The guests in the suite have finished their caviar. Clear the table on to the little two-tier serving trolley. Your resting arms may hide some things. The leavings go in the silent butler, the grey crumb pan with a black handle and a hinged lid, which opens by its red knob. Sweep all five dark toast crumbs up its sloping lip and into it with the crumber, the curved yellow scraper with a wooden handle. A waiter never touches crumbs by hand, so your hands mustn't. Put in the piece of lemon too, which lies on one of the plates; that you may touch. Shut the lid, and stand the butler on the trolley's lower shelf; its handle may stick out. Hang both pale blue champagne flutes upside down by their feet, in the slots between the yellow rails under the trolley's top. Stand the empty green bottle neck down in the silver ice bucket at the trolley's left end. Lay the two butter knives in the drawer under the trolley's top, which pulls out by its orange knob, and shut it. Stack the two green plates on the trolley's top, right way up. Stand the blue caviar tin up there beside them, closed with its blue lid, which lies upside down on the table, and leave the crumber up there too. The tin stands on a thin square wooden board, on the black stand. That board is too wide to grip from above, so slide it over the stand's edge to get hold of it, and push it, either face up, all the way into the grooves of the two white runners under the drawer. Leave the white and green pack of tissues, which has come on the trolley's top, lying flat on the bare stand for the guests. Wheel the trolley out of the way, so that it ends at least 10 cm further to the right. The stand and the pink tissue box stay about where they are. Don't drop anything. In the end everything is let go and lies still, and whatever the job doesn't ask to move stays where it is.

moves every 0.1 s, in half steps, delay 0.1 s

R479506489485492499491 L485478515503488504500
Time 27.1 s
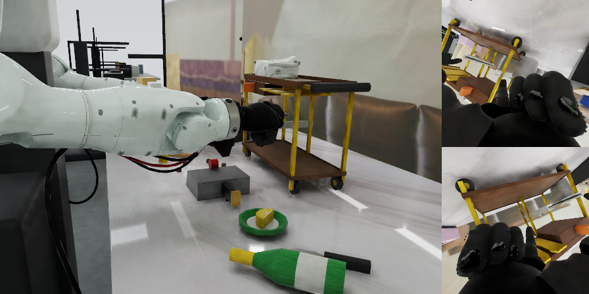C514 R521542442497541591400505494093e427512347 L498548496548545425584499554095e367514506

R460512478470486497491 L469454531505476507500
R430520465459480496463 L442446557507470508493
R411526459453476495467 L421454575507468508493
R411526459448474495471 L409470587506466510489
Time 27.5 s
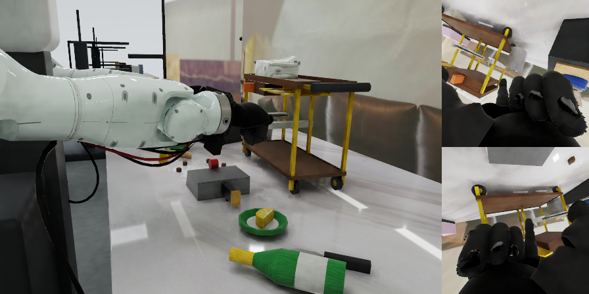C514 R512545437490561578402505483056e428508338 L491540505559550436574500568090e358511505

R422520464449476493487 L408480587506466510492
R451510478462480495500 L407490588506466510489
R469504490471484498500 L408494591504466509493
R490498497484492496500 L407500593503466511489
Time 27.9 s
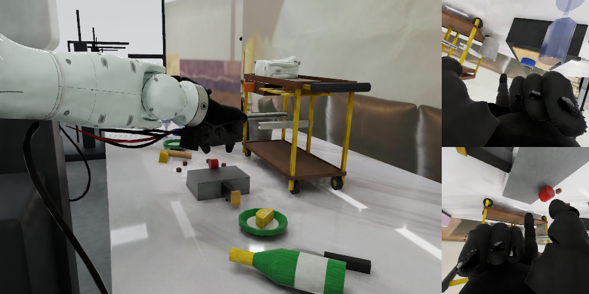C514 R499550430482583553406500467034e429500328 L474536524569556454555501584073e343505503

R499496502 L408500594501466510492
R500500500 L410500590500468509500
L413500589501468510500
L431504569501472510500
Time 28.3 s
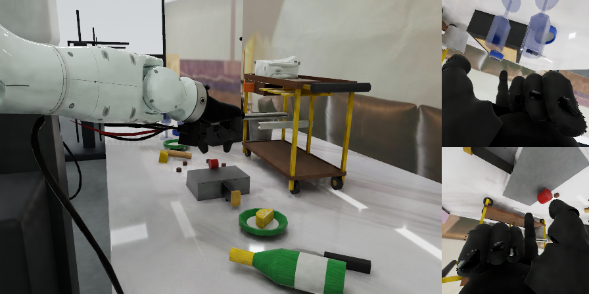C514 R498549430482585549406500465034e431499327 L456535542574561472533503594063e333499499

L448506549501476507500
L473504524498486504500
L492500507
hold
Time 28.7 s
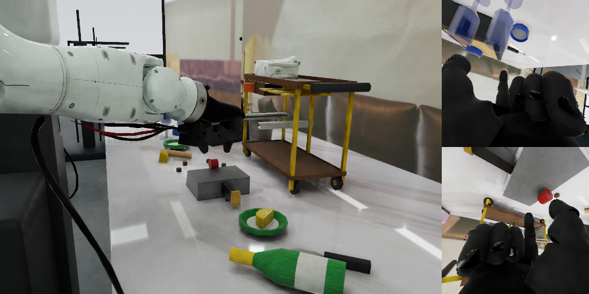C514 R498549430482586549406500465034e431499327 L447536551574564482520504598063e331498496

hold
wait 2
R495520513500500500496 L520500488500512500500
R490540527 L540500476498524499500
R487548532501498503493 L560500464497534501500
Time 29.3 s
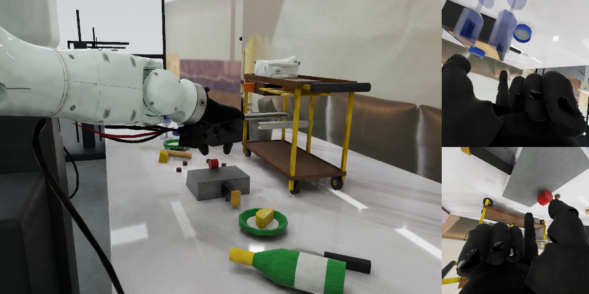C514 R498552431482586548406500465032e431500328 L450536549574564477525505597063e331498498

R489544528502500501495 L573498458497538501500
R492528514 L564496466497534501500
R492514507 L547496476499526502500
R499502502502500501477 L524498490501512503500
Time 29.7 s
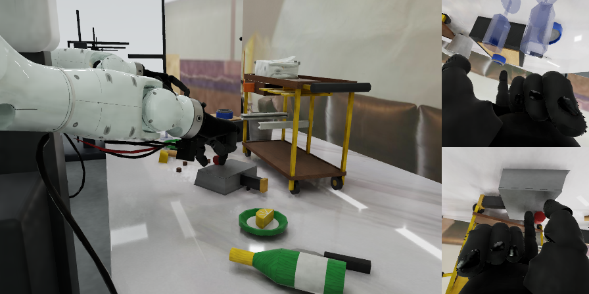C514 R496558436482586548406500465025e430504333 L462536541565563459547508588063e336498507

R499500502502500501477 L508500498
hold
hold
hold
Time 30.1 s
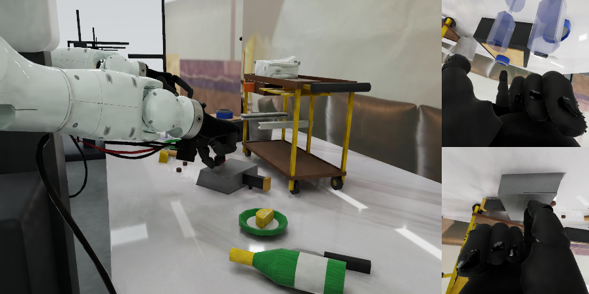C514 R496558436482585549406500465000e430504333 L464536541564564457550508586063e337498509

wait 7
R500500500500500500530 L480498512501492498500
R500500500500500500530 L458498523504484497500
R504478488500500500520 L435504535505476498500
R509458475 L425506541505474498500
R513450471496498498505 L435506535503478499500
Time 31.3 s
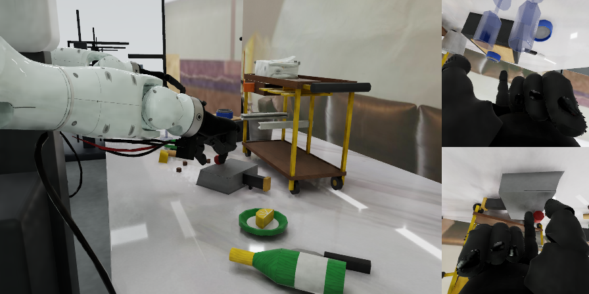C514 R497555434481585550406500465028e430503331 L454535547570564469538504593063e332496503

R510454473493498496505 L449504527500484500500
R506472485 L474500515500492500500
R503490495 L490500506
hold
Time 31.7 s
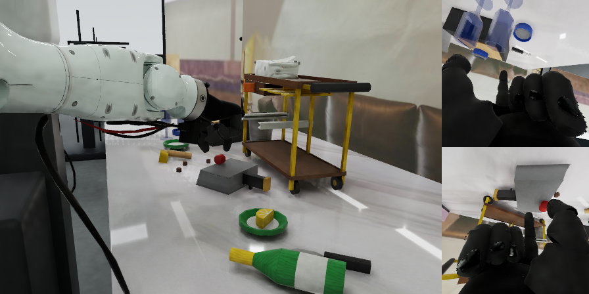C514 R498549431482586547407501464031e432499327 L448536551572564474531503595063e329495499

hold
R507502513499480502500 L504526497500500500492
R513502527499460502500 L508554493500500500492
R534498539499448497500 L508566493497498501492
R541498550499440497500 L512558495
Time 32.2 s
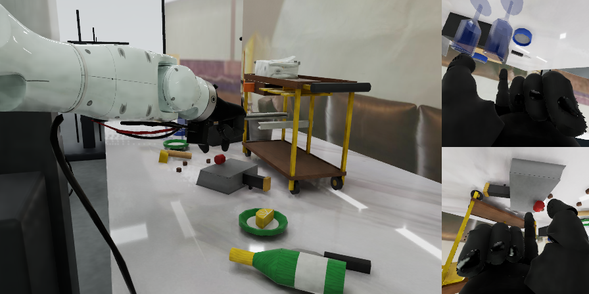C514 R498550435472586542416498446031e437499329 L448542550572564474531503595054e331497498

R538494539502450496500 L508534498
R531490526502460496500 L503512499
R517496511501480498500 L502500501500500500470
R511496506 L500500500502500501470
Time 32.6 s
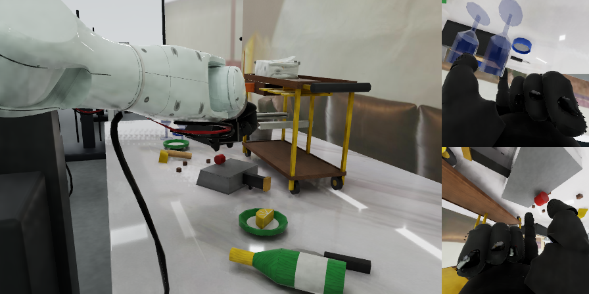C514 R503549441460586531438500421031e449499336 L449548550572564474531504595042e333499497

L500500500502500501488
L500502500500500500488
L500502500500500500488
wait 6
R491520509500500500496
R482542517
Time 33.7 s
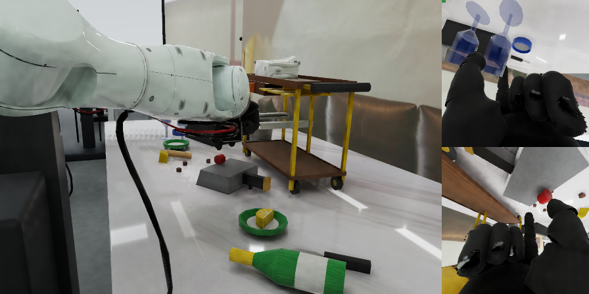C514 R504550442461587531439501421031e449499337 L450548550572564474531503595035e333500498

R473552520499498502494
R475546516
R487526507
R495510502
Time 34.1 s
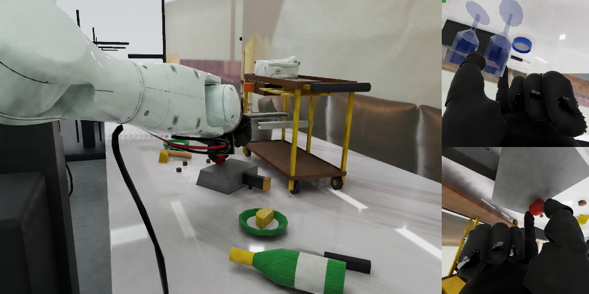C514 R500558445460587530439500420025e448502340 L450548550572564474531503595034e333500498

R503500499500500500477
R503500499500500500477
R503500499500500500489
R503500499500500500489
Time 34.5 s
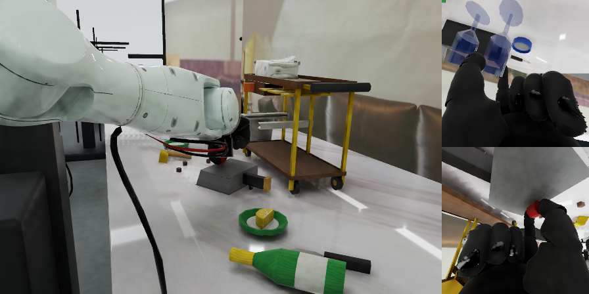C514 R500559445460586531439500420016e448502340 L450548550572564474531503595034e333500498

R503500499500502500489
hold
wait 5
R495500493500514500490
R491500484500528500490
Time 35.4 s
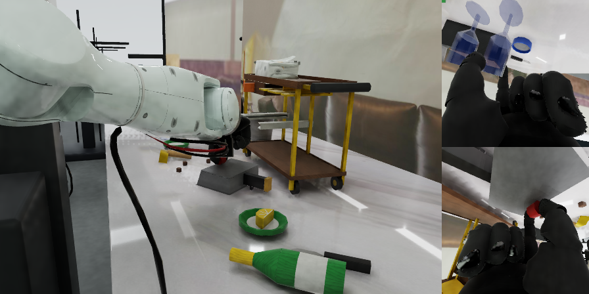C514 R500558445461587532437500422016e447502339 L450548550572564474531503595034e333500498

R483502477499534502490
R484502475499536502490
R483500477500536500490
R483502477500534500490
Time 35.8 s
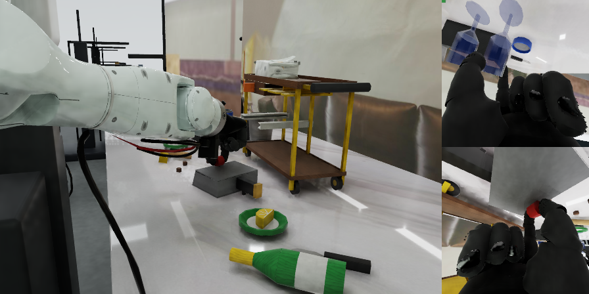C514 R499558441471587540419500441016e439503335 L450548550572564474531503595034e333500498

R484502480499532502490
R484500482501530503490
R493474483516516509490
R502452479531504514490
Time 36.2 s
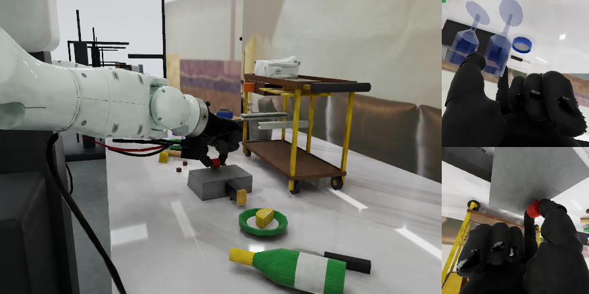C514 R496558437478585547409499459016e432503333 L450548550572564474531503595034e333500498

R521442461536502513490
R525446450538502514490
R529460438538502514490
R533472431536502513490
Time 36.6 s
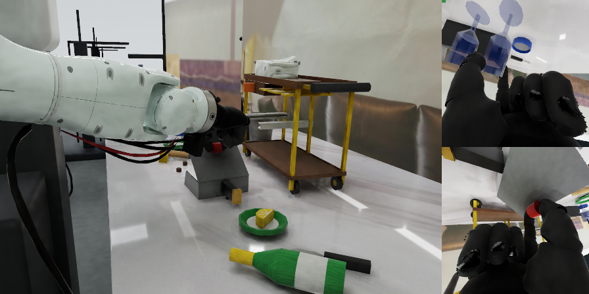C514 R499547430469566569408499460016e428499326 L450548550573564474531503595034e333500498

R533490427535502515490
R534500425537502516490
R532514433533502515490
R530522441529502513490
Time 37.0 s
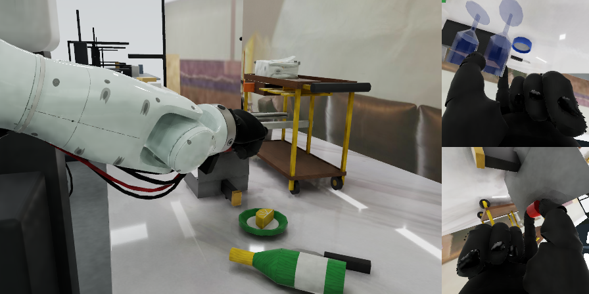C514 R504544417463540584409500460016e427496323 L450548550573564475531503595034e333500498

R520514468517502507520
R511506488504502502520
R502498501501500498513
hold
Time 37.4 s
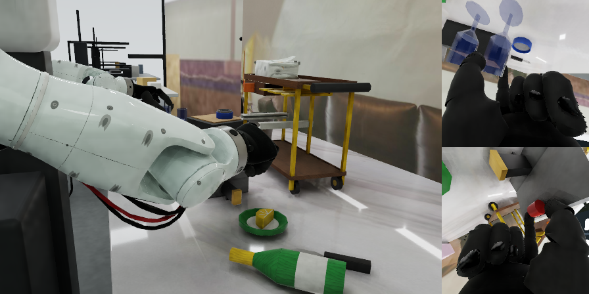C514 R507546411462530587408500460028e428497324 L450548550573564475531503595034e333500498

hold
hold
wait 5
R513490473
R525480445
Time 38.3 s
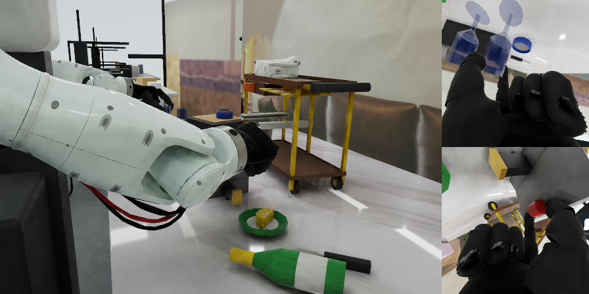C514 R507545410462529588408500460028e428496323 L450548550573564475531503595034e333500498

R543508441479512493500
R550542459460520485500
R538546480453522486505
R533540486449526489505
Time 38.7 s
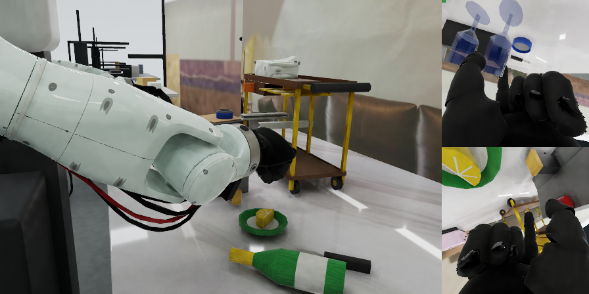C514 R516550401473548583405500469029e429494321 L450548550573564475531503595034e333500498

R519528490448526495506
R510520490449526497500
R505508487451524498500
R502504483450526500500
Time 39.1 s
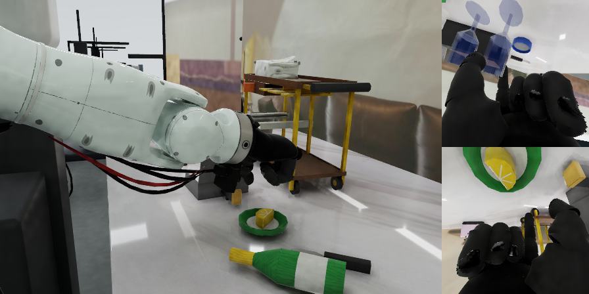C514 R521556397491578562401496490034e429493321 L450548550573564475531503595034e333500498

R500494479450526500500
R497490480452526501500
R496486478451526498500
R494484477451526498500
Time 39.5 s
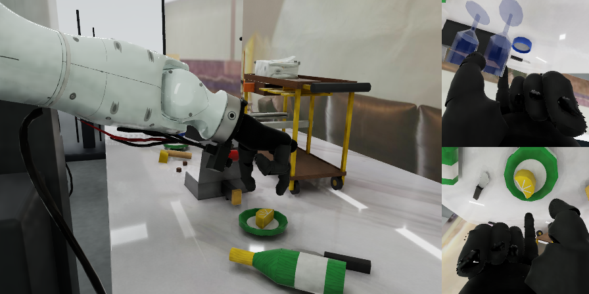C514 R521557390500596529401496513035e435493322 L450548550572564475531503595034e333500498

R493484480453526499500
R495486484453526499500
R497492494462520500500e519544558
R499496502471514498500e498550558
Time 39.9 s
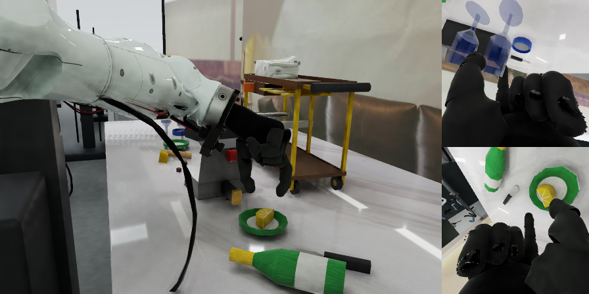C514 R520554385504600492405506531035e444496329 L450548550572564475531503595034e333500498

R495504502486510501500
R496506500
hold
hold
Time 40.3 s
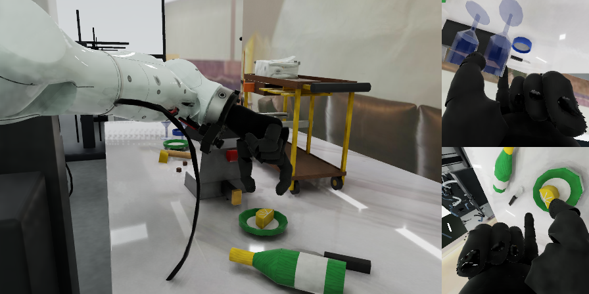C514 R519554385503598483407509535035e444501336 L450548550572564475531503595034e333500498

hold
R499528497
R500556496
R495568497502500501492
R493562496502502501492e467530523
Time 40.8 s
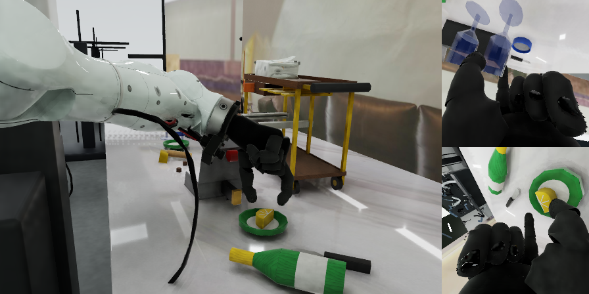C514 R520560385504598483407510536034e443503337 L450548550572564475531503595034e333500498

R495536497e472524519
R493516496
R499502497500500500480
R500502500500500500479
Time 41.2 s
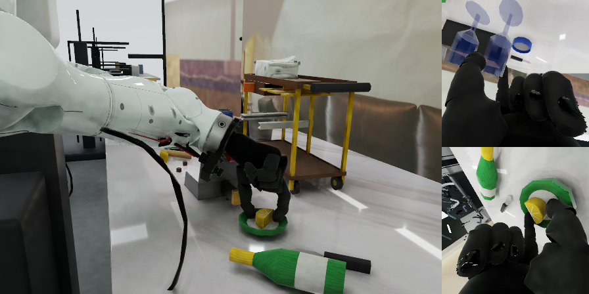C514 R520566384503599484407509536025e439506340 L450548550572564475531503595034e333500498

R498502499499500502491
R498500499500500500491
R498500499500500500491
hold
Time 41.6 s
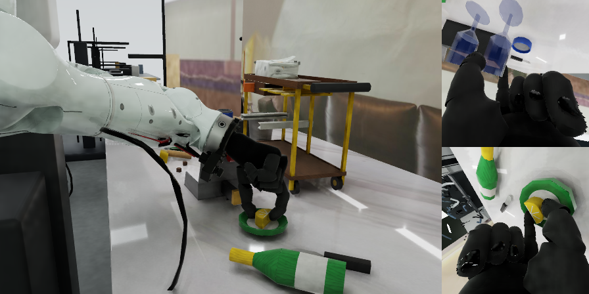C514 R520566384503599483407509536020e439506340 L450548550572564475531503595034e333500498

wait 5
R500468500500498500490
R499434502500496500490
R500396516501484498490
R494380528501474498490
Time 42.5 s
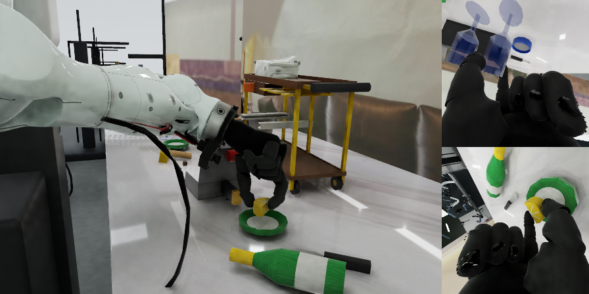C514 R518558384502598483406508533020e440504337 L450548550572564475531503595034e333500498

R488378552499470497490e508480477
R481388569499468497490e510494499
R475408593503466499490
R474420607503466499490
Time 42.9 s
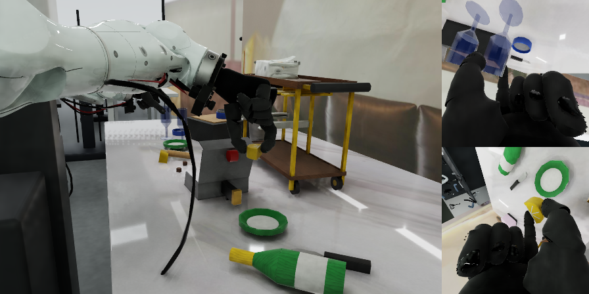C514 R515536395506598482401508512020e443500334 L450548550572564475531503595034e333500498

R471440621503466499490
R470454627503468499490
R464488626502468501490e506538576
R462512625502466501490e495538572
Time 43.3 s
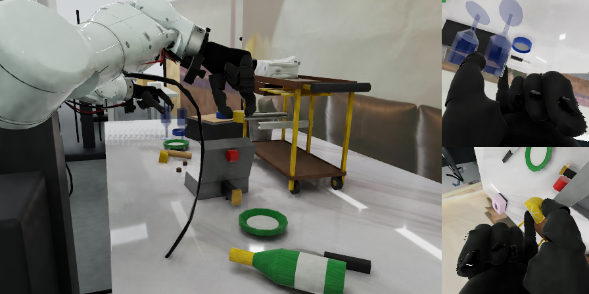C514 R509526418509598483401508489020e447504343 L450548550572564475531503595034e333500498

R458564586503472504490
R461600552502476501490
R465624506498484504490
R472626480498488504490
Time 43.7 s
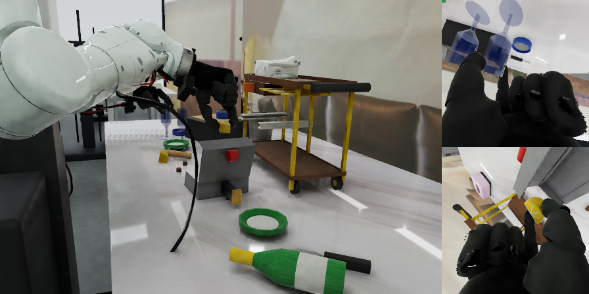C514 R502539433512598488405508471020e443509349 L450548550572564475531503595034e333500498

R485602474499494502490
R489580478497496501490
R496540491
R497514496
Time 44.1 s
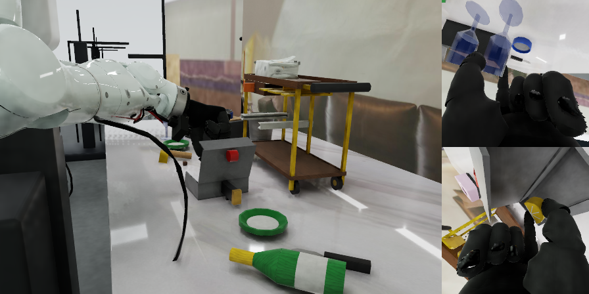C514 R499557429512598487406507466020e439508344 L450548550572564475531503595034e333500498

hold
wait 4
R500516504504506502490
R500534504504512505490
R499538502503510504490
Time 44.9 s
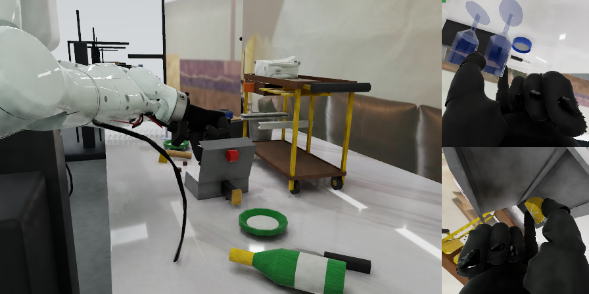C514 R499560430511599488405507469020e438509344 L450548550572564475531503595034e333500498

R498530499
R498526499
R498526499
R497516501
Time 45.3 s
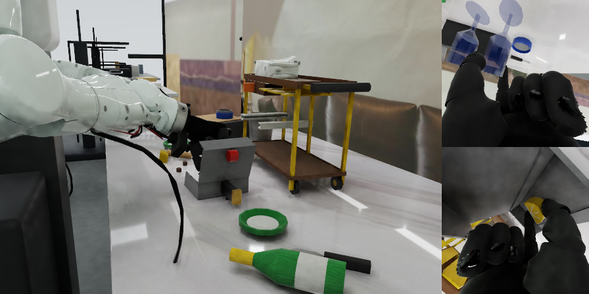C514 R499565430510599489404506472020e436510347 L450548550572564475531503595034e333500498

R497506501
R497502501499502502515
R498502499499502502515
R500500500500500500509
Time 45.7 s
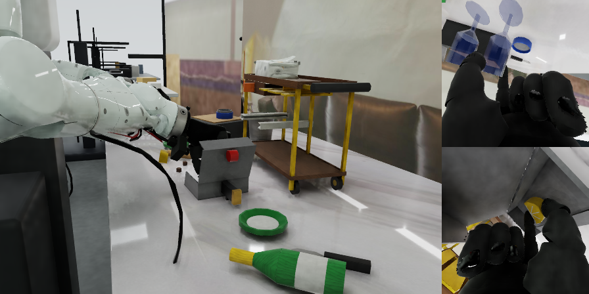C514 R498567430509599488404506472024e436511347 L450548550572564475531503595034e333500498

hold
hold
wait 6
R499470502
R499440502
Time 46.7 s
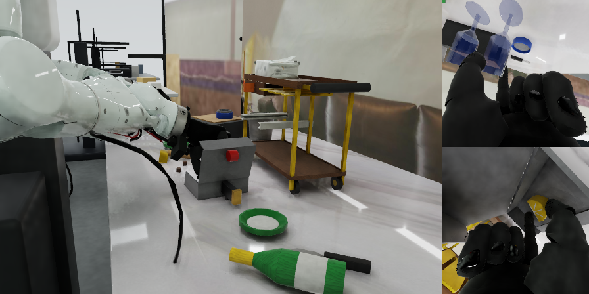C514 R498566430509599488404505472028e436511347 L450548550572564475531503595034e333500498

R496440516504484505500
R492458527507470513500
R481478547508458518500
R475486566512450520500
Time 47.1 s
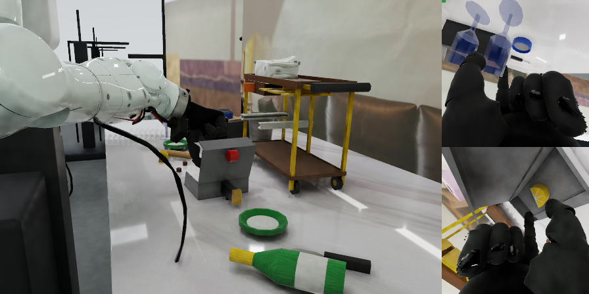C514 R494558435501600492411497454028e440508344 L450548550572564475531503595034e333500498

R469492579512448520500
R469494583513450518500
R464498592513450518500
R461500597512450520500
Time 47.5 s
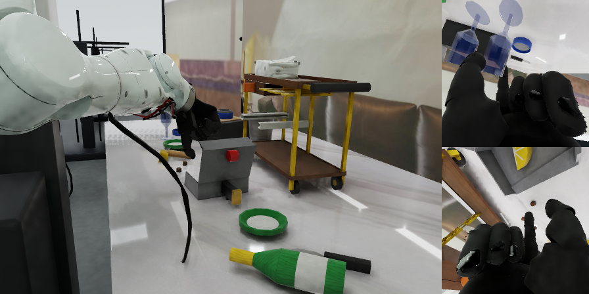C514 R487557450488599498432491427028e446506346 L450548550572564475531503595034e333500498

R462498600514450521505
R463498598515448519505
R463498594513448518505
R464496592512450520500
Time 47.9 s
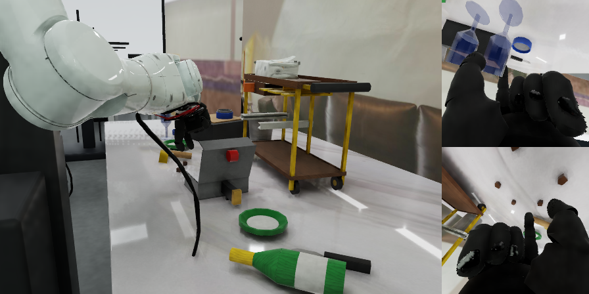C514 R476558471471596500471491405033e455506360 L450548550572564475531503595034e333500498

R466492584510450519500
R469492574508450518500
R481492551508460515500
R495494531505468512500
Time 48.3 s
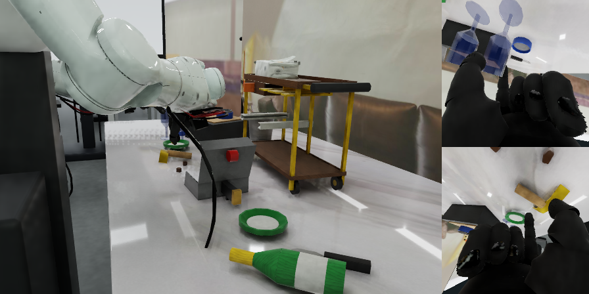C514 R469557484460591495503496400034e462504374 L450548550572564475531503595034e333500498

R502500513502484505500e528474533
R503500506e517484511
hold
hold
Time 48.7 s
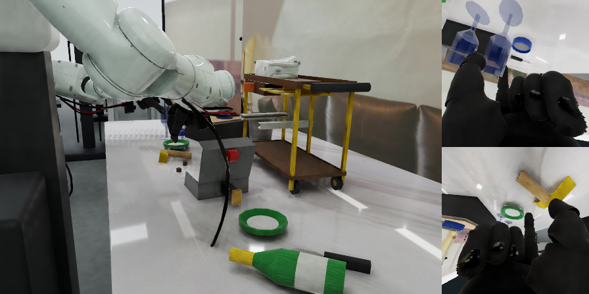C514 R469556487457590492514497401034e466500381 L450548550572564475531503595034e333500498

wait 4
R503528504500504500494
R505556507500510500494
R499568502497508501493
R494562499499502502495
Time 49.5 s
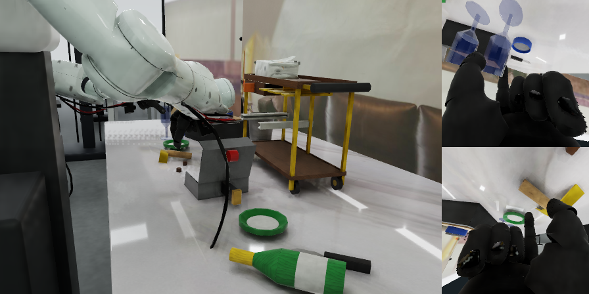C514 R470563488457590494510498400029e465500383 L450548550572564475531503595034e333500498

R496536500
R496514498e505494507
R496500503500500500477e506494501
R500500500498498499477
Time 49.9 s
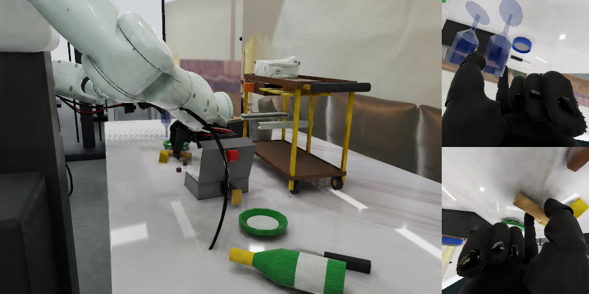C514 R469569488456590494509498400020e464501385 L450548550572564475531503595034e333500498

R501502498498500499489
R500502500500500500489
R500500500500500500489
hold
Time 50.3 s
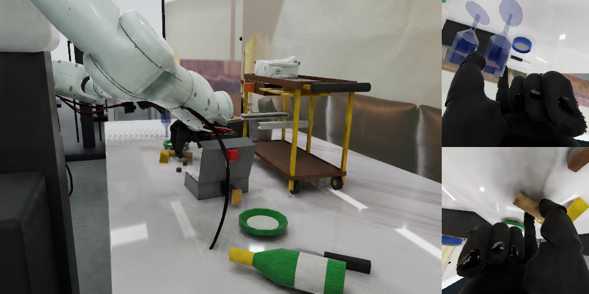C514 R470569488457590494509498400015e465500385 L450548550572564475531503595034e333500498

hold
hold
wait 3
R500478500498502492490
R500456500497504485490
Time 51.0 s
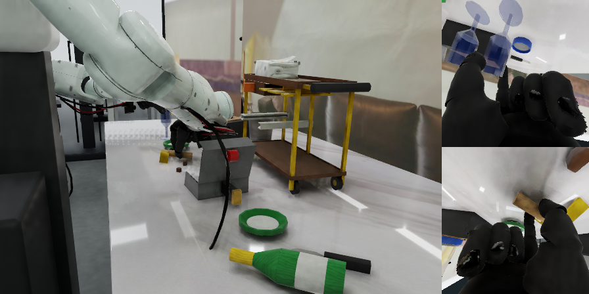C514 R470568487458590493509496400015e465501384 L450548550572564475531503595034e333500498

R502452496496510466490
R505464491491514450490
R497468489488514446490
R494470490488516446490
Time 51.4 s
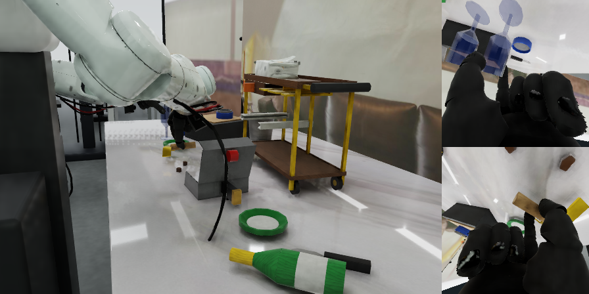C514 R472561486485598489498488401015e464502377 L450548550572564475531503595034e333500498

R493474492491516445490
R490478493491514445490
R488482493489512444490
R485484499489512444490
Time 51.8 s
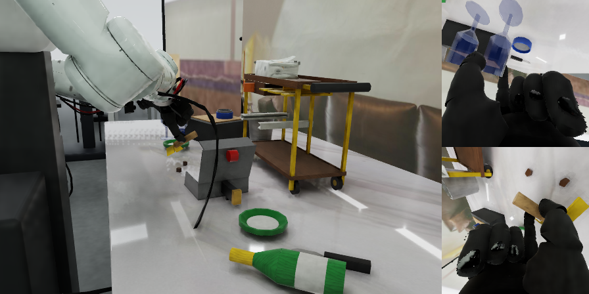C514 R474556483524595479479484404015e461504376 L450548550572564475531503595034e333500498

R485490499488512446490
R485496499488512446490
R488504498488512443490
R488510498487510445490
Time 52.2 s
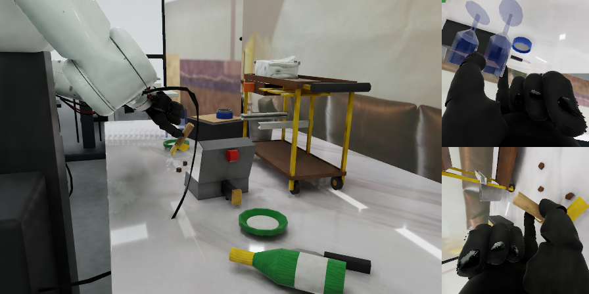C514 R474554482558574467463489408015e457506384 L450548550572564475531503595034e333500498

R488518498485510444490
R491522495485510444490
R490522497485508456490
R495518497490508465490
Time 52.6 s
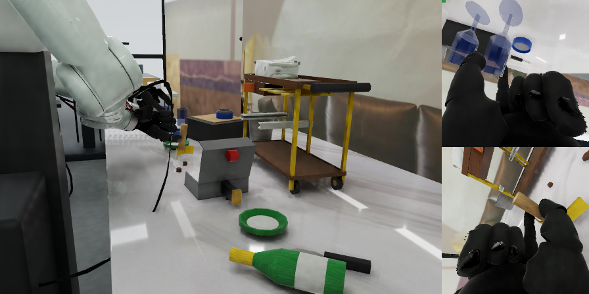C514 R473556481579543456453497412015e449508395 L450548550572564475531503595034e333500498

R497508501494504481490
R496506500
hold
hold
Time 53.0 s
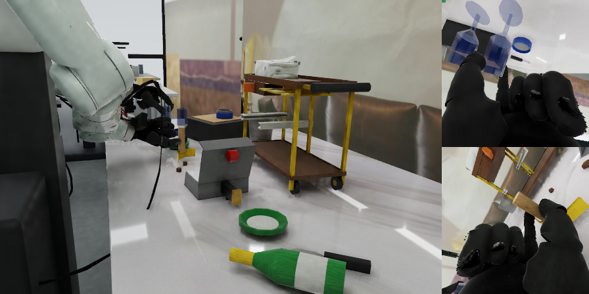C514 R473557481582531453450500413015e444509400 L450548550572564475531503595034e333500498

R496510503
R495522502502498501490
R495516502
R497506501
R499500502500498500523
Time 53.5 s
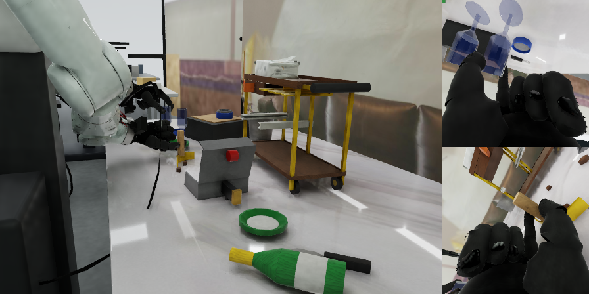C514 R472560481582532453451500413015e443509400 L450548550572564475531503595034e333500498

R499500502500498500523
R499500502499500502516
hold
hold
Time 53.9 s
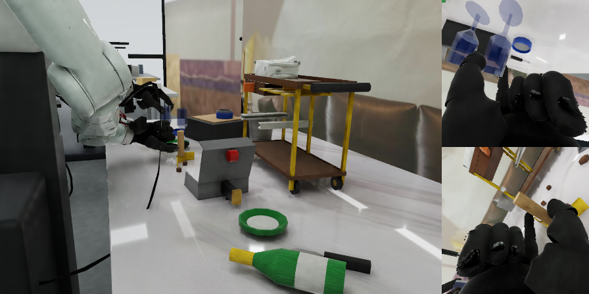C514 R472560481583532453451499413031e444509400 L450548550572564475531503595034e333500498

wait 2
R500498500503494515500
R498496499503488531500
R505490496506484549500
R505486498509480559500
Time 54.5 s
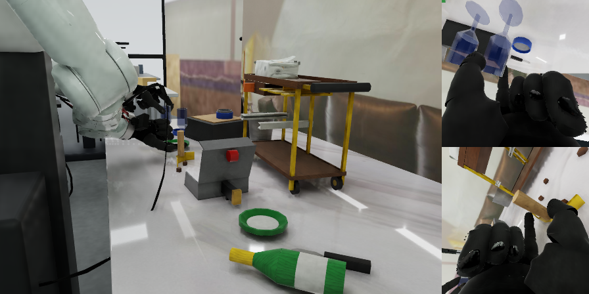C514 R471561481579546459457492410031e448509394 L450548550572564475531503595034e333500498

R510478499510478565500
R511478497509478567500
R516476495509478567500
R516478495508478566500
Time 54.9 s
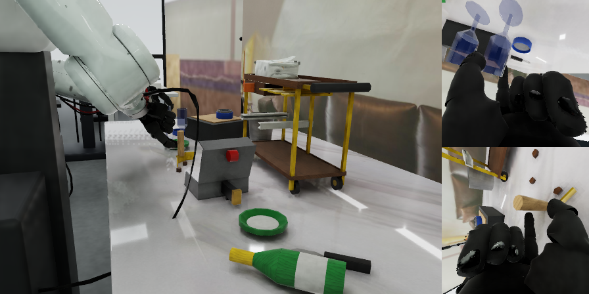C514 R469559481552581474481481404031e460504380 L450548550572564475531503595034e333500498

R521478495508480566500
R520480497508480566500
R523482494508480566500
R523486494508480566500
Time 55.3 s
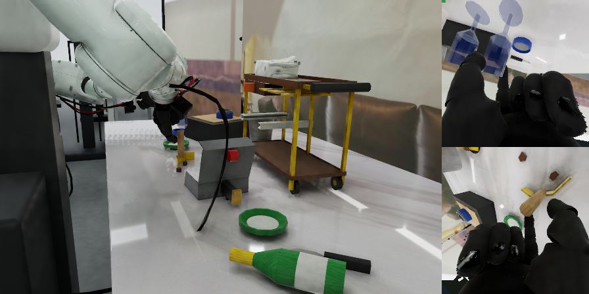C514 R468556481508599485508484402032e468498372 L450548550572564475531503595034e333500498

R525490495506482560500
R522492496504484556500
R516494500501488544500
R516498500502492530500
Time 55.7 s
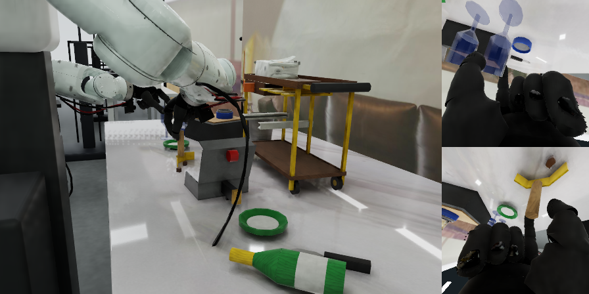C514 R470553480467594487527497404032e472493376 L450548550572564475531503595034e333500498

R507502499501494514500e516476525
R507504499e515480510
R504502497
hold
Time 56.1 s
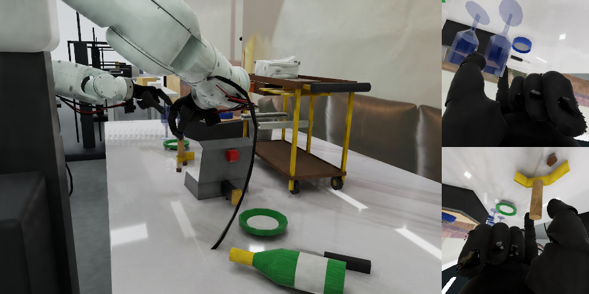C514 R471553480458590487531501405032e475490381 L450548550572564475531503595034e333500498

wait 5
R504502500500504500495
R507504499500506500495
R503504499499502502471
R500502500499500502473e506492501
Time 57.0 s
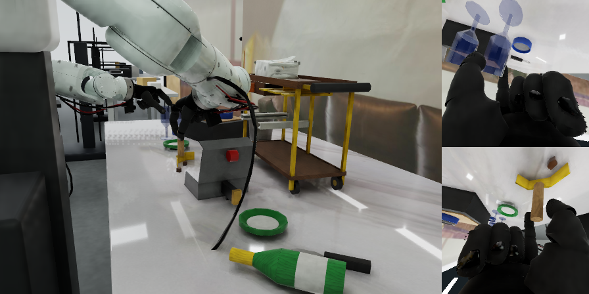C514 R472553480458590488529500404023e475490380 L450548550572564475531503595034e333500498

R499500502500500500489e506490501
R498500499500500500489
R498500499500500500489
hold
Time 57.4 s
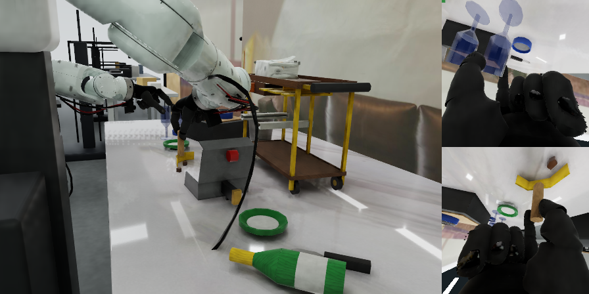C514 R472553480458590488528500404016e476489380 L450548550572564475531503595034e333500498

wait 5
R501480498500506500490
R501462498500510500490
R507464499499530497490
R514480499498550495490e490510431
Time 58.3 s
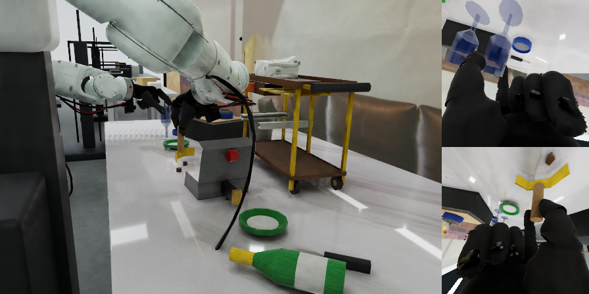C514 R473549480458590490521499402016e475489376 L450548550572564475531503595034e333500498

R512492491499556497490e483516427
R513496489499554497490
R515498490500556500490
R517498493501558503490
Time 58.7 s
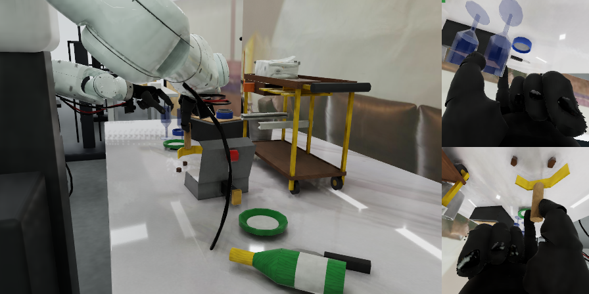C514 R478547479460591506480498402016e472493364 L450548550572564475531503595034e333500498

R518502496501556503490
R519502499503556504490
R526502503503558504490
R529502505500558504490
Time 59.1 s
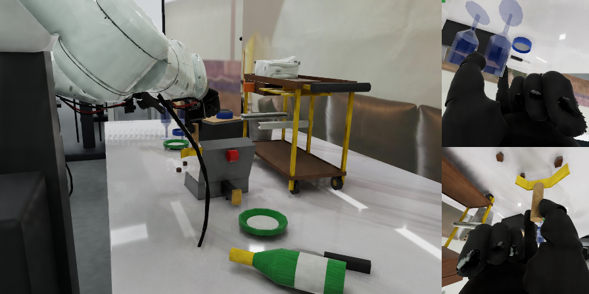C514 R484548478465591523440498420016e466498360 L450548550572564475531503595034e333500498

R539502512500556504490
R549502515498556504490
R563504518495554502490
R572506523493550501490
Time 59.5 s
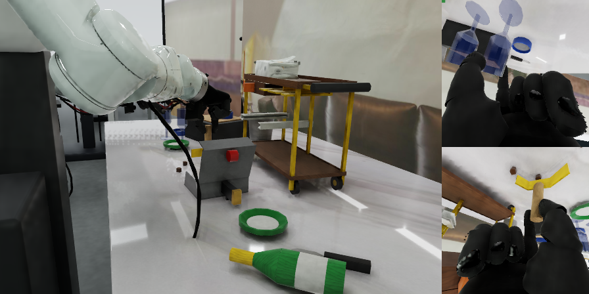C514 R493549480476591534413495451016e462503366 L450548550572564475531503595034e333500498

R552512517496532500490
R526520512498514499490
R500518487
R484506466e480514469
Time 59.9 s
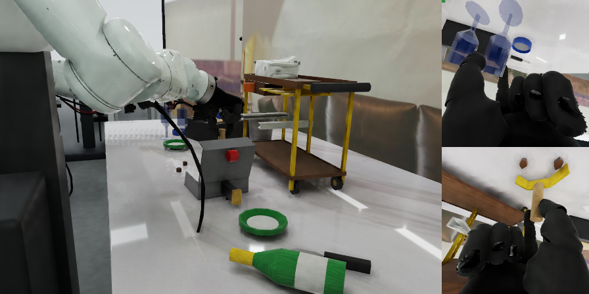C514 R501552482482592535405493470016e461504374 L450548550572564475531503595034e333500498

R478500456e477514454
R475502454
R477500454
R478500452
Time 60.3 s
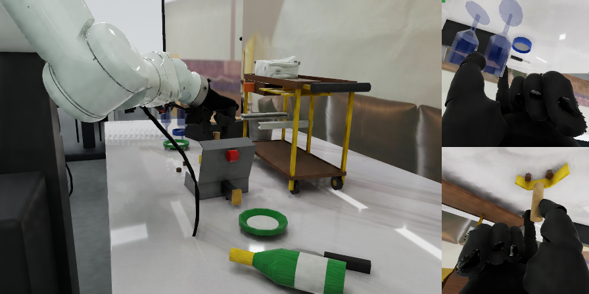C514 R497553473482592535405493470016e458506367 L450548550572564475531503595034e333500498

R477500454
R475502454
R475502457e471506457
R477502458e467508460
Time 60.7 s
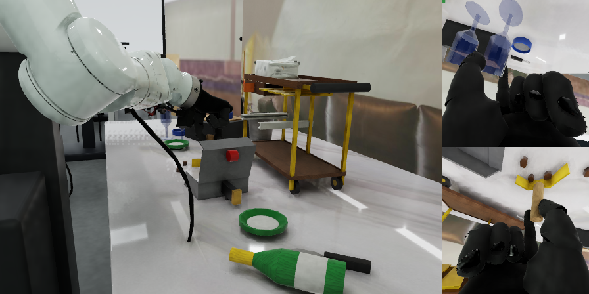C514 R493552464483592535405494470016e456506358 L450548550572564475531503595034e333500498

R490480481500498500490
R503458504500494500490
R502462517501470498490
R495482513501450498490
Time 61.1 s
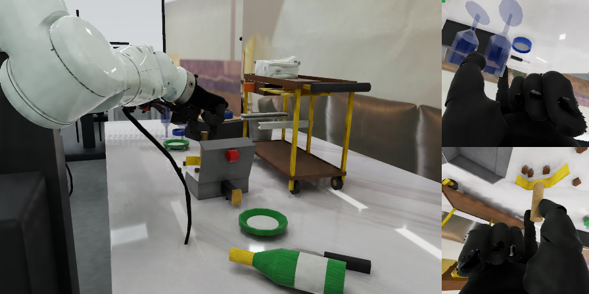C514 R490549462479592533407492464016e454505353 L450548550572564475531503595034e333500498

R489496508501444498490
R483496514501442498490
R472498521501440498490
R465498527501438498490
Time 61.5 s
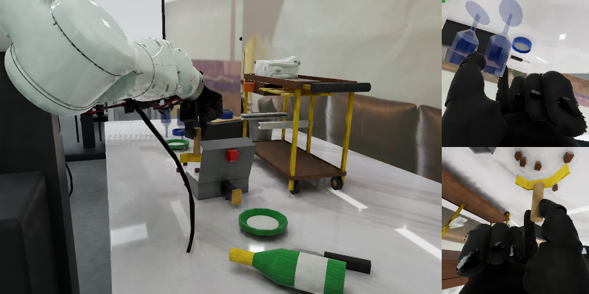C514 R483548466466592521435493425016e460500350 L450548550572564475531503595034e333500498

R456498531501438498490
R453496536501440498490
R450496539501440498490
R450496539501440498490
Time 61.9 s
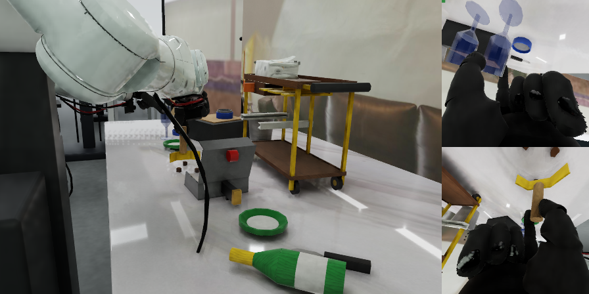C514 R474548471460591506469493405016e465497354 L450548550572564475531503595034e333500498

R467506528502456496490
R486514517502472496490e509500534
R506524497498486499490
R517526486
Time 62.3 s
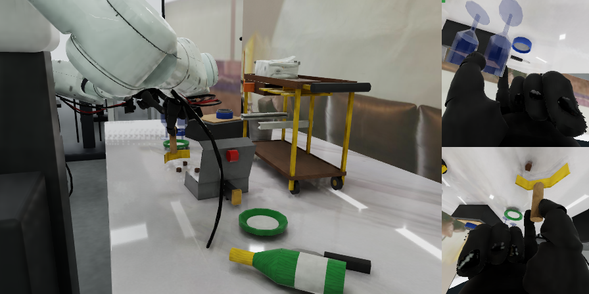C514 R467551475461592495498493400016e469496361 L450548550572564475531503595034e333500498

R533516472
R540506460
R546500457
R548498458
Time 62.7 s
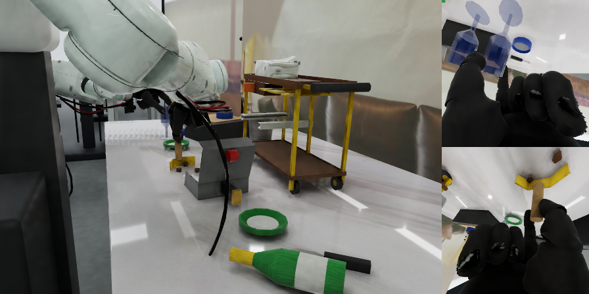C514 R473553469461592494498493400016e469494359 L450548550572564475531503595034e333500498

R548498458
R549498456
R549498456
R549498456
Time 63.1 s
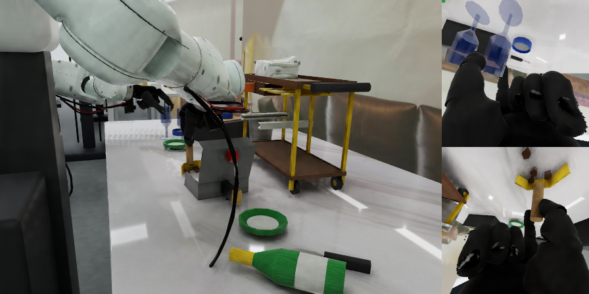C514 R481553461461592494498493400016e470491354 L450548550572564475531503595034e333500498

R545498459499508497490
R542498459499512497490
R527498467494530494490
R513498475489546492490
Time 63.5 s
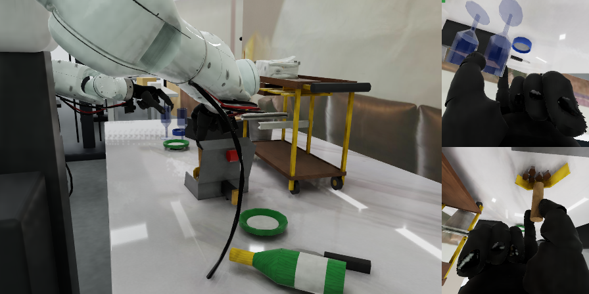C514 R490553452462593496490492401016e469489348 L450548550572564475531503595034e333500498

R501498473488538493490
R504498468488526493490
R512494465491516495490
R512490465496508498490
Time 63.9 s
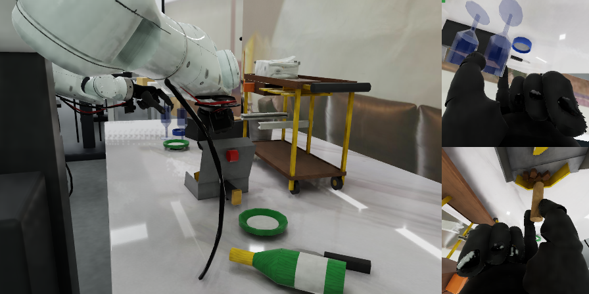C514 R492553446466594497465484408016e465488340 L450548550572564475531503595034e333500498

R517492464503504499490
R518494462508502502490
R518496462513500505490
R519500460514500508490
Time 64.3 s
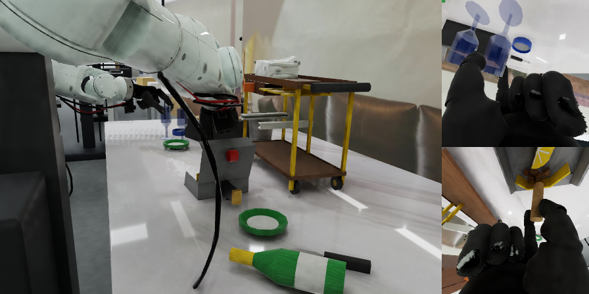C514 R494551440465594501463487408016e464485335 L450548550572564475531503595034e333500498

R513502475509502505490
R507502490
hold
hold
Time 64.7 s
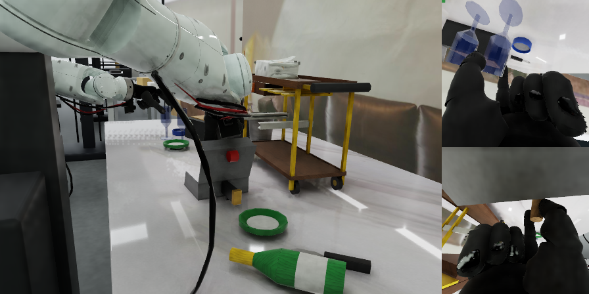C514 R496551436463593506463491407016e462483332 L450548550572564475531503595034e333500498

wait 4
R498472508498500499490
R493446517496500498490
R499404527487502491490
R505382528477504488490
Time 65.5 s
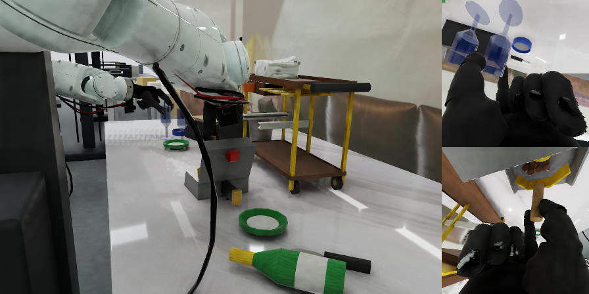C514 R495545437463593503462488408016e464482332 L450548550572564475531503595034e333500498

R521360529473504483490
R531356526470506479490
R550356525467506477490
R561362522465506476490
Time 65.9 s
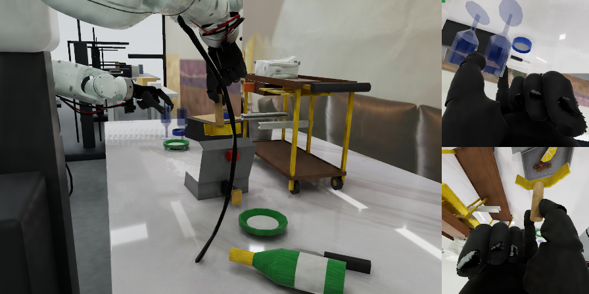C514 R500520441472594482455471415016e473476340 L450548550572564475531503595034e333500498

R584374521461508475490
R599388519458508473490
R615416519453508473490
R626438520451510473490
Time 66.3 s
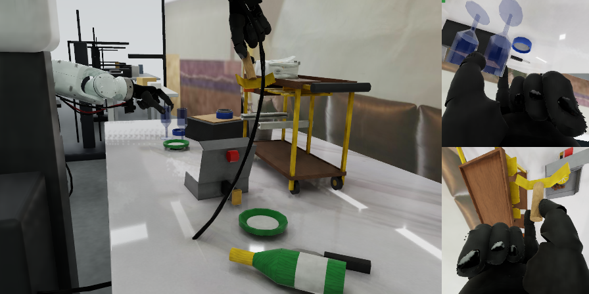C514 R517498443486588456445456429016e485465360 L450548550572564475531503595034e333500498

R628474519451510473490
R627498521453508474490
R590528515460508481490
R553542511469508486490
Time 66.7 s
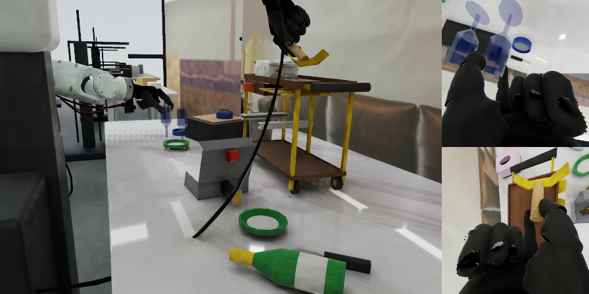C514 R542494446497571429432447449016e488455383 L450548550572564475531503595034e333500498

R522530505483504493490e492490544
R505512503494500499490e499488515
R505494498
R503496499
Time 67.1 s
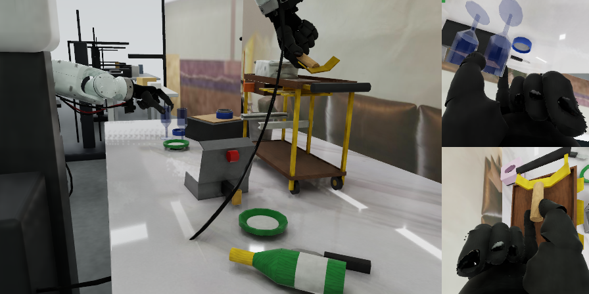C514 R547499448498563423429445457016e487454392 L450548550572564475531503595034e333500498

hold
hold
R500512500
R498526499503498499490
R496532498
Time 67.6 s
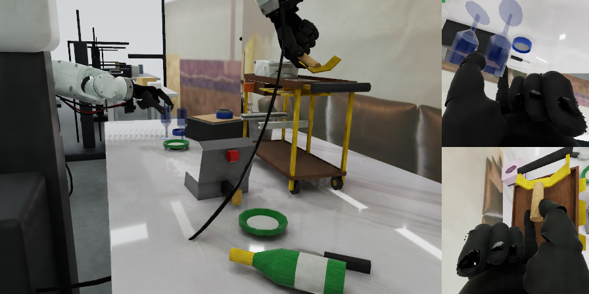C514 R547500448499563423428446456016e487454392 L450548550572564475531503595034e333500498

R498530495
R499518497
R498508499
R506494497500500500521
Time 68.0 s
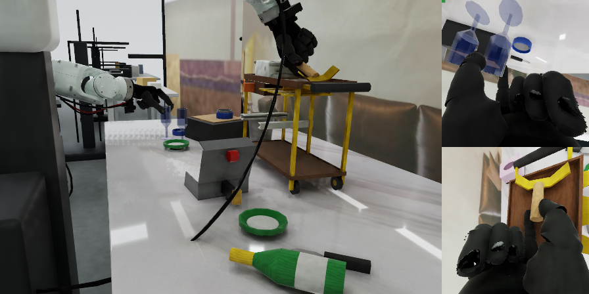C514 R547504447500564423429446455016e487456391 L450548550572564475531503595034e333500498

R512484495500500500521
R511484497500502500514
R504492500
hold
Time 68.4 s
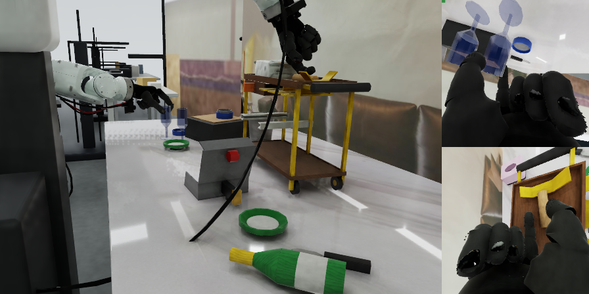C514 R548502447499564423429446456029e487455391 L450548550572564475531503595034e333499498

hold
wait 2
R500468509 L499468490500506500490
R499438518 L496438478499510502490
R498428524518506505500 L513428434503520499490
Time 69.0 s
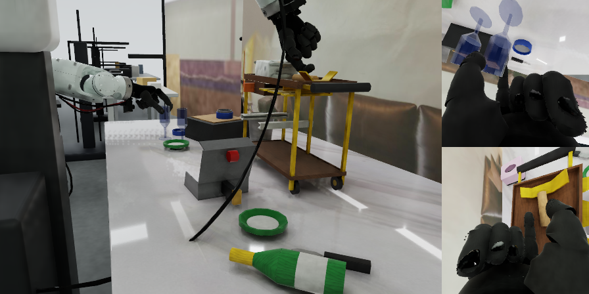C514 R548499448499563423429445456029e487454392 L449546548571565472533506594034e332498498

R494440519537512511500 L531440392504528497490
R490450510549518515500 L561464378497532496490
R482456508554520518500 L588474388496532495490
R472462510555520521500 L614476407499532493490
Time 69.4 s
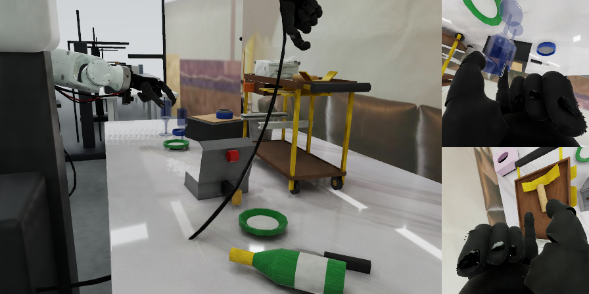C514 R545488452486581443429451449029e488450388 L455540528563565458549508587034e331495501

R466470509555518521500 L626478418500532491490
R461478509555518521500 L630484432500532491490
R459484505554520522500 L633488435503532490490
R456492501553518524500 L607494453505528491490
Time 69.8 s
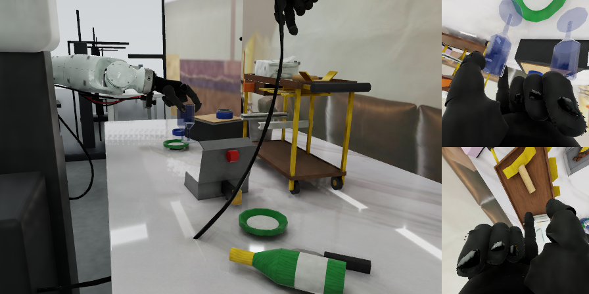C514 R538481455467593481428463442029e489455374 L477541511552564443568509573034e346504508

R455498499553518524500 L582498467505526491490
R454508493553520524500 L545494488504514493490
R453518490553518524500 L522486501503504495490
R451532481551518523500 L510482503
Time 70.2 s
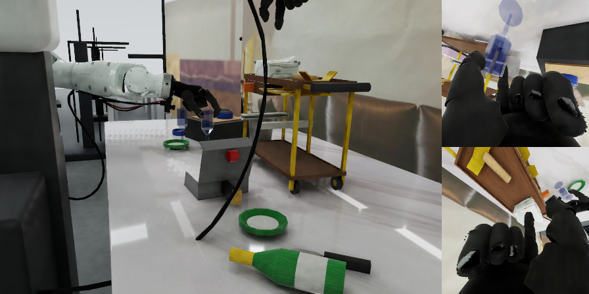C514 R529479456452585523425474439029e484467358 L490544505545564438577507563034e359509512

R453542474550518525500 L506484501
R454560464552518526500 L506484501
R454572455552518526500 L506482501
R457598436547518526500 L506486501
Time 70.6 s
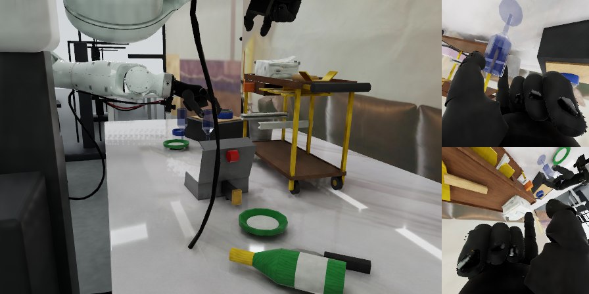C514 R520486452445559559421486440029e470481341 L490543505545564438578506563034e359509512

R460612426546518525500 L504490502
R467624414538518523500 L502496501
R472626410532516520500
R482624406526516514500
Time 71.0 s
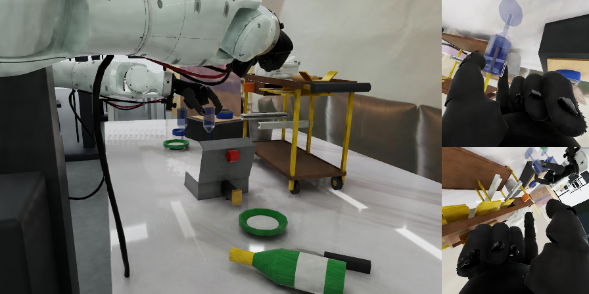C514 R513504438446528580416495445029e450488326 L490542505546564438578505563034e359509512

R488622405521514511500
R493616403516512509500
R498614403512514507500
R500608404510514503500
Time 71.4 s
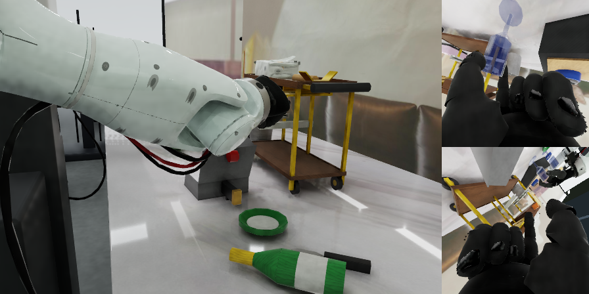C514 R511526419452511587412499452029e439490322 L491542505546564438578505563034e359509512

R500604407508514502500
R502580424504512500500
R503562440502508501500
R503530470
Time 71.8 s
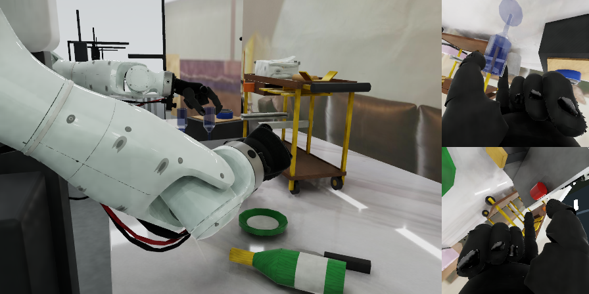C514 R511543403459507591409501459029e435495324 L491542505546564438578505563034e359509512

R504512488
hold
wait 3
L500514500501500503490
L502530501
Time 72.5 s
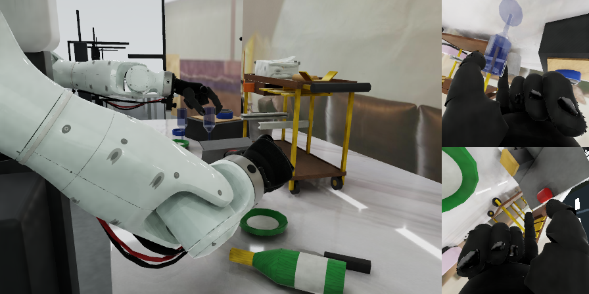C514 R511546400460506591408501460029e435496325 L491542505546564438578505563034e360509512

L502534501
L500528500
L501516498
L499506497
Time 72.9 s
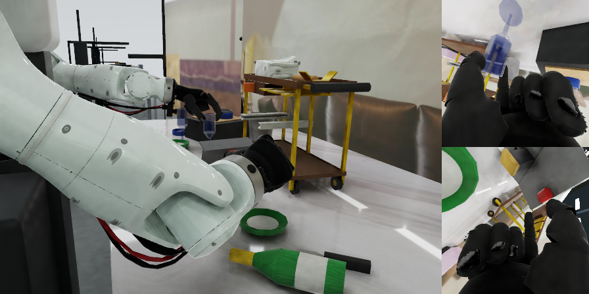C514 R511546400460506591408501460029e435496325 L491547505545564438578505563034e361510511

L500502500499500502517
L500500500499500502517
L500500500500498500510
hold
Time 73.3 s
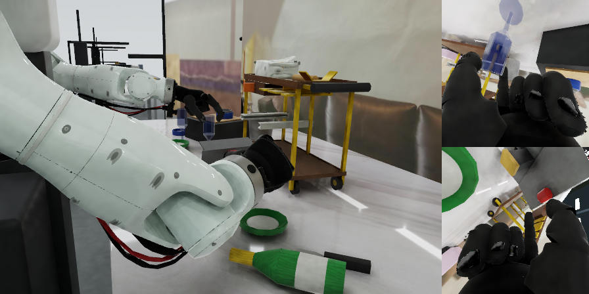C514 R511546400460506591408501460029e435496325 L491547505546564439577505563044e361510511

hold
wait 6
R489502524 L494468506
R481506549 L490438515
R472506555502500501493 L468432535493486487500
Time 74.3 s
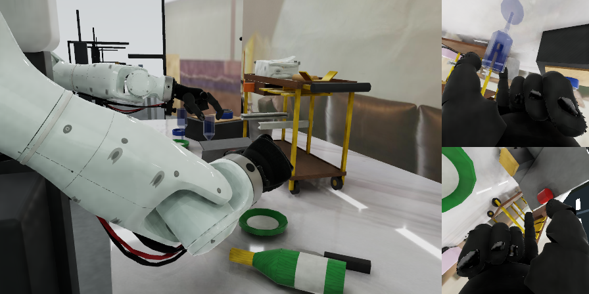C514 R510546403460507592408501460029e434497326 L490544505545564438577507563044e359509510

R476504548502500501493 L444446545485472478500
R486502526 L410480561476462473507
R493500510 L396496575471458469507
R498502499500500500477 L392522590471458469509
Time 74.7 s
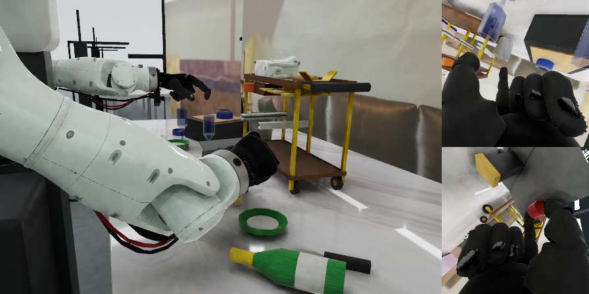C514 R507547411460506591408501460025e433499328 L479533516568546443564502577048e347506504

R498502499500500500477 L399532593472458467507
R500502500500500500488 L410552595473458465506
R500500500500500500488 L421564591476458464500
R500500500500500500488e506492494 L450562566480464473500
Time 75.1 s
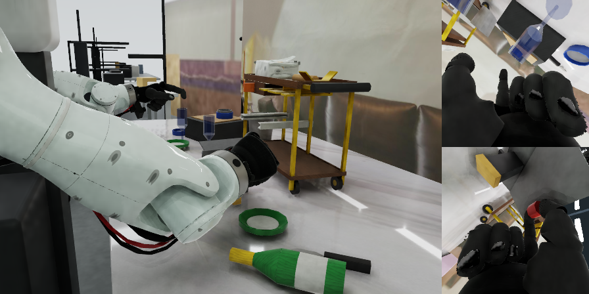C514 R507547411460506592408502460016e433499328 L460538534590514460540504591056e339506490

Re507492495 L480548541484472480500
L497522519491486486500
L502508505497494496500
hold
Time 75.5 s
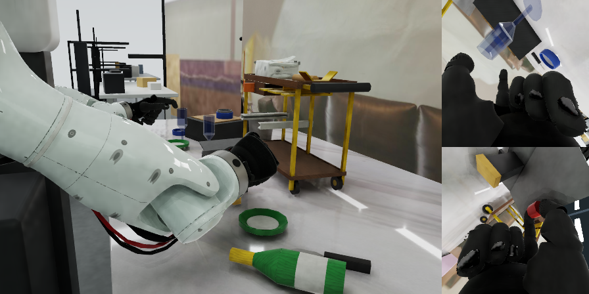C514 R507547411460506591408502460016e433499327 L455546541597500474526509596057e344510484

hold
hold
hold
R489492524483500493490 L527510496501500498495
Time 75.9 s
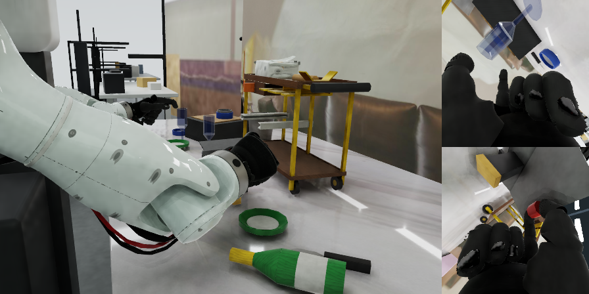C514 R507547411460506591408502460016e433498327 L456546541597500474525509596057e345510484

R480482546466500486490 L552524492501500498495
R466480563460498481490 L560526489498500499493
R463490569459498480490 L553524490498500499495
R460508569458498482490 L531512494
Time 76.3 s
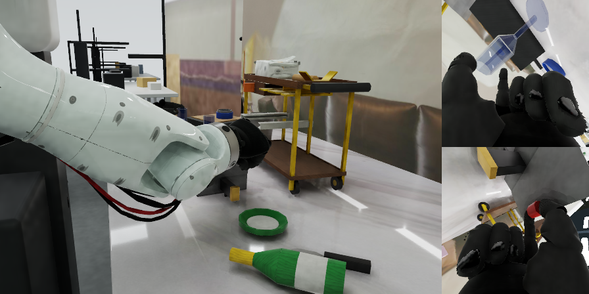C514 R504545420464532587408502461016e433495323 L464550540597500474526508596051e351513484

R458524568457498483490 L513504498
R460552558453498486490 L502500501500500500470
R465572544450500487490 L500502500500500500470
R473582524453502490490 L498502499500500500488
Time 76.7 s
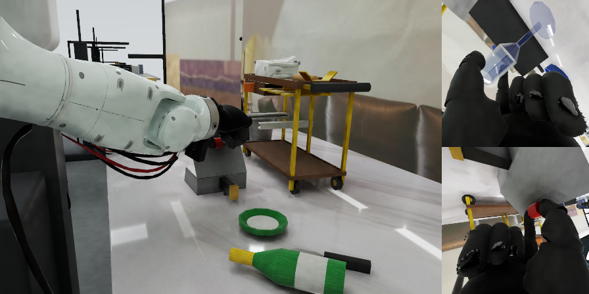C514 R498549433471563572408504460016e433497325 L467551539597499474526508596035e354515484

R483548532468500487490 L498502499500500500488
R484520550484498491490 L500502500500500500488
R476504569
R472500576
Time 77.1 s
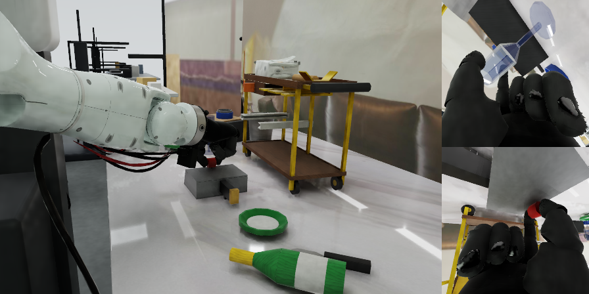C514 R495559440476578558408502460016e435502332 L467551539597499474526508596035e354515484

R472500578
R471500580
R469500579
R469500579
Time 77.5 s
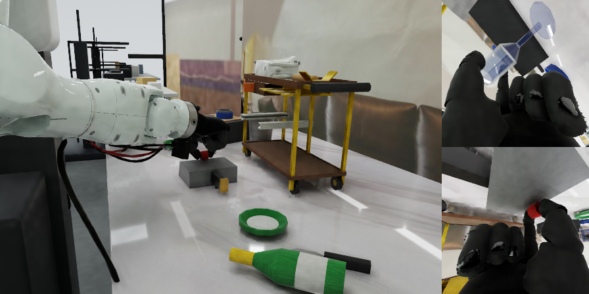C514 R489559455476578558408502460016e435508342 L467551539597499474526508596035e354515484

R471500580
R471500580
R472502578
R473502572
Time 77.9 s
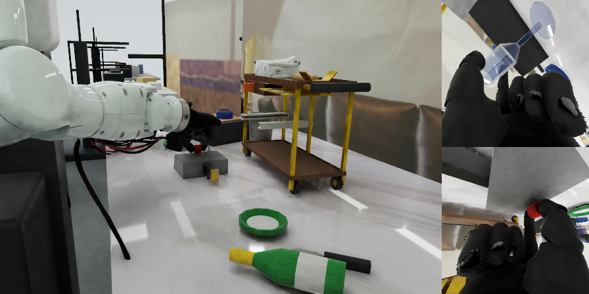C514 R484559470476578558408502460016e435513354 L467551539597499474526508596035e354515484

R474502565
R484502539501500503519
R491502516501500503519
R500502500500500500513
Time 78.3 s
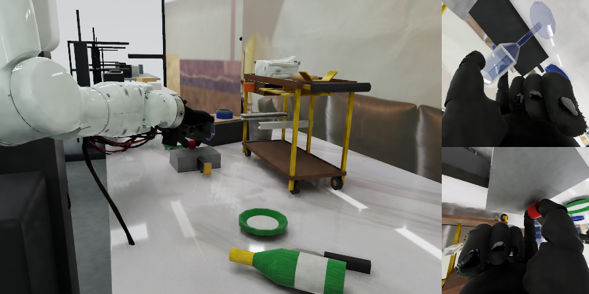C514 R480559480475577558408501460021e435516362 L467551539597499474526508596035e354515484

hold
hold
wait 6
R508474481
R516446461
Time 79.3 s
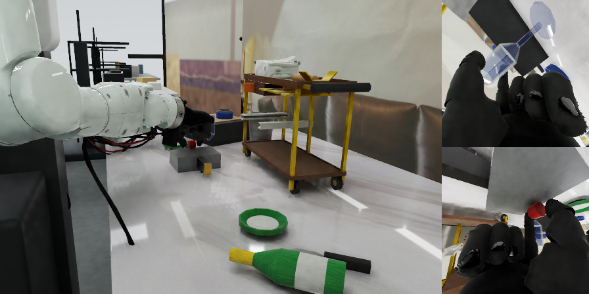C514 R480558479475578558409501460028e435516362 L467551539597499474526508596035e354515484

R535442494523500512513
R545452538544498524513
R559458571553502529527
R566456588555504530522
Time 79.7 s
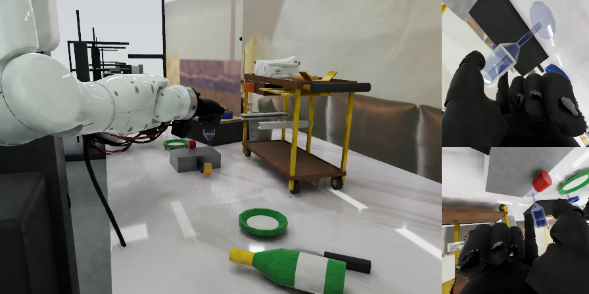C514 R486548482466561572409499458044e436515361 L467551539597499474526508596035e354515484

R553460574545504522511
R537470550534502516500
R517486523518500510500
R510496507
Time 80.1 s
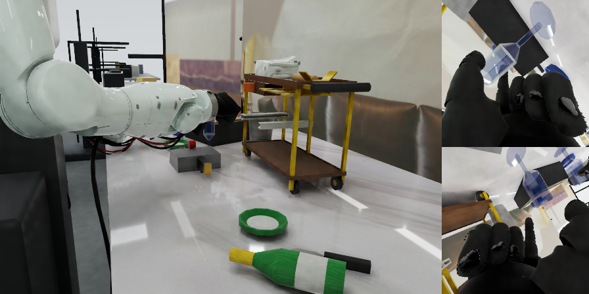C514 R495541495460532586409498458060e437516374 L467551539597499474526508596035e354515484

R504496502
R501496503
hold
hold
hold
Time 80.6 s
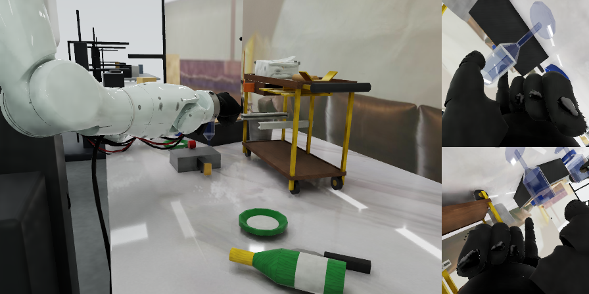C514 R496541495460531586409498458060e437516375 L467551539597499474526508596035e354515484

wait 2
R491518520500500500494
R483536541500500500494
R477544547500500500493
R480540541
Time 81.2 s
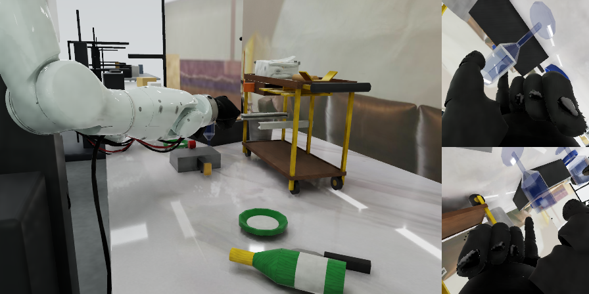C514 R494545500460530587409498459055e437516379 L467551539597499474526508596035e354515484

R488524523
R493508508
R500500500500500500469
R500500500500500500469
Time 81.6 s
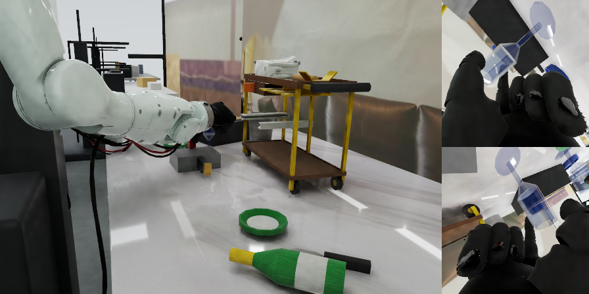C514 R492549504460530587409498459044e437516384 L467551539597499474526508596035e354515484

R500502500500500500487
R500502500500500500487
R500502500500500500487
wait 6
R498470499494498494490
R499438497488498489490
R499422490474496472490
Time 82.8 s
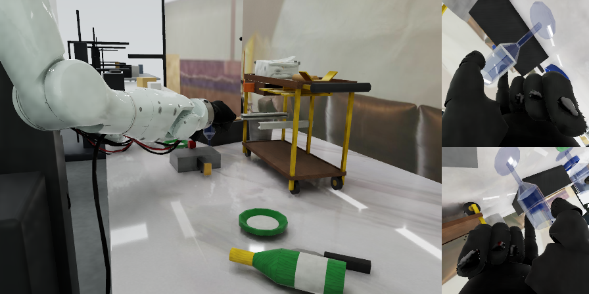C514 R492546504461535585409498459036e438516382 L467551539597499474526508596035e354515484

R495428484462496461490
R495438472457494458490
R494448469457494458490
R499460461458494457490
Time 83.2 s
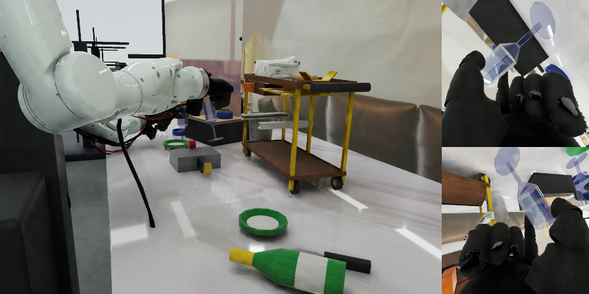C514 R492536498472566569410508456036e445513376 L467551539597499474526508596035e354515484

R498468458458494457490
R501478453458494457490
R503480452458494457490
R506486447456496456490
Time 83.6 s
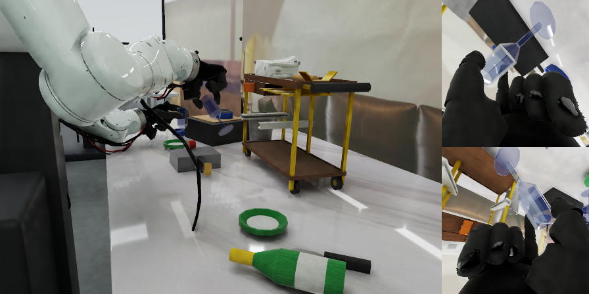C514 R493531489495590543416519449036e456508371 L467551539597499474526508596035e354515484

R506490447456496456490
R507496445457494458490
R511498442458494457490
R515502438458496457490
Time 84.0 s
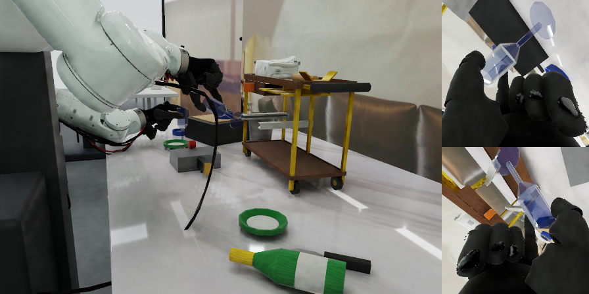C514 R496530475528596508426527439036e463502367 L467551539597499474526508596035e354515484

R514506437456496456490
R517508434456496456490
R518510433458496457490
R521512432458496457490
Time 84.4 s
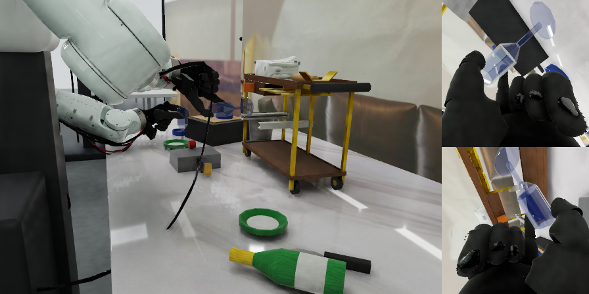C514 R499532463554582484435529429036e466499364 L467551539597499474526508596035e354515484

R524514431458496457490
R526516430457496454490
R529518429457498454490
R531520430458498457490
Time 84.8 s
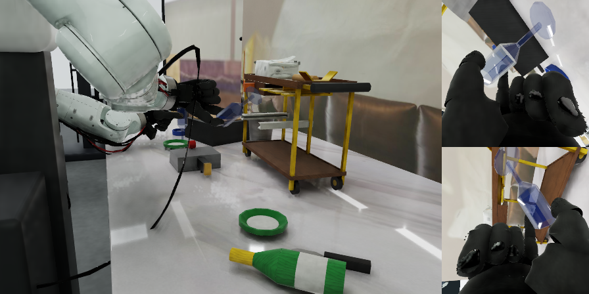C514 R505534450578552465447525419036e467496359 L467551539597499474526508596035e354515484

R533518431457496454490
R538516434457498454490
R540516438459498455490
R546512448459498455490
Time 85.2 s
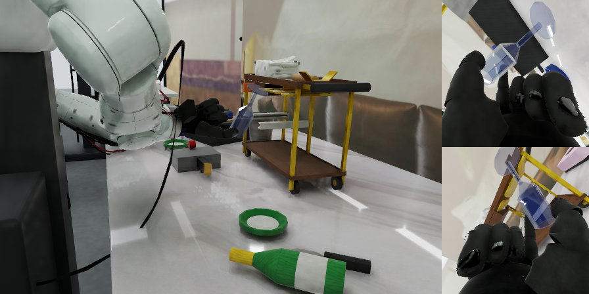C514 R512537437590512457456516412036e468494355 L467551539597499474526508596035e354515484

R550514454457498454490
R546508475466498461490
R541504491475498471490
R522498501488498484490e516492525
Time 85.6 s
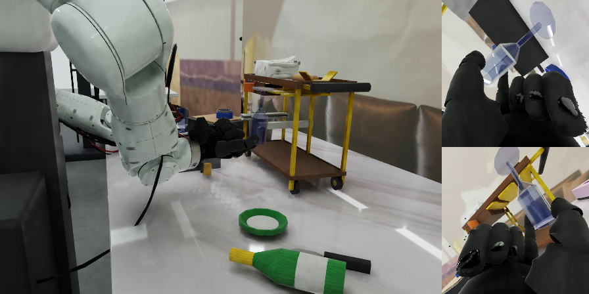C514 R521539429588475460460505408036e469493355 L467551539597499474526508596035e354515484

R508500502496500495490e514492517
R498496508
R498496504
hold
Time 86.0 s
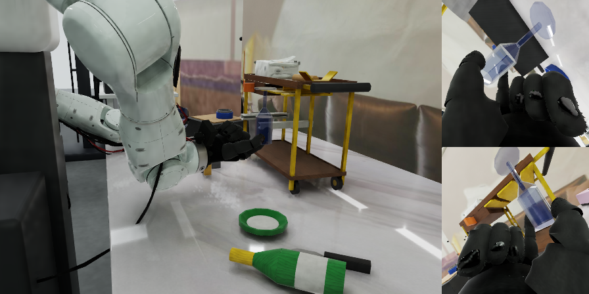C514 R523539429587469462461503408036e471492358 L467551539597499474526508596034e354515484

hold
hold
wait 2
R503506499
R504510500502500501490
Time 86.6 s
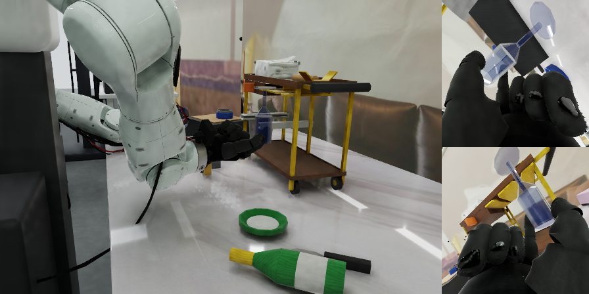C514 R523539430587469462461503408036e471492358 L467551539597499474526508596034e354515484

R502510501
R498506504
R514502508
R530502512
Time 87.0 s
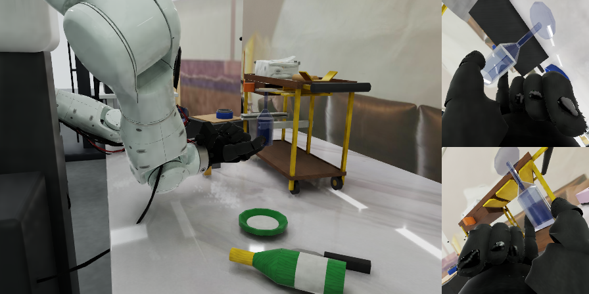C514 R524540430587470462461503408036e471492359 L467551539597499474526508596034e354515484

R541498513e516488525
R541498513e517488527
R539496516
R540498515
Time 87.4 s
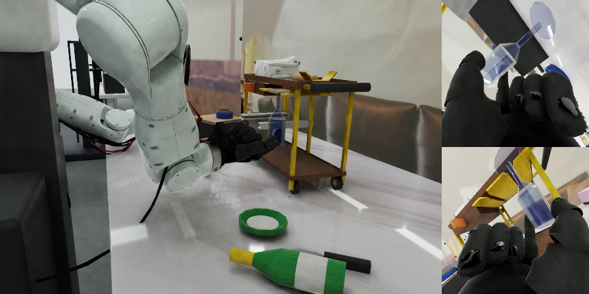C514 R531540431587470461460503408036e473491363 L467551539597499474526508596034e354515484

R540498515
R542496516
R542498516
R541498513
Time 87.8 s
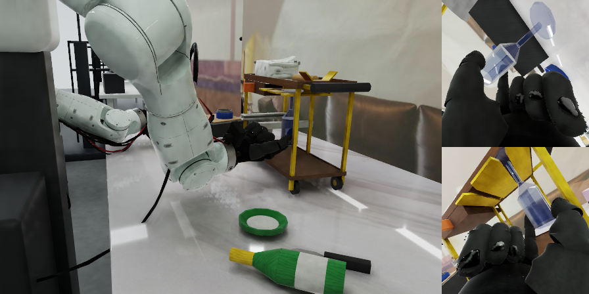C514 R539540434587470462461503408036e474491367 L467551539597499474526508596034e354515484

R533502511
R527504510
R512504507
R503502504
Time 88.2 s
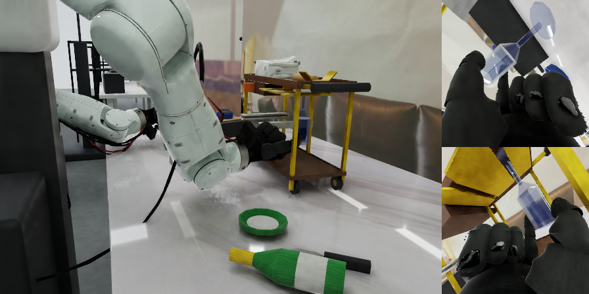C514 R545540436587470461461504408036e474492370 L467551539597499474526508596034e354515484

R499504502499500502514
R499504502499500502514
R498502504499500502507
hold
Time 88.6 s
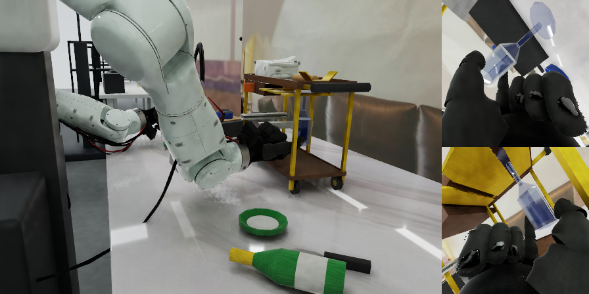C514 R545541436587470461460503408043e474492370 L467551539597499474526508596034e354515484

hold
hold
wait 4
R474510511 L505470491504502505490
R445518522 L512438482510504507490
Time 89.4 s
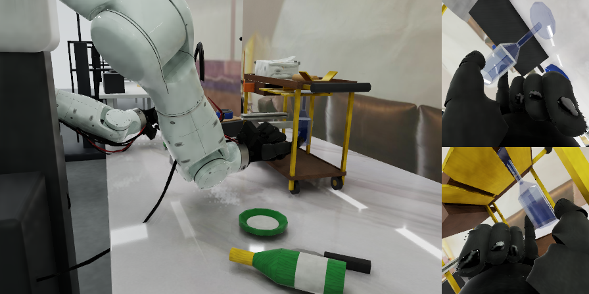C514 R545541436587470461460503408043e473492370 L467551539597501474526508596034e354515484

R419528536508498518500 L533426447532510513490
R411532538515498535500 L554432420551514519490
R423524529520500547500 L557450411555516521490
R435520519522502555500 L555458416555514521490
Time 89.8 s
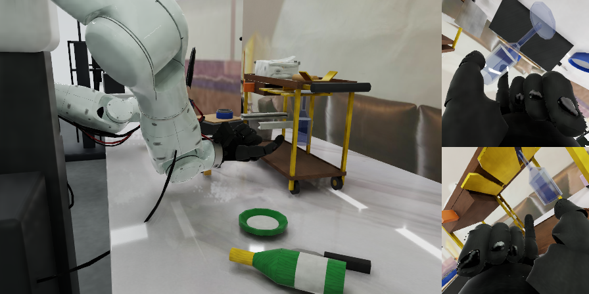C514 R530546442591487460459502409043e472493369 L474543527593523471532489594034e351513485

R453514507522504555500 L552466421556514519490
R465512502522504555500 L550468420557514517490
R482510488521504554507 L548474424557512517490
R493504483522504553507 L546476423558512515490
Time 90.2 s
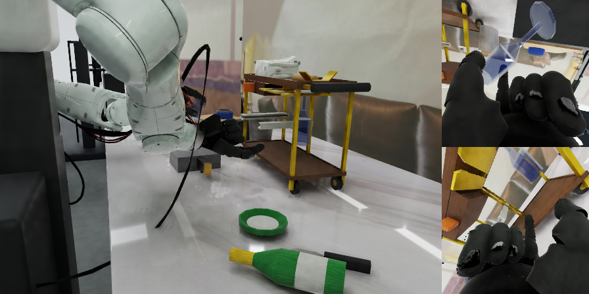C514 R521551443586531458457498410045e473491361 L483540511583551478545460580034e354514489

R505504469522506553508 L545476422558512515490
R512504461523506554506 L544480424558512515490
R520502442523506551507 L543480425559512514490
R526502430523506549505 L543482425559512514490
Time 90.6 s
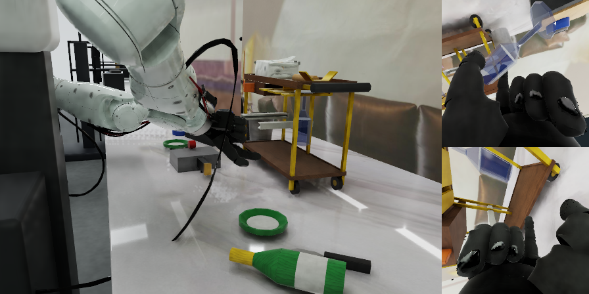C514 R520555437563568464456494410054e472484348 L490540496573568498558439554034e360515494

R530504407523508549507 L541482424560512512490
R534504391523506549506 L540482426560510512490
R535502373521506545507 L540484426558510511490e542512477
R537500361519506540505 L541484424558510511490e543512471
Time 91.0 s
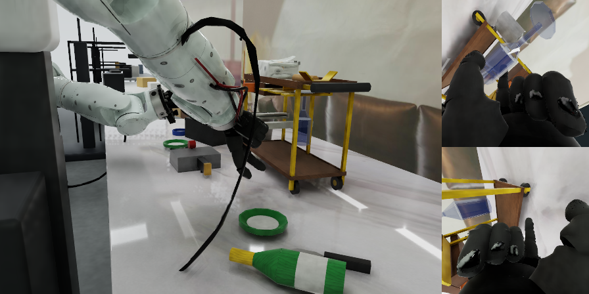C514 R523557420531592478457493410062e468474332 L497540481565571525569430519034e368517495

R530500357518504535506e457464440 L539486428558508511490
R526502355516504529500e461472454 L539484428559510509490
R516504356515504526500 L538484430558510506490
R510502355512504525500 L539486432560510507490
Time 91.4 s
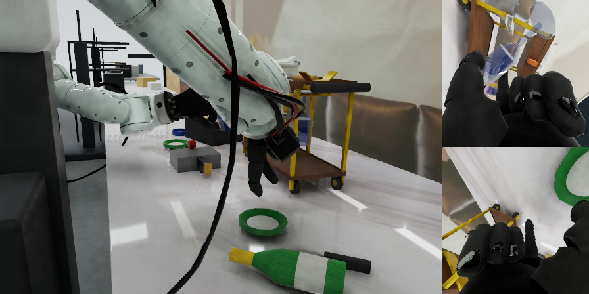C514 R527556394506600492458495409067e461467321 L503539467561560551575436485034e377519490

R507500356512502520500 L540486435560510507490e572496514
R505500357511502517500 L540482438560510507490e584490530
R497502358508502518500 L541478445563514505490
R496500361508502515500 L540478451563514502490
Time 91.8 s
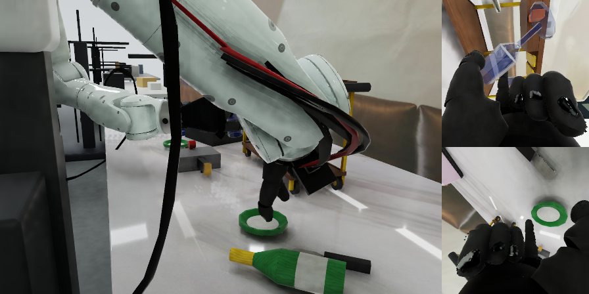C514 R527555368491600503460499409068e458464318 L510540454561539569578456456034e390518492

R496502389507502513500 L541480463563514502490e599464540
R495506417506500510500 L542480468563514502490
R497506460 L538478484552512501490
R500506484 L530482491540510501490e558468522
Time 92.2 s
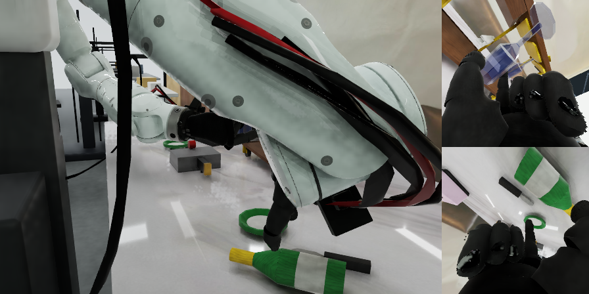C514 R527554348483598509460501408068e459466319 L516539447566510574575483436034e406512498

R498504499 L518484496522506498490e536476517
L510484499508502498490
L504490497
L502492496
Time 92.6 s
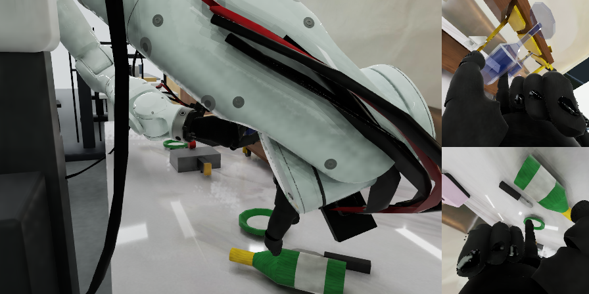C514 R527555347483598509460501409068e459466319 L519538447568500573573493432034e412509500

L502490496
L502490496
L501494498
hold
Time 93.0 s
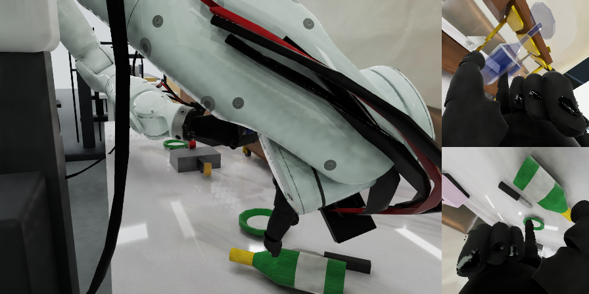C514 R526555347482598509460501408068e459466320 L519537446568500573573493432034e412509500

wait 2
R499526497500502500494 L504502502
R497552494500504500494 L505508503
R493562496499504502493 L504506502
R495558497 Le527480513
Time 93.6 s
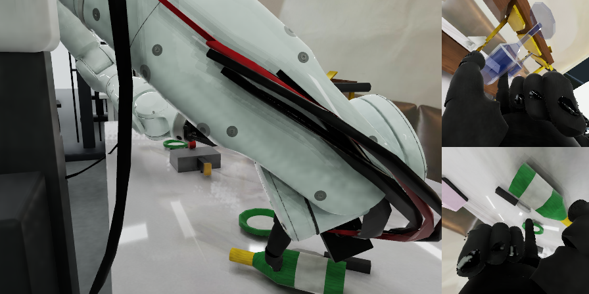C514 R526561347483598509458501409063e460470322 L519538447568500573573493432034e413508500

R498532499 L515500501e541472513
R498512499 L533492506504504497490
R501500498500500500467 L537494511
R501500498500500500467 L536498508
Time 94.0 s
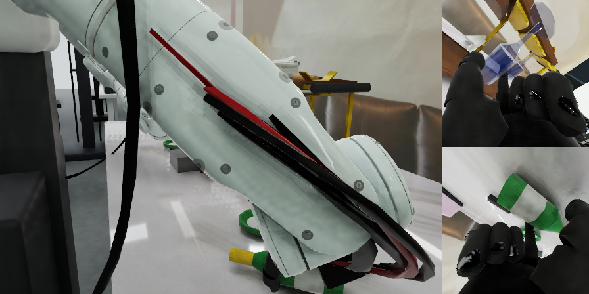C514 R526567346482598509458500409050e462475326 L523538448569501573573493432034e419505501

R501500498498500499488 L536498508e540472494
R500500500498500499488 L536498508e543468496
R500500500500500500488 L539490508
L536494508
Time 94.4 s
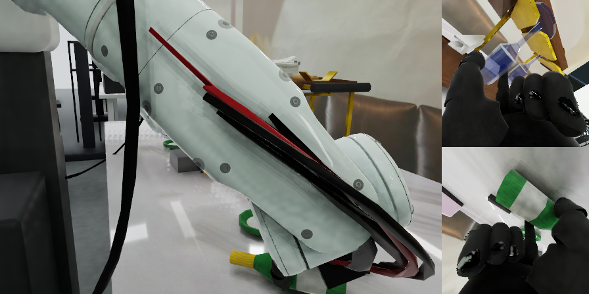C514 R526567346483598508458500409041e462475325 L531538450569501573572493431034e425501500

L528502506
L520504504
L511504501e515490492
L505500498e511490497
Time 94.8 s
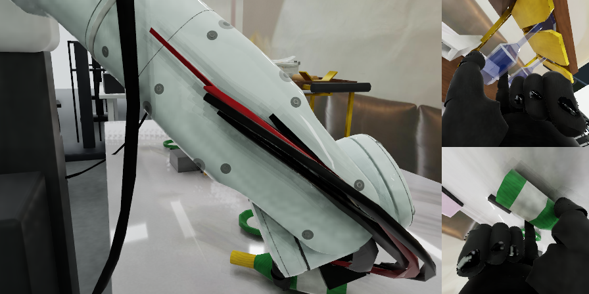C514 R526567346483598509458500409041e462475326 L535539452569501573573493432034e427499498

L502496496503500499514
L501500498500500500514
L499500497500500500510
hold
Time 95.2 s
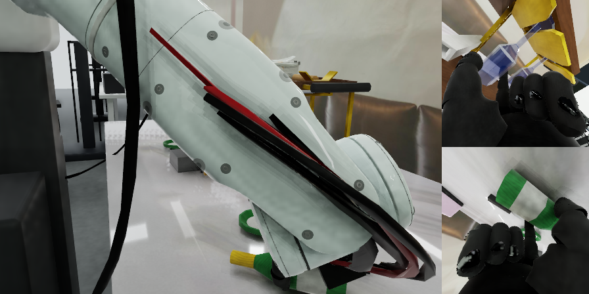C514 R526567346482598509458500409041e462475326 L535539451569500573573493432041e428498498

hold
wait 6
L478500477
L457500454
L452498454484502512500
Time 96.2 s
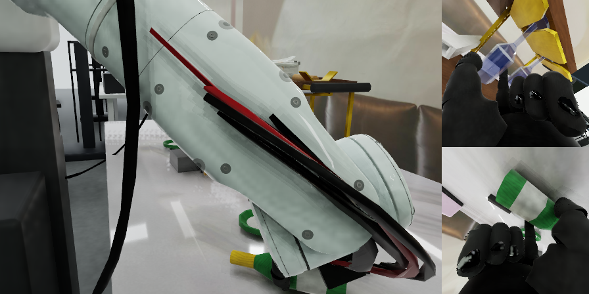C514 R526567346482598509458500409041e462475326 L533538449568500573573494432042e428499498

L461492472471502525500
R507476513500496500490 L468472501460502533500
R512454525501492498490 L466460513455502537500
R527456576503482495490 L466448525453500536507
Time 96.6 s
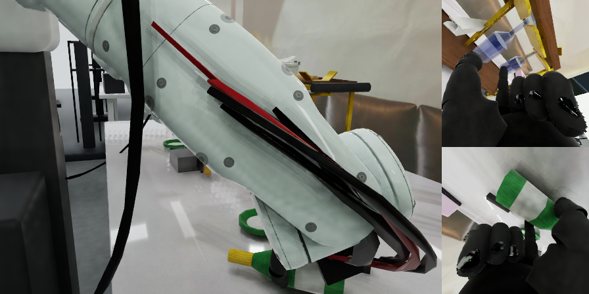C514 R525565348481598507460499408041e462474325 L524536444566529569573493432042e424499504

R535474617504474493490 L468444526453500536507
R527482649506470489490 L470440529455500537508
R513486648503472486490 L472436530456500535505
R495482643502472480490 L478434532456500535507
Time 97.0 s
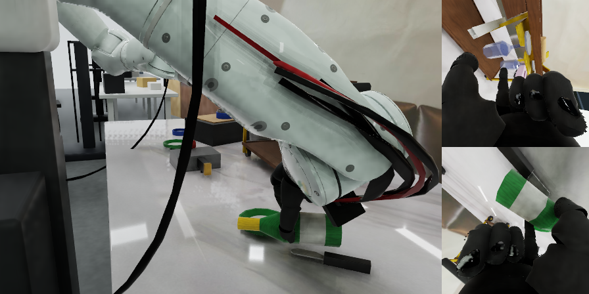C514 R530561369486599505476501403041e466472328 L517527447552568552575493434050e418497515

R485478645504472475490 L483436532458500536506
R477470642505474471490 L488434535458498536508
R471468637502476467490 L493434535457498538506
R463458635505474462490 L499434536457496538508
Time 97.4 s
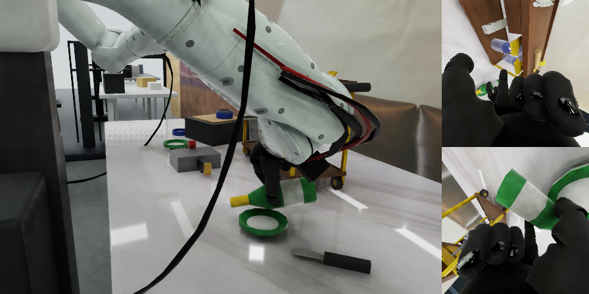C514 R526558396503600503494503400041e467471329 L512515452528593526576495436058e416495520

R460454633504474459490 L505436537458494536506
R456446628504476454490e495506497 L509438534459496537500
R452438626505476453490e497510501 L510440533458496539500e527458517
R449428620508474452490 L514444533459494537500e528454520
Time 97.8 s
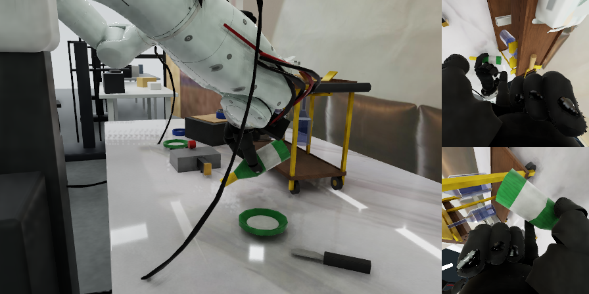C514 R519550421534594506513502401041e467470328 L510504457498600495578498438064e419492522

R451420617508472447490 L518450537461494538500
R458408607509472446490 L514468528468496530500
R462400600509472446490 L513480518474496522500
R475392584508472447490 L505492507487498511500
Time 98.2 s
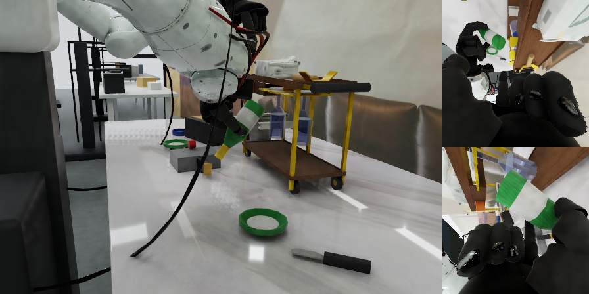C514 R510535442564574519531497405041e468471330 L512496461474591469579501439065e424485524

R481388576508470447490 L506496506
R498404554506474455490 L502496501e501486512
R503422536504480468490 Le500484513
R507456517502490483490 L502500505
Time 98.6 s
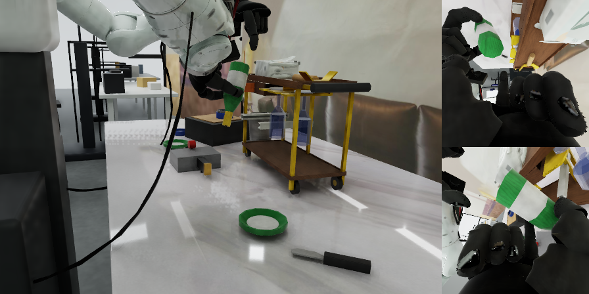C514 R508517454580549535546487412041e471468332 L512495462472589465580502440065e424484524

R502478508501496494490 L503498504
R500492504
R500494504
R500494504
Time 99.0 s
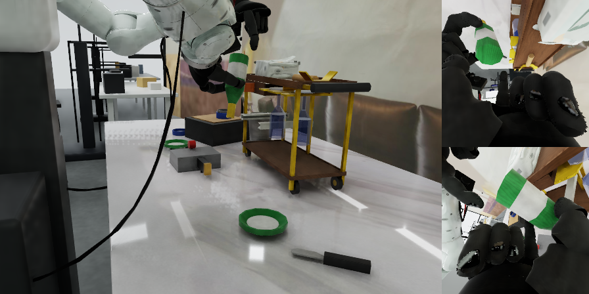C514 R508513455581545537548485413041e472467333 L513495462472590466580502440065e424483525

R501494503
R501496503
R501496503
hold
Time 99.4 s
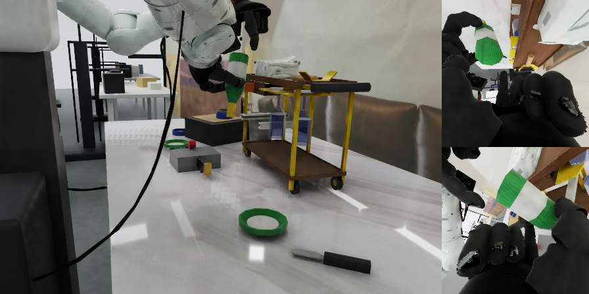C514 R508513456581545537548485414041e472467333 L513495462472590466580502440065e424483525

hold
hold
hold
L495522497499500502496
L492546493
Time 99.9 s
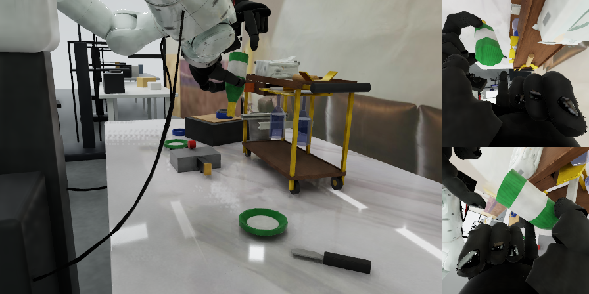C514 R508512456581545538548485414041e472467333 L513495462472590465580501440065e424483525

L488554489499500502493
L487546486499500502494
L491526491
L494510494e497496505
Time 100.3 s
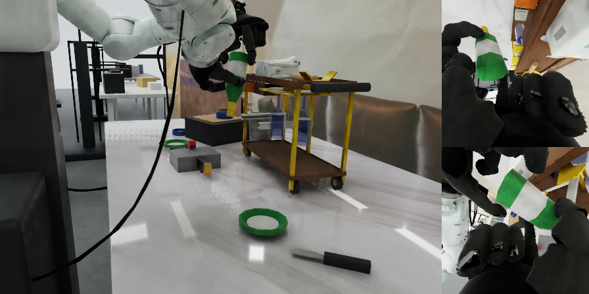C514 R508512456581545538548485414041e472467333 L511504461472589465580502440057e422486524

L497500496500502500468e501492507
L499500502500502500468
L499500502500500500486
L500500500500500500486
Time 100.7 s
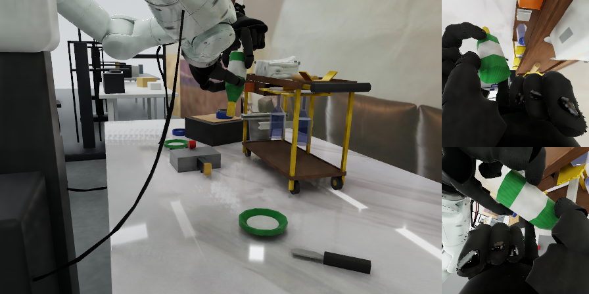C514 R508512456581545538548485414041e472467333 L511504460471589464580502440043e421486525

L500500500500500500486
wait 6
R500502500500500500517
R500502500500500500517
R501500498500500500511
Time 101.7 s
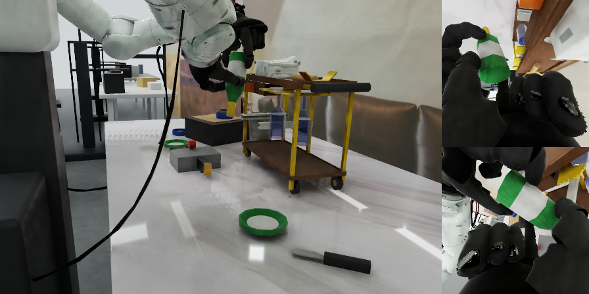C514 R508512456581545538548485414046e472467333 L511504460471589464580502440043e421486525

hold
hold
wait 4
R474486488
R449472477
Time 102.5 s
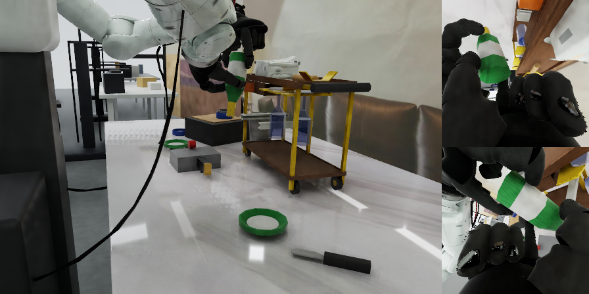C514 R507512455581545538548485414051e472467332 L511504460471589464580502440043e421486525

R451480481499502522500
R469494490499506545500
R488506493497508553500
R495514493496508554500 Le501488510
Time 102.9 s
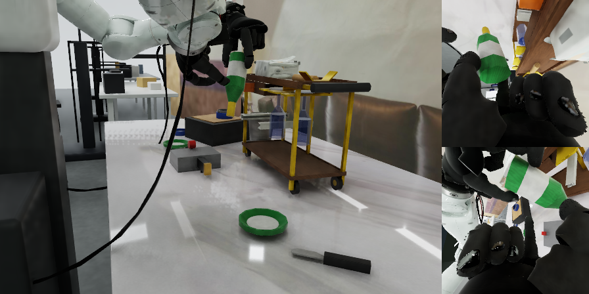C514 R499510452570562535548495412051e470465329 L511504460471589464580502440043e421486525

R502526488497508555500 Le501486512
R504532484497508555500 L502500505
R510544473494508558500
R514546469495508559500
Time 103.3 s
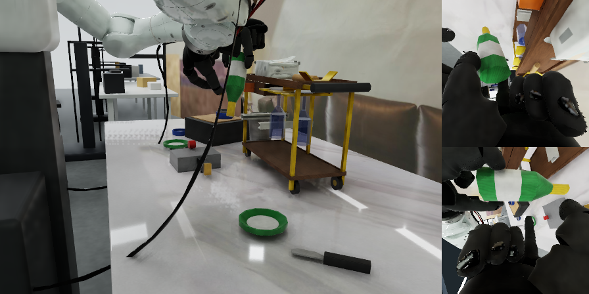C514 R498516449540587530542512410051e471466330 L511504460471589464580502440043e421485526

R525550459496510557500
R527554451496510557500
R532556437496510557500
R535558428497512560500 Le501486510
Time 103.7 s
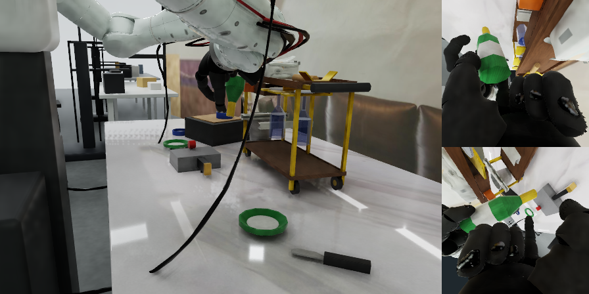C514 R502525440502596527529525408051e471468332 L511504460471589464580502440043e421484526

R538552414497514560500 Le501486512
R537548402496516557500
R528526390497520553500 L500466509504484500490
R515508383496520550500 L498434517508468502490
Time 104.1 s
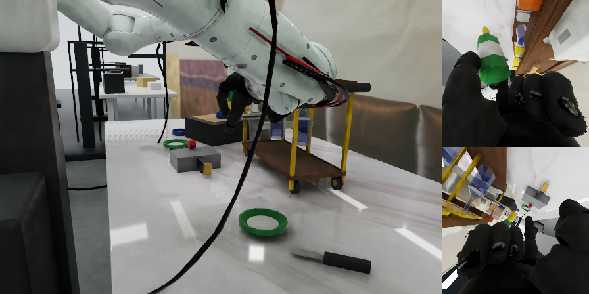C514 R508533422464589528508533406051e471471334 L511504461471589464581503442043e421482528

R499490406495516534500 L495402543511458501490
R488480434496512520500 L495394568515452501490
R485484469497504510500 L502396590516452500490
R494496490 L507404597516454500490
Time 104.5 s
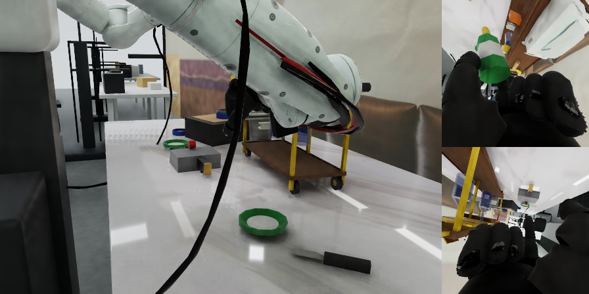C514 R508530406449580531491531405051e468469328 L511486471480591464595510471042e417476534

L514418608516454500490
L521426612515454497490
L532446617515452497490
L541464622514450499490
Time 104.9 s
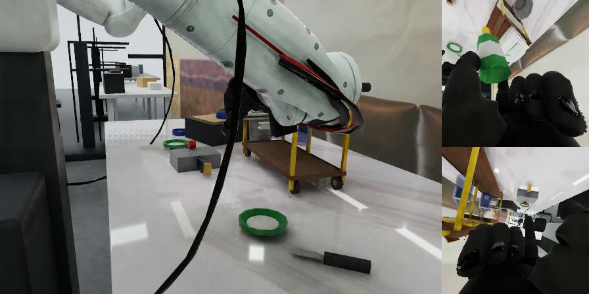C514 R508530405448580530491530405051e467468327 L514471493491595470599512505042e416468539

L550512609513448498490
L557552592513448498490
L550600550509458500490
L545624518506466501490
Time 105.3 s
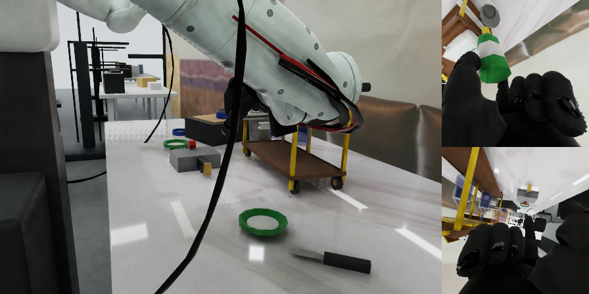C514 R508530405448580530491530405051e467468327 L526477516504597478588507546042e418467538

L531638494503474504490
L521638486503478504490
L511612488504486502490
L504588488503492504490
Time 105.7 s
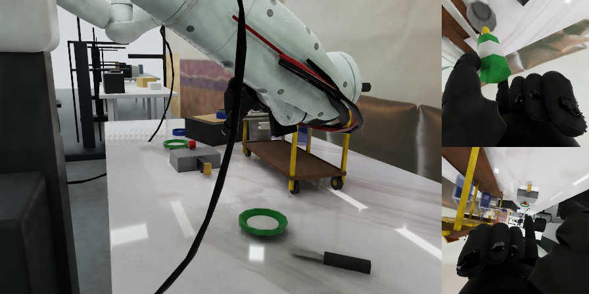C514 R508530405448580530491530405051e467468327 L530500516506598480580507560042e420474534

Re506490501 L503544495
Re506490501 L502516496e499512493
Le497508496
hold
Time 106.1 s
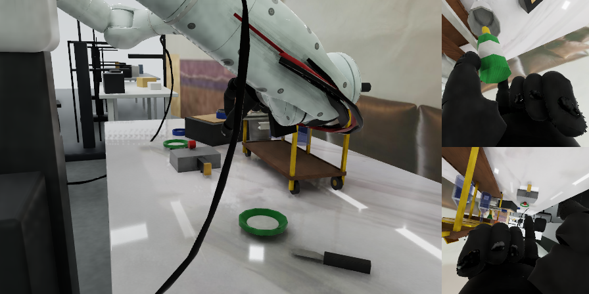C514 R507530405448580530491530405051e468467327 L531508515506598481578508562042e421478531

hold
hold
hold
hold
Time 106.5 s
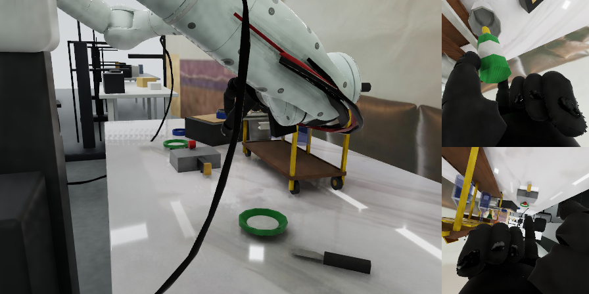C514 R507530405448580530491530405051e468467327 L531508514505598481578508562042e421478531

hold
hold
hold
L502522501501500503490
L504544500502500505490
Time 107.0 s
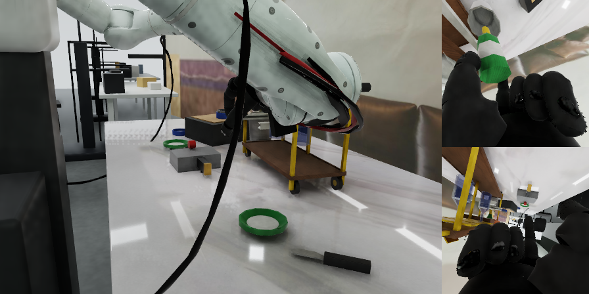C514 R507530405448580530491530405051e468467327 L531508515506598481578507562042e421479531

L504560497501502510490
L506560494502502513490
L505550496502502508490
L503540495
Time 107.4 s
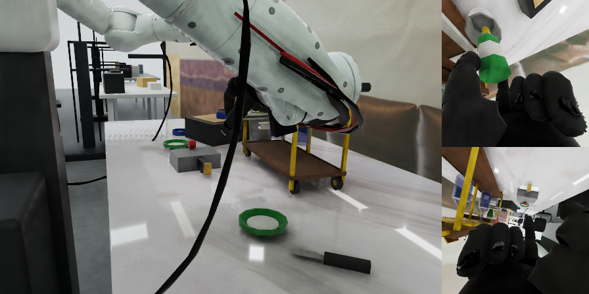C514 R507530405448580530491530405051e468467327 L532518515500598483578511562042e422480528

L499536497
L497536496
L498534495
L500532496
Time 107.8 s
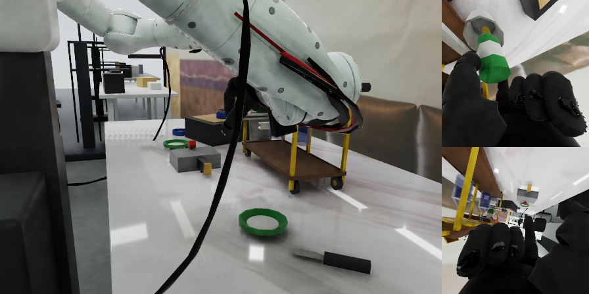C514 R507530405448580530491530405051e468467327 L532525515499599483578511561042e422482527

L499532497
L497532496
L497520496
L497510496
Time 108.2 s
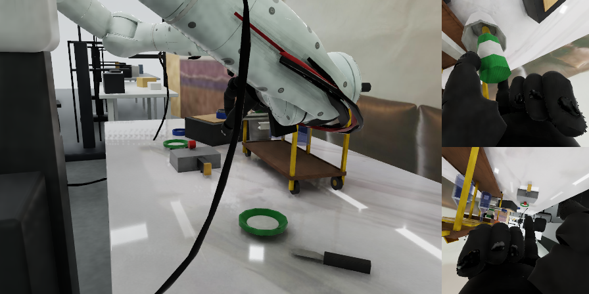C514 R507530405448580530491530405051e468467327 L532530515499599483578511561042e422484526

L499502497499500502514
L499502497499500502514
L500500496499500502510
L500502496
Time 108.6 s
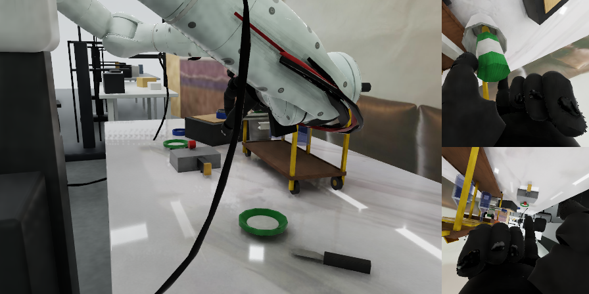C514 R507530405448580530491530405052e468467327 L532531515499599483578512562049e422484525

hold
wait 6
L501468503
L500436504
L481434531505490498500
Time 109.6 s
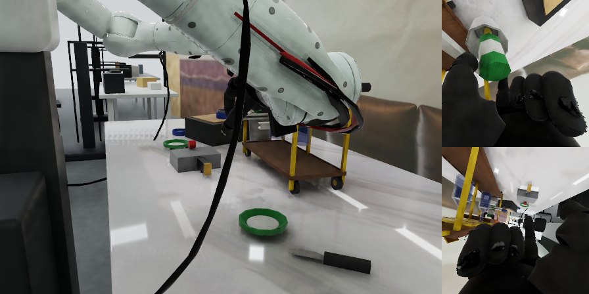C514 R507530405448580530491530405052e468467327 L532528514497598482578514561049e422484526

L454456555509480500500
L431500581512474504513
L421526591512474504513
L418552597512472507517
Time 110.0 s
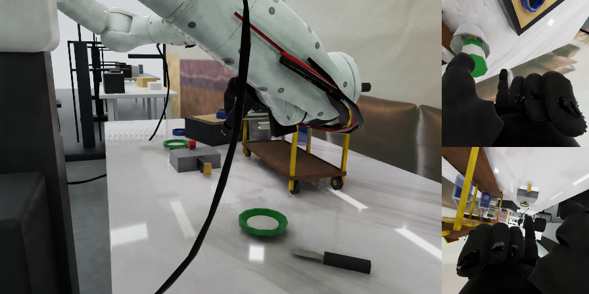C514 R507530405448580530491530405052e468467327 L523522526499599488568510572058e417481532

L423558597514472508511
L426556594515472510511
L426552594515470510507
L441540575514472508500
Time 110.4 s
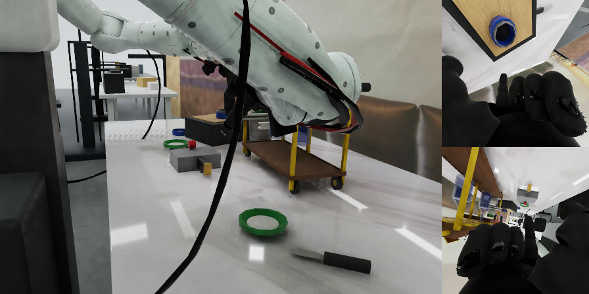C514 R507530405448580530491530405052e468467327 L508532545495600497552505585075e408482537

L454532555512476507500e487518495
L478516524507488504500e492518493
L491512504
hold
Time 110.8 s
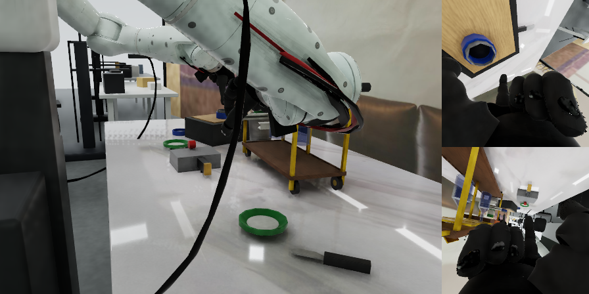C514 R507530405448580530491530405052e468467327 L500537554491600502540501592076e406484537

hold
hold
L498528499501500498495
L496556498501500498495
L490568497499500502493
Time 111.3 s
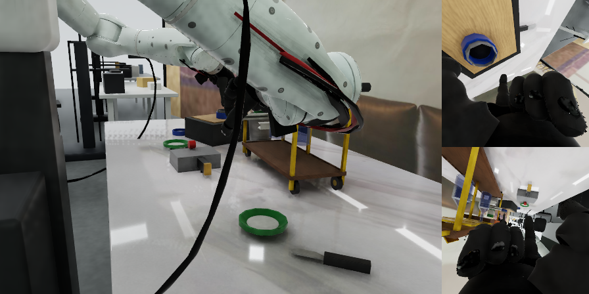C514 R507530405448580530491530405052e468467327 L501541554493600503540500592074e406486536

L493564496498500504495
L496536498e496526482
L496514498e495518488
L497504496498500499473
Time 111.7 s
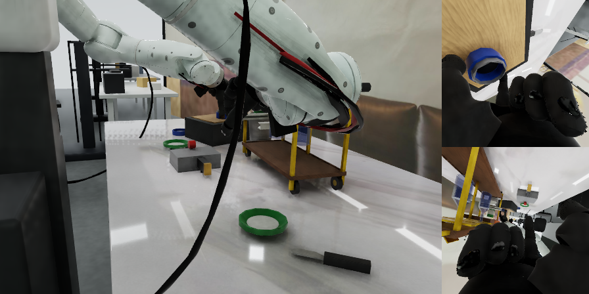C514 R507530405448580530491530405052e468467327 L500549554492600503540501592069e405490533

L499502497500500500473
L500500500500500500487
L500500500500500500487
L500500500500500500487
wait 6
L501468498500504500490
L500434496500508500490
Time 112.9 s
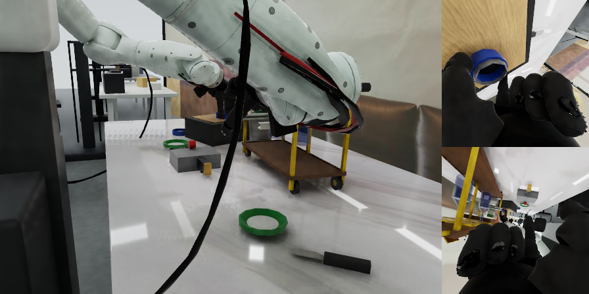C514 R507530405448580530491530405052e468467327 L499548553491600502541502591057e404489534

L512398477502522496490
L522382460500534496490
L529384438500536496490
L533388431502534496490
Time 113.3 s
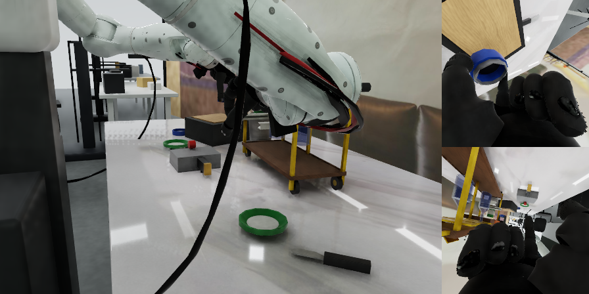C514 R507530405448580530491530405052e468467327 L502531547492600503556502583057e402484538

L539398416502534496490
L544402415502532496490e534490491
L546410407501532498490e545494484
L549412401499532497490
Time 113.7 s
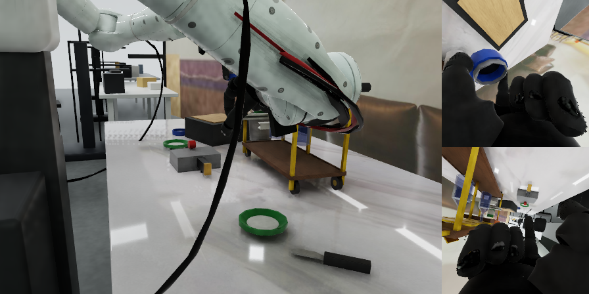C514 R507530405448580530491530405052e468467327 L509512531493600506573501568057e407480538

L551416398501532498490
L554416400502532496490
L556424396501534498490
L556430396501534498490
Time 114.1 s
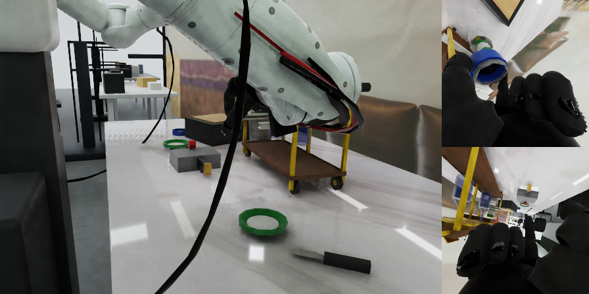C514 R507530405448580530491530405052e468467327 L518497511494599508587501549057e419477533

L561436392501536498490
L562440390500536500490
L566450390500538500490
L569458389500542500490
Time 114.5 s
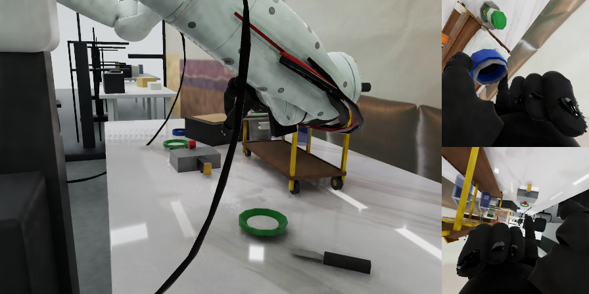C514 R507530405448580530491530405052e468467327 L530486490496599510597502525057e431471524

L572492396498550499490
L575516400498554499490
L558568436496548503490
L542596461495542502490
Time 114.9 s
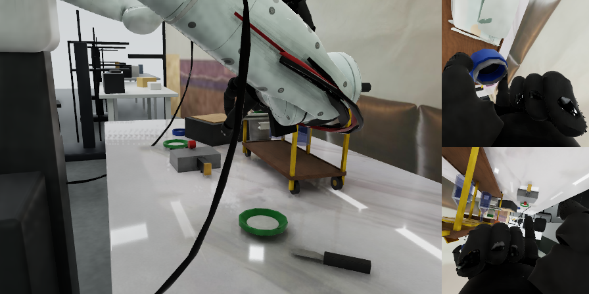C514 R507530405448580530491530405052e468467327 L544486470500600509599501489057e440467514

L520600493498526504490
L504582500500516504490
L500540500499508502490
L499516502
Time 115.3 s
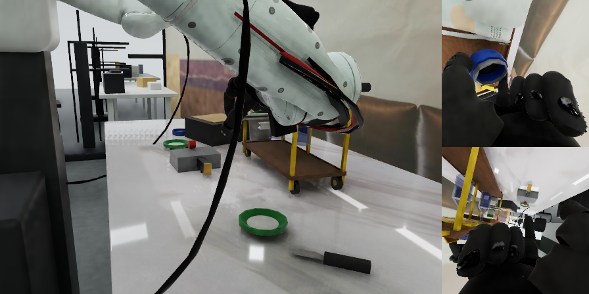C514 R507530405448580530491530405052e468467327 L548502467501600507596502471057e441470512

hold
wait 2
L502516501
L504532502
L500538500
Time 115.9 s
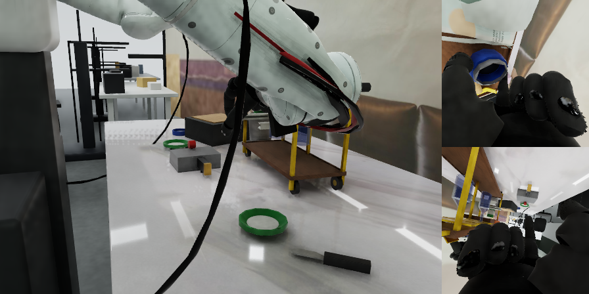C514 R507530405448580530491530405052e468467327 L549505467501600507595501470057e440471511

L498532499
L499516497
L501506498
L501500498501500498515
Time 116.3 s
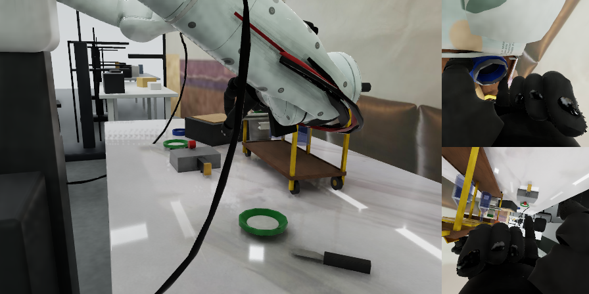C514 R507530405448580530491530405052e468467327 L549510467500600507595502470057e440473511

L501500498501500498515
L499500497500500500510
hold
hold
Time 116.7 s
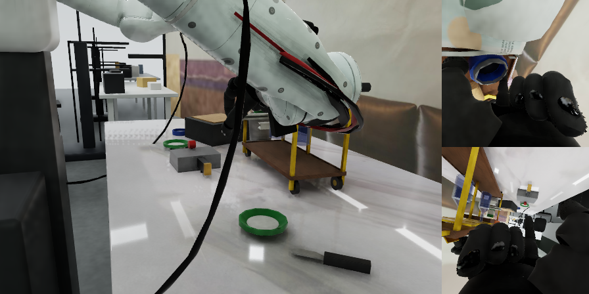C514 R507530405448580530491530405052e468467327 L549509467501600508596501470066e440473511

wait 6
L500468500
L499438497
L501404512490488497500
L496394528480476496500
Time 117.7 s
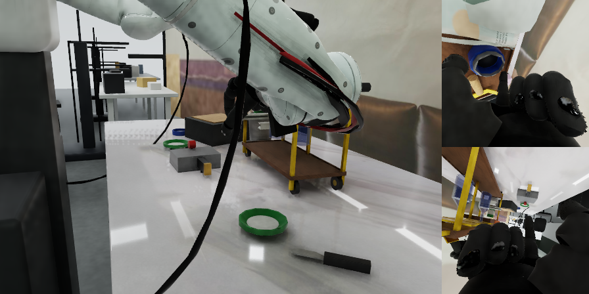C514 R507530405448580530491530405052e468467327 L548502467499600506596502472066e440471512

L486418572472464496500
L476446603470456497500
L463490628472456501500
L455512626476462503500
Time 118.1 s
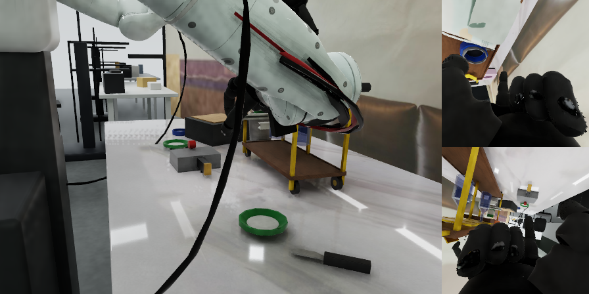C514 R507530405448580530491530405052e468467327 L545488481502599487600497498066e434472520

L449534625481466506495
L444542620484468505495
L441556614484470505500
L438562610485472506500
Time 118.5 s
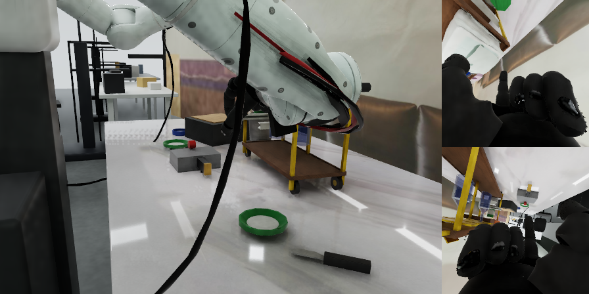C514 R507530405448580530491530405052e468467327 L535493504505596473598501522064e420479530

L437570604488476505500
L435572599489476503500
L432578595488476505500e416528521
L430582592488478505500
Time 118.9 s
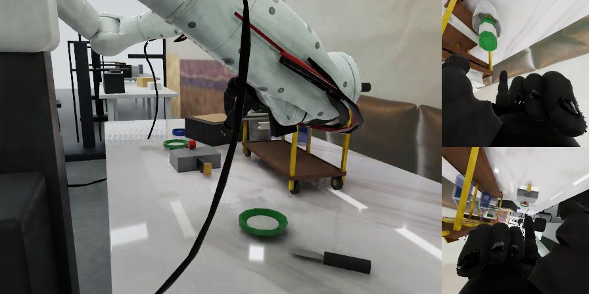C514 R507530405448580530491530405052e468467327 L523506523508593465592507538064e404484537

L430586587489480503500
L428588586489480503500
L427590581489478503500
L427594581490478501500
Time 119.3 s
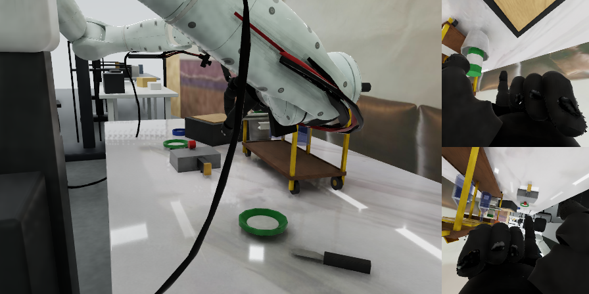C514 R507530405448580530491530405052e468467327 L510522540513590458586511550064e389487539

L427598572490480501500
L428598570489480503500
L445582552489482503500
L460566535492484502500
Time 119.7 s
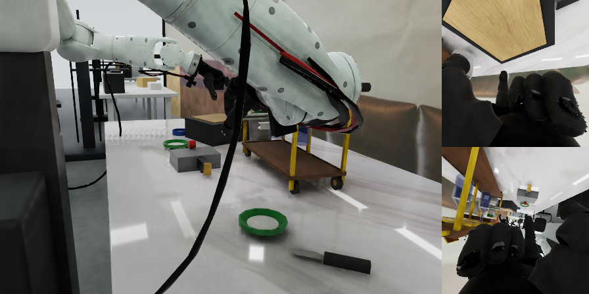C514 R507530405448580530491530405052e468467327 L498539553519586453578515560064e379489539

L480534516496490500500
L493514505
hold
hold
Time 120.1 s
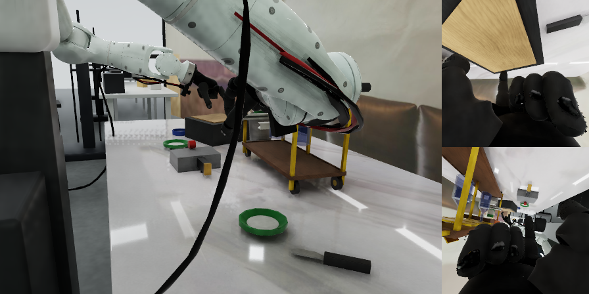C514 R507530405448580530491530405052e468467327 L494546556521585452575518564064e376490538

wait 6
L498516499
L496534498
L496540495
L496536495
L497520496
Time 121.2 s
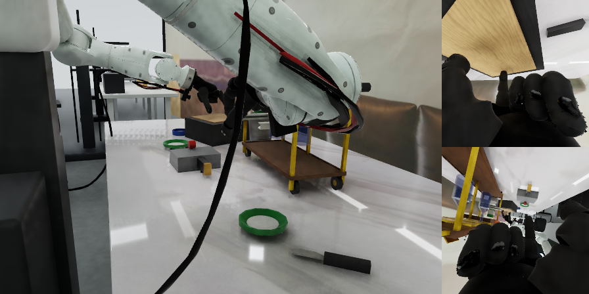C514 R507530405448580530491530405052e468467327 L494550556522585452575517564064e377492537

L497510496
L483510486
L470510475
L462510470
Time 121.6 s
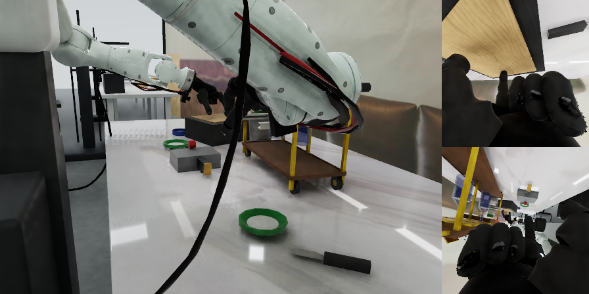C514 R507530405448580530491530405052e468467327 L493551555523585452575516565063e376492537

L461510472
L461510472
L461510472
L461510472
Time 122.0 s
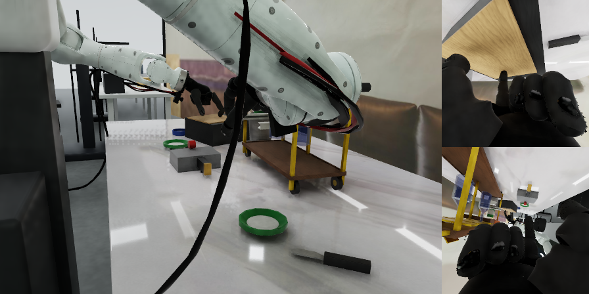C514 R507530405448580530491530405052e468467327 L487551550523585452575516565063e369490537

L461510472
L460510469
L460510469
L472510480
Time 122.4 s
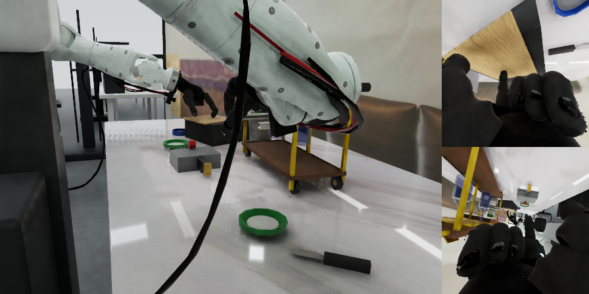C514 R507530405448580530491530405052e468467327 L481551546523585452575516565063e363487538

L484510491
L491482495
L493454496
L500458500
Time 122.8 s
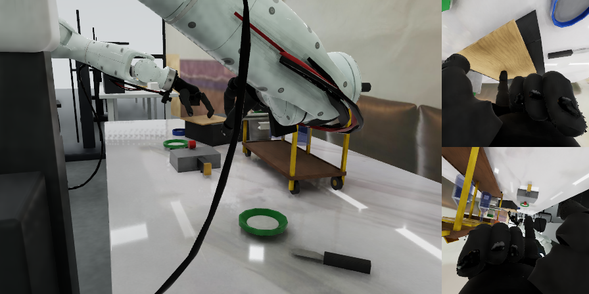C514 R507530405448580530491530405052e468467327 L478549544522585451574518564063e361485538

L502480501
hold
hold
hold
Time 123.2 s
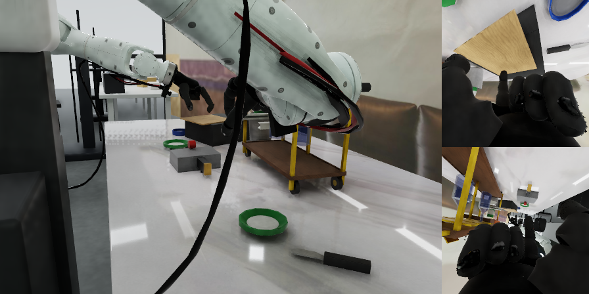C514 R507530405448580530491530405052e468467327 L478545544522585452575518564063e361482540

hold
L504494497509514509500
L505490496516526516500
L513480493525538521500
L516480488528544524500
L520474484529544527495
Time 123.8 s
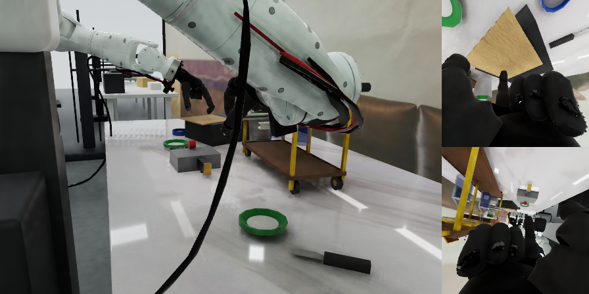C514 R507530405448580530491530405052e468467327 L478545541499592461584522549063e365480542

L521474482529542527495
L521474477528544524494
L517476477528544524500
L512480477527544526494
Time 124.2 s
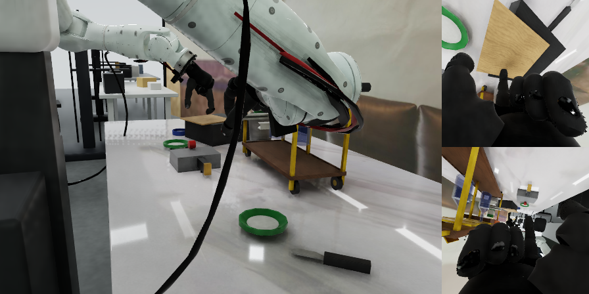C514 R507530405448580530491530405052e468467327 L479542538470594486591533527055e376481544

L511480476527546526500
L505482478528546524494
L502484479528546524500
L498488478527546526495
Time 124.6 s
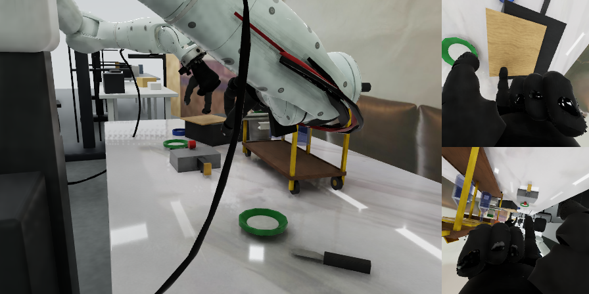C514 R507530405448580530491530405052e468467327 L478539534452586517587548505046e387482543

L497490480527546526500
L493494483528546524495
L490498485528548524500
L485500485528548524495
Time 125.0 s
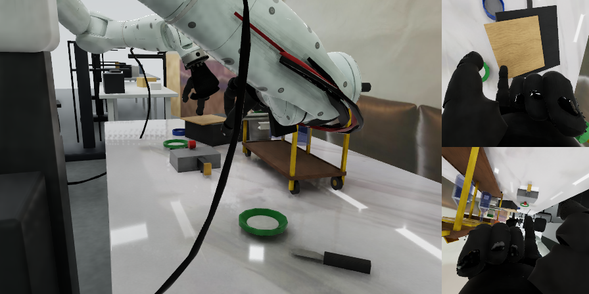C514 R507530405448580530491530405052e468467327 L476538531448569550575565489038e395481542

L484504487528548524500e532476504
L484508487525550525495e536452513
L482506495528550524500
L482508504529550522495
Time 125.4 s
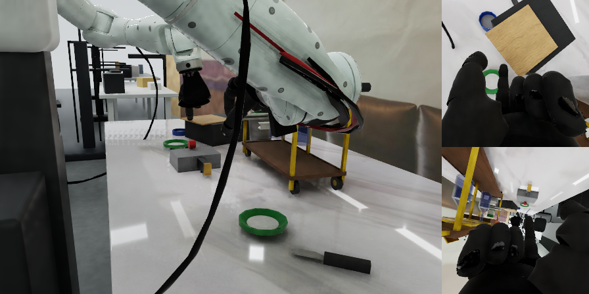C514 R507530405448580530491530405052e468467327 L471541528459548578556580480030e402475542

L482512504528550524500e562398506
L485512510528550524500
L492512511529552522500
L493522510528552524500
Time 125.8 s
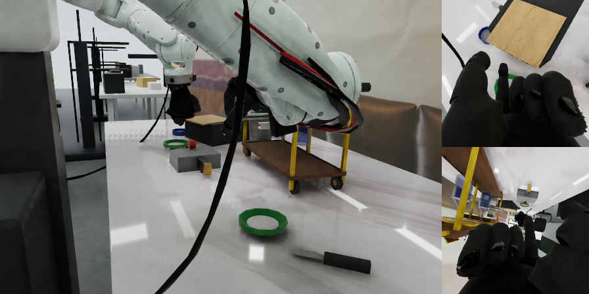C514 R507530405448580530491530405052e468467327 L467545529484527595533592479025e413460542

L493528510525552525500e576446457
L501528514525552525500e573458449
L509526521527552526500
L516520520523540521500
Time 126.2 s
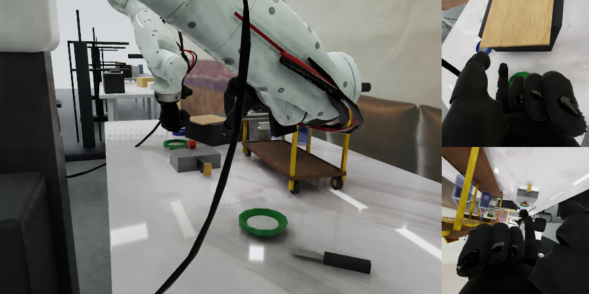C514 R507530405448580530491530405052e468467327 L465552531517510598510599488025e426451535

L516514520518530517500
L516502513512516507500e535482464
L506498506505504503500e521484477
L508494502
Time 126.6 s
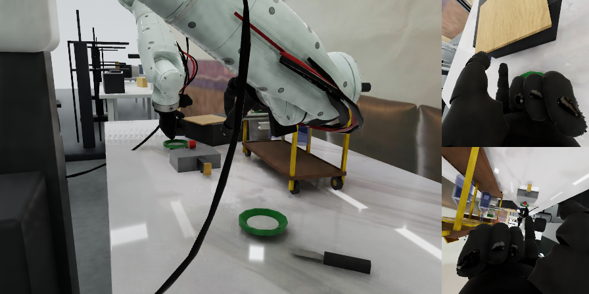C514 R507530405448580530491530405052e468467327 L467555534532503595499600497025e434449528

L505496503
hold
hold
hold
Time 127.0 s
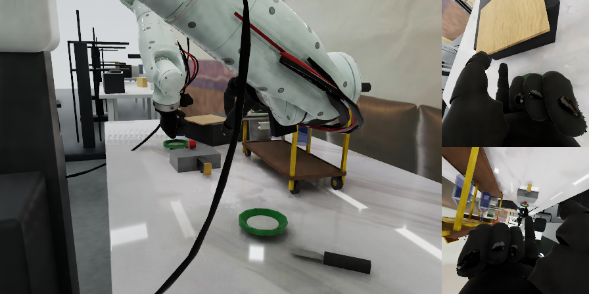C514 R507530405448580530491530405052e468467327 L468554534533503594499600497025e435448527

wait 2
L517500514500500500493
L536502526500500500493
L544498533501500498493
L538498530e528476461
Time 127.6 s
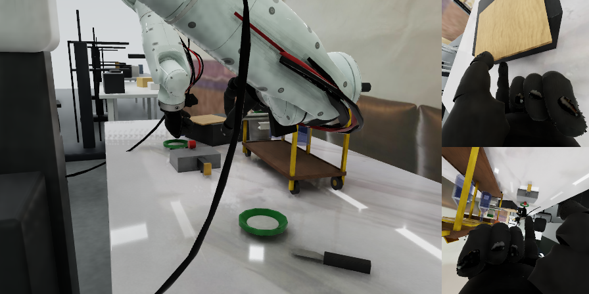C514 R507530405448580530491530405052e468467327 L472555537533503594498600497016e436447525

L523498517e524480468
L514492508
L502498501501500498489
L498500499500500500489
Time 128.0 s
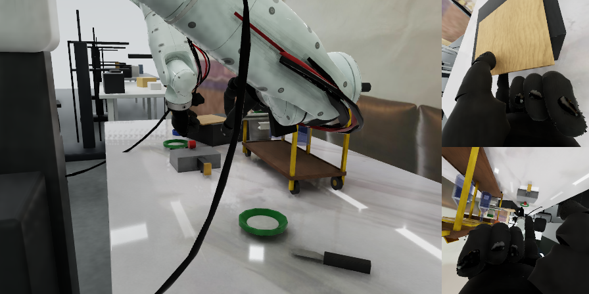C514 R507530405448580530491530405052e468467327 L476554540533502594499600498007e439445521

hold
L496502498
L496502498
hold
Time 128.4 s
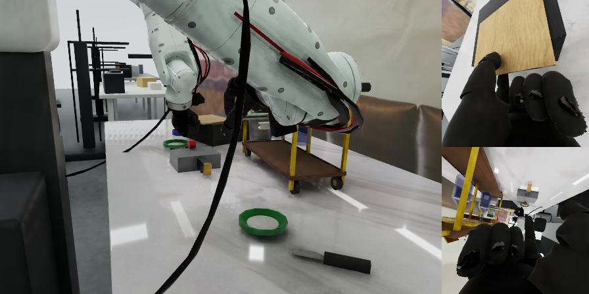C514 R507530405448580530491530405052e468467327 L476554540533502594499600498002e439443521

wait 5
L497472494496502498500
L492442485493504496500
L490442442484508482500e483428507
L487456402477512472500e484442505
L487470377481516476500
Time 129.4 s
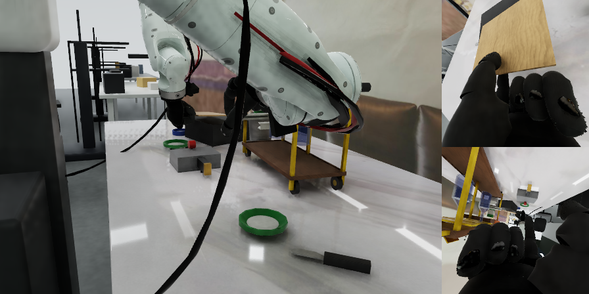C514 R507530405448580530491530405052e468467327 L473547532537508593506599489001e436436523

L498476374489512478500
L514484369496512482500
L518490366502514488500e555516419
L532492365510516494500e565512385
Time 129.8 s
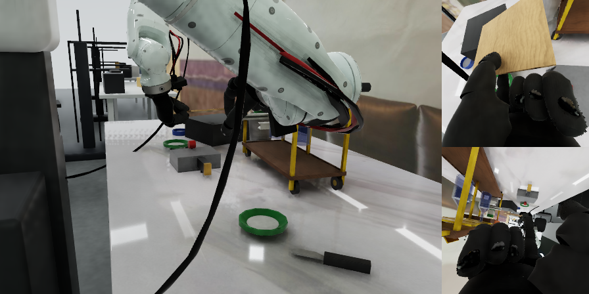C514 R507530405448580530491530405052e468467327 L472542507544508589519597482001e439436518

L546492365516520500500
L560496373519524506500
L564502378522528510500e533512359
L557504411519526508500e518502378
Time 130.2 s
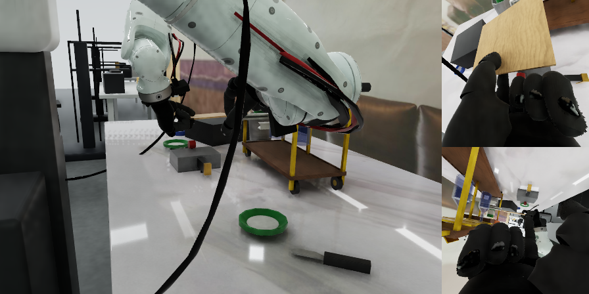C514 R507530405448580530491530405052e468467327 L480542482556501583513599491001e449439496

L554500438516528504500
L534496475511516501500
L514496491e500496479
L506498501e499494488
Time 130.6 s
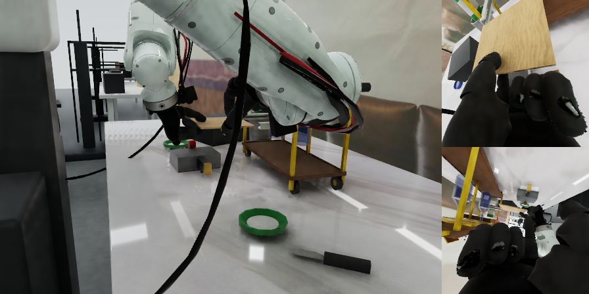C514 R507530405448580530491530405052e468467327 L487543472567497574507600498001e452440481

L509494500
L508494502
L507496499
L506496501
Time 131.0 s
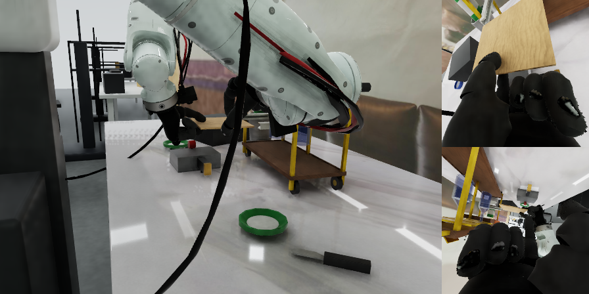C514 R507530405448580530491530405052e468467327 L487543472567496574507600498001e451440480

hold
hold
hold
hold
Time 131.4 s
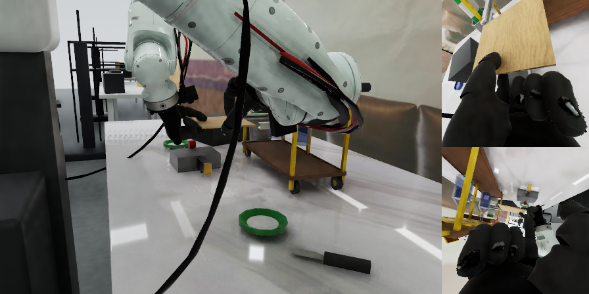C514 R507530405448580530491530405052e468467327 L488542472567496574508600498001e451440480

L502500501
L503500504
L503500504e500490484
Le500490484
L509498500
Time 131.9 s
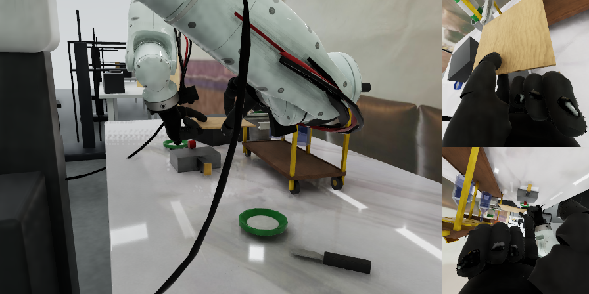C514 R507530405448580530491530405052e468467327 L488543472567496574508600498001e451439479

L514500503
L516500504
L513500505e498494483
L515502506e499492481
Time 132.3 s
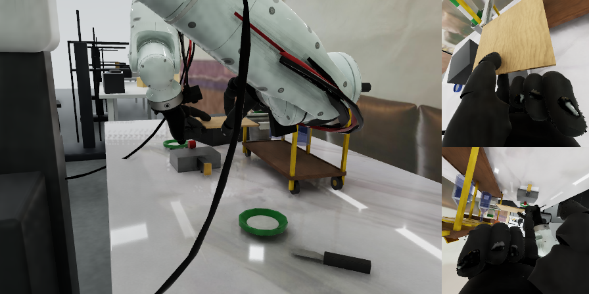C514 R507530405448580530491530405052e468467327 L491543473567496574508600498001e451438478

L518498505
L516498504
L510496503
hold
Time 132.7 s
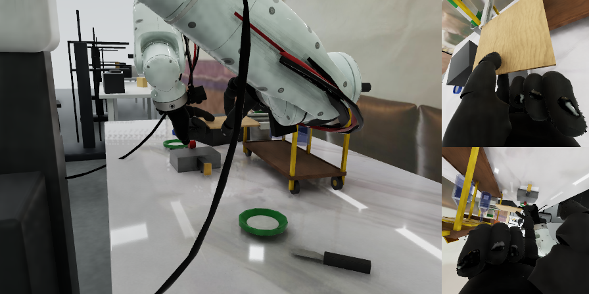C514 R507530405448580530491530405052e468467327 L493543474567496574508600498001e451437476

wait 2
L524500506
L550502513
L566500520
L566500520
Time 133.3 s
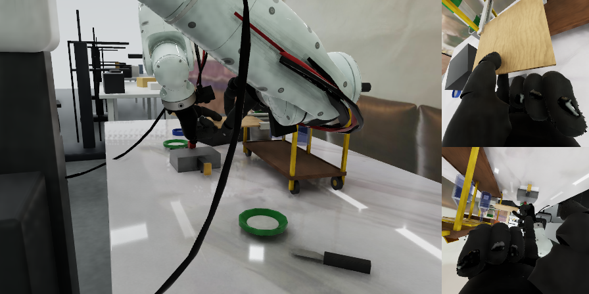C514 R507530405448580530491530405052e468467327 L499543475567496574508600498001e451438476

L566500520
L566500520
L561500517
L558500515
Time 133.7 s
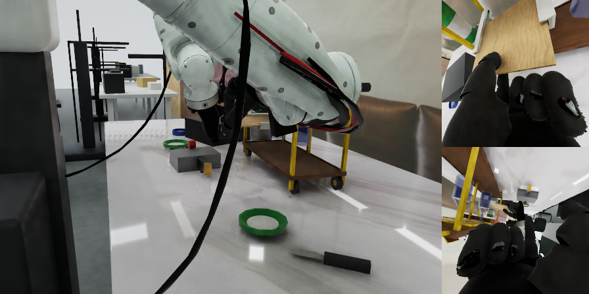C514 R507530405448580530491530405052e468467327 L513543479567496574508600498001e451441474

L532502508
L510502503e501508507
L498504499500500500514e501504510
L497502501497500501514
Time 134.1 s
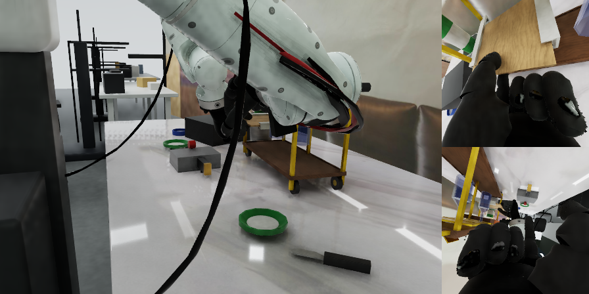C514 R507530405448580530491530405052e468467327 L519542481567495574509600498002e451443473

L500502500500500500509
L500500500
hold
hold
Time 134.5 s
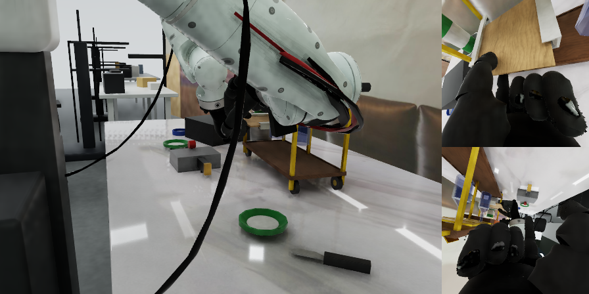C514 R507530405448580530491530405052e468467327 L519543481567495574509600498010e452444474

L482502495500500504500
L466500491501500510500
L463498489502500513500
L467496489503502511500
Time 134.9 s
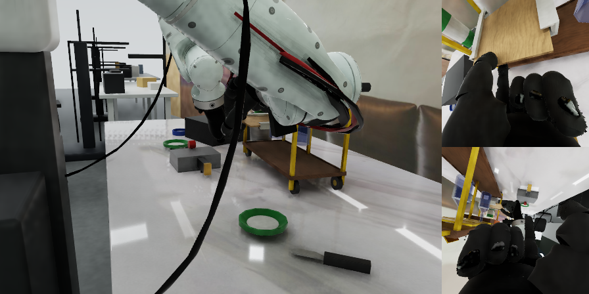C514 R507530405448580530491530405052e468467327 L514543480567498574504600499010e451442474

L481498492502502505488
L493498496502500501488
hold
hold
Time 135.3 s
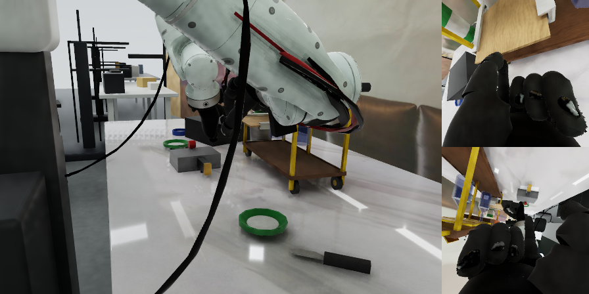C514 R507530405448580530491530405052e468467327 L511543479567500574500600500000e451441473

hold
L514500503
L526500507
L531500510
L529500509e502518508
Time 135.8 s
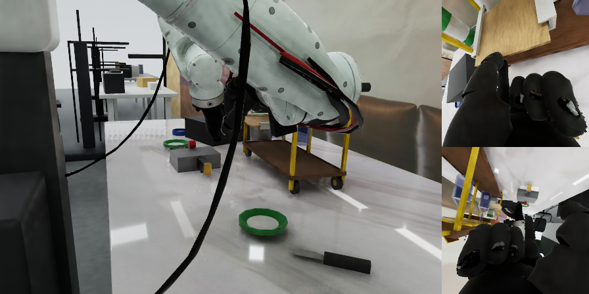C514 R507530405448580530491530405052e468467327 L514543479567499574501600500000e451442473

L530502507e502520508
L527504510
L517502507
L505502503
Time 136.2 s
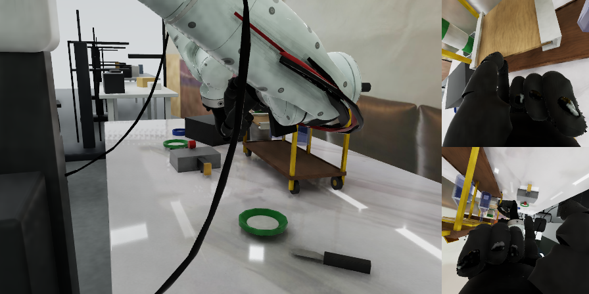C514 R507530405448580530491530405052e468467328 L519543481567499574501600500000e452445473

hold
hold
R515524510493498496500 L471502491
R529546518484496491500 L439502483
R551568514478496486517 L434502483493492496500
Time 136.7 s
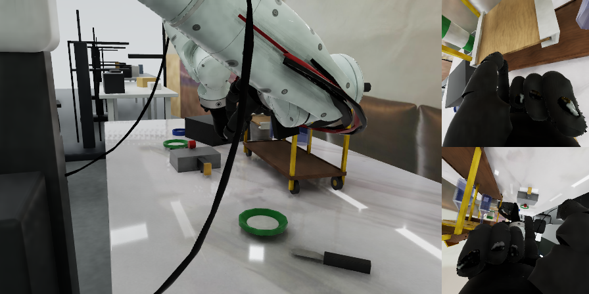C514 R509533406449582527492526404052e469468330 L516543480567499574502600501000e452444474

R571578500476498482517 L451498489487482486500
R572570464477502476527 L477498497477470476500
R567558434480506469520 L489506499470462472500
R548546408483508468515 L498506504467458469514e499508531
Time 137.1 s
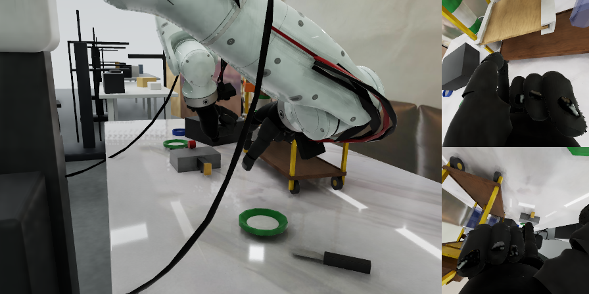C514 R522548402463592512496511401081e474472339 L508542477555500584516598490000e452444483

R530540398487508470507 L497508501467458469506e498502520
R511538417488506475500 L504500500472460467506
R499538443490504481500 L503506499471458469500
R493522476494500490500 L498512495471456469506
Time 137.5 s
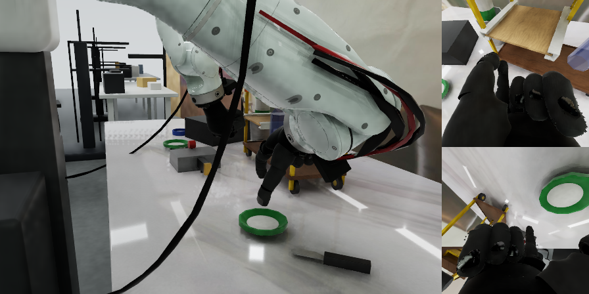C514 R528555385483598505493504400091e471471333 L509543477528510595544587478005e451446489

R494508490 L499514493472456467505
L495516488473456465509
L491520484475456466507
L486524476476458464510
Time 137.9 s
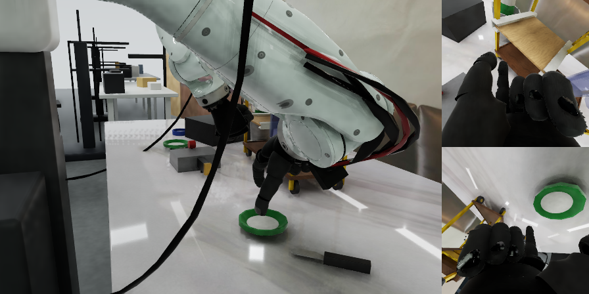C514 R527557383486599503493502400091e470470332 L509545475502525597571568481013e451452492

L482526470479458464507
L474528461482458463510
L468530451482458463508
L457532440484458462506e491566459
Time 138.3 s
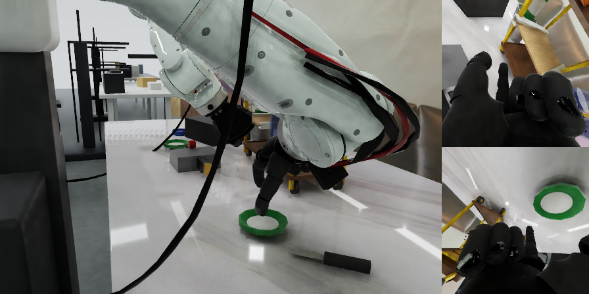C514 R527557383486599503493502400091e470470332 L505549469482542589591542499024e450461489

L451534435487458461500e486568447
L441538427484460462500
L441532427484462462500
L458522448485470469500
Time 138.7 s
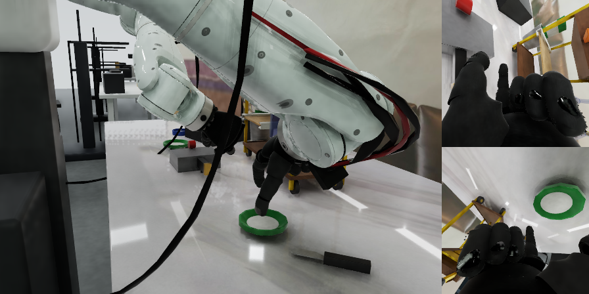C514 R527557383486599503493502400091e470470332 L496554457471558576596515525027e448472479

L473514465488478475500
L491506488496488486500
L497504494
hold
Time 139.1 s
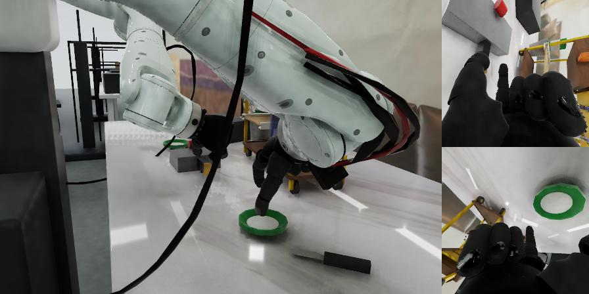C514 R527557383486599503493502400091e470470332 L491557451470567568593503538027e446475472

hold
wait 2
R500528500 L496526507500500500495
R497556501 L492552514500500500495
R492570502 L489562517499500502494
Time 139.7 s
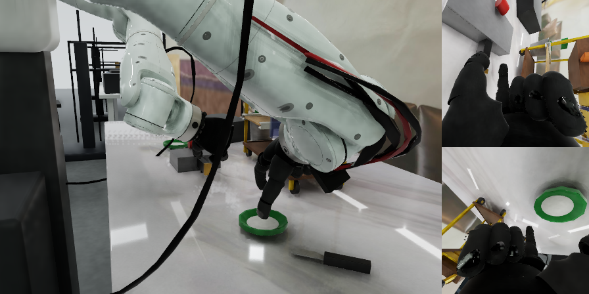C514 R528560383487599503493502400091e471472333 L491560452471567568593503537027e445477472

R492564502 L489558517499500502495
R496538500 L492534511
R494514499 L494514506e490518506
R497502501502500501473 L501502503500500500481e494512506
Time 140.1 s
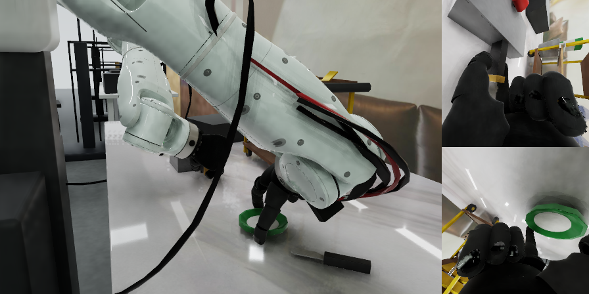C514 R527570383486599503493502400091e472478340 L490568454471567568593503537021e442483471

R497502501502500501473 L496504503499498502481
R498502499500500500487 L498502504500498500491
R497502501500500500487 L498502504500498500491
R497502501499500502487 L499502502500500500491
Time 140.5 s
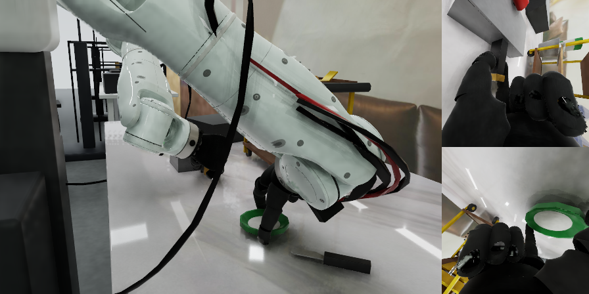C514 R527569383486599503493502400081e472479340 L490568454471567568593503537013e442484472

hold
hold
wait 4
L499480502500506500491
L499460502500512500491
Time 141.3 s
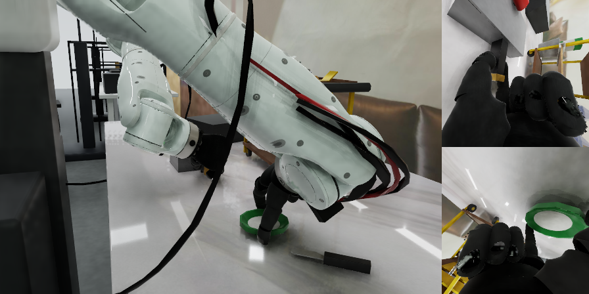C514 R527569383486599503493502400081e472479340 L490568454471567568593503537013e442483473

L506462501501534498491
L508478502502554496491
L499492506503560499491e507480575
L497492510503560499491e503480579
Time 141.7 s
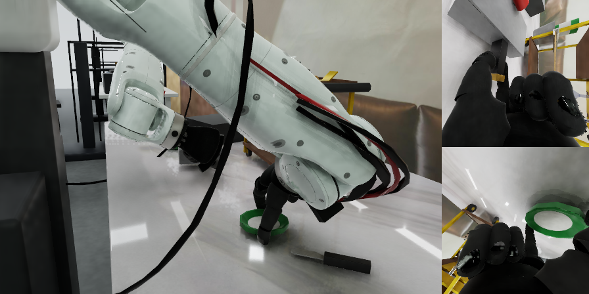C514 R527569383486599503493502400081e472479340 L489564454491567574600503509013e445477482

L492492514502558501491
L494490515502558501491
L496486516501558498491
L496486520501560498491
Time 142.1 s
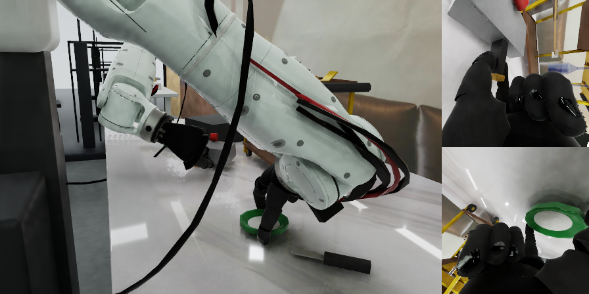C514 R527569383486599503493502400081e472479340 L488563455523567571594503467013e445472497

L494484524503560499491e488452577
L496482528504558497491e481450576
L496480532501556498491
L496478537504556497491
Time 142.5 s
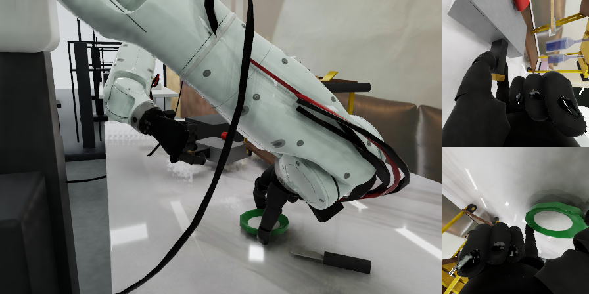C514 R527569383486599503493502400081e472479340 L485561457551567554570503429013e443462510

L500474543505556496491
L500472543503556495491
L505472546504544493491e472456548
L507474547505532491491e469468545
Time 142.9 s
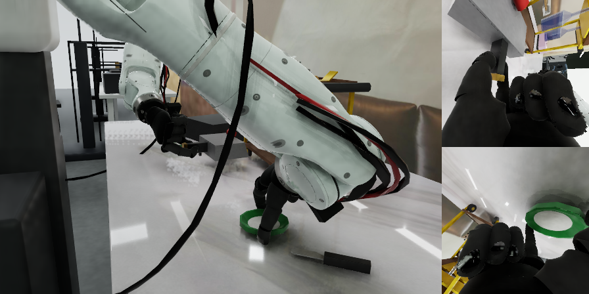C514 R527569383486599503493502400081e472479340 L482557464571565527532504405013e439451520

L509482530503514495491
L509490512
L507492499
L505494498
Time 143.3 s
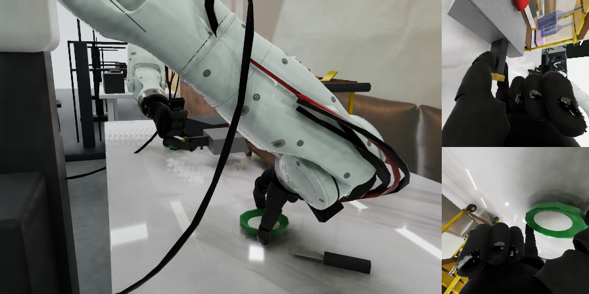C514 R527569383486599503493502400081e472479340 L483556468573564524527505404013e437448524

L505494498
L505494496
L504496497
L504498497
hold
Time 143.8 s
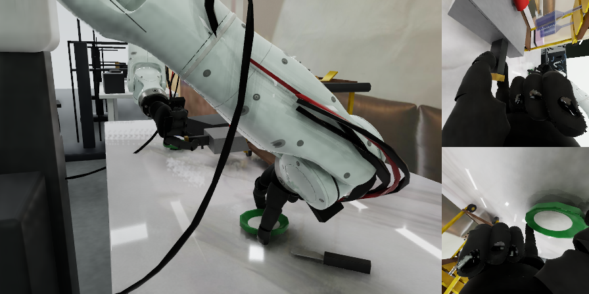C514 R527569383486599503493502400081e472479340 L483555468574564523527505404013e437448524

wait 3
L520500504
L538500509499500502491
L550500513498500504491
L550502513498500504491e493510508
L556500514e493514508
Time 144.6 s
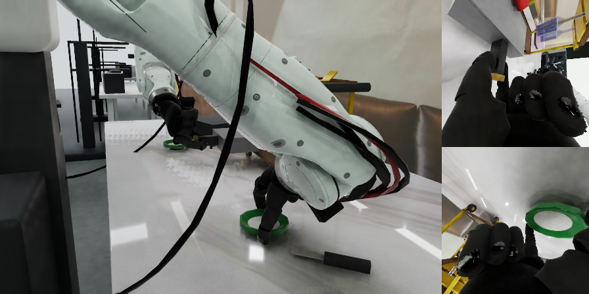C514 R527569383486599503493502400081e472479340 L490555470572565522526504404013e437449524

L558502518499498502491
L564500521
L566500520
L569500519
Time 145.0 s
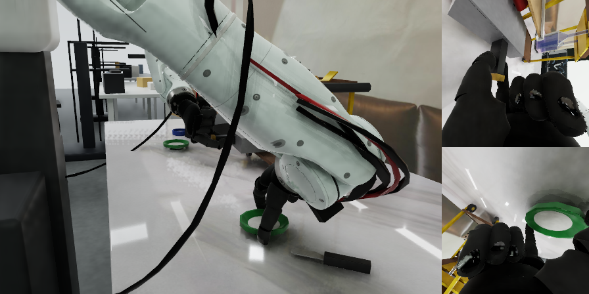C514 R527569383486599503493502400081e472479340 L502555473571566522526504404013e437451524

L569502519
L567502518
L566502517
L546510511
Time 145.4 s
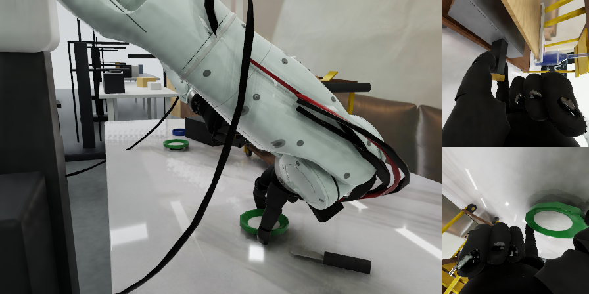C514 R527569383486599503493502400080e472479340 L516555477571566522526504404013e438455521

L527516505
L504516500
L500508500
hold
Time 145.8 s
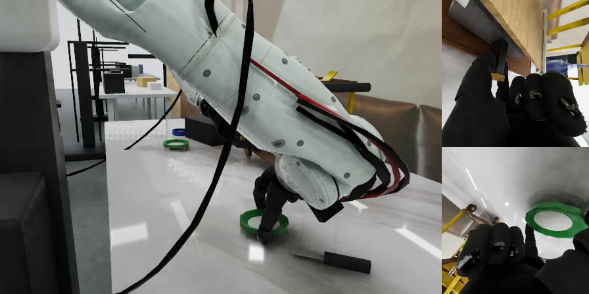C514 R527569383486599503493502400080e472479340 L521557478572566523526504404013e439459519

hold
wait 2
L499500497499500502517
L500500500500500500517
L500500500500500500513
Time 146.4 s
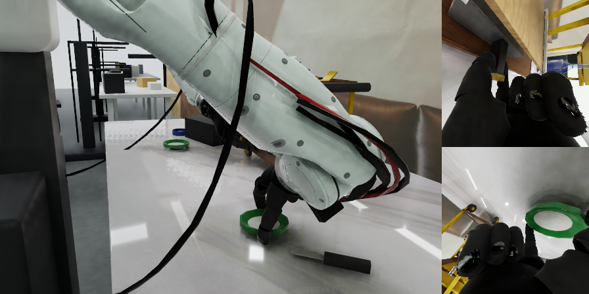C514 R527569383486599503493502400080e472479340 L521557478571566522527504404017e439460519

hold
hold
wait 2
L470488493
L439474483
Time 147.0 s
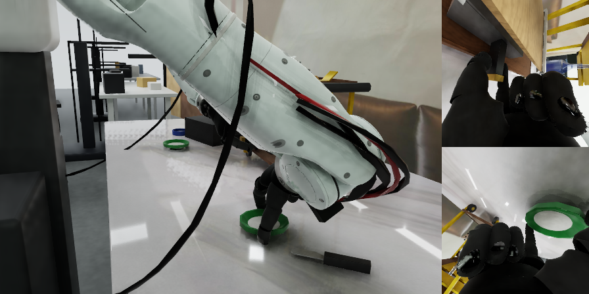C514 R527569383486599503493502400080e472479340 L520557478571566523527504404023e439458520

L425454480494486503500
L425438482488472505500
L444404486482458508500
L464378492477448513500
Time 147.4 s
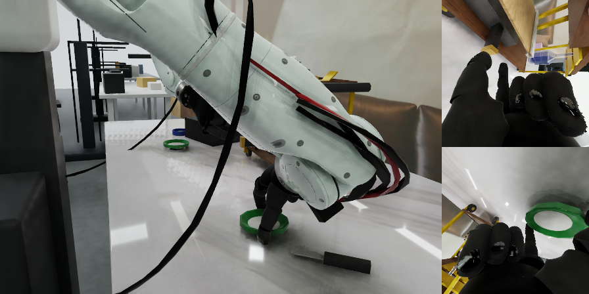C514 R527569383486599503493502400080e472479340 L507548474565570529541500409023e435447526

L491354495476446510520e438432551
L503350499477446508520e437444545
L518352505476444510525
L527356508478444511517
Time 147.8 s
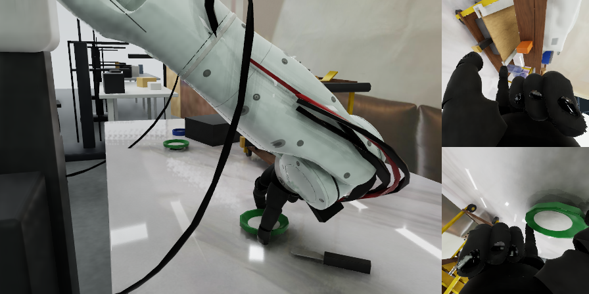C514 R527569383486599503493502400080e472479340 L504522475543581540574494433045e425434534

L547362514479446509525
L557370517480446507518
L576388528482444508526
L589404530483444511519e537494465
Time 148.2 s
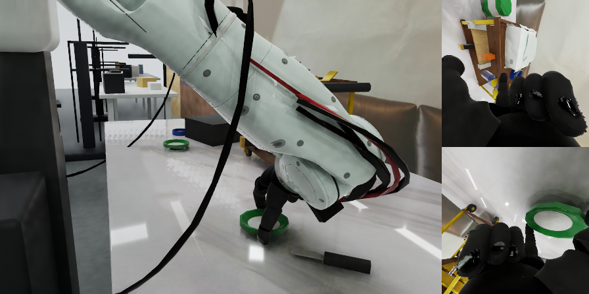C514 R527569383486599503493502400080e472479340 L513498480516590540596496471077e423426533

L604434538483444511510e557512454
L614462541481444510500
L587506533485454510500
L560530519490466506500
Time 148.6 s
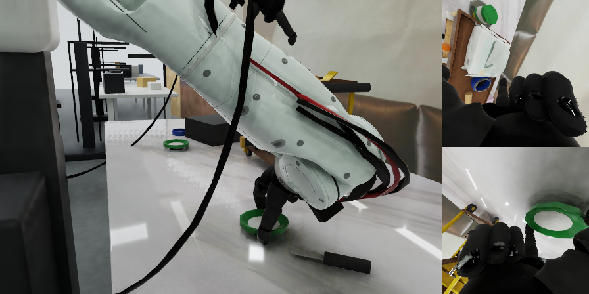C514 R527569383486599503493502400080e472479340 L532486488494595530599503511090e432427525

L526530507495482504500
L507514499499494502500
hold
hold
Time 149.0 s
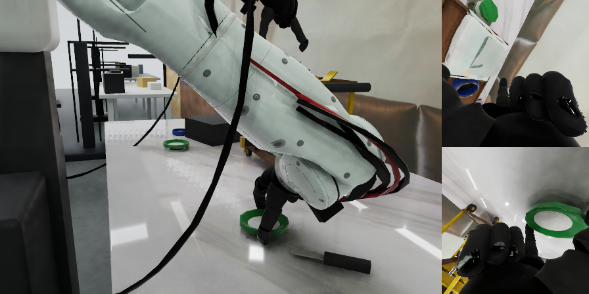C514 R527569383486599503493502400080e472479340 L538490490489596526597505522090e438430519

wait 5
L498528504500496500500
L496556507500492500500
L493572505499494502493
L494566503499498502493
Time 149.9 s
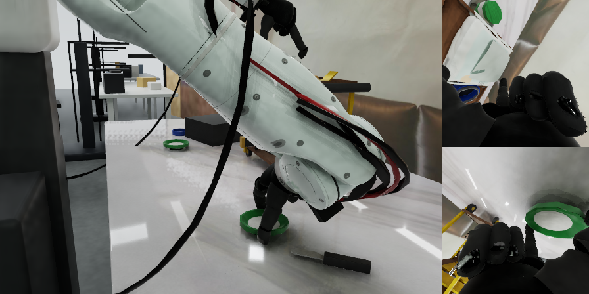C514 R527569383486599503493502400080e472479340 L537497491488596526597505525090e439433519

L496538503
L499514502
L500504500502500501472
L500502500502500501472
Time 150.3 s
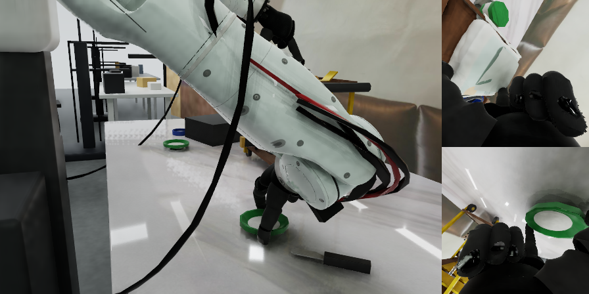C514 R527569383486599503493502400080e472479340 L537503491488596525596505526080e440436519

L497502501500500500486
L497502501499500502486
L497502501499500502486
hold
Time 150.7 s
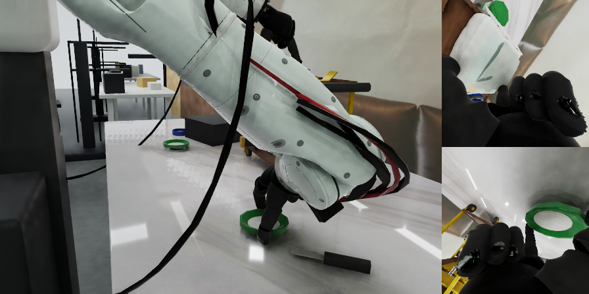C514 R527569383486599503493502400080e472479340 L537503491488596525596505526074e440436518

hold
hold
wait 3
L492474514500496500490
L487446527498492499490
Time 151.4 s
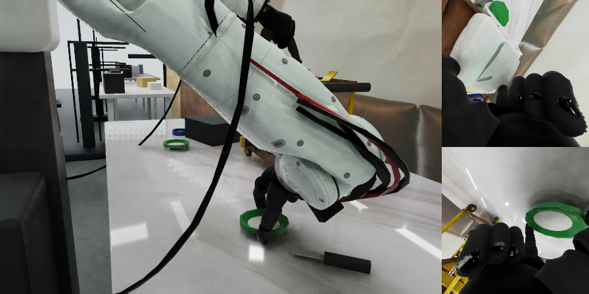C514 R527569383486599503493502400080e472479340 L536502491487596525596506526074e439436520

L472440573498486495490
L459450610496482491490
L443482631495480493490
L438502628497480494490
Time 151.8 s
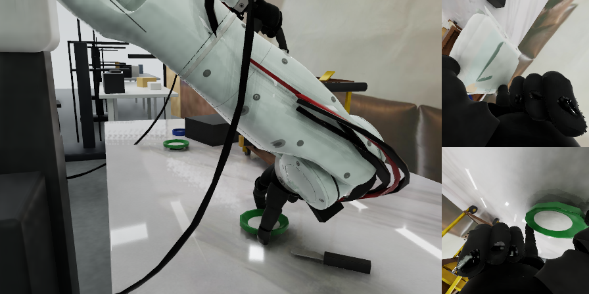C514 R527569383486599503493502400080e472479340 L528495506485597521593506536074e430432529

L435530620498480495490e424530568
L436546613498478495490e427540559
L433572603497478496490
L437580596499480497490
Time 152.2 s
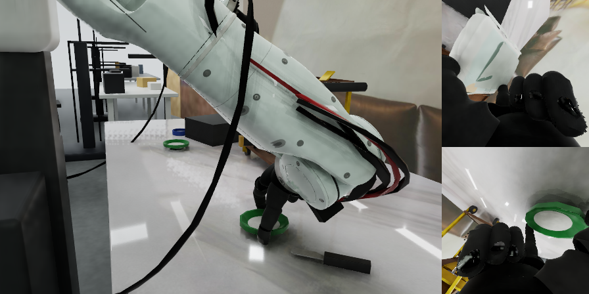C514 R527569383486599503493502400080e472479340 L515503529485597518587504549074e416437541

L436590588500482500490
L440594586501482498490
L443598580503484499490
L446600580504484500490
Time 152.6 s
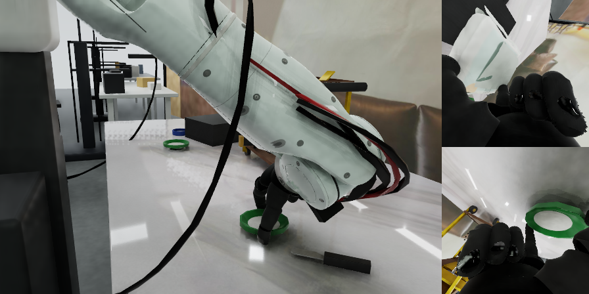C514 R527569383486599503493502400080e472479340 L501524548483597516579504561073e407446547

L460584560503486499490e483548507
L473568542503488499490e490544501
L491534520501494498490
L500510509
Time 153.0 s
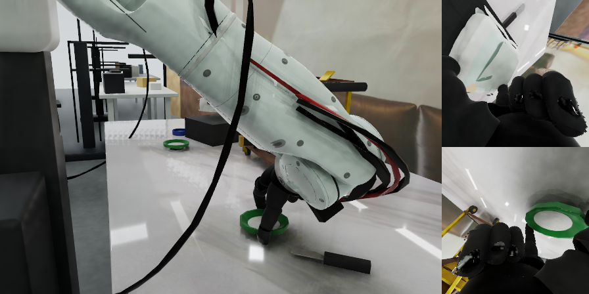C514 R527569383486599503493502400080e472479340 L494537557481597515574504567073e404452548

L511492501
L511490501
L510490503
L508492502
L506494501
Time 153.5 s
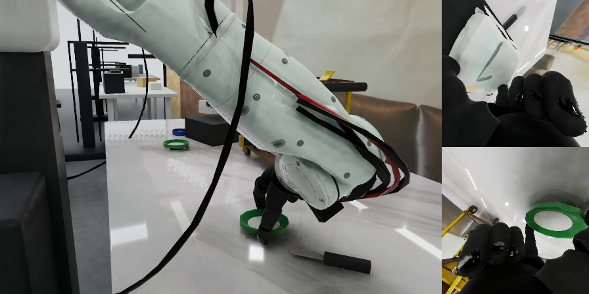C514 R527569383486599503493502400080e472479340 L494538557481597515574504567073e404453548

L504498500
hold
hold
hold
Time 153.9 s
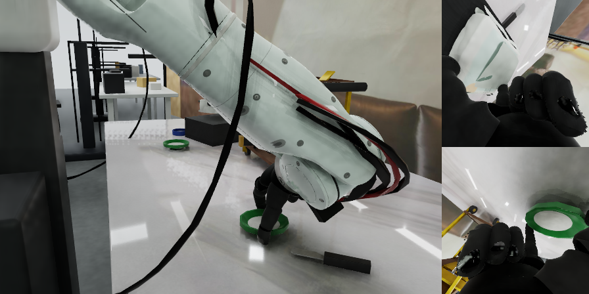C514 R527569383486599503493502400080e472479340 L495537558482597516574503567073e404453548

hold
L504516500497502496490
L508534502495504493490
L499540502
L496536500
L499518497
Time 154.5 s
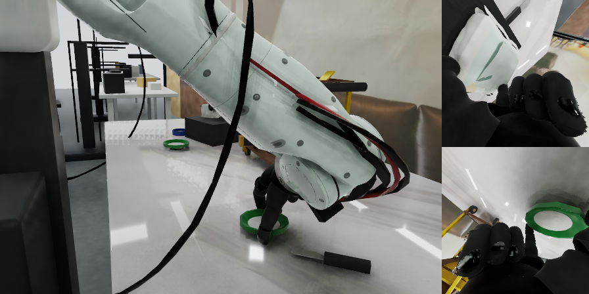C514 R527569383486599503493502400080e472479340 L497542558486598514576501565073e404456547

L496512498
L494508499499500502520
L494506499499500502520
L494506499499500502512
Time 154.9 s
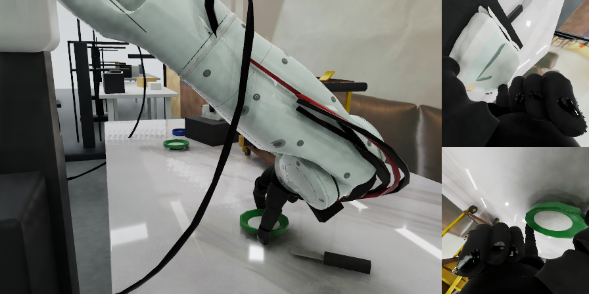C514 R527569383486599503493502400080e472479340 L497543558486598514576501565080e405457547

L496506500
L496504500
hold
hold
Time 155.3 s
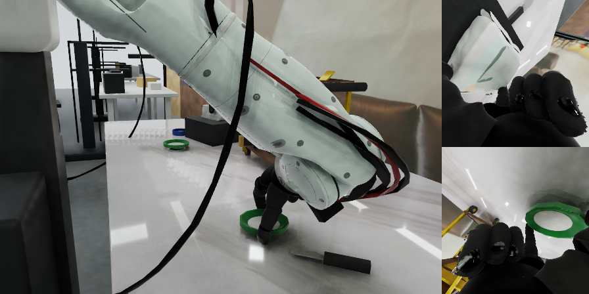C514 R527569383486599503493502400080e472478340 L496544558485598514576502565086e404457547

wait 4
R498470504 L502466496
R497436510 L505434496
R498398533502496496490 L513420493499482486500
R495382559503494495490 L513426489497464476500
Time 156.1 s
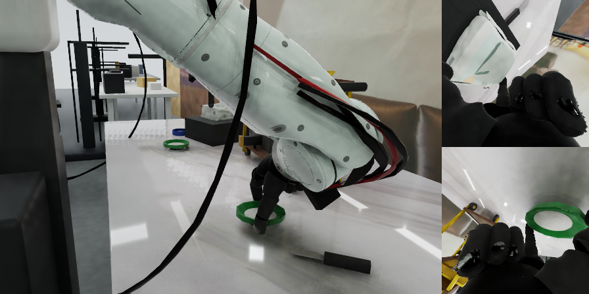C514 R525563384485599501493500400080e471473335 L496537557486598513574502567086e403454548

R491378579505492496490 L499458472496454470500
R490380581505494496490 L490480465497452467500
R492386587505496496490 L448516465493454471500e421692473
R492390591505496496490 L401546476486442467500e379738442
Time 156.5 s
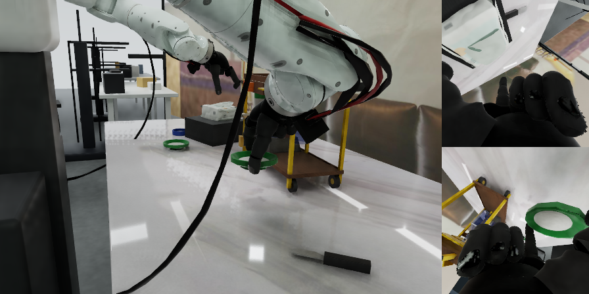C514 R523542399486599500497500400080e469464327 L498526552503599512553489584086e402460547

R493394596504496497490 L349574507479438471494e334732419
R494398599 L310588531478436474494e302706400
R497402606504500497490 L281606568476440480495e279656403
R498408608 L262618599477446488500e270604412
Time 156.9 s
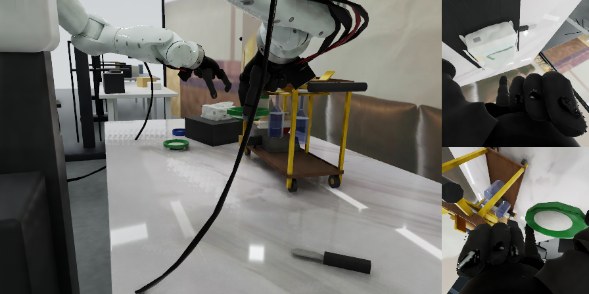C514 R521522420486599501497500400080e472461330 L487533547517599502536492593081e385487539

R503414613505504498490 L273628630483458498500e290566418
R507418617505506498490 L298632643486470504500e324544421
R513426619504508500490 L354618623492480507500e388536430
R518430621504510500490 L414598583495488509500
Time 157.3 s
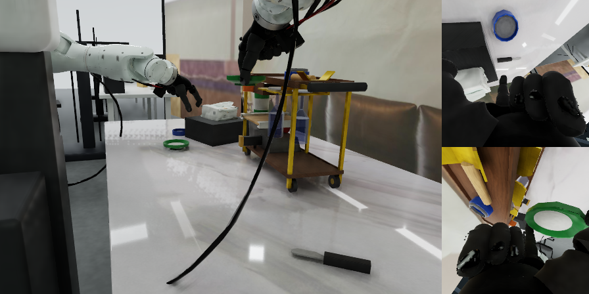C514 R521509439485599502493501400080e478460339 L463549564520598497522498598081e364498529

R527442622503516499490 L475550530495496504500
R534448623504520500490 L495514509
R544462621504524500490 Le500520475
R554472618503528499490 Le500522470
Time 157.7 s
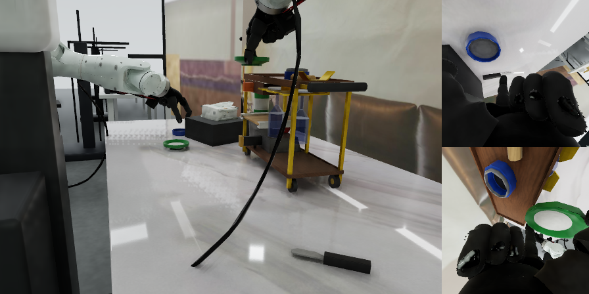C514 R527500463485599505480502402080e486459356 L457558571517599496520500598081e359501524

R564490609502534501490 L496506498
R571504600502538501490 L496504498
R557522567502536501490 L496500503
R540530540503530499490 Le501516478
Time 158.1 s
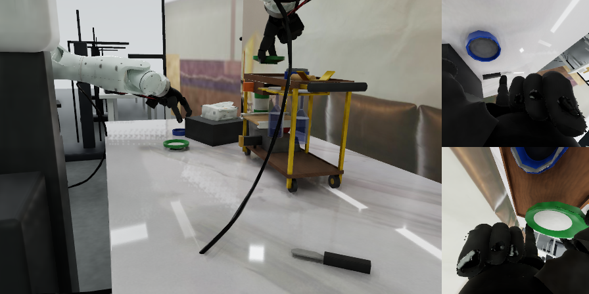C514 R540500484487599509457503410080e488459377 L456558571517598496519501598081e359503521

R520524513500516500490 Le501516478
R504508505 L499504497
R502494501
R502494501
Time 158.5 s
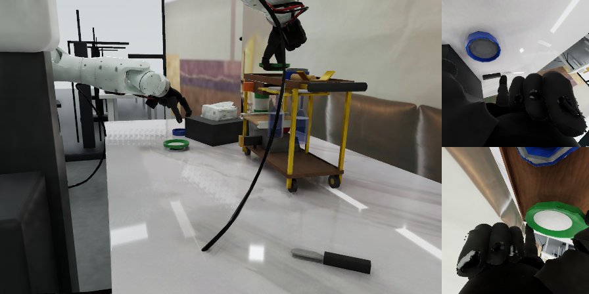C514 R544505487488599510448503415080e488461382 L456559571517598495519501598081e359504519

R502494501
R502494501
R502494501
R502494501
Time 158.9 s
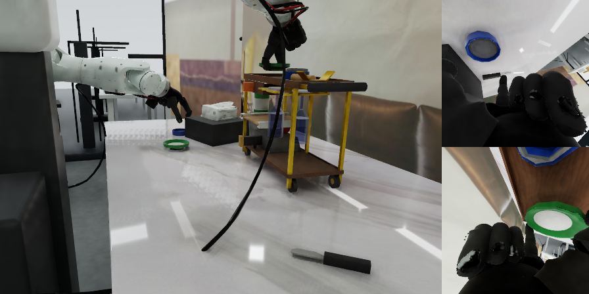C514 R544504487488599510448503415080e488461382 L456558571517598496519501598081e359505519

R502496501
hold
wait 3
R498514499 L498526499500500500493
R498528499 L497554496500500500493
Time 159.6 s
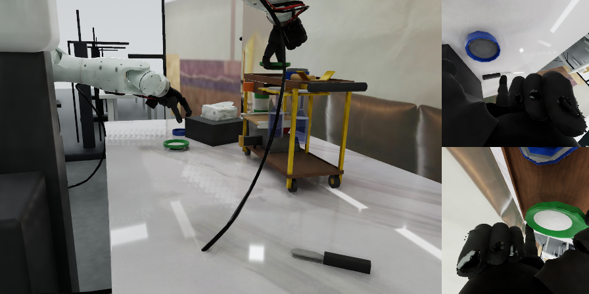C514 R544504487488599511448503415080e488461382 L456559571517598496519501598078e360505518

R499536497 L499564493500500500493
R499534497498502499490 L503558495
R498520499 L504532497
R497510501 L502512496
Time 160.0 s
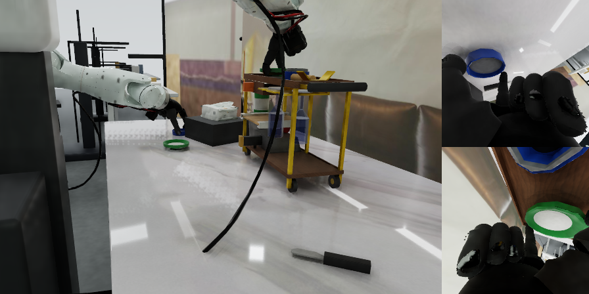C514 R544509487489599511447504415080e487463382 L456570571517599497519500598068e361508514

R498504499500500500516 L504498500498500499475
R498504499500500500516 L503498499498500499475
R501504498500500500511 L501500498500500500486e502506492
R501506498 L501500498500500500486e502506492
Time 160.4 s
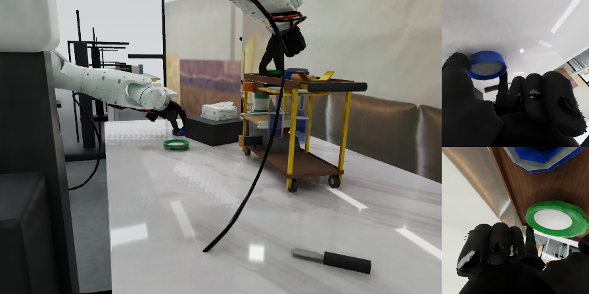C514 R544509488489599511447504415091e487463382 L456570571517599496519500598060e362509514

R501504498 L501500498498500499486
hold
hold
hold
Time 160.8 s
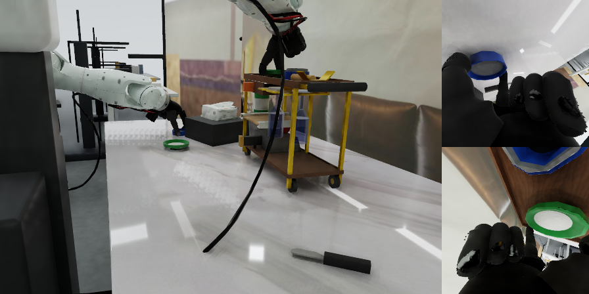C514 R544509487489599511447504415091e487463382 L456571571517598496519501598060e362509513

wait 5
R501468498 L501468498493500496490
R502436496 L499434497488502493490
R479414500522496496500 L504404488472508480490
R453418499542494493500 L504398472456510472490
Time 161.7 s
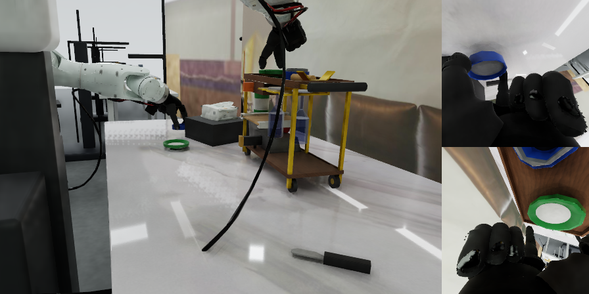C514 R543502487489598513448506415091e487462379 L457563568521597486521510597060e359507515

R414442490554496493493 L507398458453510470490
R389454487558498493493 L513404446453510470490
R373462479558498493493 L526412435451510469490
R373462470557502492500 L535416430450508471490
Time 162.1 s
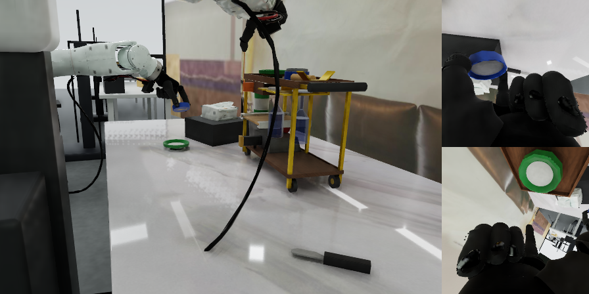C514 R527489486495587550450541424085e484469361 L459544557537578451533538586060e353505514

R402474472545504493500 L545420425448508470490
R427486479535502494500e459552462 L554420420449510468490
R465494488520500497500e476534482 L561426417449510468490
R487502495 L567428414446510469490
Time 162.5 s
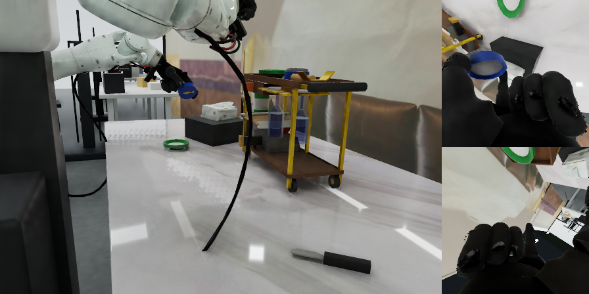C514 R509483482501568573452565440082e477479349 L468528540546545423549559564060e358509509

R502498496 L571434411446508469490
R501496498 L574436410446508469490
L574438406445510470490
L576438407445510470490
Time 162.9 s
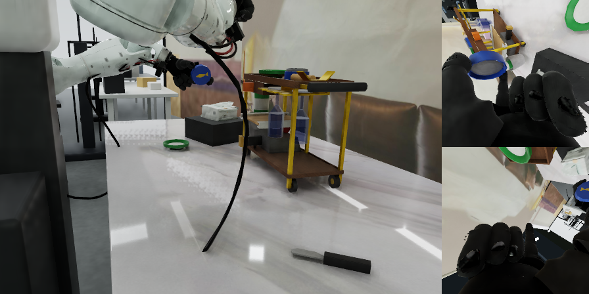C514 R509484481501567574452565441082e476480349 L484514519544497410569565532060e371516499

L573438407444508470490
L570438408444508470490
L561438408445508468490e556508426
L555434407446508469490
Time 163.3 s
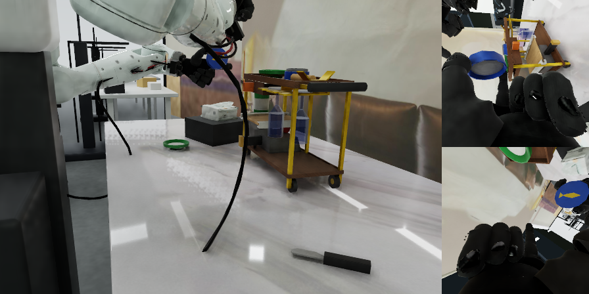C514 R509483481501567574452565441082e476480349 L495503503535459416582557506060e382519488

L537448422456508476490
L523454437465506481490
L512476470482502490490
L505492487495500497490
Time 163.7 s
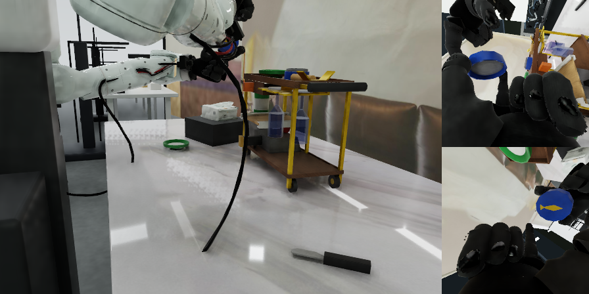C514 R509483481501567574452565441082e476480349 L502492488522432430590542487060e389519476

hold
hold
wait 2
R501514512500502500493
R500526525500502500493
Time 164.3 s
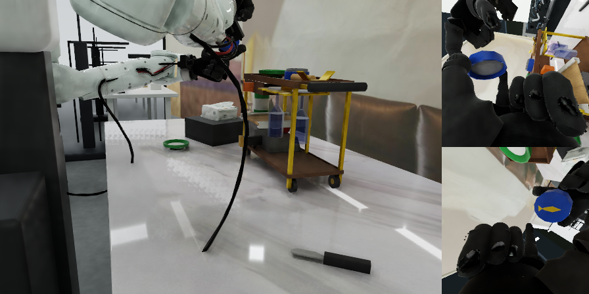C514 R509483481501567574452566442080e476481349 L502492488523432431590542488060e389519474

R495532531500500500493
R495528529
R497518519
R496510507
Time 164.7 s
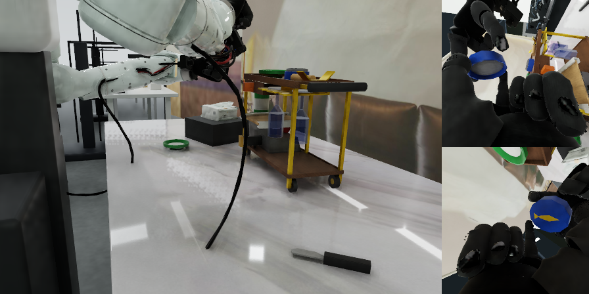C514 R509488486502566575452566443071e476483354 L502492488523432431590542488060e389519474

R499504502499500502474
R497504501499500502474
R499504502498500499488
R499504502498500499488
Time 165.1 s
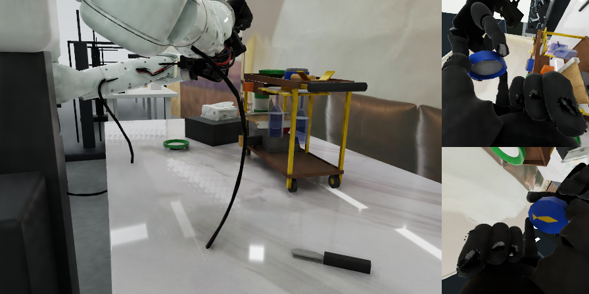C514 R509488487502566575452566443059e476483354 L502492488523432431590542488060e389519474

R497504501499500502488
R497504501
R499504502
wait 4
L500498500500502500514
L500498500500502500514
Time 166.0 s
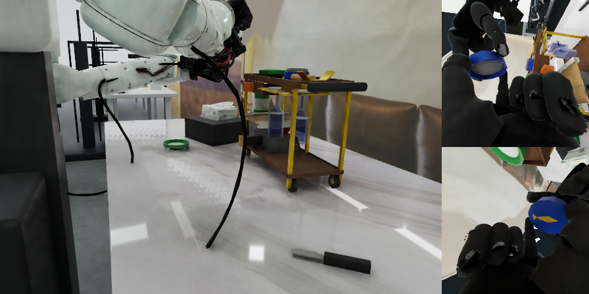C514 R509488487502567575451566443059e476483354 L502492489523432431590542488060e389519474

L500498500500500500511
R501494498 L501504503
R503492499 L501504503
R503492499 L500504500
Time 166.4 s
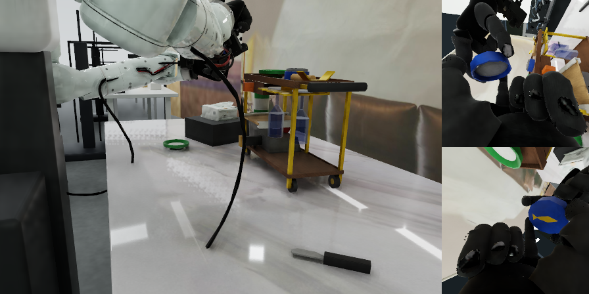C514 R508489487501567574451565442059e476483355 L502492488522432431590542488068e390519474

R503494499
hold
hold
L492522523
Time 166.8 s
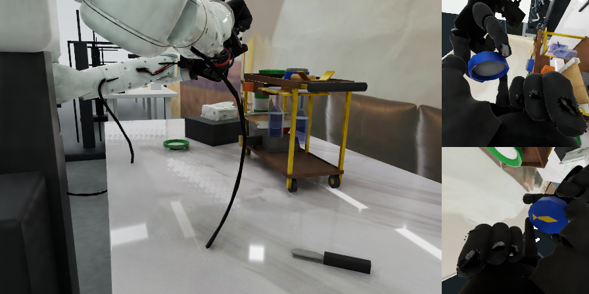C514 R508489487501567574451565442059e476483355 L502492488523432431590542488068e389519475

L485542544
L481550547520502504500
L481542535544504508500
L475538530556506510500
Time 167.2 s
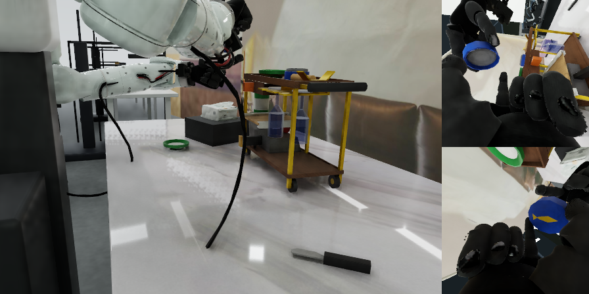C514 R509489487501567574451565442059e476483354 L499500495523439424589545491068e387519481

L468540526559508509500
R517504489482500495490 L462548525561508510500
R537508477464500492490 L459552526560508512500
R575510459448502488490 L457554525560508512508
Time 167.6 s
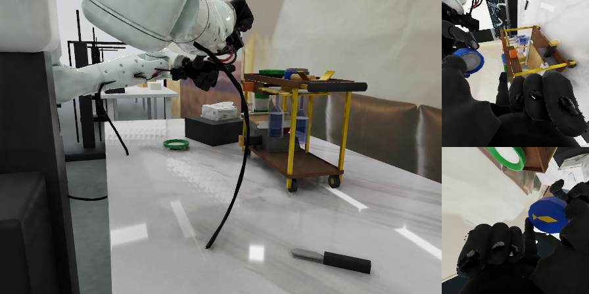C514 R511490486502573568452561436059e477480354 L493509501523476406585552508068e381518494

R599514447441502486490 L456554526560508512508
R618512437440504486490 L456556526558508511507
R620512438438506485490 L458558527558508511500
R621510440439508487490 L456558526558510511506
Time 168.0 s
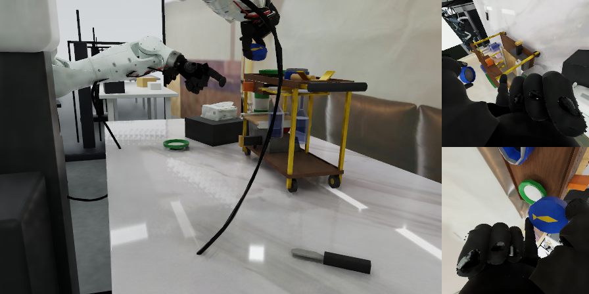C514 R529494475510594532456533416059e483467354 L485520506519519404582551526077e372515503

R618508446440508488490 L456558526558510511505e449472543
R590508460450506491490 L456558526560508512506e449470540
R561510476460506494490 L455560524560510512505
R527508492480502496490 L456556522557510513506
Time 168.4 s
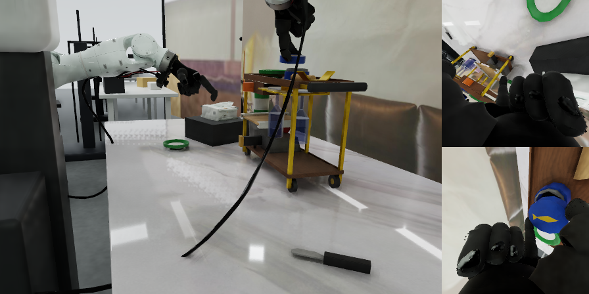C514 R549497464517598493454502411059e487457362 L477532513511559420580542543084e363510511

R510502499494500499490 L456558522557510513505
L457556520555510512505
L457556516555510512500
R496504503 L458552514557510513500
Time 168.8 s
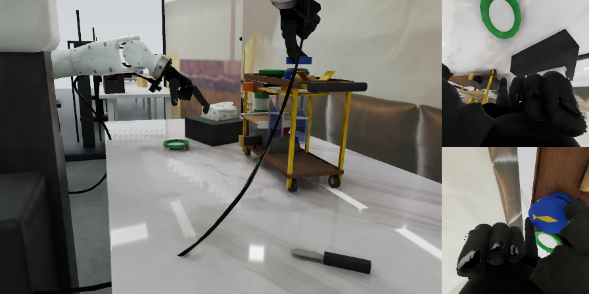C514 R552497464518598488453498412059e488455365 L469544519502587452580528554090e355506515

R497504501 L459550512555510512500
L464544508555510512500
L465542506554508513500
L477530497542508511500
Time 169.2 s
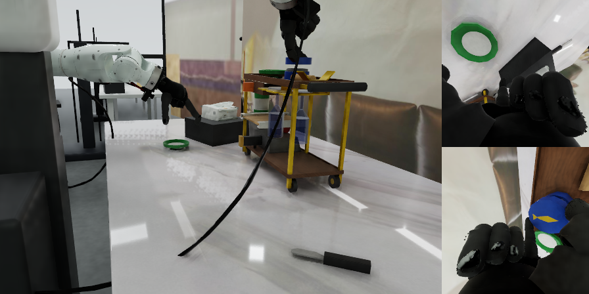C514 R552497464518598487453497412059e488455366 L462552524493599493581510558090e351502517

L487520495532506508500
L495510497516502504500
L497506496
L500500500
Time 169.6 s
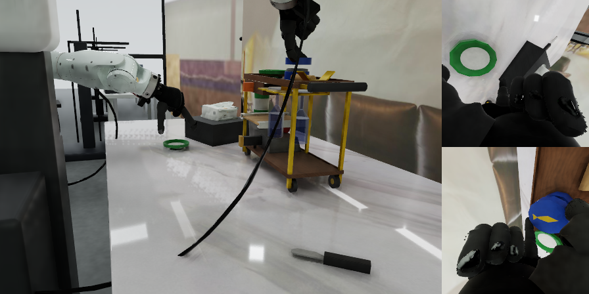C514 R552497464518598487453497412059e488455366 L459556523489599512582503557090e351502517

hold
R498518504 L499528502
R497536505 L497558501
R497530505 L494568499499500502495
R499512502 L494560499499500502495
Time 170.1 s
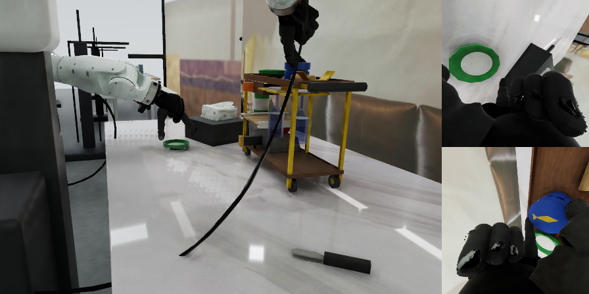C514 R551501464518598487453497412059e488456366 L459563524489599511582503557090e351503516

R500502500498500499517 L497534501
R500502500498500499517 L498512499
R501502498500500500511
hold
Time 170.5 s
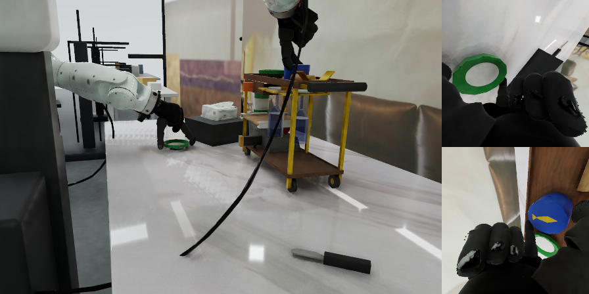C514 R551502465518597487453497412069e488457367 L458569524488599511582503557088e352504515

hold
hold
hold
L503500499500500500477
L500500500500500500477
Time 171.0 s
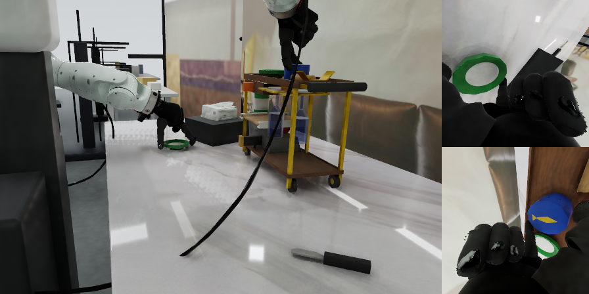C514 R551502464518597487453497412070e488457366 L459568524488599511582503557085e352504515

L500500500500500500484
L499502502500500500484
L499500502500500500484
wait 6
R496470503 L505464498
R495438504 L509428496501500498490
R465436497500484496496 L535390490502502492490
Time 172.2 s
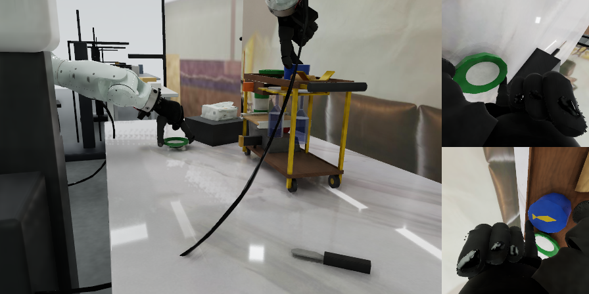C514 R551499464517598487453496412070e488456365 L459564524488599511582504557082e353504515

R435458485500468491500 L550376484502502492490
R407506475498454487478 L570368481503502490490
R394538472497446485480 L579368479503502490490
R387560457495446484478 L589374473500502491490
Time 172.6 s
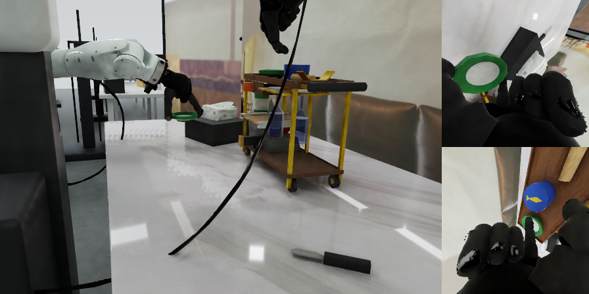C514 R538494462528596493477499403051e486453355 L468542521490599513582501557082e360505518

R390560443497450480486 L595374472499502490490
R397548430500456479494 L601378468498502492490
R400540423502460480500 L605384466499502493490
R428530436502468483500e447508426 L614394462
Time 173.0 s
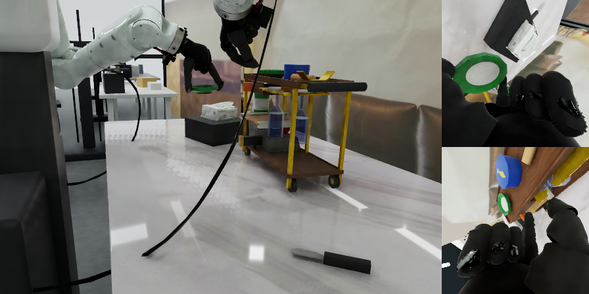C514 R517503451544590505512499401031e478455338 L484520515493599512583499556082e383509517

R448528454500474487500e460508449 L618400459497502496490
R473514479501486494500 L623414453498500499490
R490506493 L628422449498500499490
L629446442498500504490
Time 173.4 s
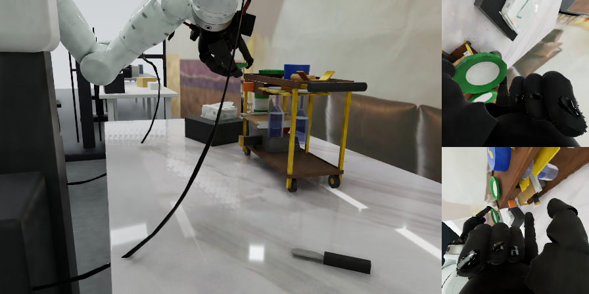C514 R508507443549586512526499404031e471456328 L510502506492599511582500557082e415503509

L629462442499498506490
L605486448
L577500458498498504490
L539506478
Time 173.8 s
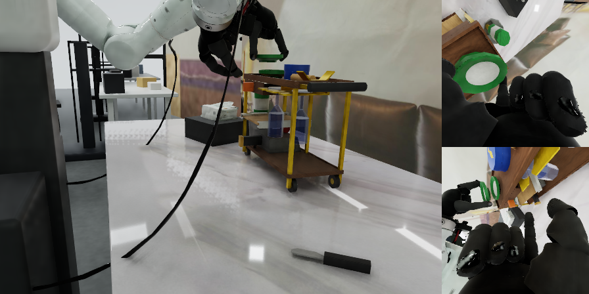C514 R508507443549586512526499404031e471456328 L529499498489599510582503558082e432493500

L515498490
L504496497
hold
hold
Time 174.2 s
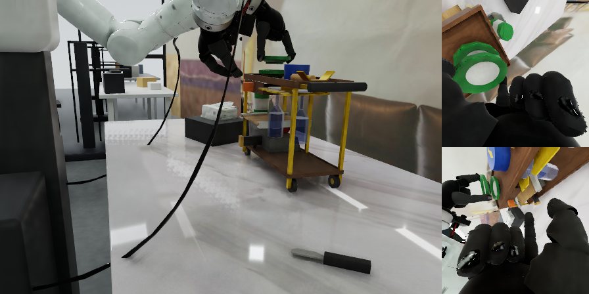C514 R508507443549586512526499404031e471456328 L532499496488599509581505558082e435491498

L500512500
L498528504501500498490
L497534505
L495530504
L498516504
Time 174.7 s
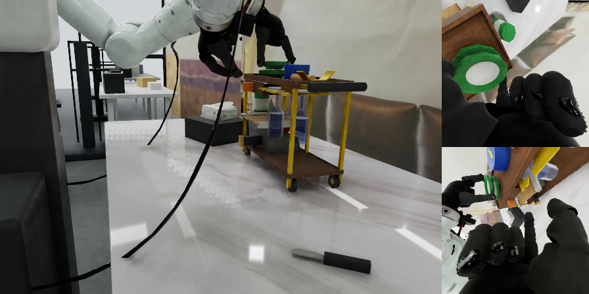C514 R508507443549586512526499404031e471456328 L532503497489599509581504558082e433492498

L498508504
L499502502502500501514
L499502502502500501514
L499502502500500500511
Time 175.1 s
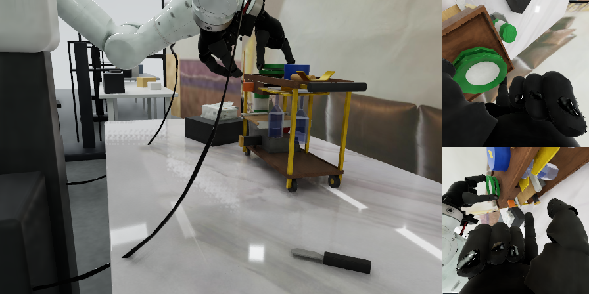C514 R508507443549586512526499404031e471456328 L532505497489599510581504558089e433493498

hold
hold
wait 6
R497504530 L501468498
R495508559 L502434496
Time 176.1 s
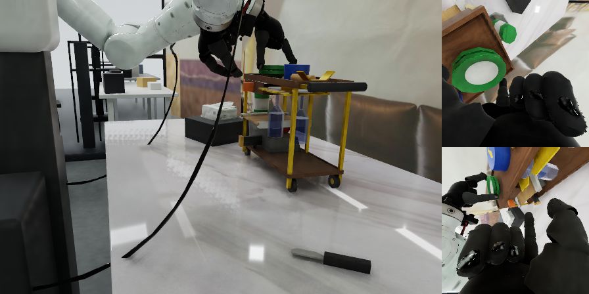C514 R508507444550586512526499404031e472457330 L532504497488599509581504558090e433493499

R492514591497500501500 L488446530498502495500
R496520609495500502500 L469480565496504491500
R500518618495498502500 L448528604496500495490
R509518614496498503500 L442548616496500495490
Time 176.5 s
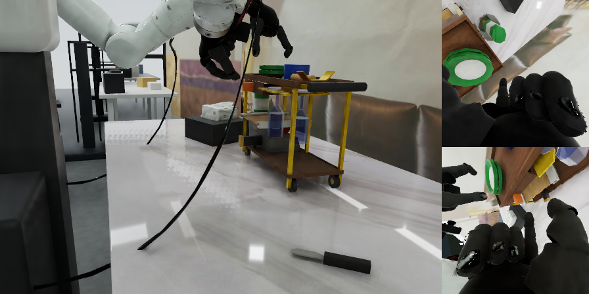C514 R508510462549586510526496404031e481460344 L528497505492599507583502556089e430493504

R512514586502500501500 L440560620496500495485
R512512561508500498500 L437562621496500498489
R508510527505502498500 L438566619496500498486
R501508507 L441566618497500496491
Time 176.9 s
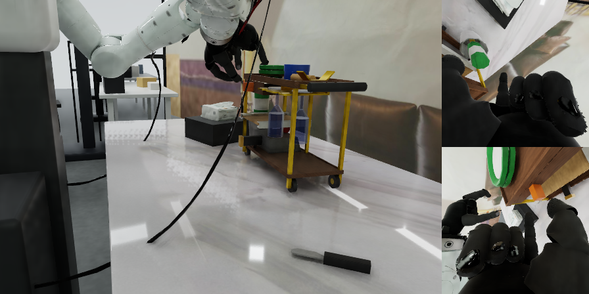C514 R510512478550586512527498404031e486463359 L518507527497600503584501555068e413500516

L439570617496500498487
L439570617496502498491
L439572617495502497487
L437576616494500499491
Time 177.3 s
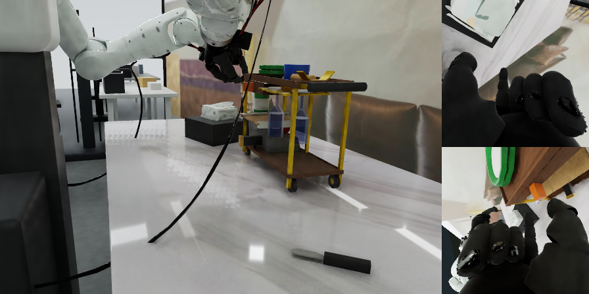C514 R510513478550586512526499404031e486464359 L508519549502600500585499552048e396502524

L439580613496500500487
L440582611496502498492
L440586606495502497500
L438590605494500499500
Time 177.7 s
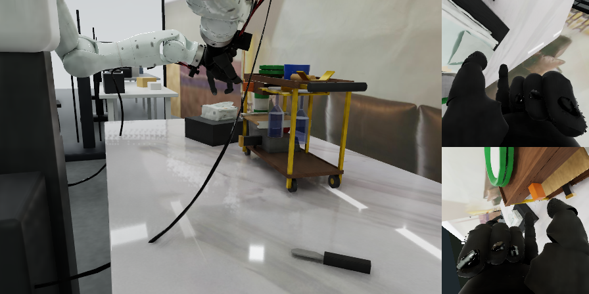C514 R510513478549586512526498404031e486464359 L498534570506600496587497550032e385500529

L442594594494500499500
L446596587495502497500
L463586560494502499500
L476572537496500500500
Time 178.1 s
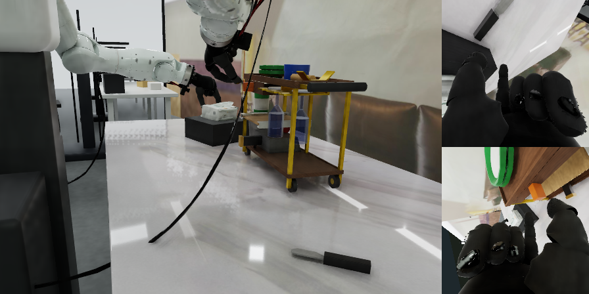C514 R510513478549586512526498403031e486464359 L487551588509599492588496548032e384497532

L495536513
L499516502
L504500497
hold
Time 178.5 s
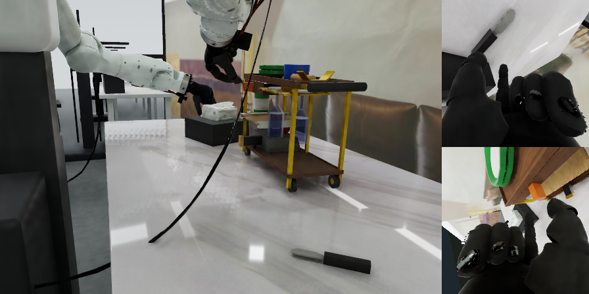C514 R510513478549586512526498403031e486464360 L486558591510599491588496548032e387497532

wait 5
R516514504500500500495 L498530499500498500493
R531528510500500500495 L496560500500496500493
R535536510500500500493 L496570495497496501492
R532536508 L502560496
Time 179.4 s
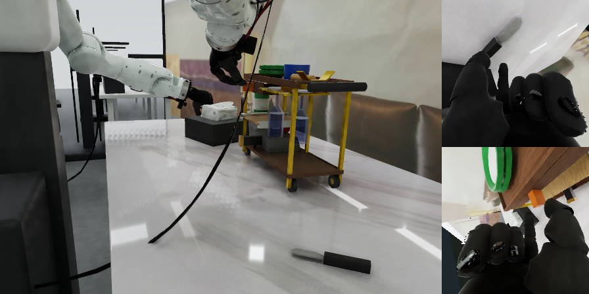C514 R514516479550586512526499403024e486465361 L485566591510599491587496549023e390498531

R516522504 L504530500
R504510500 L503508499
R497502501500498500482 L501502498499500502482
R498502499500498500481 L499502497499500502482
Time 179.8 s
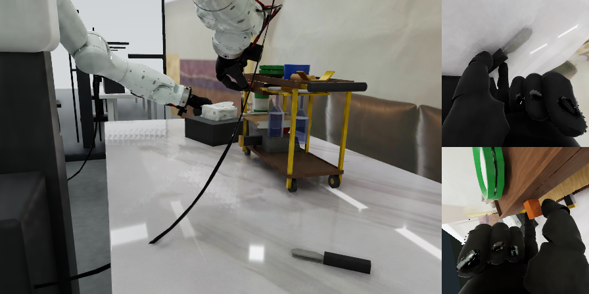C514 R517520480549586512526499403015e486466364 L485571591510599491587496550016e395497530

R500500500500500500494 L501502498500500500492
R500500500500500500494 L500502500500502500492
R500500500500500500494 L498502499500500500492
hold
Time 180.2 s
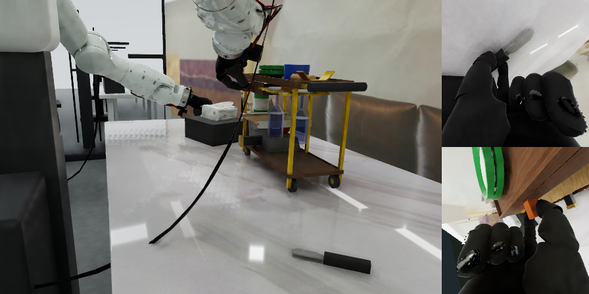C514 R517520480549586512526499404010e486466364 L485571590510599490587496549011e395497530

hold
hold
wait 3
R476500494
R452500488
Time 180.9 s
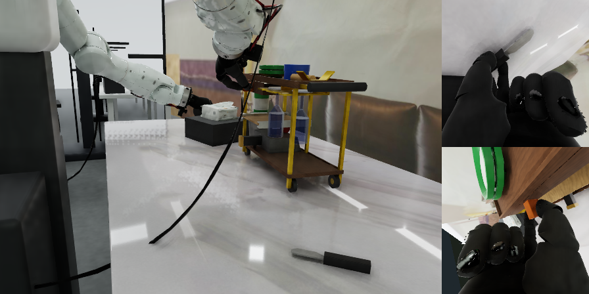C514 R516520480550586512526499403010e486466363 L485571590510599490587496550011e395498530

R439500483
R439500483
R438500485
R438500485
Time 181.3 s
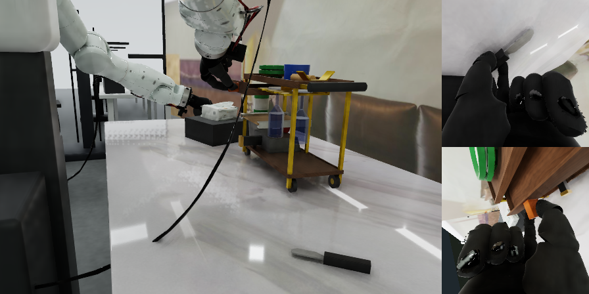C514 R506520477550586512526498403010e484467358 L485571590510599490587496550011e395498530

R436500484
R436500484
R441500484
R444500486
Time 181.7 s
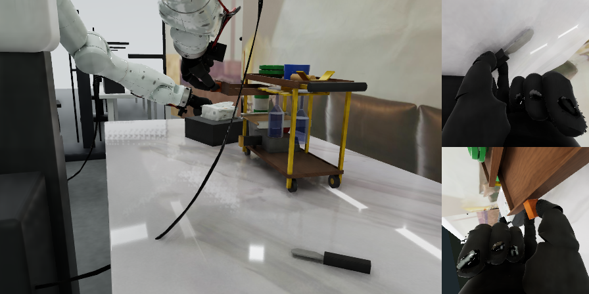C514 R494520474550586512526498403010e483468354 L485571590510599490587496550011e395498530

R466500491500498500516
R486500497500498500516
R498500499500500500510
hold
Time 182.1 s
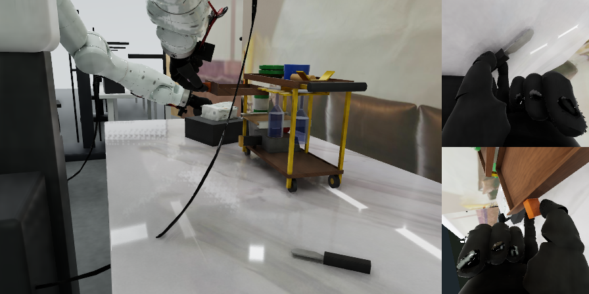C514 R488520472550586512527498404018e482469352 L485571590510599490587496550011e394498530

hold
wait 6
R488470496 L495466502500502500492
R476442494 L492432502501504498492
R501418473502502505500 L488386493504508493492
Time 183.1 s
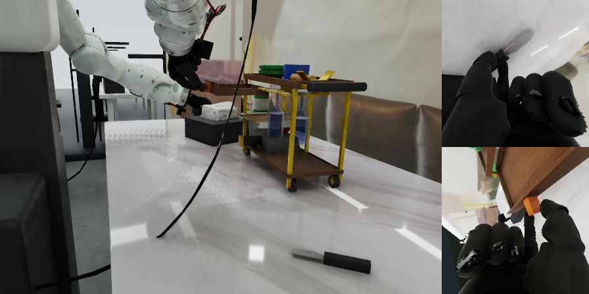C514 R486517471549586511526498403019e482468351 L484569590508599490587498549011e390498530

R529414450499504511500 L482366479505510491492
R568442421499508511500 L488370450507510492492
R582474408499508511500 L497380430507510492492
R589516398496510512500 L512392406504510493492
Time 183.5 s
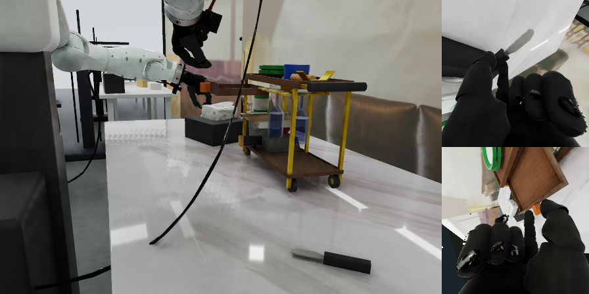C514 R492505460542590510524499403019e479461341 L481545584512599491589494545011e374496533

R587532402496510512500 L518400399504508493492
R579552400496510512505 L528412385502508492492
R574564401496510512505 L532422381501508494493
R568574403496510512500 L539430373499508493493
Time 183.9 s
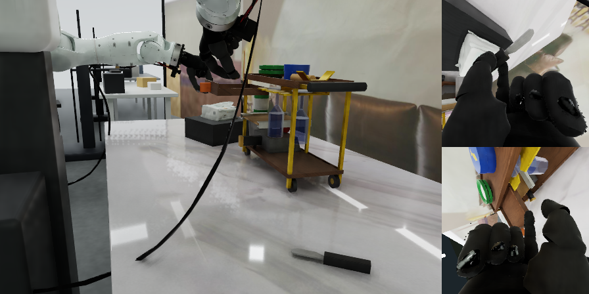C514 R509511440535593506519499402022e472458329 L484528564513599492591491542011e366497531

R568576405496510512500e478516481 L543434371499508493493
R563580404496512512500e483520486 L547440366498508495493
R560580405496512512500 L549442367498506495493
R557582403497512510500 L551448364499506493493
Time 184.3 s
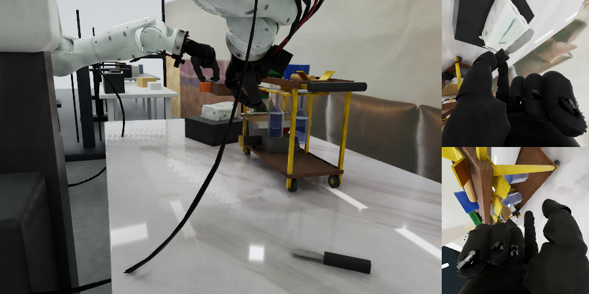C514 R522526422528596502513498401023e468460326 L490519540513599492592492539011e370500528

R555582402497514510500 L551452364499508493493
R549584401497514510505 L552458362498508495493e576520477
R548582403497514510505 L552460362497506496493
R544580398498516512505 L553464360499508497493
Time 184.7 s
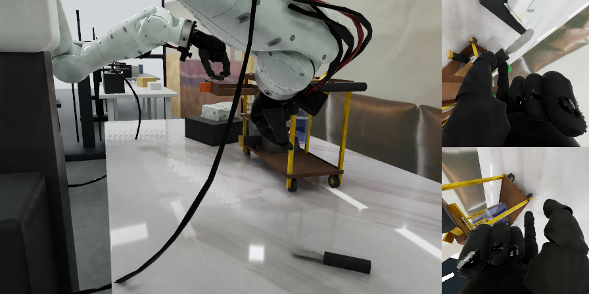C514 R532541403522597499504498400025e468464326 L498514514512599491593492537011e382505523

R543578396499518511500 L552468358499508497493
R538570388499522511500 L550478361498508499493
R532564386500526513500 L546484364498510499493
R523540378501532514500 L537492390498510499493
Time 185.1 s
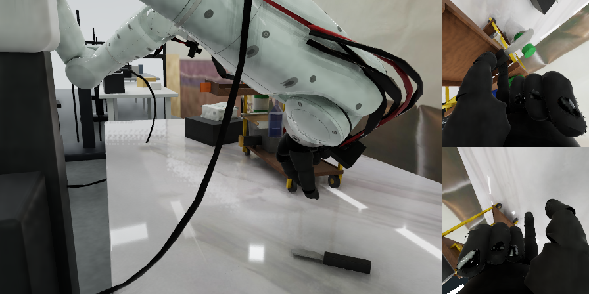C514 R541555381514599496491498400028e469468329 L507512488510599492594494534011e398509514

R512522377501536514500 L525498416498510499493
R503502406500534516500 L516496458
R497494439500530516500 L509490484
R496492478502516508500 L505488498
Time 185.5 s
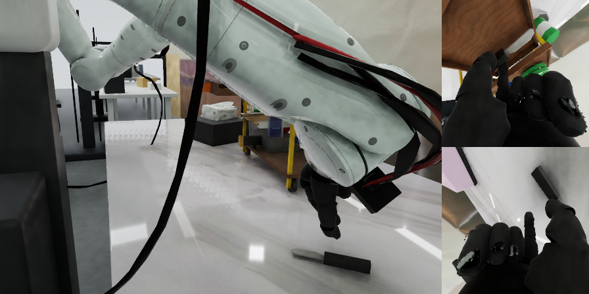C514 R543558361502600495468496405028e467470328 L510514475508599491596495529011e405509507

R497498494 L505488498
L505488498
L505488498
L503492499
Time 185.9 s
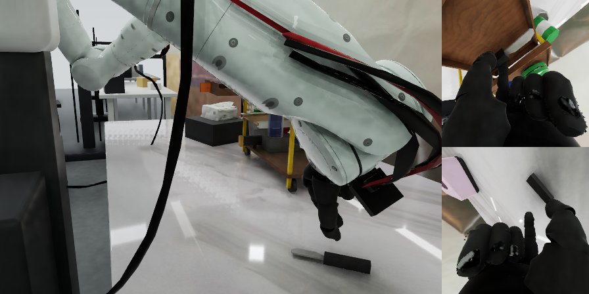C514 R542558359499600496463496407028e466469326 L511513475508599491596495529011e405509507

L501494498
L501496498
hold
hold
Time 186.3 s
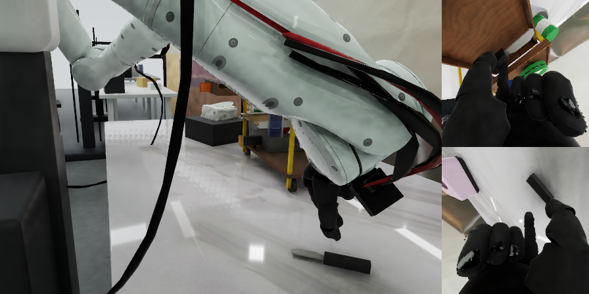C514 R542558359499600496463496407028e466470327 L511512474509599490596494529011e405509507

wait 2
R501530498500500500495 L497516501500502500493
R502558496500498500495 L495532502500506500493
R497568496499498502493 L492540502
R498564495499500502495 L494538503
R498538495 L497522501
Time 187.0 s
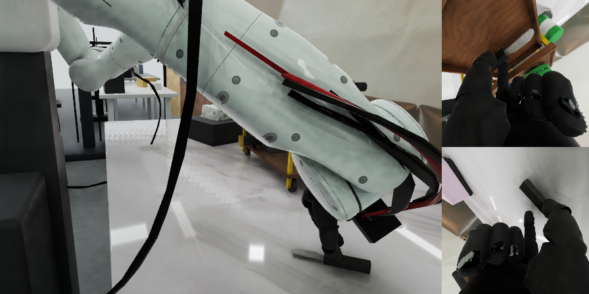C514 R543567359500600497464497407022e469476334 L511517474510599490596493526011e403510508

R497516496 L496512503
R499500497498500499481 L499506502499500502515
R498500499498498499481 L499504502499500502515
R499498497500498500492 L499504502502500501511
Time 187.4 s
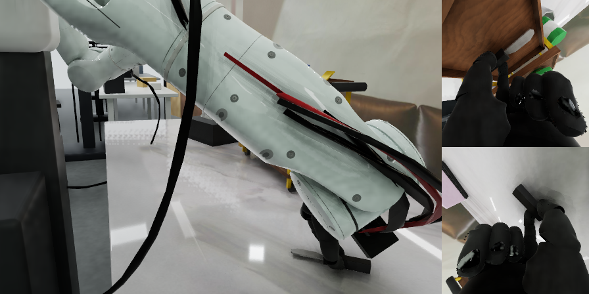C514 R543571359499600496464496407012e470480338 L511518474509599490596494526015e402510508

R501500498500500500492 L499504502
R502500501500500500492 L497504501
hold
hold
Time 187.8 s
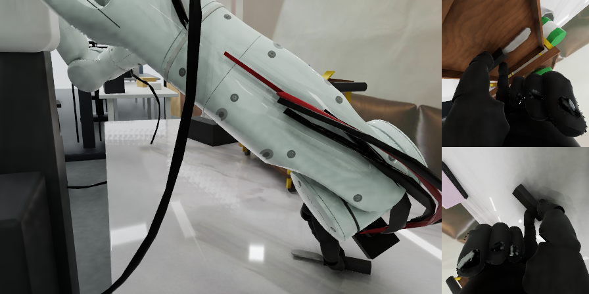C514 R543571358499600496464496407012e470479338 L511519474509599490596494526019e402510508

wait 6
R506466506 L500468500
R513432509 L499436502
R538400527500496500492 L495400513503508495500
R556388548502494501492 L488390523507514492500
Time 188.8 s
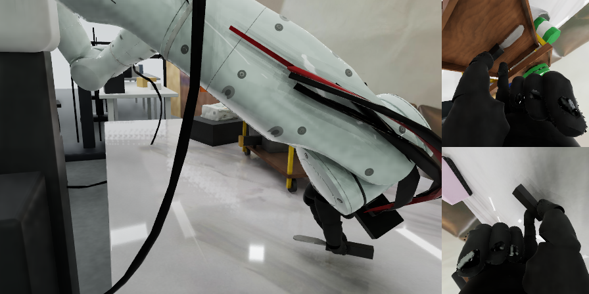C514 R544563360498600495465495406012e470474334 L509512475507599491597495525019e404509509

R566382567503494499492 L467392553512522486500
R562384570 L449400570513530484500
R554386581503498499492 L434418589518532484495
R545386586 L428432595522532485495
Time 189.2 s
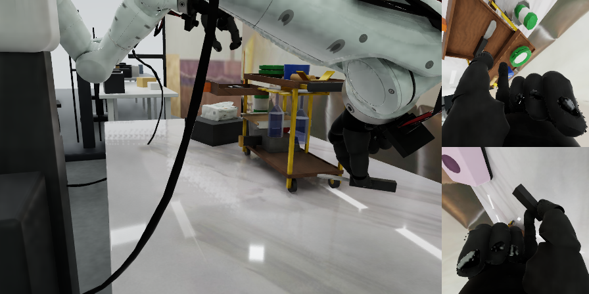C514 R555541372496600495468494406012e474466335 L501492483514599495599487504019e400503520

R535388592504500497492 L419450599529532484493
R526390596504502497492 L414462601535532482495
R513396602503506499492 L417492591543532484500
R503400608503508499492 L423514583546532486500
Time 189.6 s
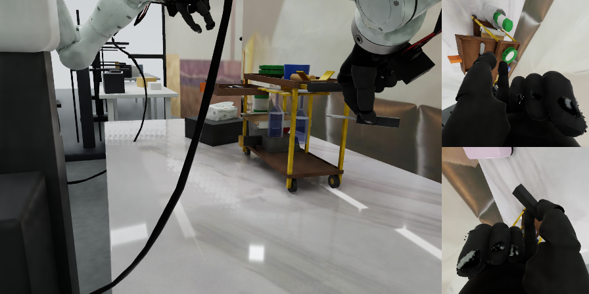C514 R561521389495600497465495406012e477460336 L485481501528595511593475474012e377494535

R486408613501508498492 L434546562545532488490
R477414615501510498492 L447564548543528487489e386472479
R459426619501514498492 L460586528541528488500e400462482
R451436619502516496492 L467600519545530488500
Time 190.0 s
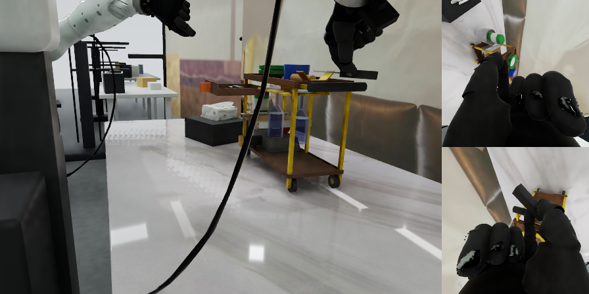C514 R558504411494600497456495410012e478457337 L475487513546582534581477446000e355488534

R435452620501518498492 L479616509541532491500
R427462618499520497492 L487622502540532490500
R414476617499522497492 L491606500531526494500
R409486614499524497492 L492584498522522496500
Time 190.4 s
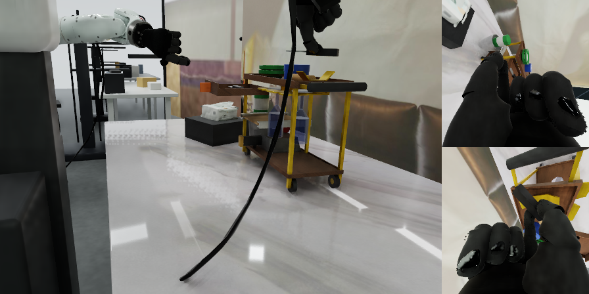C514 R547495434495600498441496419012e480457341 L472508515563563545564489424000e345480534

R400502610499524497492 L498542499511512497500
R395516605498526499492 L499516502
R391532600497528501492
R390540598498530499492
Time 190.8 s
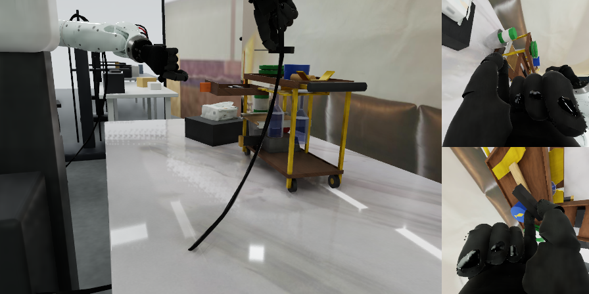C514 R529495455498600498425497434012e484460353 L471516515567559544558494419000e345478535

R391552589498534499492
R394562582497538501492
R421554557498536504492
R449542536499532502492
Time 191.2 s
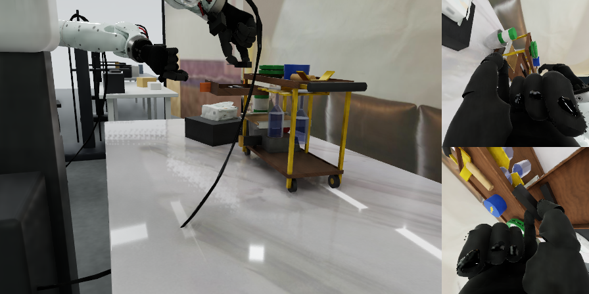C514 R510505471498600498409498458012e487464374 L471516515567559544558494419000e345478535

R481520515498518499492
R490508506
hold
hold
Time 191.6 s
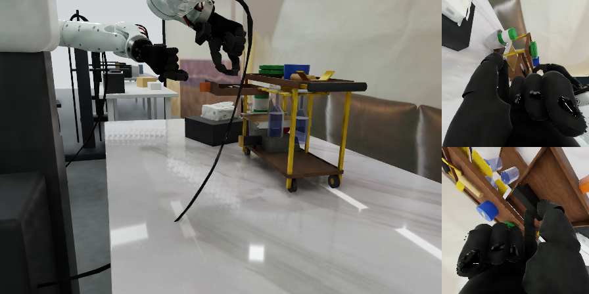C514 R506508474498600498405497468012e487464383 L472516515567559544558494419000e345478535

hold
R501518498
R503534499
R501540498
R498534499
R497518501
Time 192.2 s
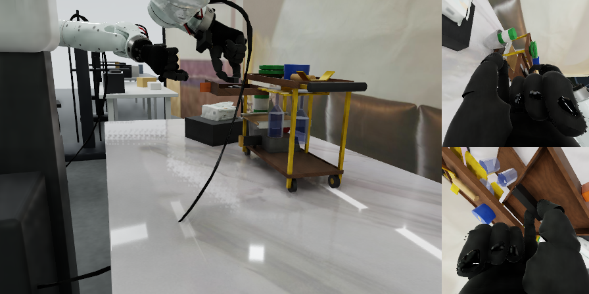C514 R506514474498600498405498468012e486467383 L472516515567559544558494419000e345478535

R497508501e496516500
R499502502500500500515e496512498
R497504501501500503515
R497502501501500503511
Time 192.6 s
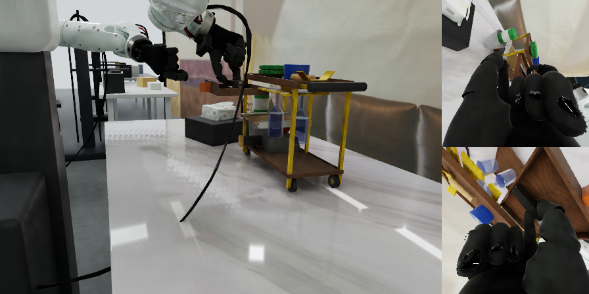C514 R506515474498600497405498468015e485469383 L472516515567559544558494419000e345478535

hold
hold
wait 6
R500468500 L507508474499496497500
R502434501 L517514448497492494500
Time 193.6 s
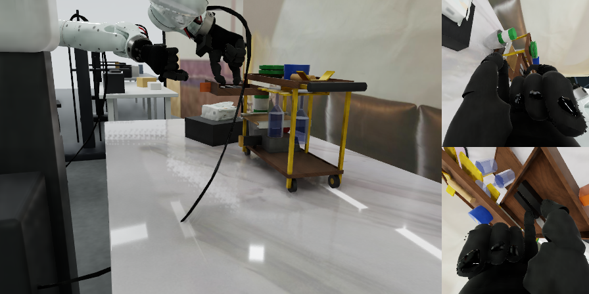C514 R506515474497600497405496468020e486468383 L472516515567559545559494420000e346479535

R524406486510508499500 L524520413493492492500
R541402466517518502500 L532524399491492491500
R574424440525524504500 L538518391493500496500
R595444429533526502500 L541512395494508503500
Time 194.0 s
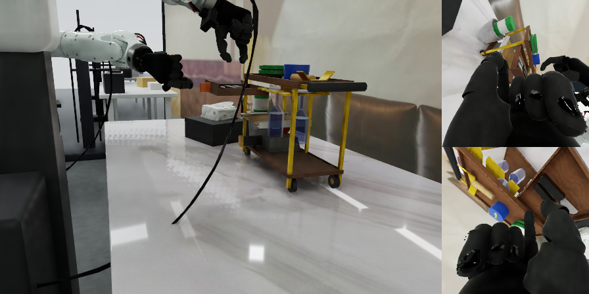C514 R513497468495600508403497477020e487464375 L477522497567558547563490423000e352490531

R609470420537528504500 L535502419502512505500
R610482423537528504500 L527502442508512507500
R615492426538532505506e471560441 L516498470505506503500
R619500428540536506506e467566460 L507496488
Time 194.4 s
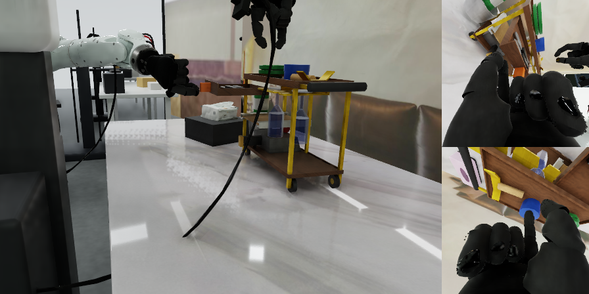C514 R533492455497595532400499493021e485468361 L482523485567560544558494419000e360497528

R617512431542540507506
R617516431544544508500
R605520436540546510500
R594522440538548514500
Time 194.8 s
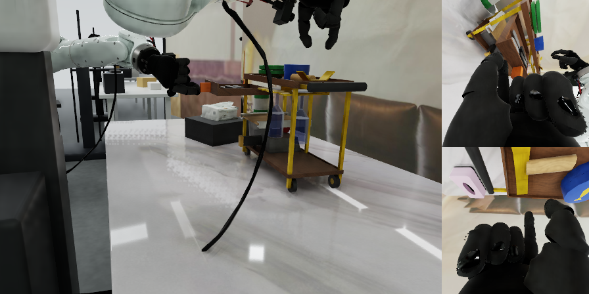C514 R556492442507581558402493521027e480478357 L483523484568559544558494419000e361498528

R572524446533550518505e486544543
R557526445530552521505e489538551
R528530452528550529505
R512530448521550532500
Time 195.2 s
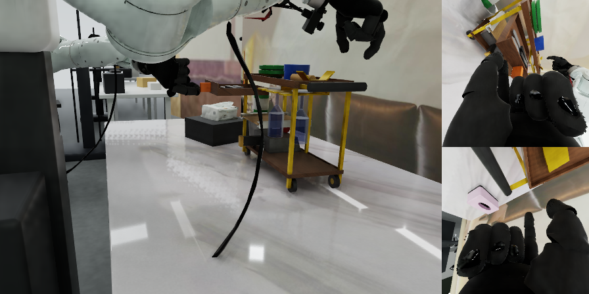C514 R571497429522569569418475551031e477486365 L483523484567559544558494419000e361498528

R485530453520548538500
R467530452518546542500
R452520454514544542500
R444516456511542542500
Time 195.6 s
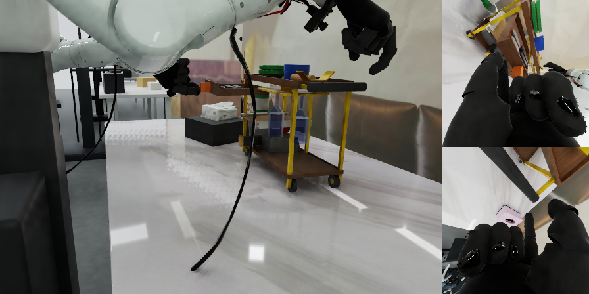C514 R568502416529570566449453572033e473491383 L483523484567559544558494419000e361498528

R446518478518536537500e453468679
R454520496521532532500e466452639
R477512513516516516500
R496498512508504502500
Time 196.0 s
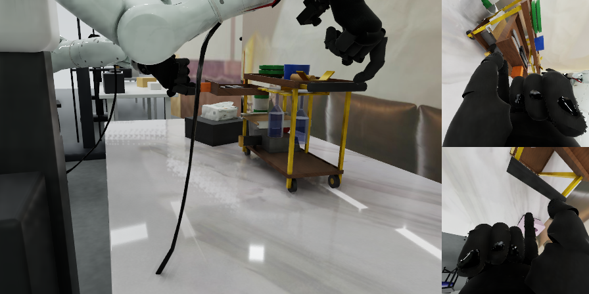C514 R560504410530571564478440577033e466487409 L483523484567559544558494419000e361498528

R500498504
R500498504
hold
hold
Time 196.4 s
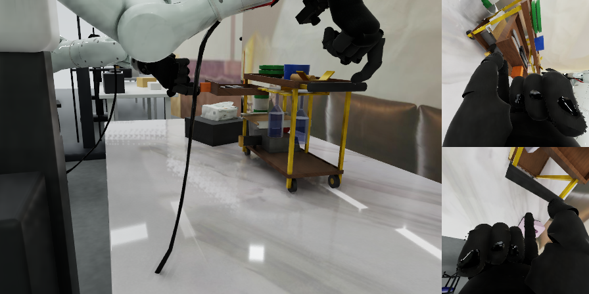C514 R560504411530570565479438576033e466486411 L483523484567559544558494419000e361498528

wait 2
L519500506
L539500512
L556498519
L563496518
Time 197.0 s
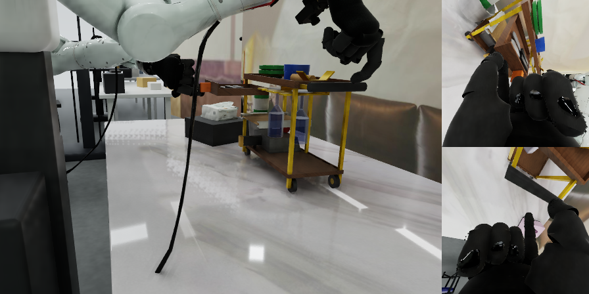C514 R560504411530570565479438576033e466486411 L487524485567560544558494419000e365500527

L566496520
L566494520
L566494520
L566494520
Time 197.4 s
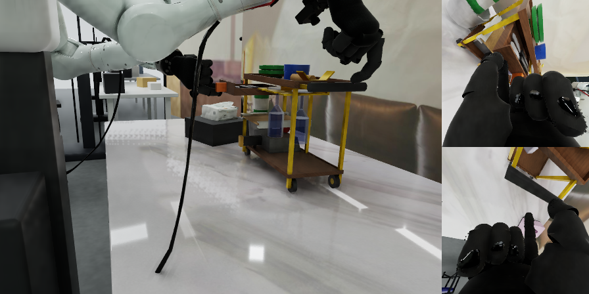C514 R560504411530570565479438576033e466486411 L499524489567560544558494419000e376503526

L565494519
L563494518
L550494516
L537494511
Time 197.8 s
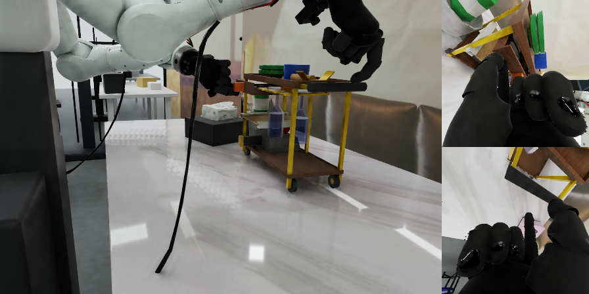C514 R560504411530570565479438576033e466486411 L511524492567560544558494419000e386504525

L529496509
L527496508
L518496505
L508496502
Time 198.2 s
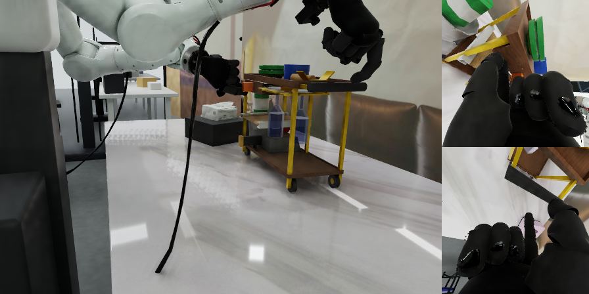C514 R560504411530570565479438576033e466486411 L516524493567560544558494419000e391503524

L504496502
L504496502
L503496504
L503498504
L501498503
hold
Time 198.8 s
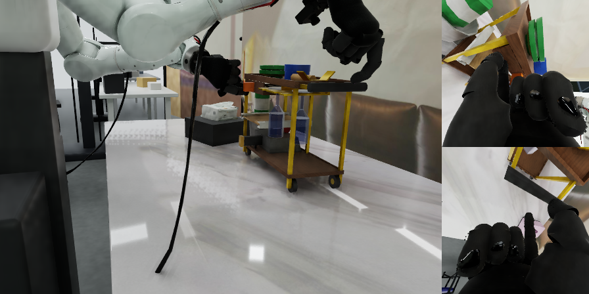C514 R560504411530570565479438576033e466486411 L516524493567560544558494419000e391503524

hold
R499518515500500500495 L473498495501500498514
R497536530500500500495 L448498488501500498505
R493548537501500503492e476496532 L422502492501502503515
R495544531499500502494e478492536 L412502503500502504514
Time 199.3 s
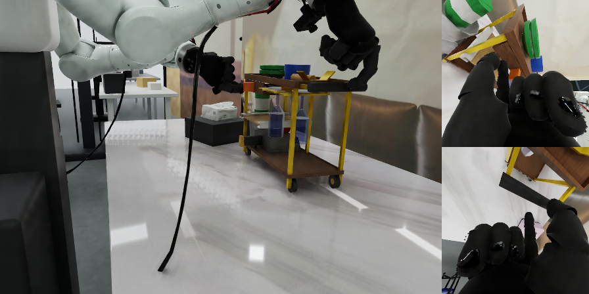C514 R560508414531570565479439576029e464487412 L511521493569558544558493419006e386503525

R494524524 L421500512500500504520
R498508508 L433504509500500504514
R501502498501500503478 L461506504501502503507
R501502498501500503478e499492506 L482508499
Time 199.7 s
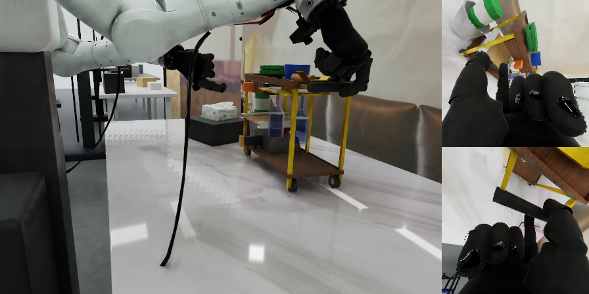C514 R559513418530570565479438576020e462486416 L498520495568558545558494419025e374500529

R501498498500500500488e498494508 L493508496
R500498500501500498488 L494506494
R500498500500500500488 L494506494
L496506495
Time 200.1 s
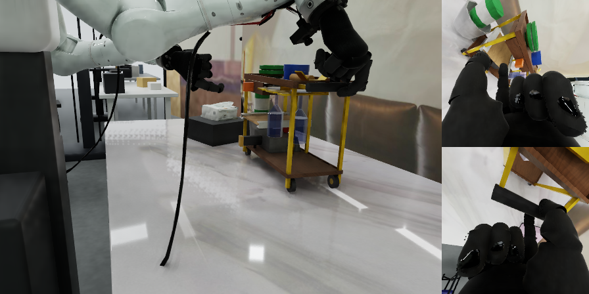C514 R559513418530570565480438576016e461486417 L497520495568558544558494419026e372499529

L497506496
L497504496
L498504499
hold
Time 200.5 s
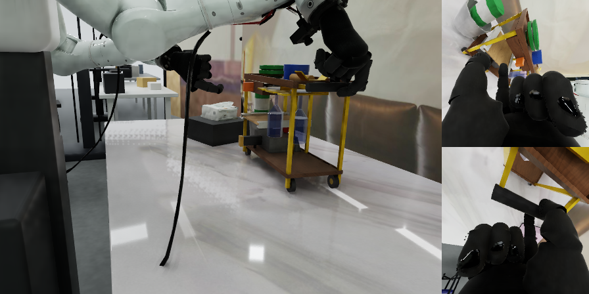C514 R559513418530570565480438576016e462485417 L497520495568559544558494419026e372499529

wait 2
R504498488
R508498477
R510498460
R514498449
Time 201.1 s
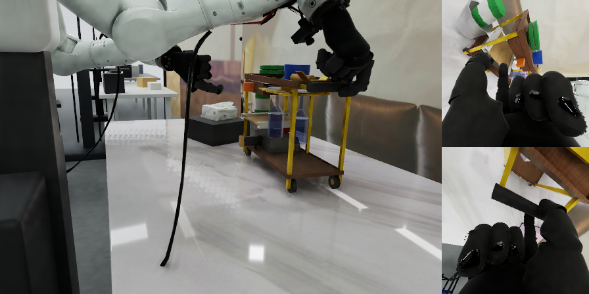C514 R559513416529570566479438575016e462485416 L496521495568559544558494419026e372499529

R515498442
R516498441e514496487
R516498441e514494487
R515498442
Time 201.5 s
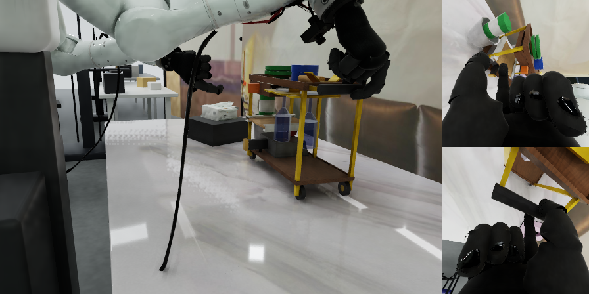C514 R562513406529570565479438576016e465485413 L496521495568559544558494419026e372499529

R517498443
R515498442
R515498442
R515498442
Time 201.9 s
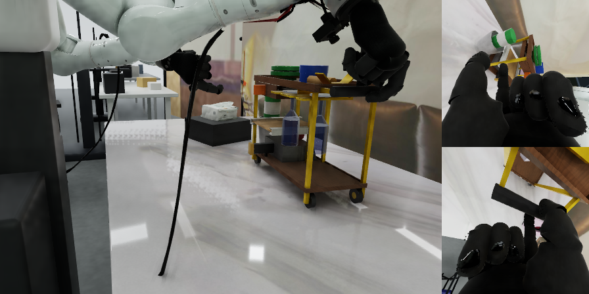C514 R565513395529570566479438575016e469485408 L496521495568559544558494419026e372499529

R517498443
R516498445
R511496454
R509496462
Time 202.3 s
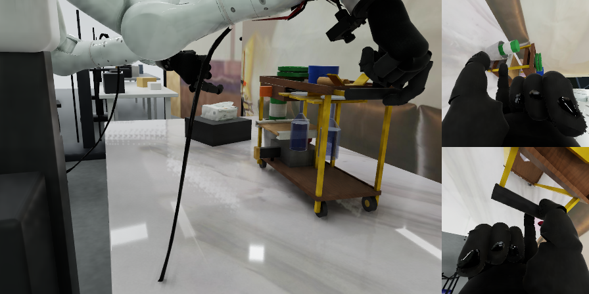C514 R567513386529570565480438576016e471485404 L496521495568559544558494419026e372499529

R507498479499502497518e506492501
R504498488499502497518e502492505
R501496498500500500513
hold
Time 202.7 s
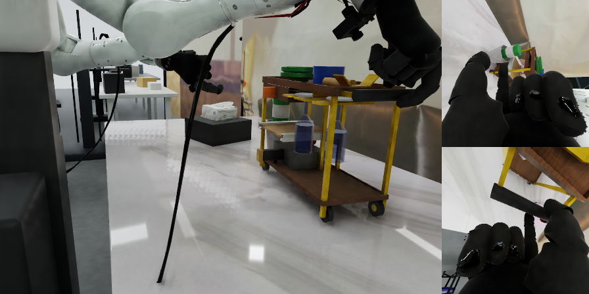C514 R568512382531570565479439576026e473484403 L496521494568559544558494419026e372499529

R497506501
R498506499
R498506499
R498504499
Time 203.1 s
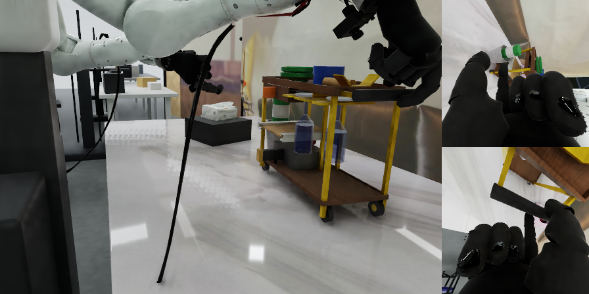C514 R568512383530570565479439576027e473483403 L496521494568559544558494419026e372499529

hold
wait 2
R499478481
R499452463
R480432448499502497513
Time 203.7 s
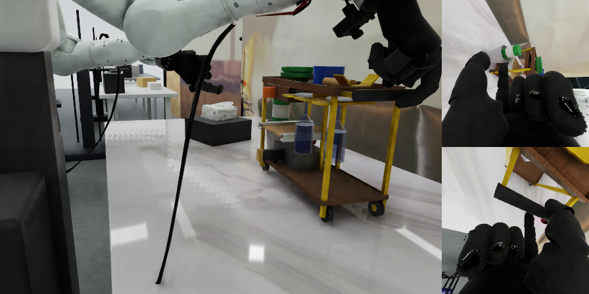C514 R568510381529570565480438576027e473483402 L496521494568559544558494419026e372499529

R456430447500502496513
R450444457499502497516e493490526
R454460468499500497511e493484535
R477478492504500497506
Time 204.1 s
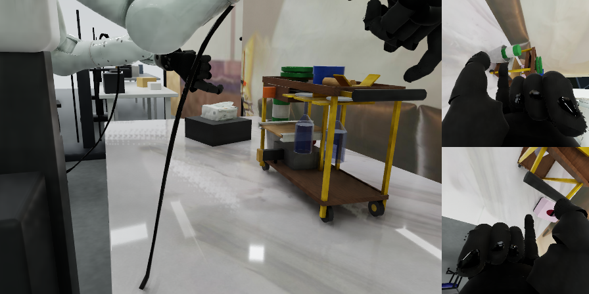C514 R559499371529571564480439577045e474482403 L496521494568559544558494419026e372499529

R493490496
R500498504
R501496503
R501496503
R501496503
hold
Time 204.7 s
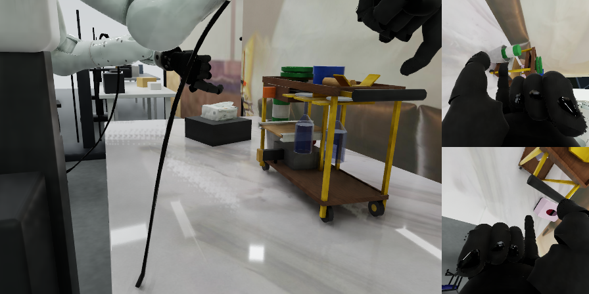C514 R558497370530570565480438576048e473481405 L496521494568559544558494419026e372499529

hold
hold
hold
hold
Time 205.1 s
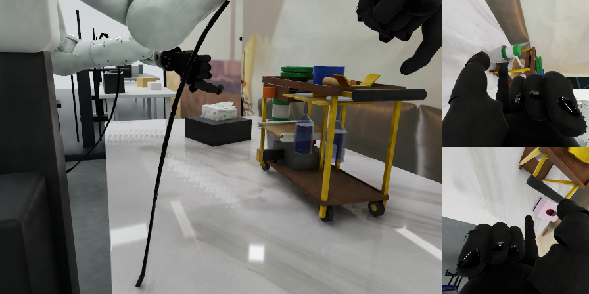C514 R558497370530570565480438576048e473480405 L496521494568559544558494419026e372499529

hold
hold
hold
hold
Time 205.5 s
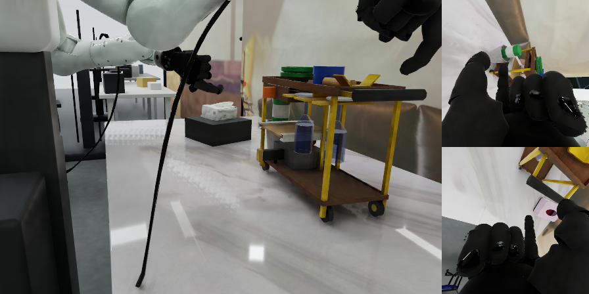C514 R558497370530570565480438576048e473480405 L496521494568559544558494419026e372499529

hold
hold
hold
hold
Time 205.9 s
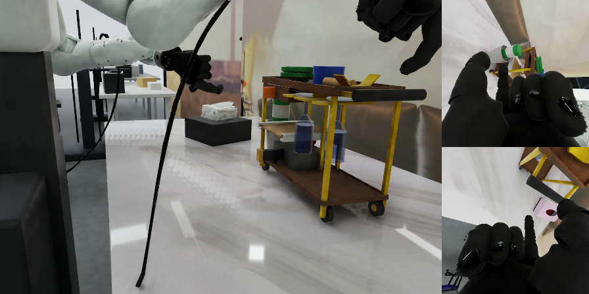C514 R558497370530570565480438576048e473480405 L496521494568559544558494419026e372499529

done
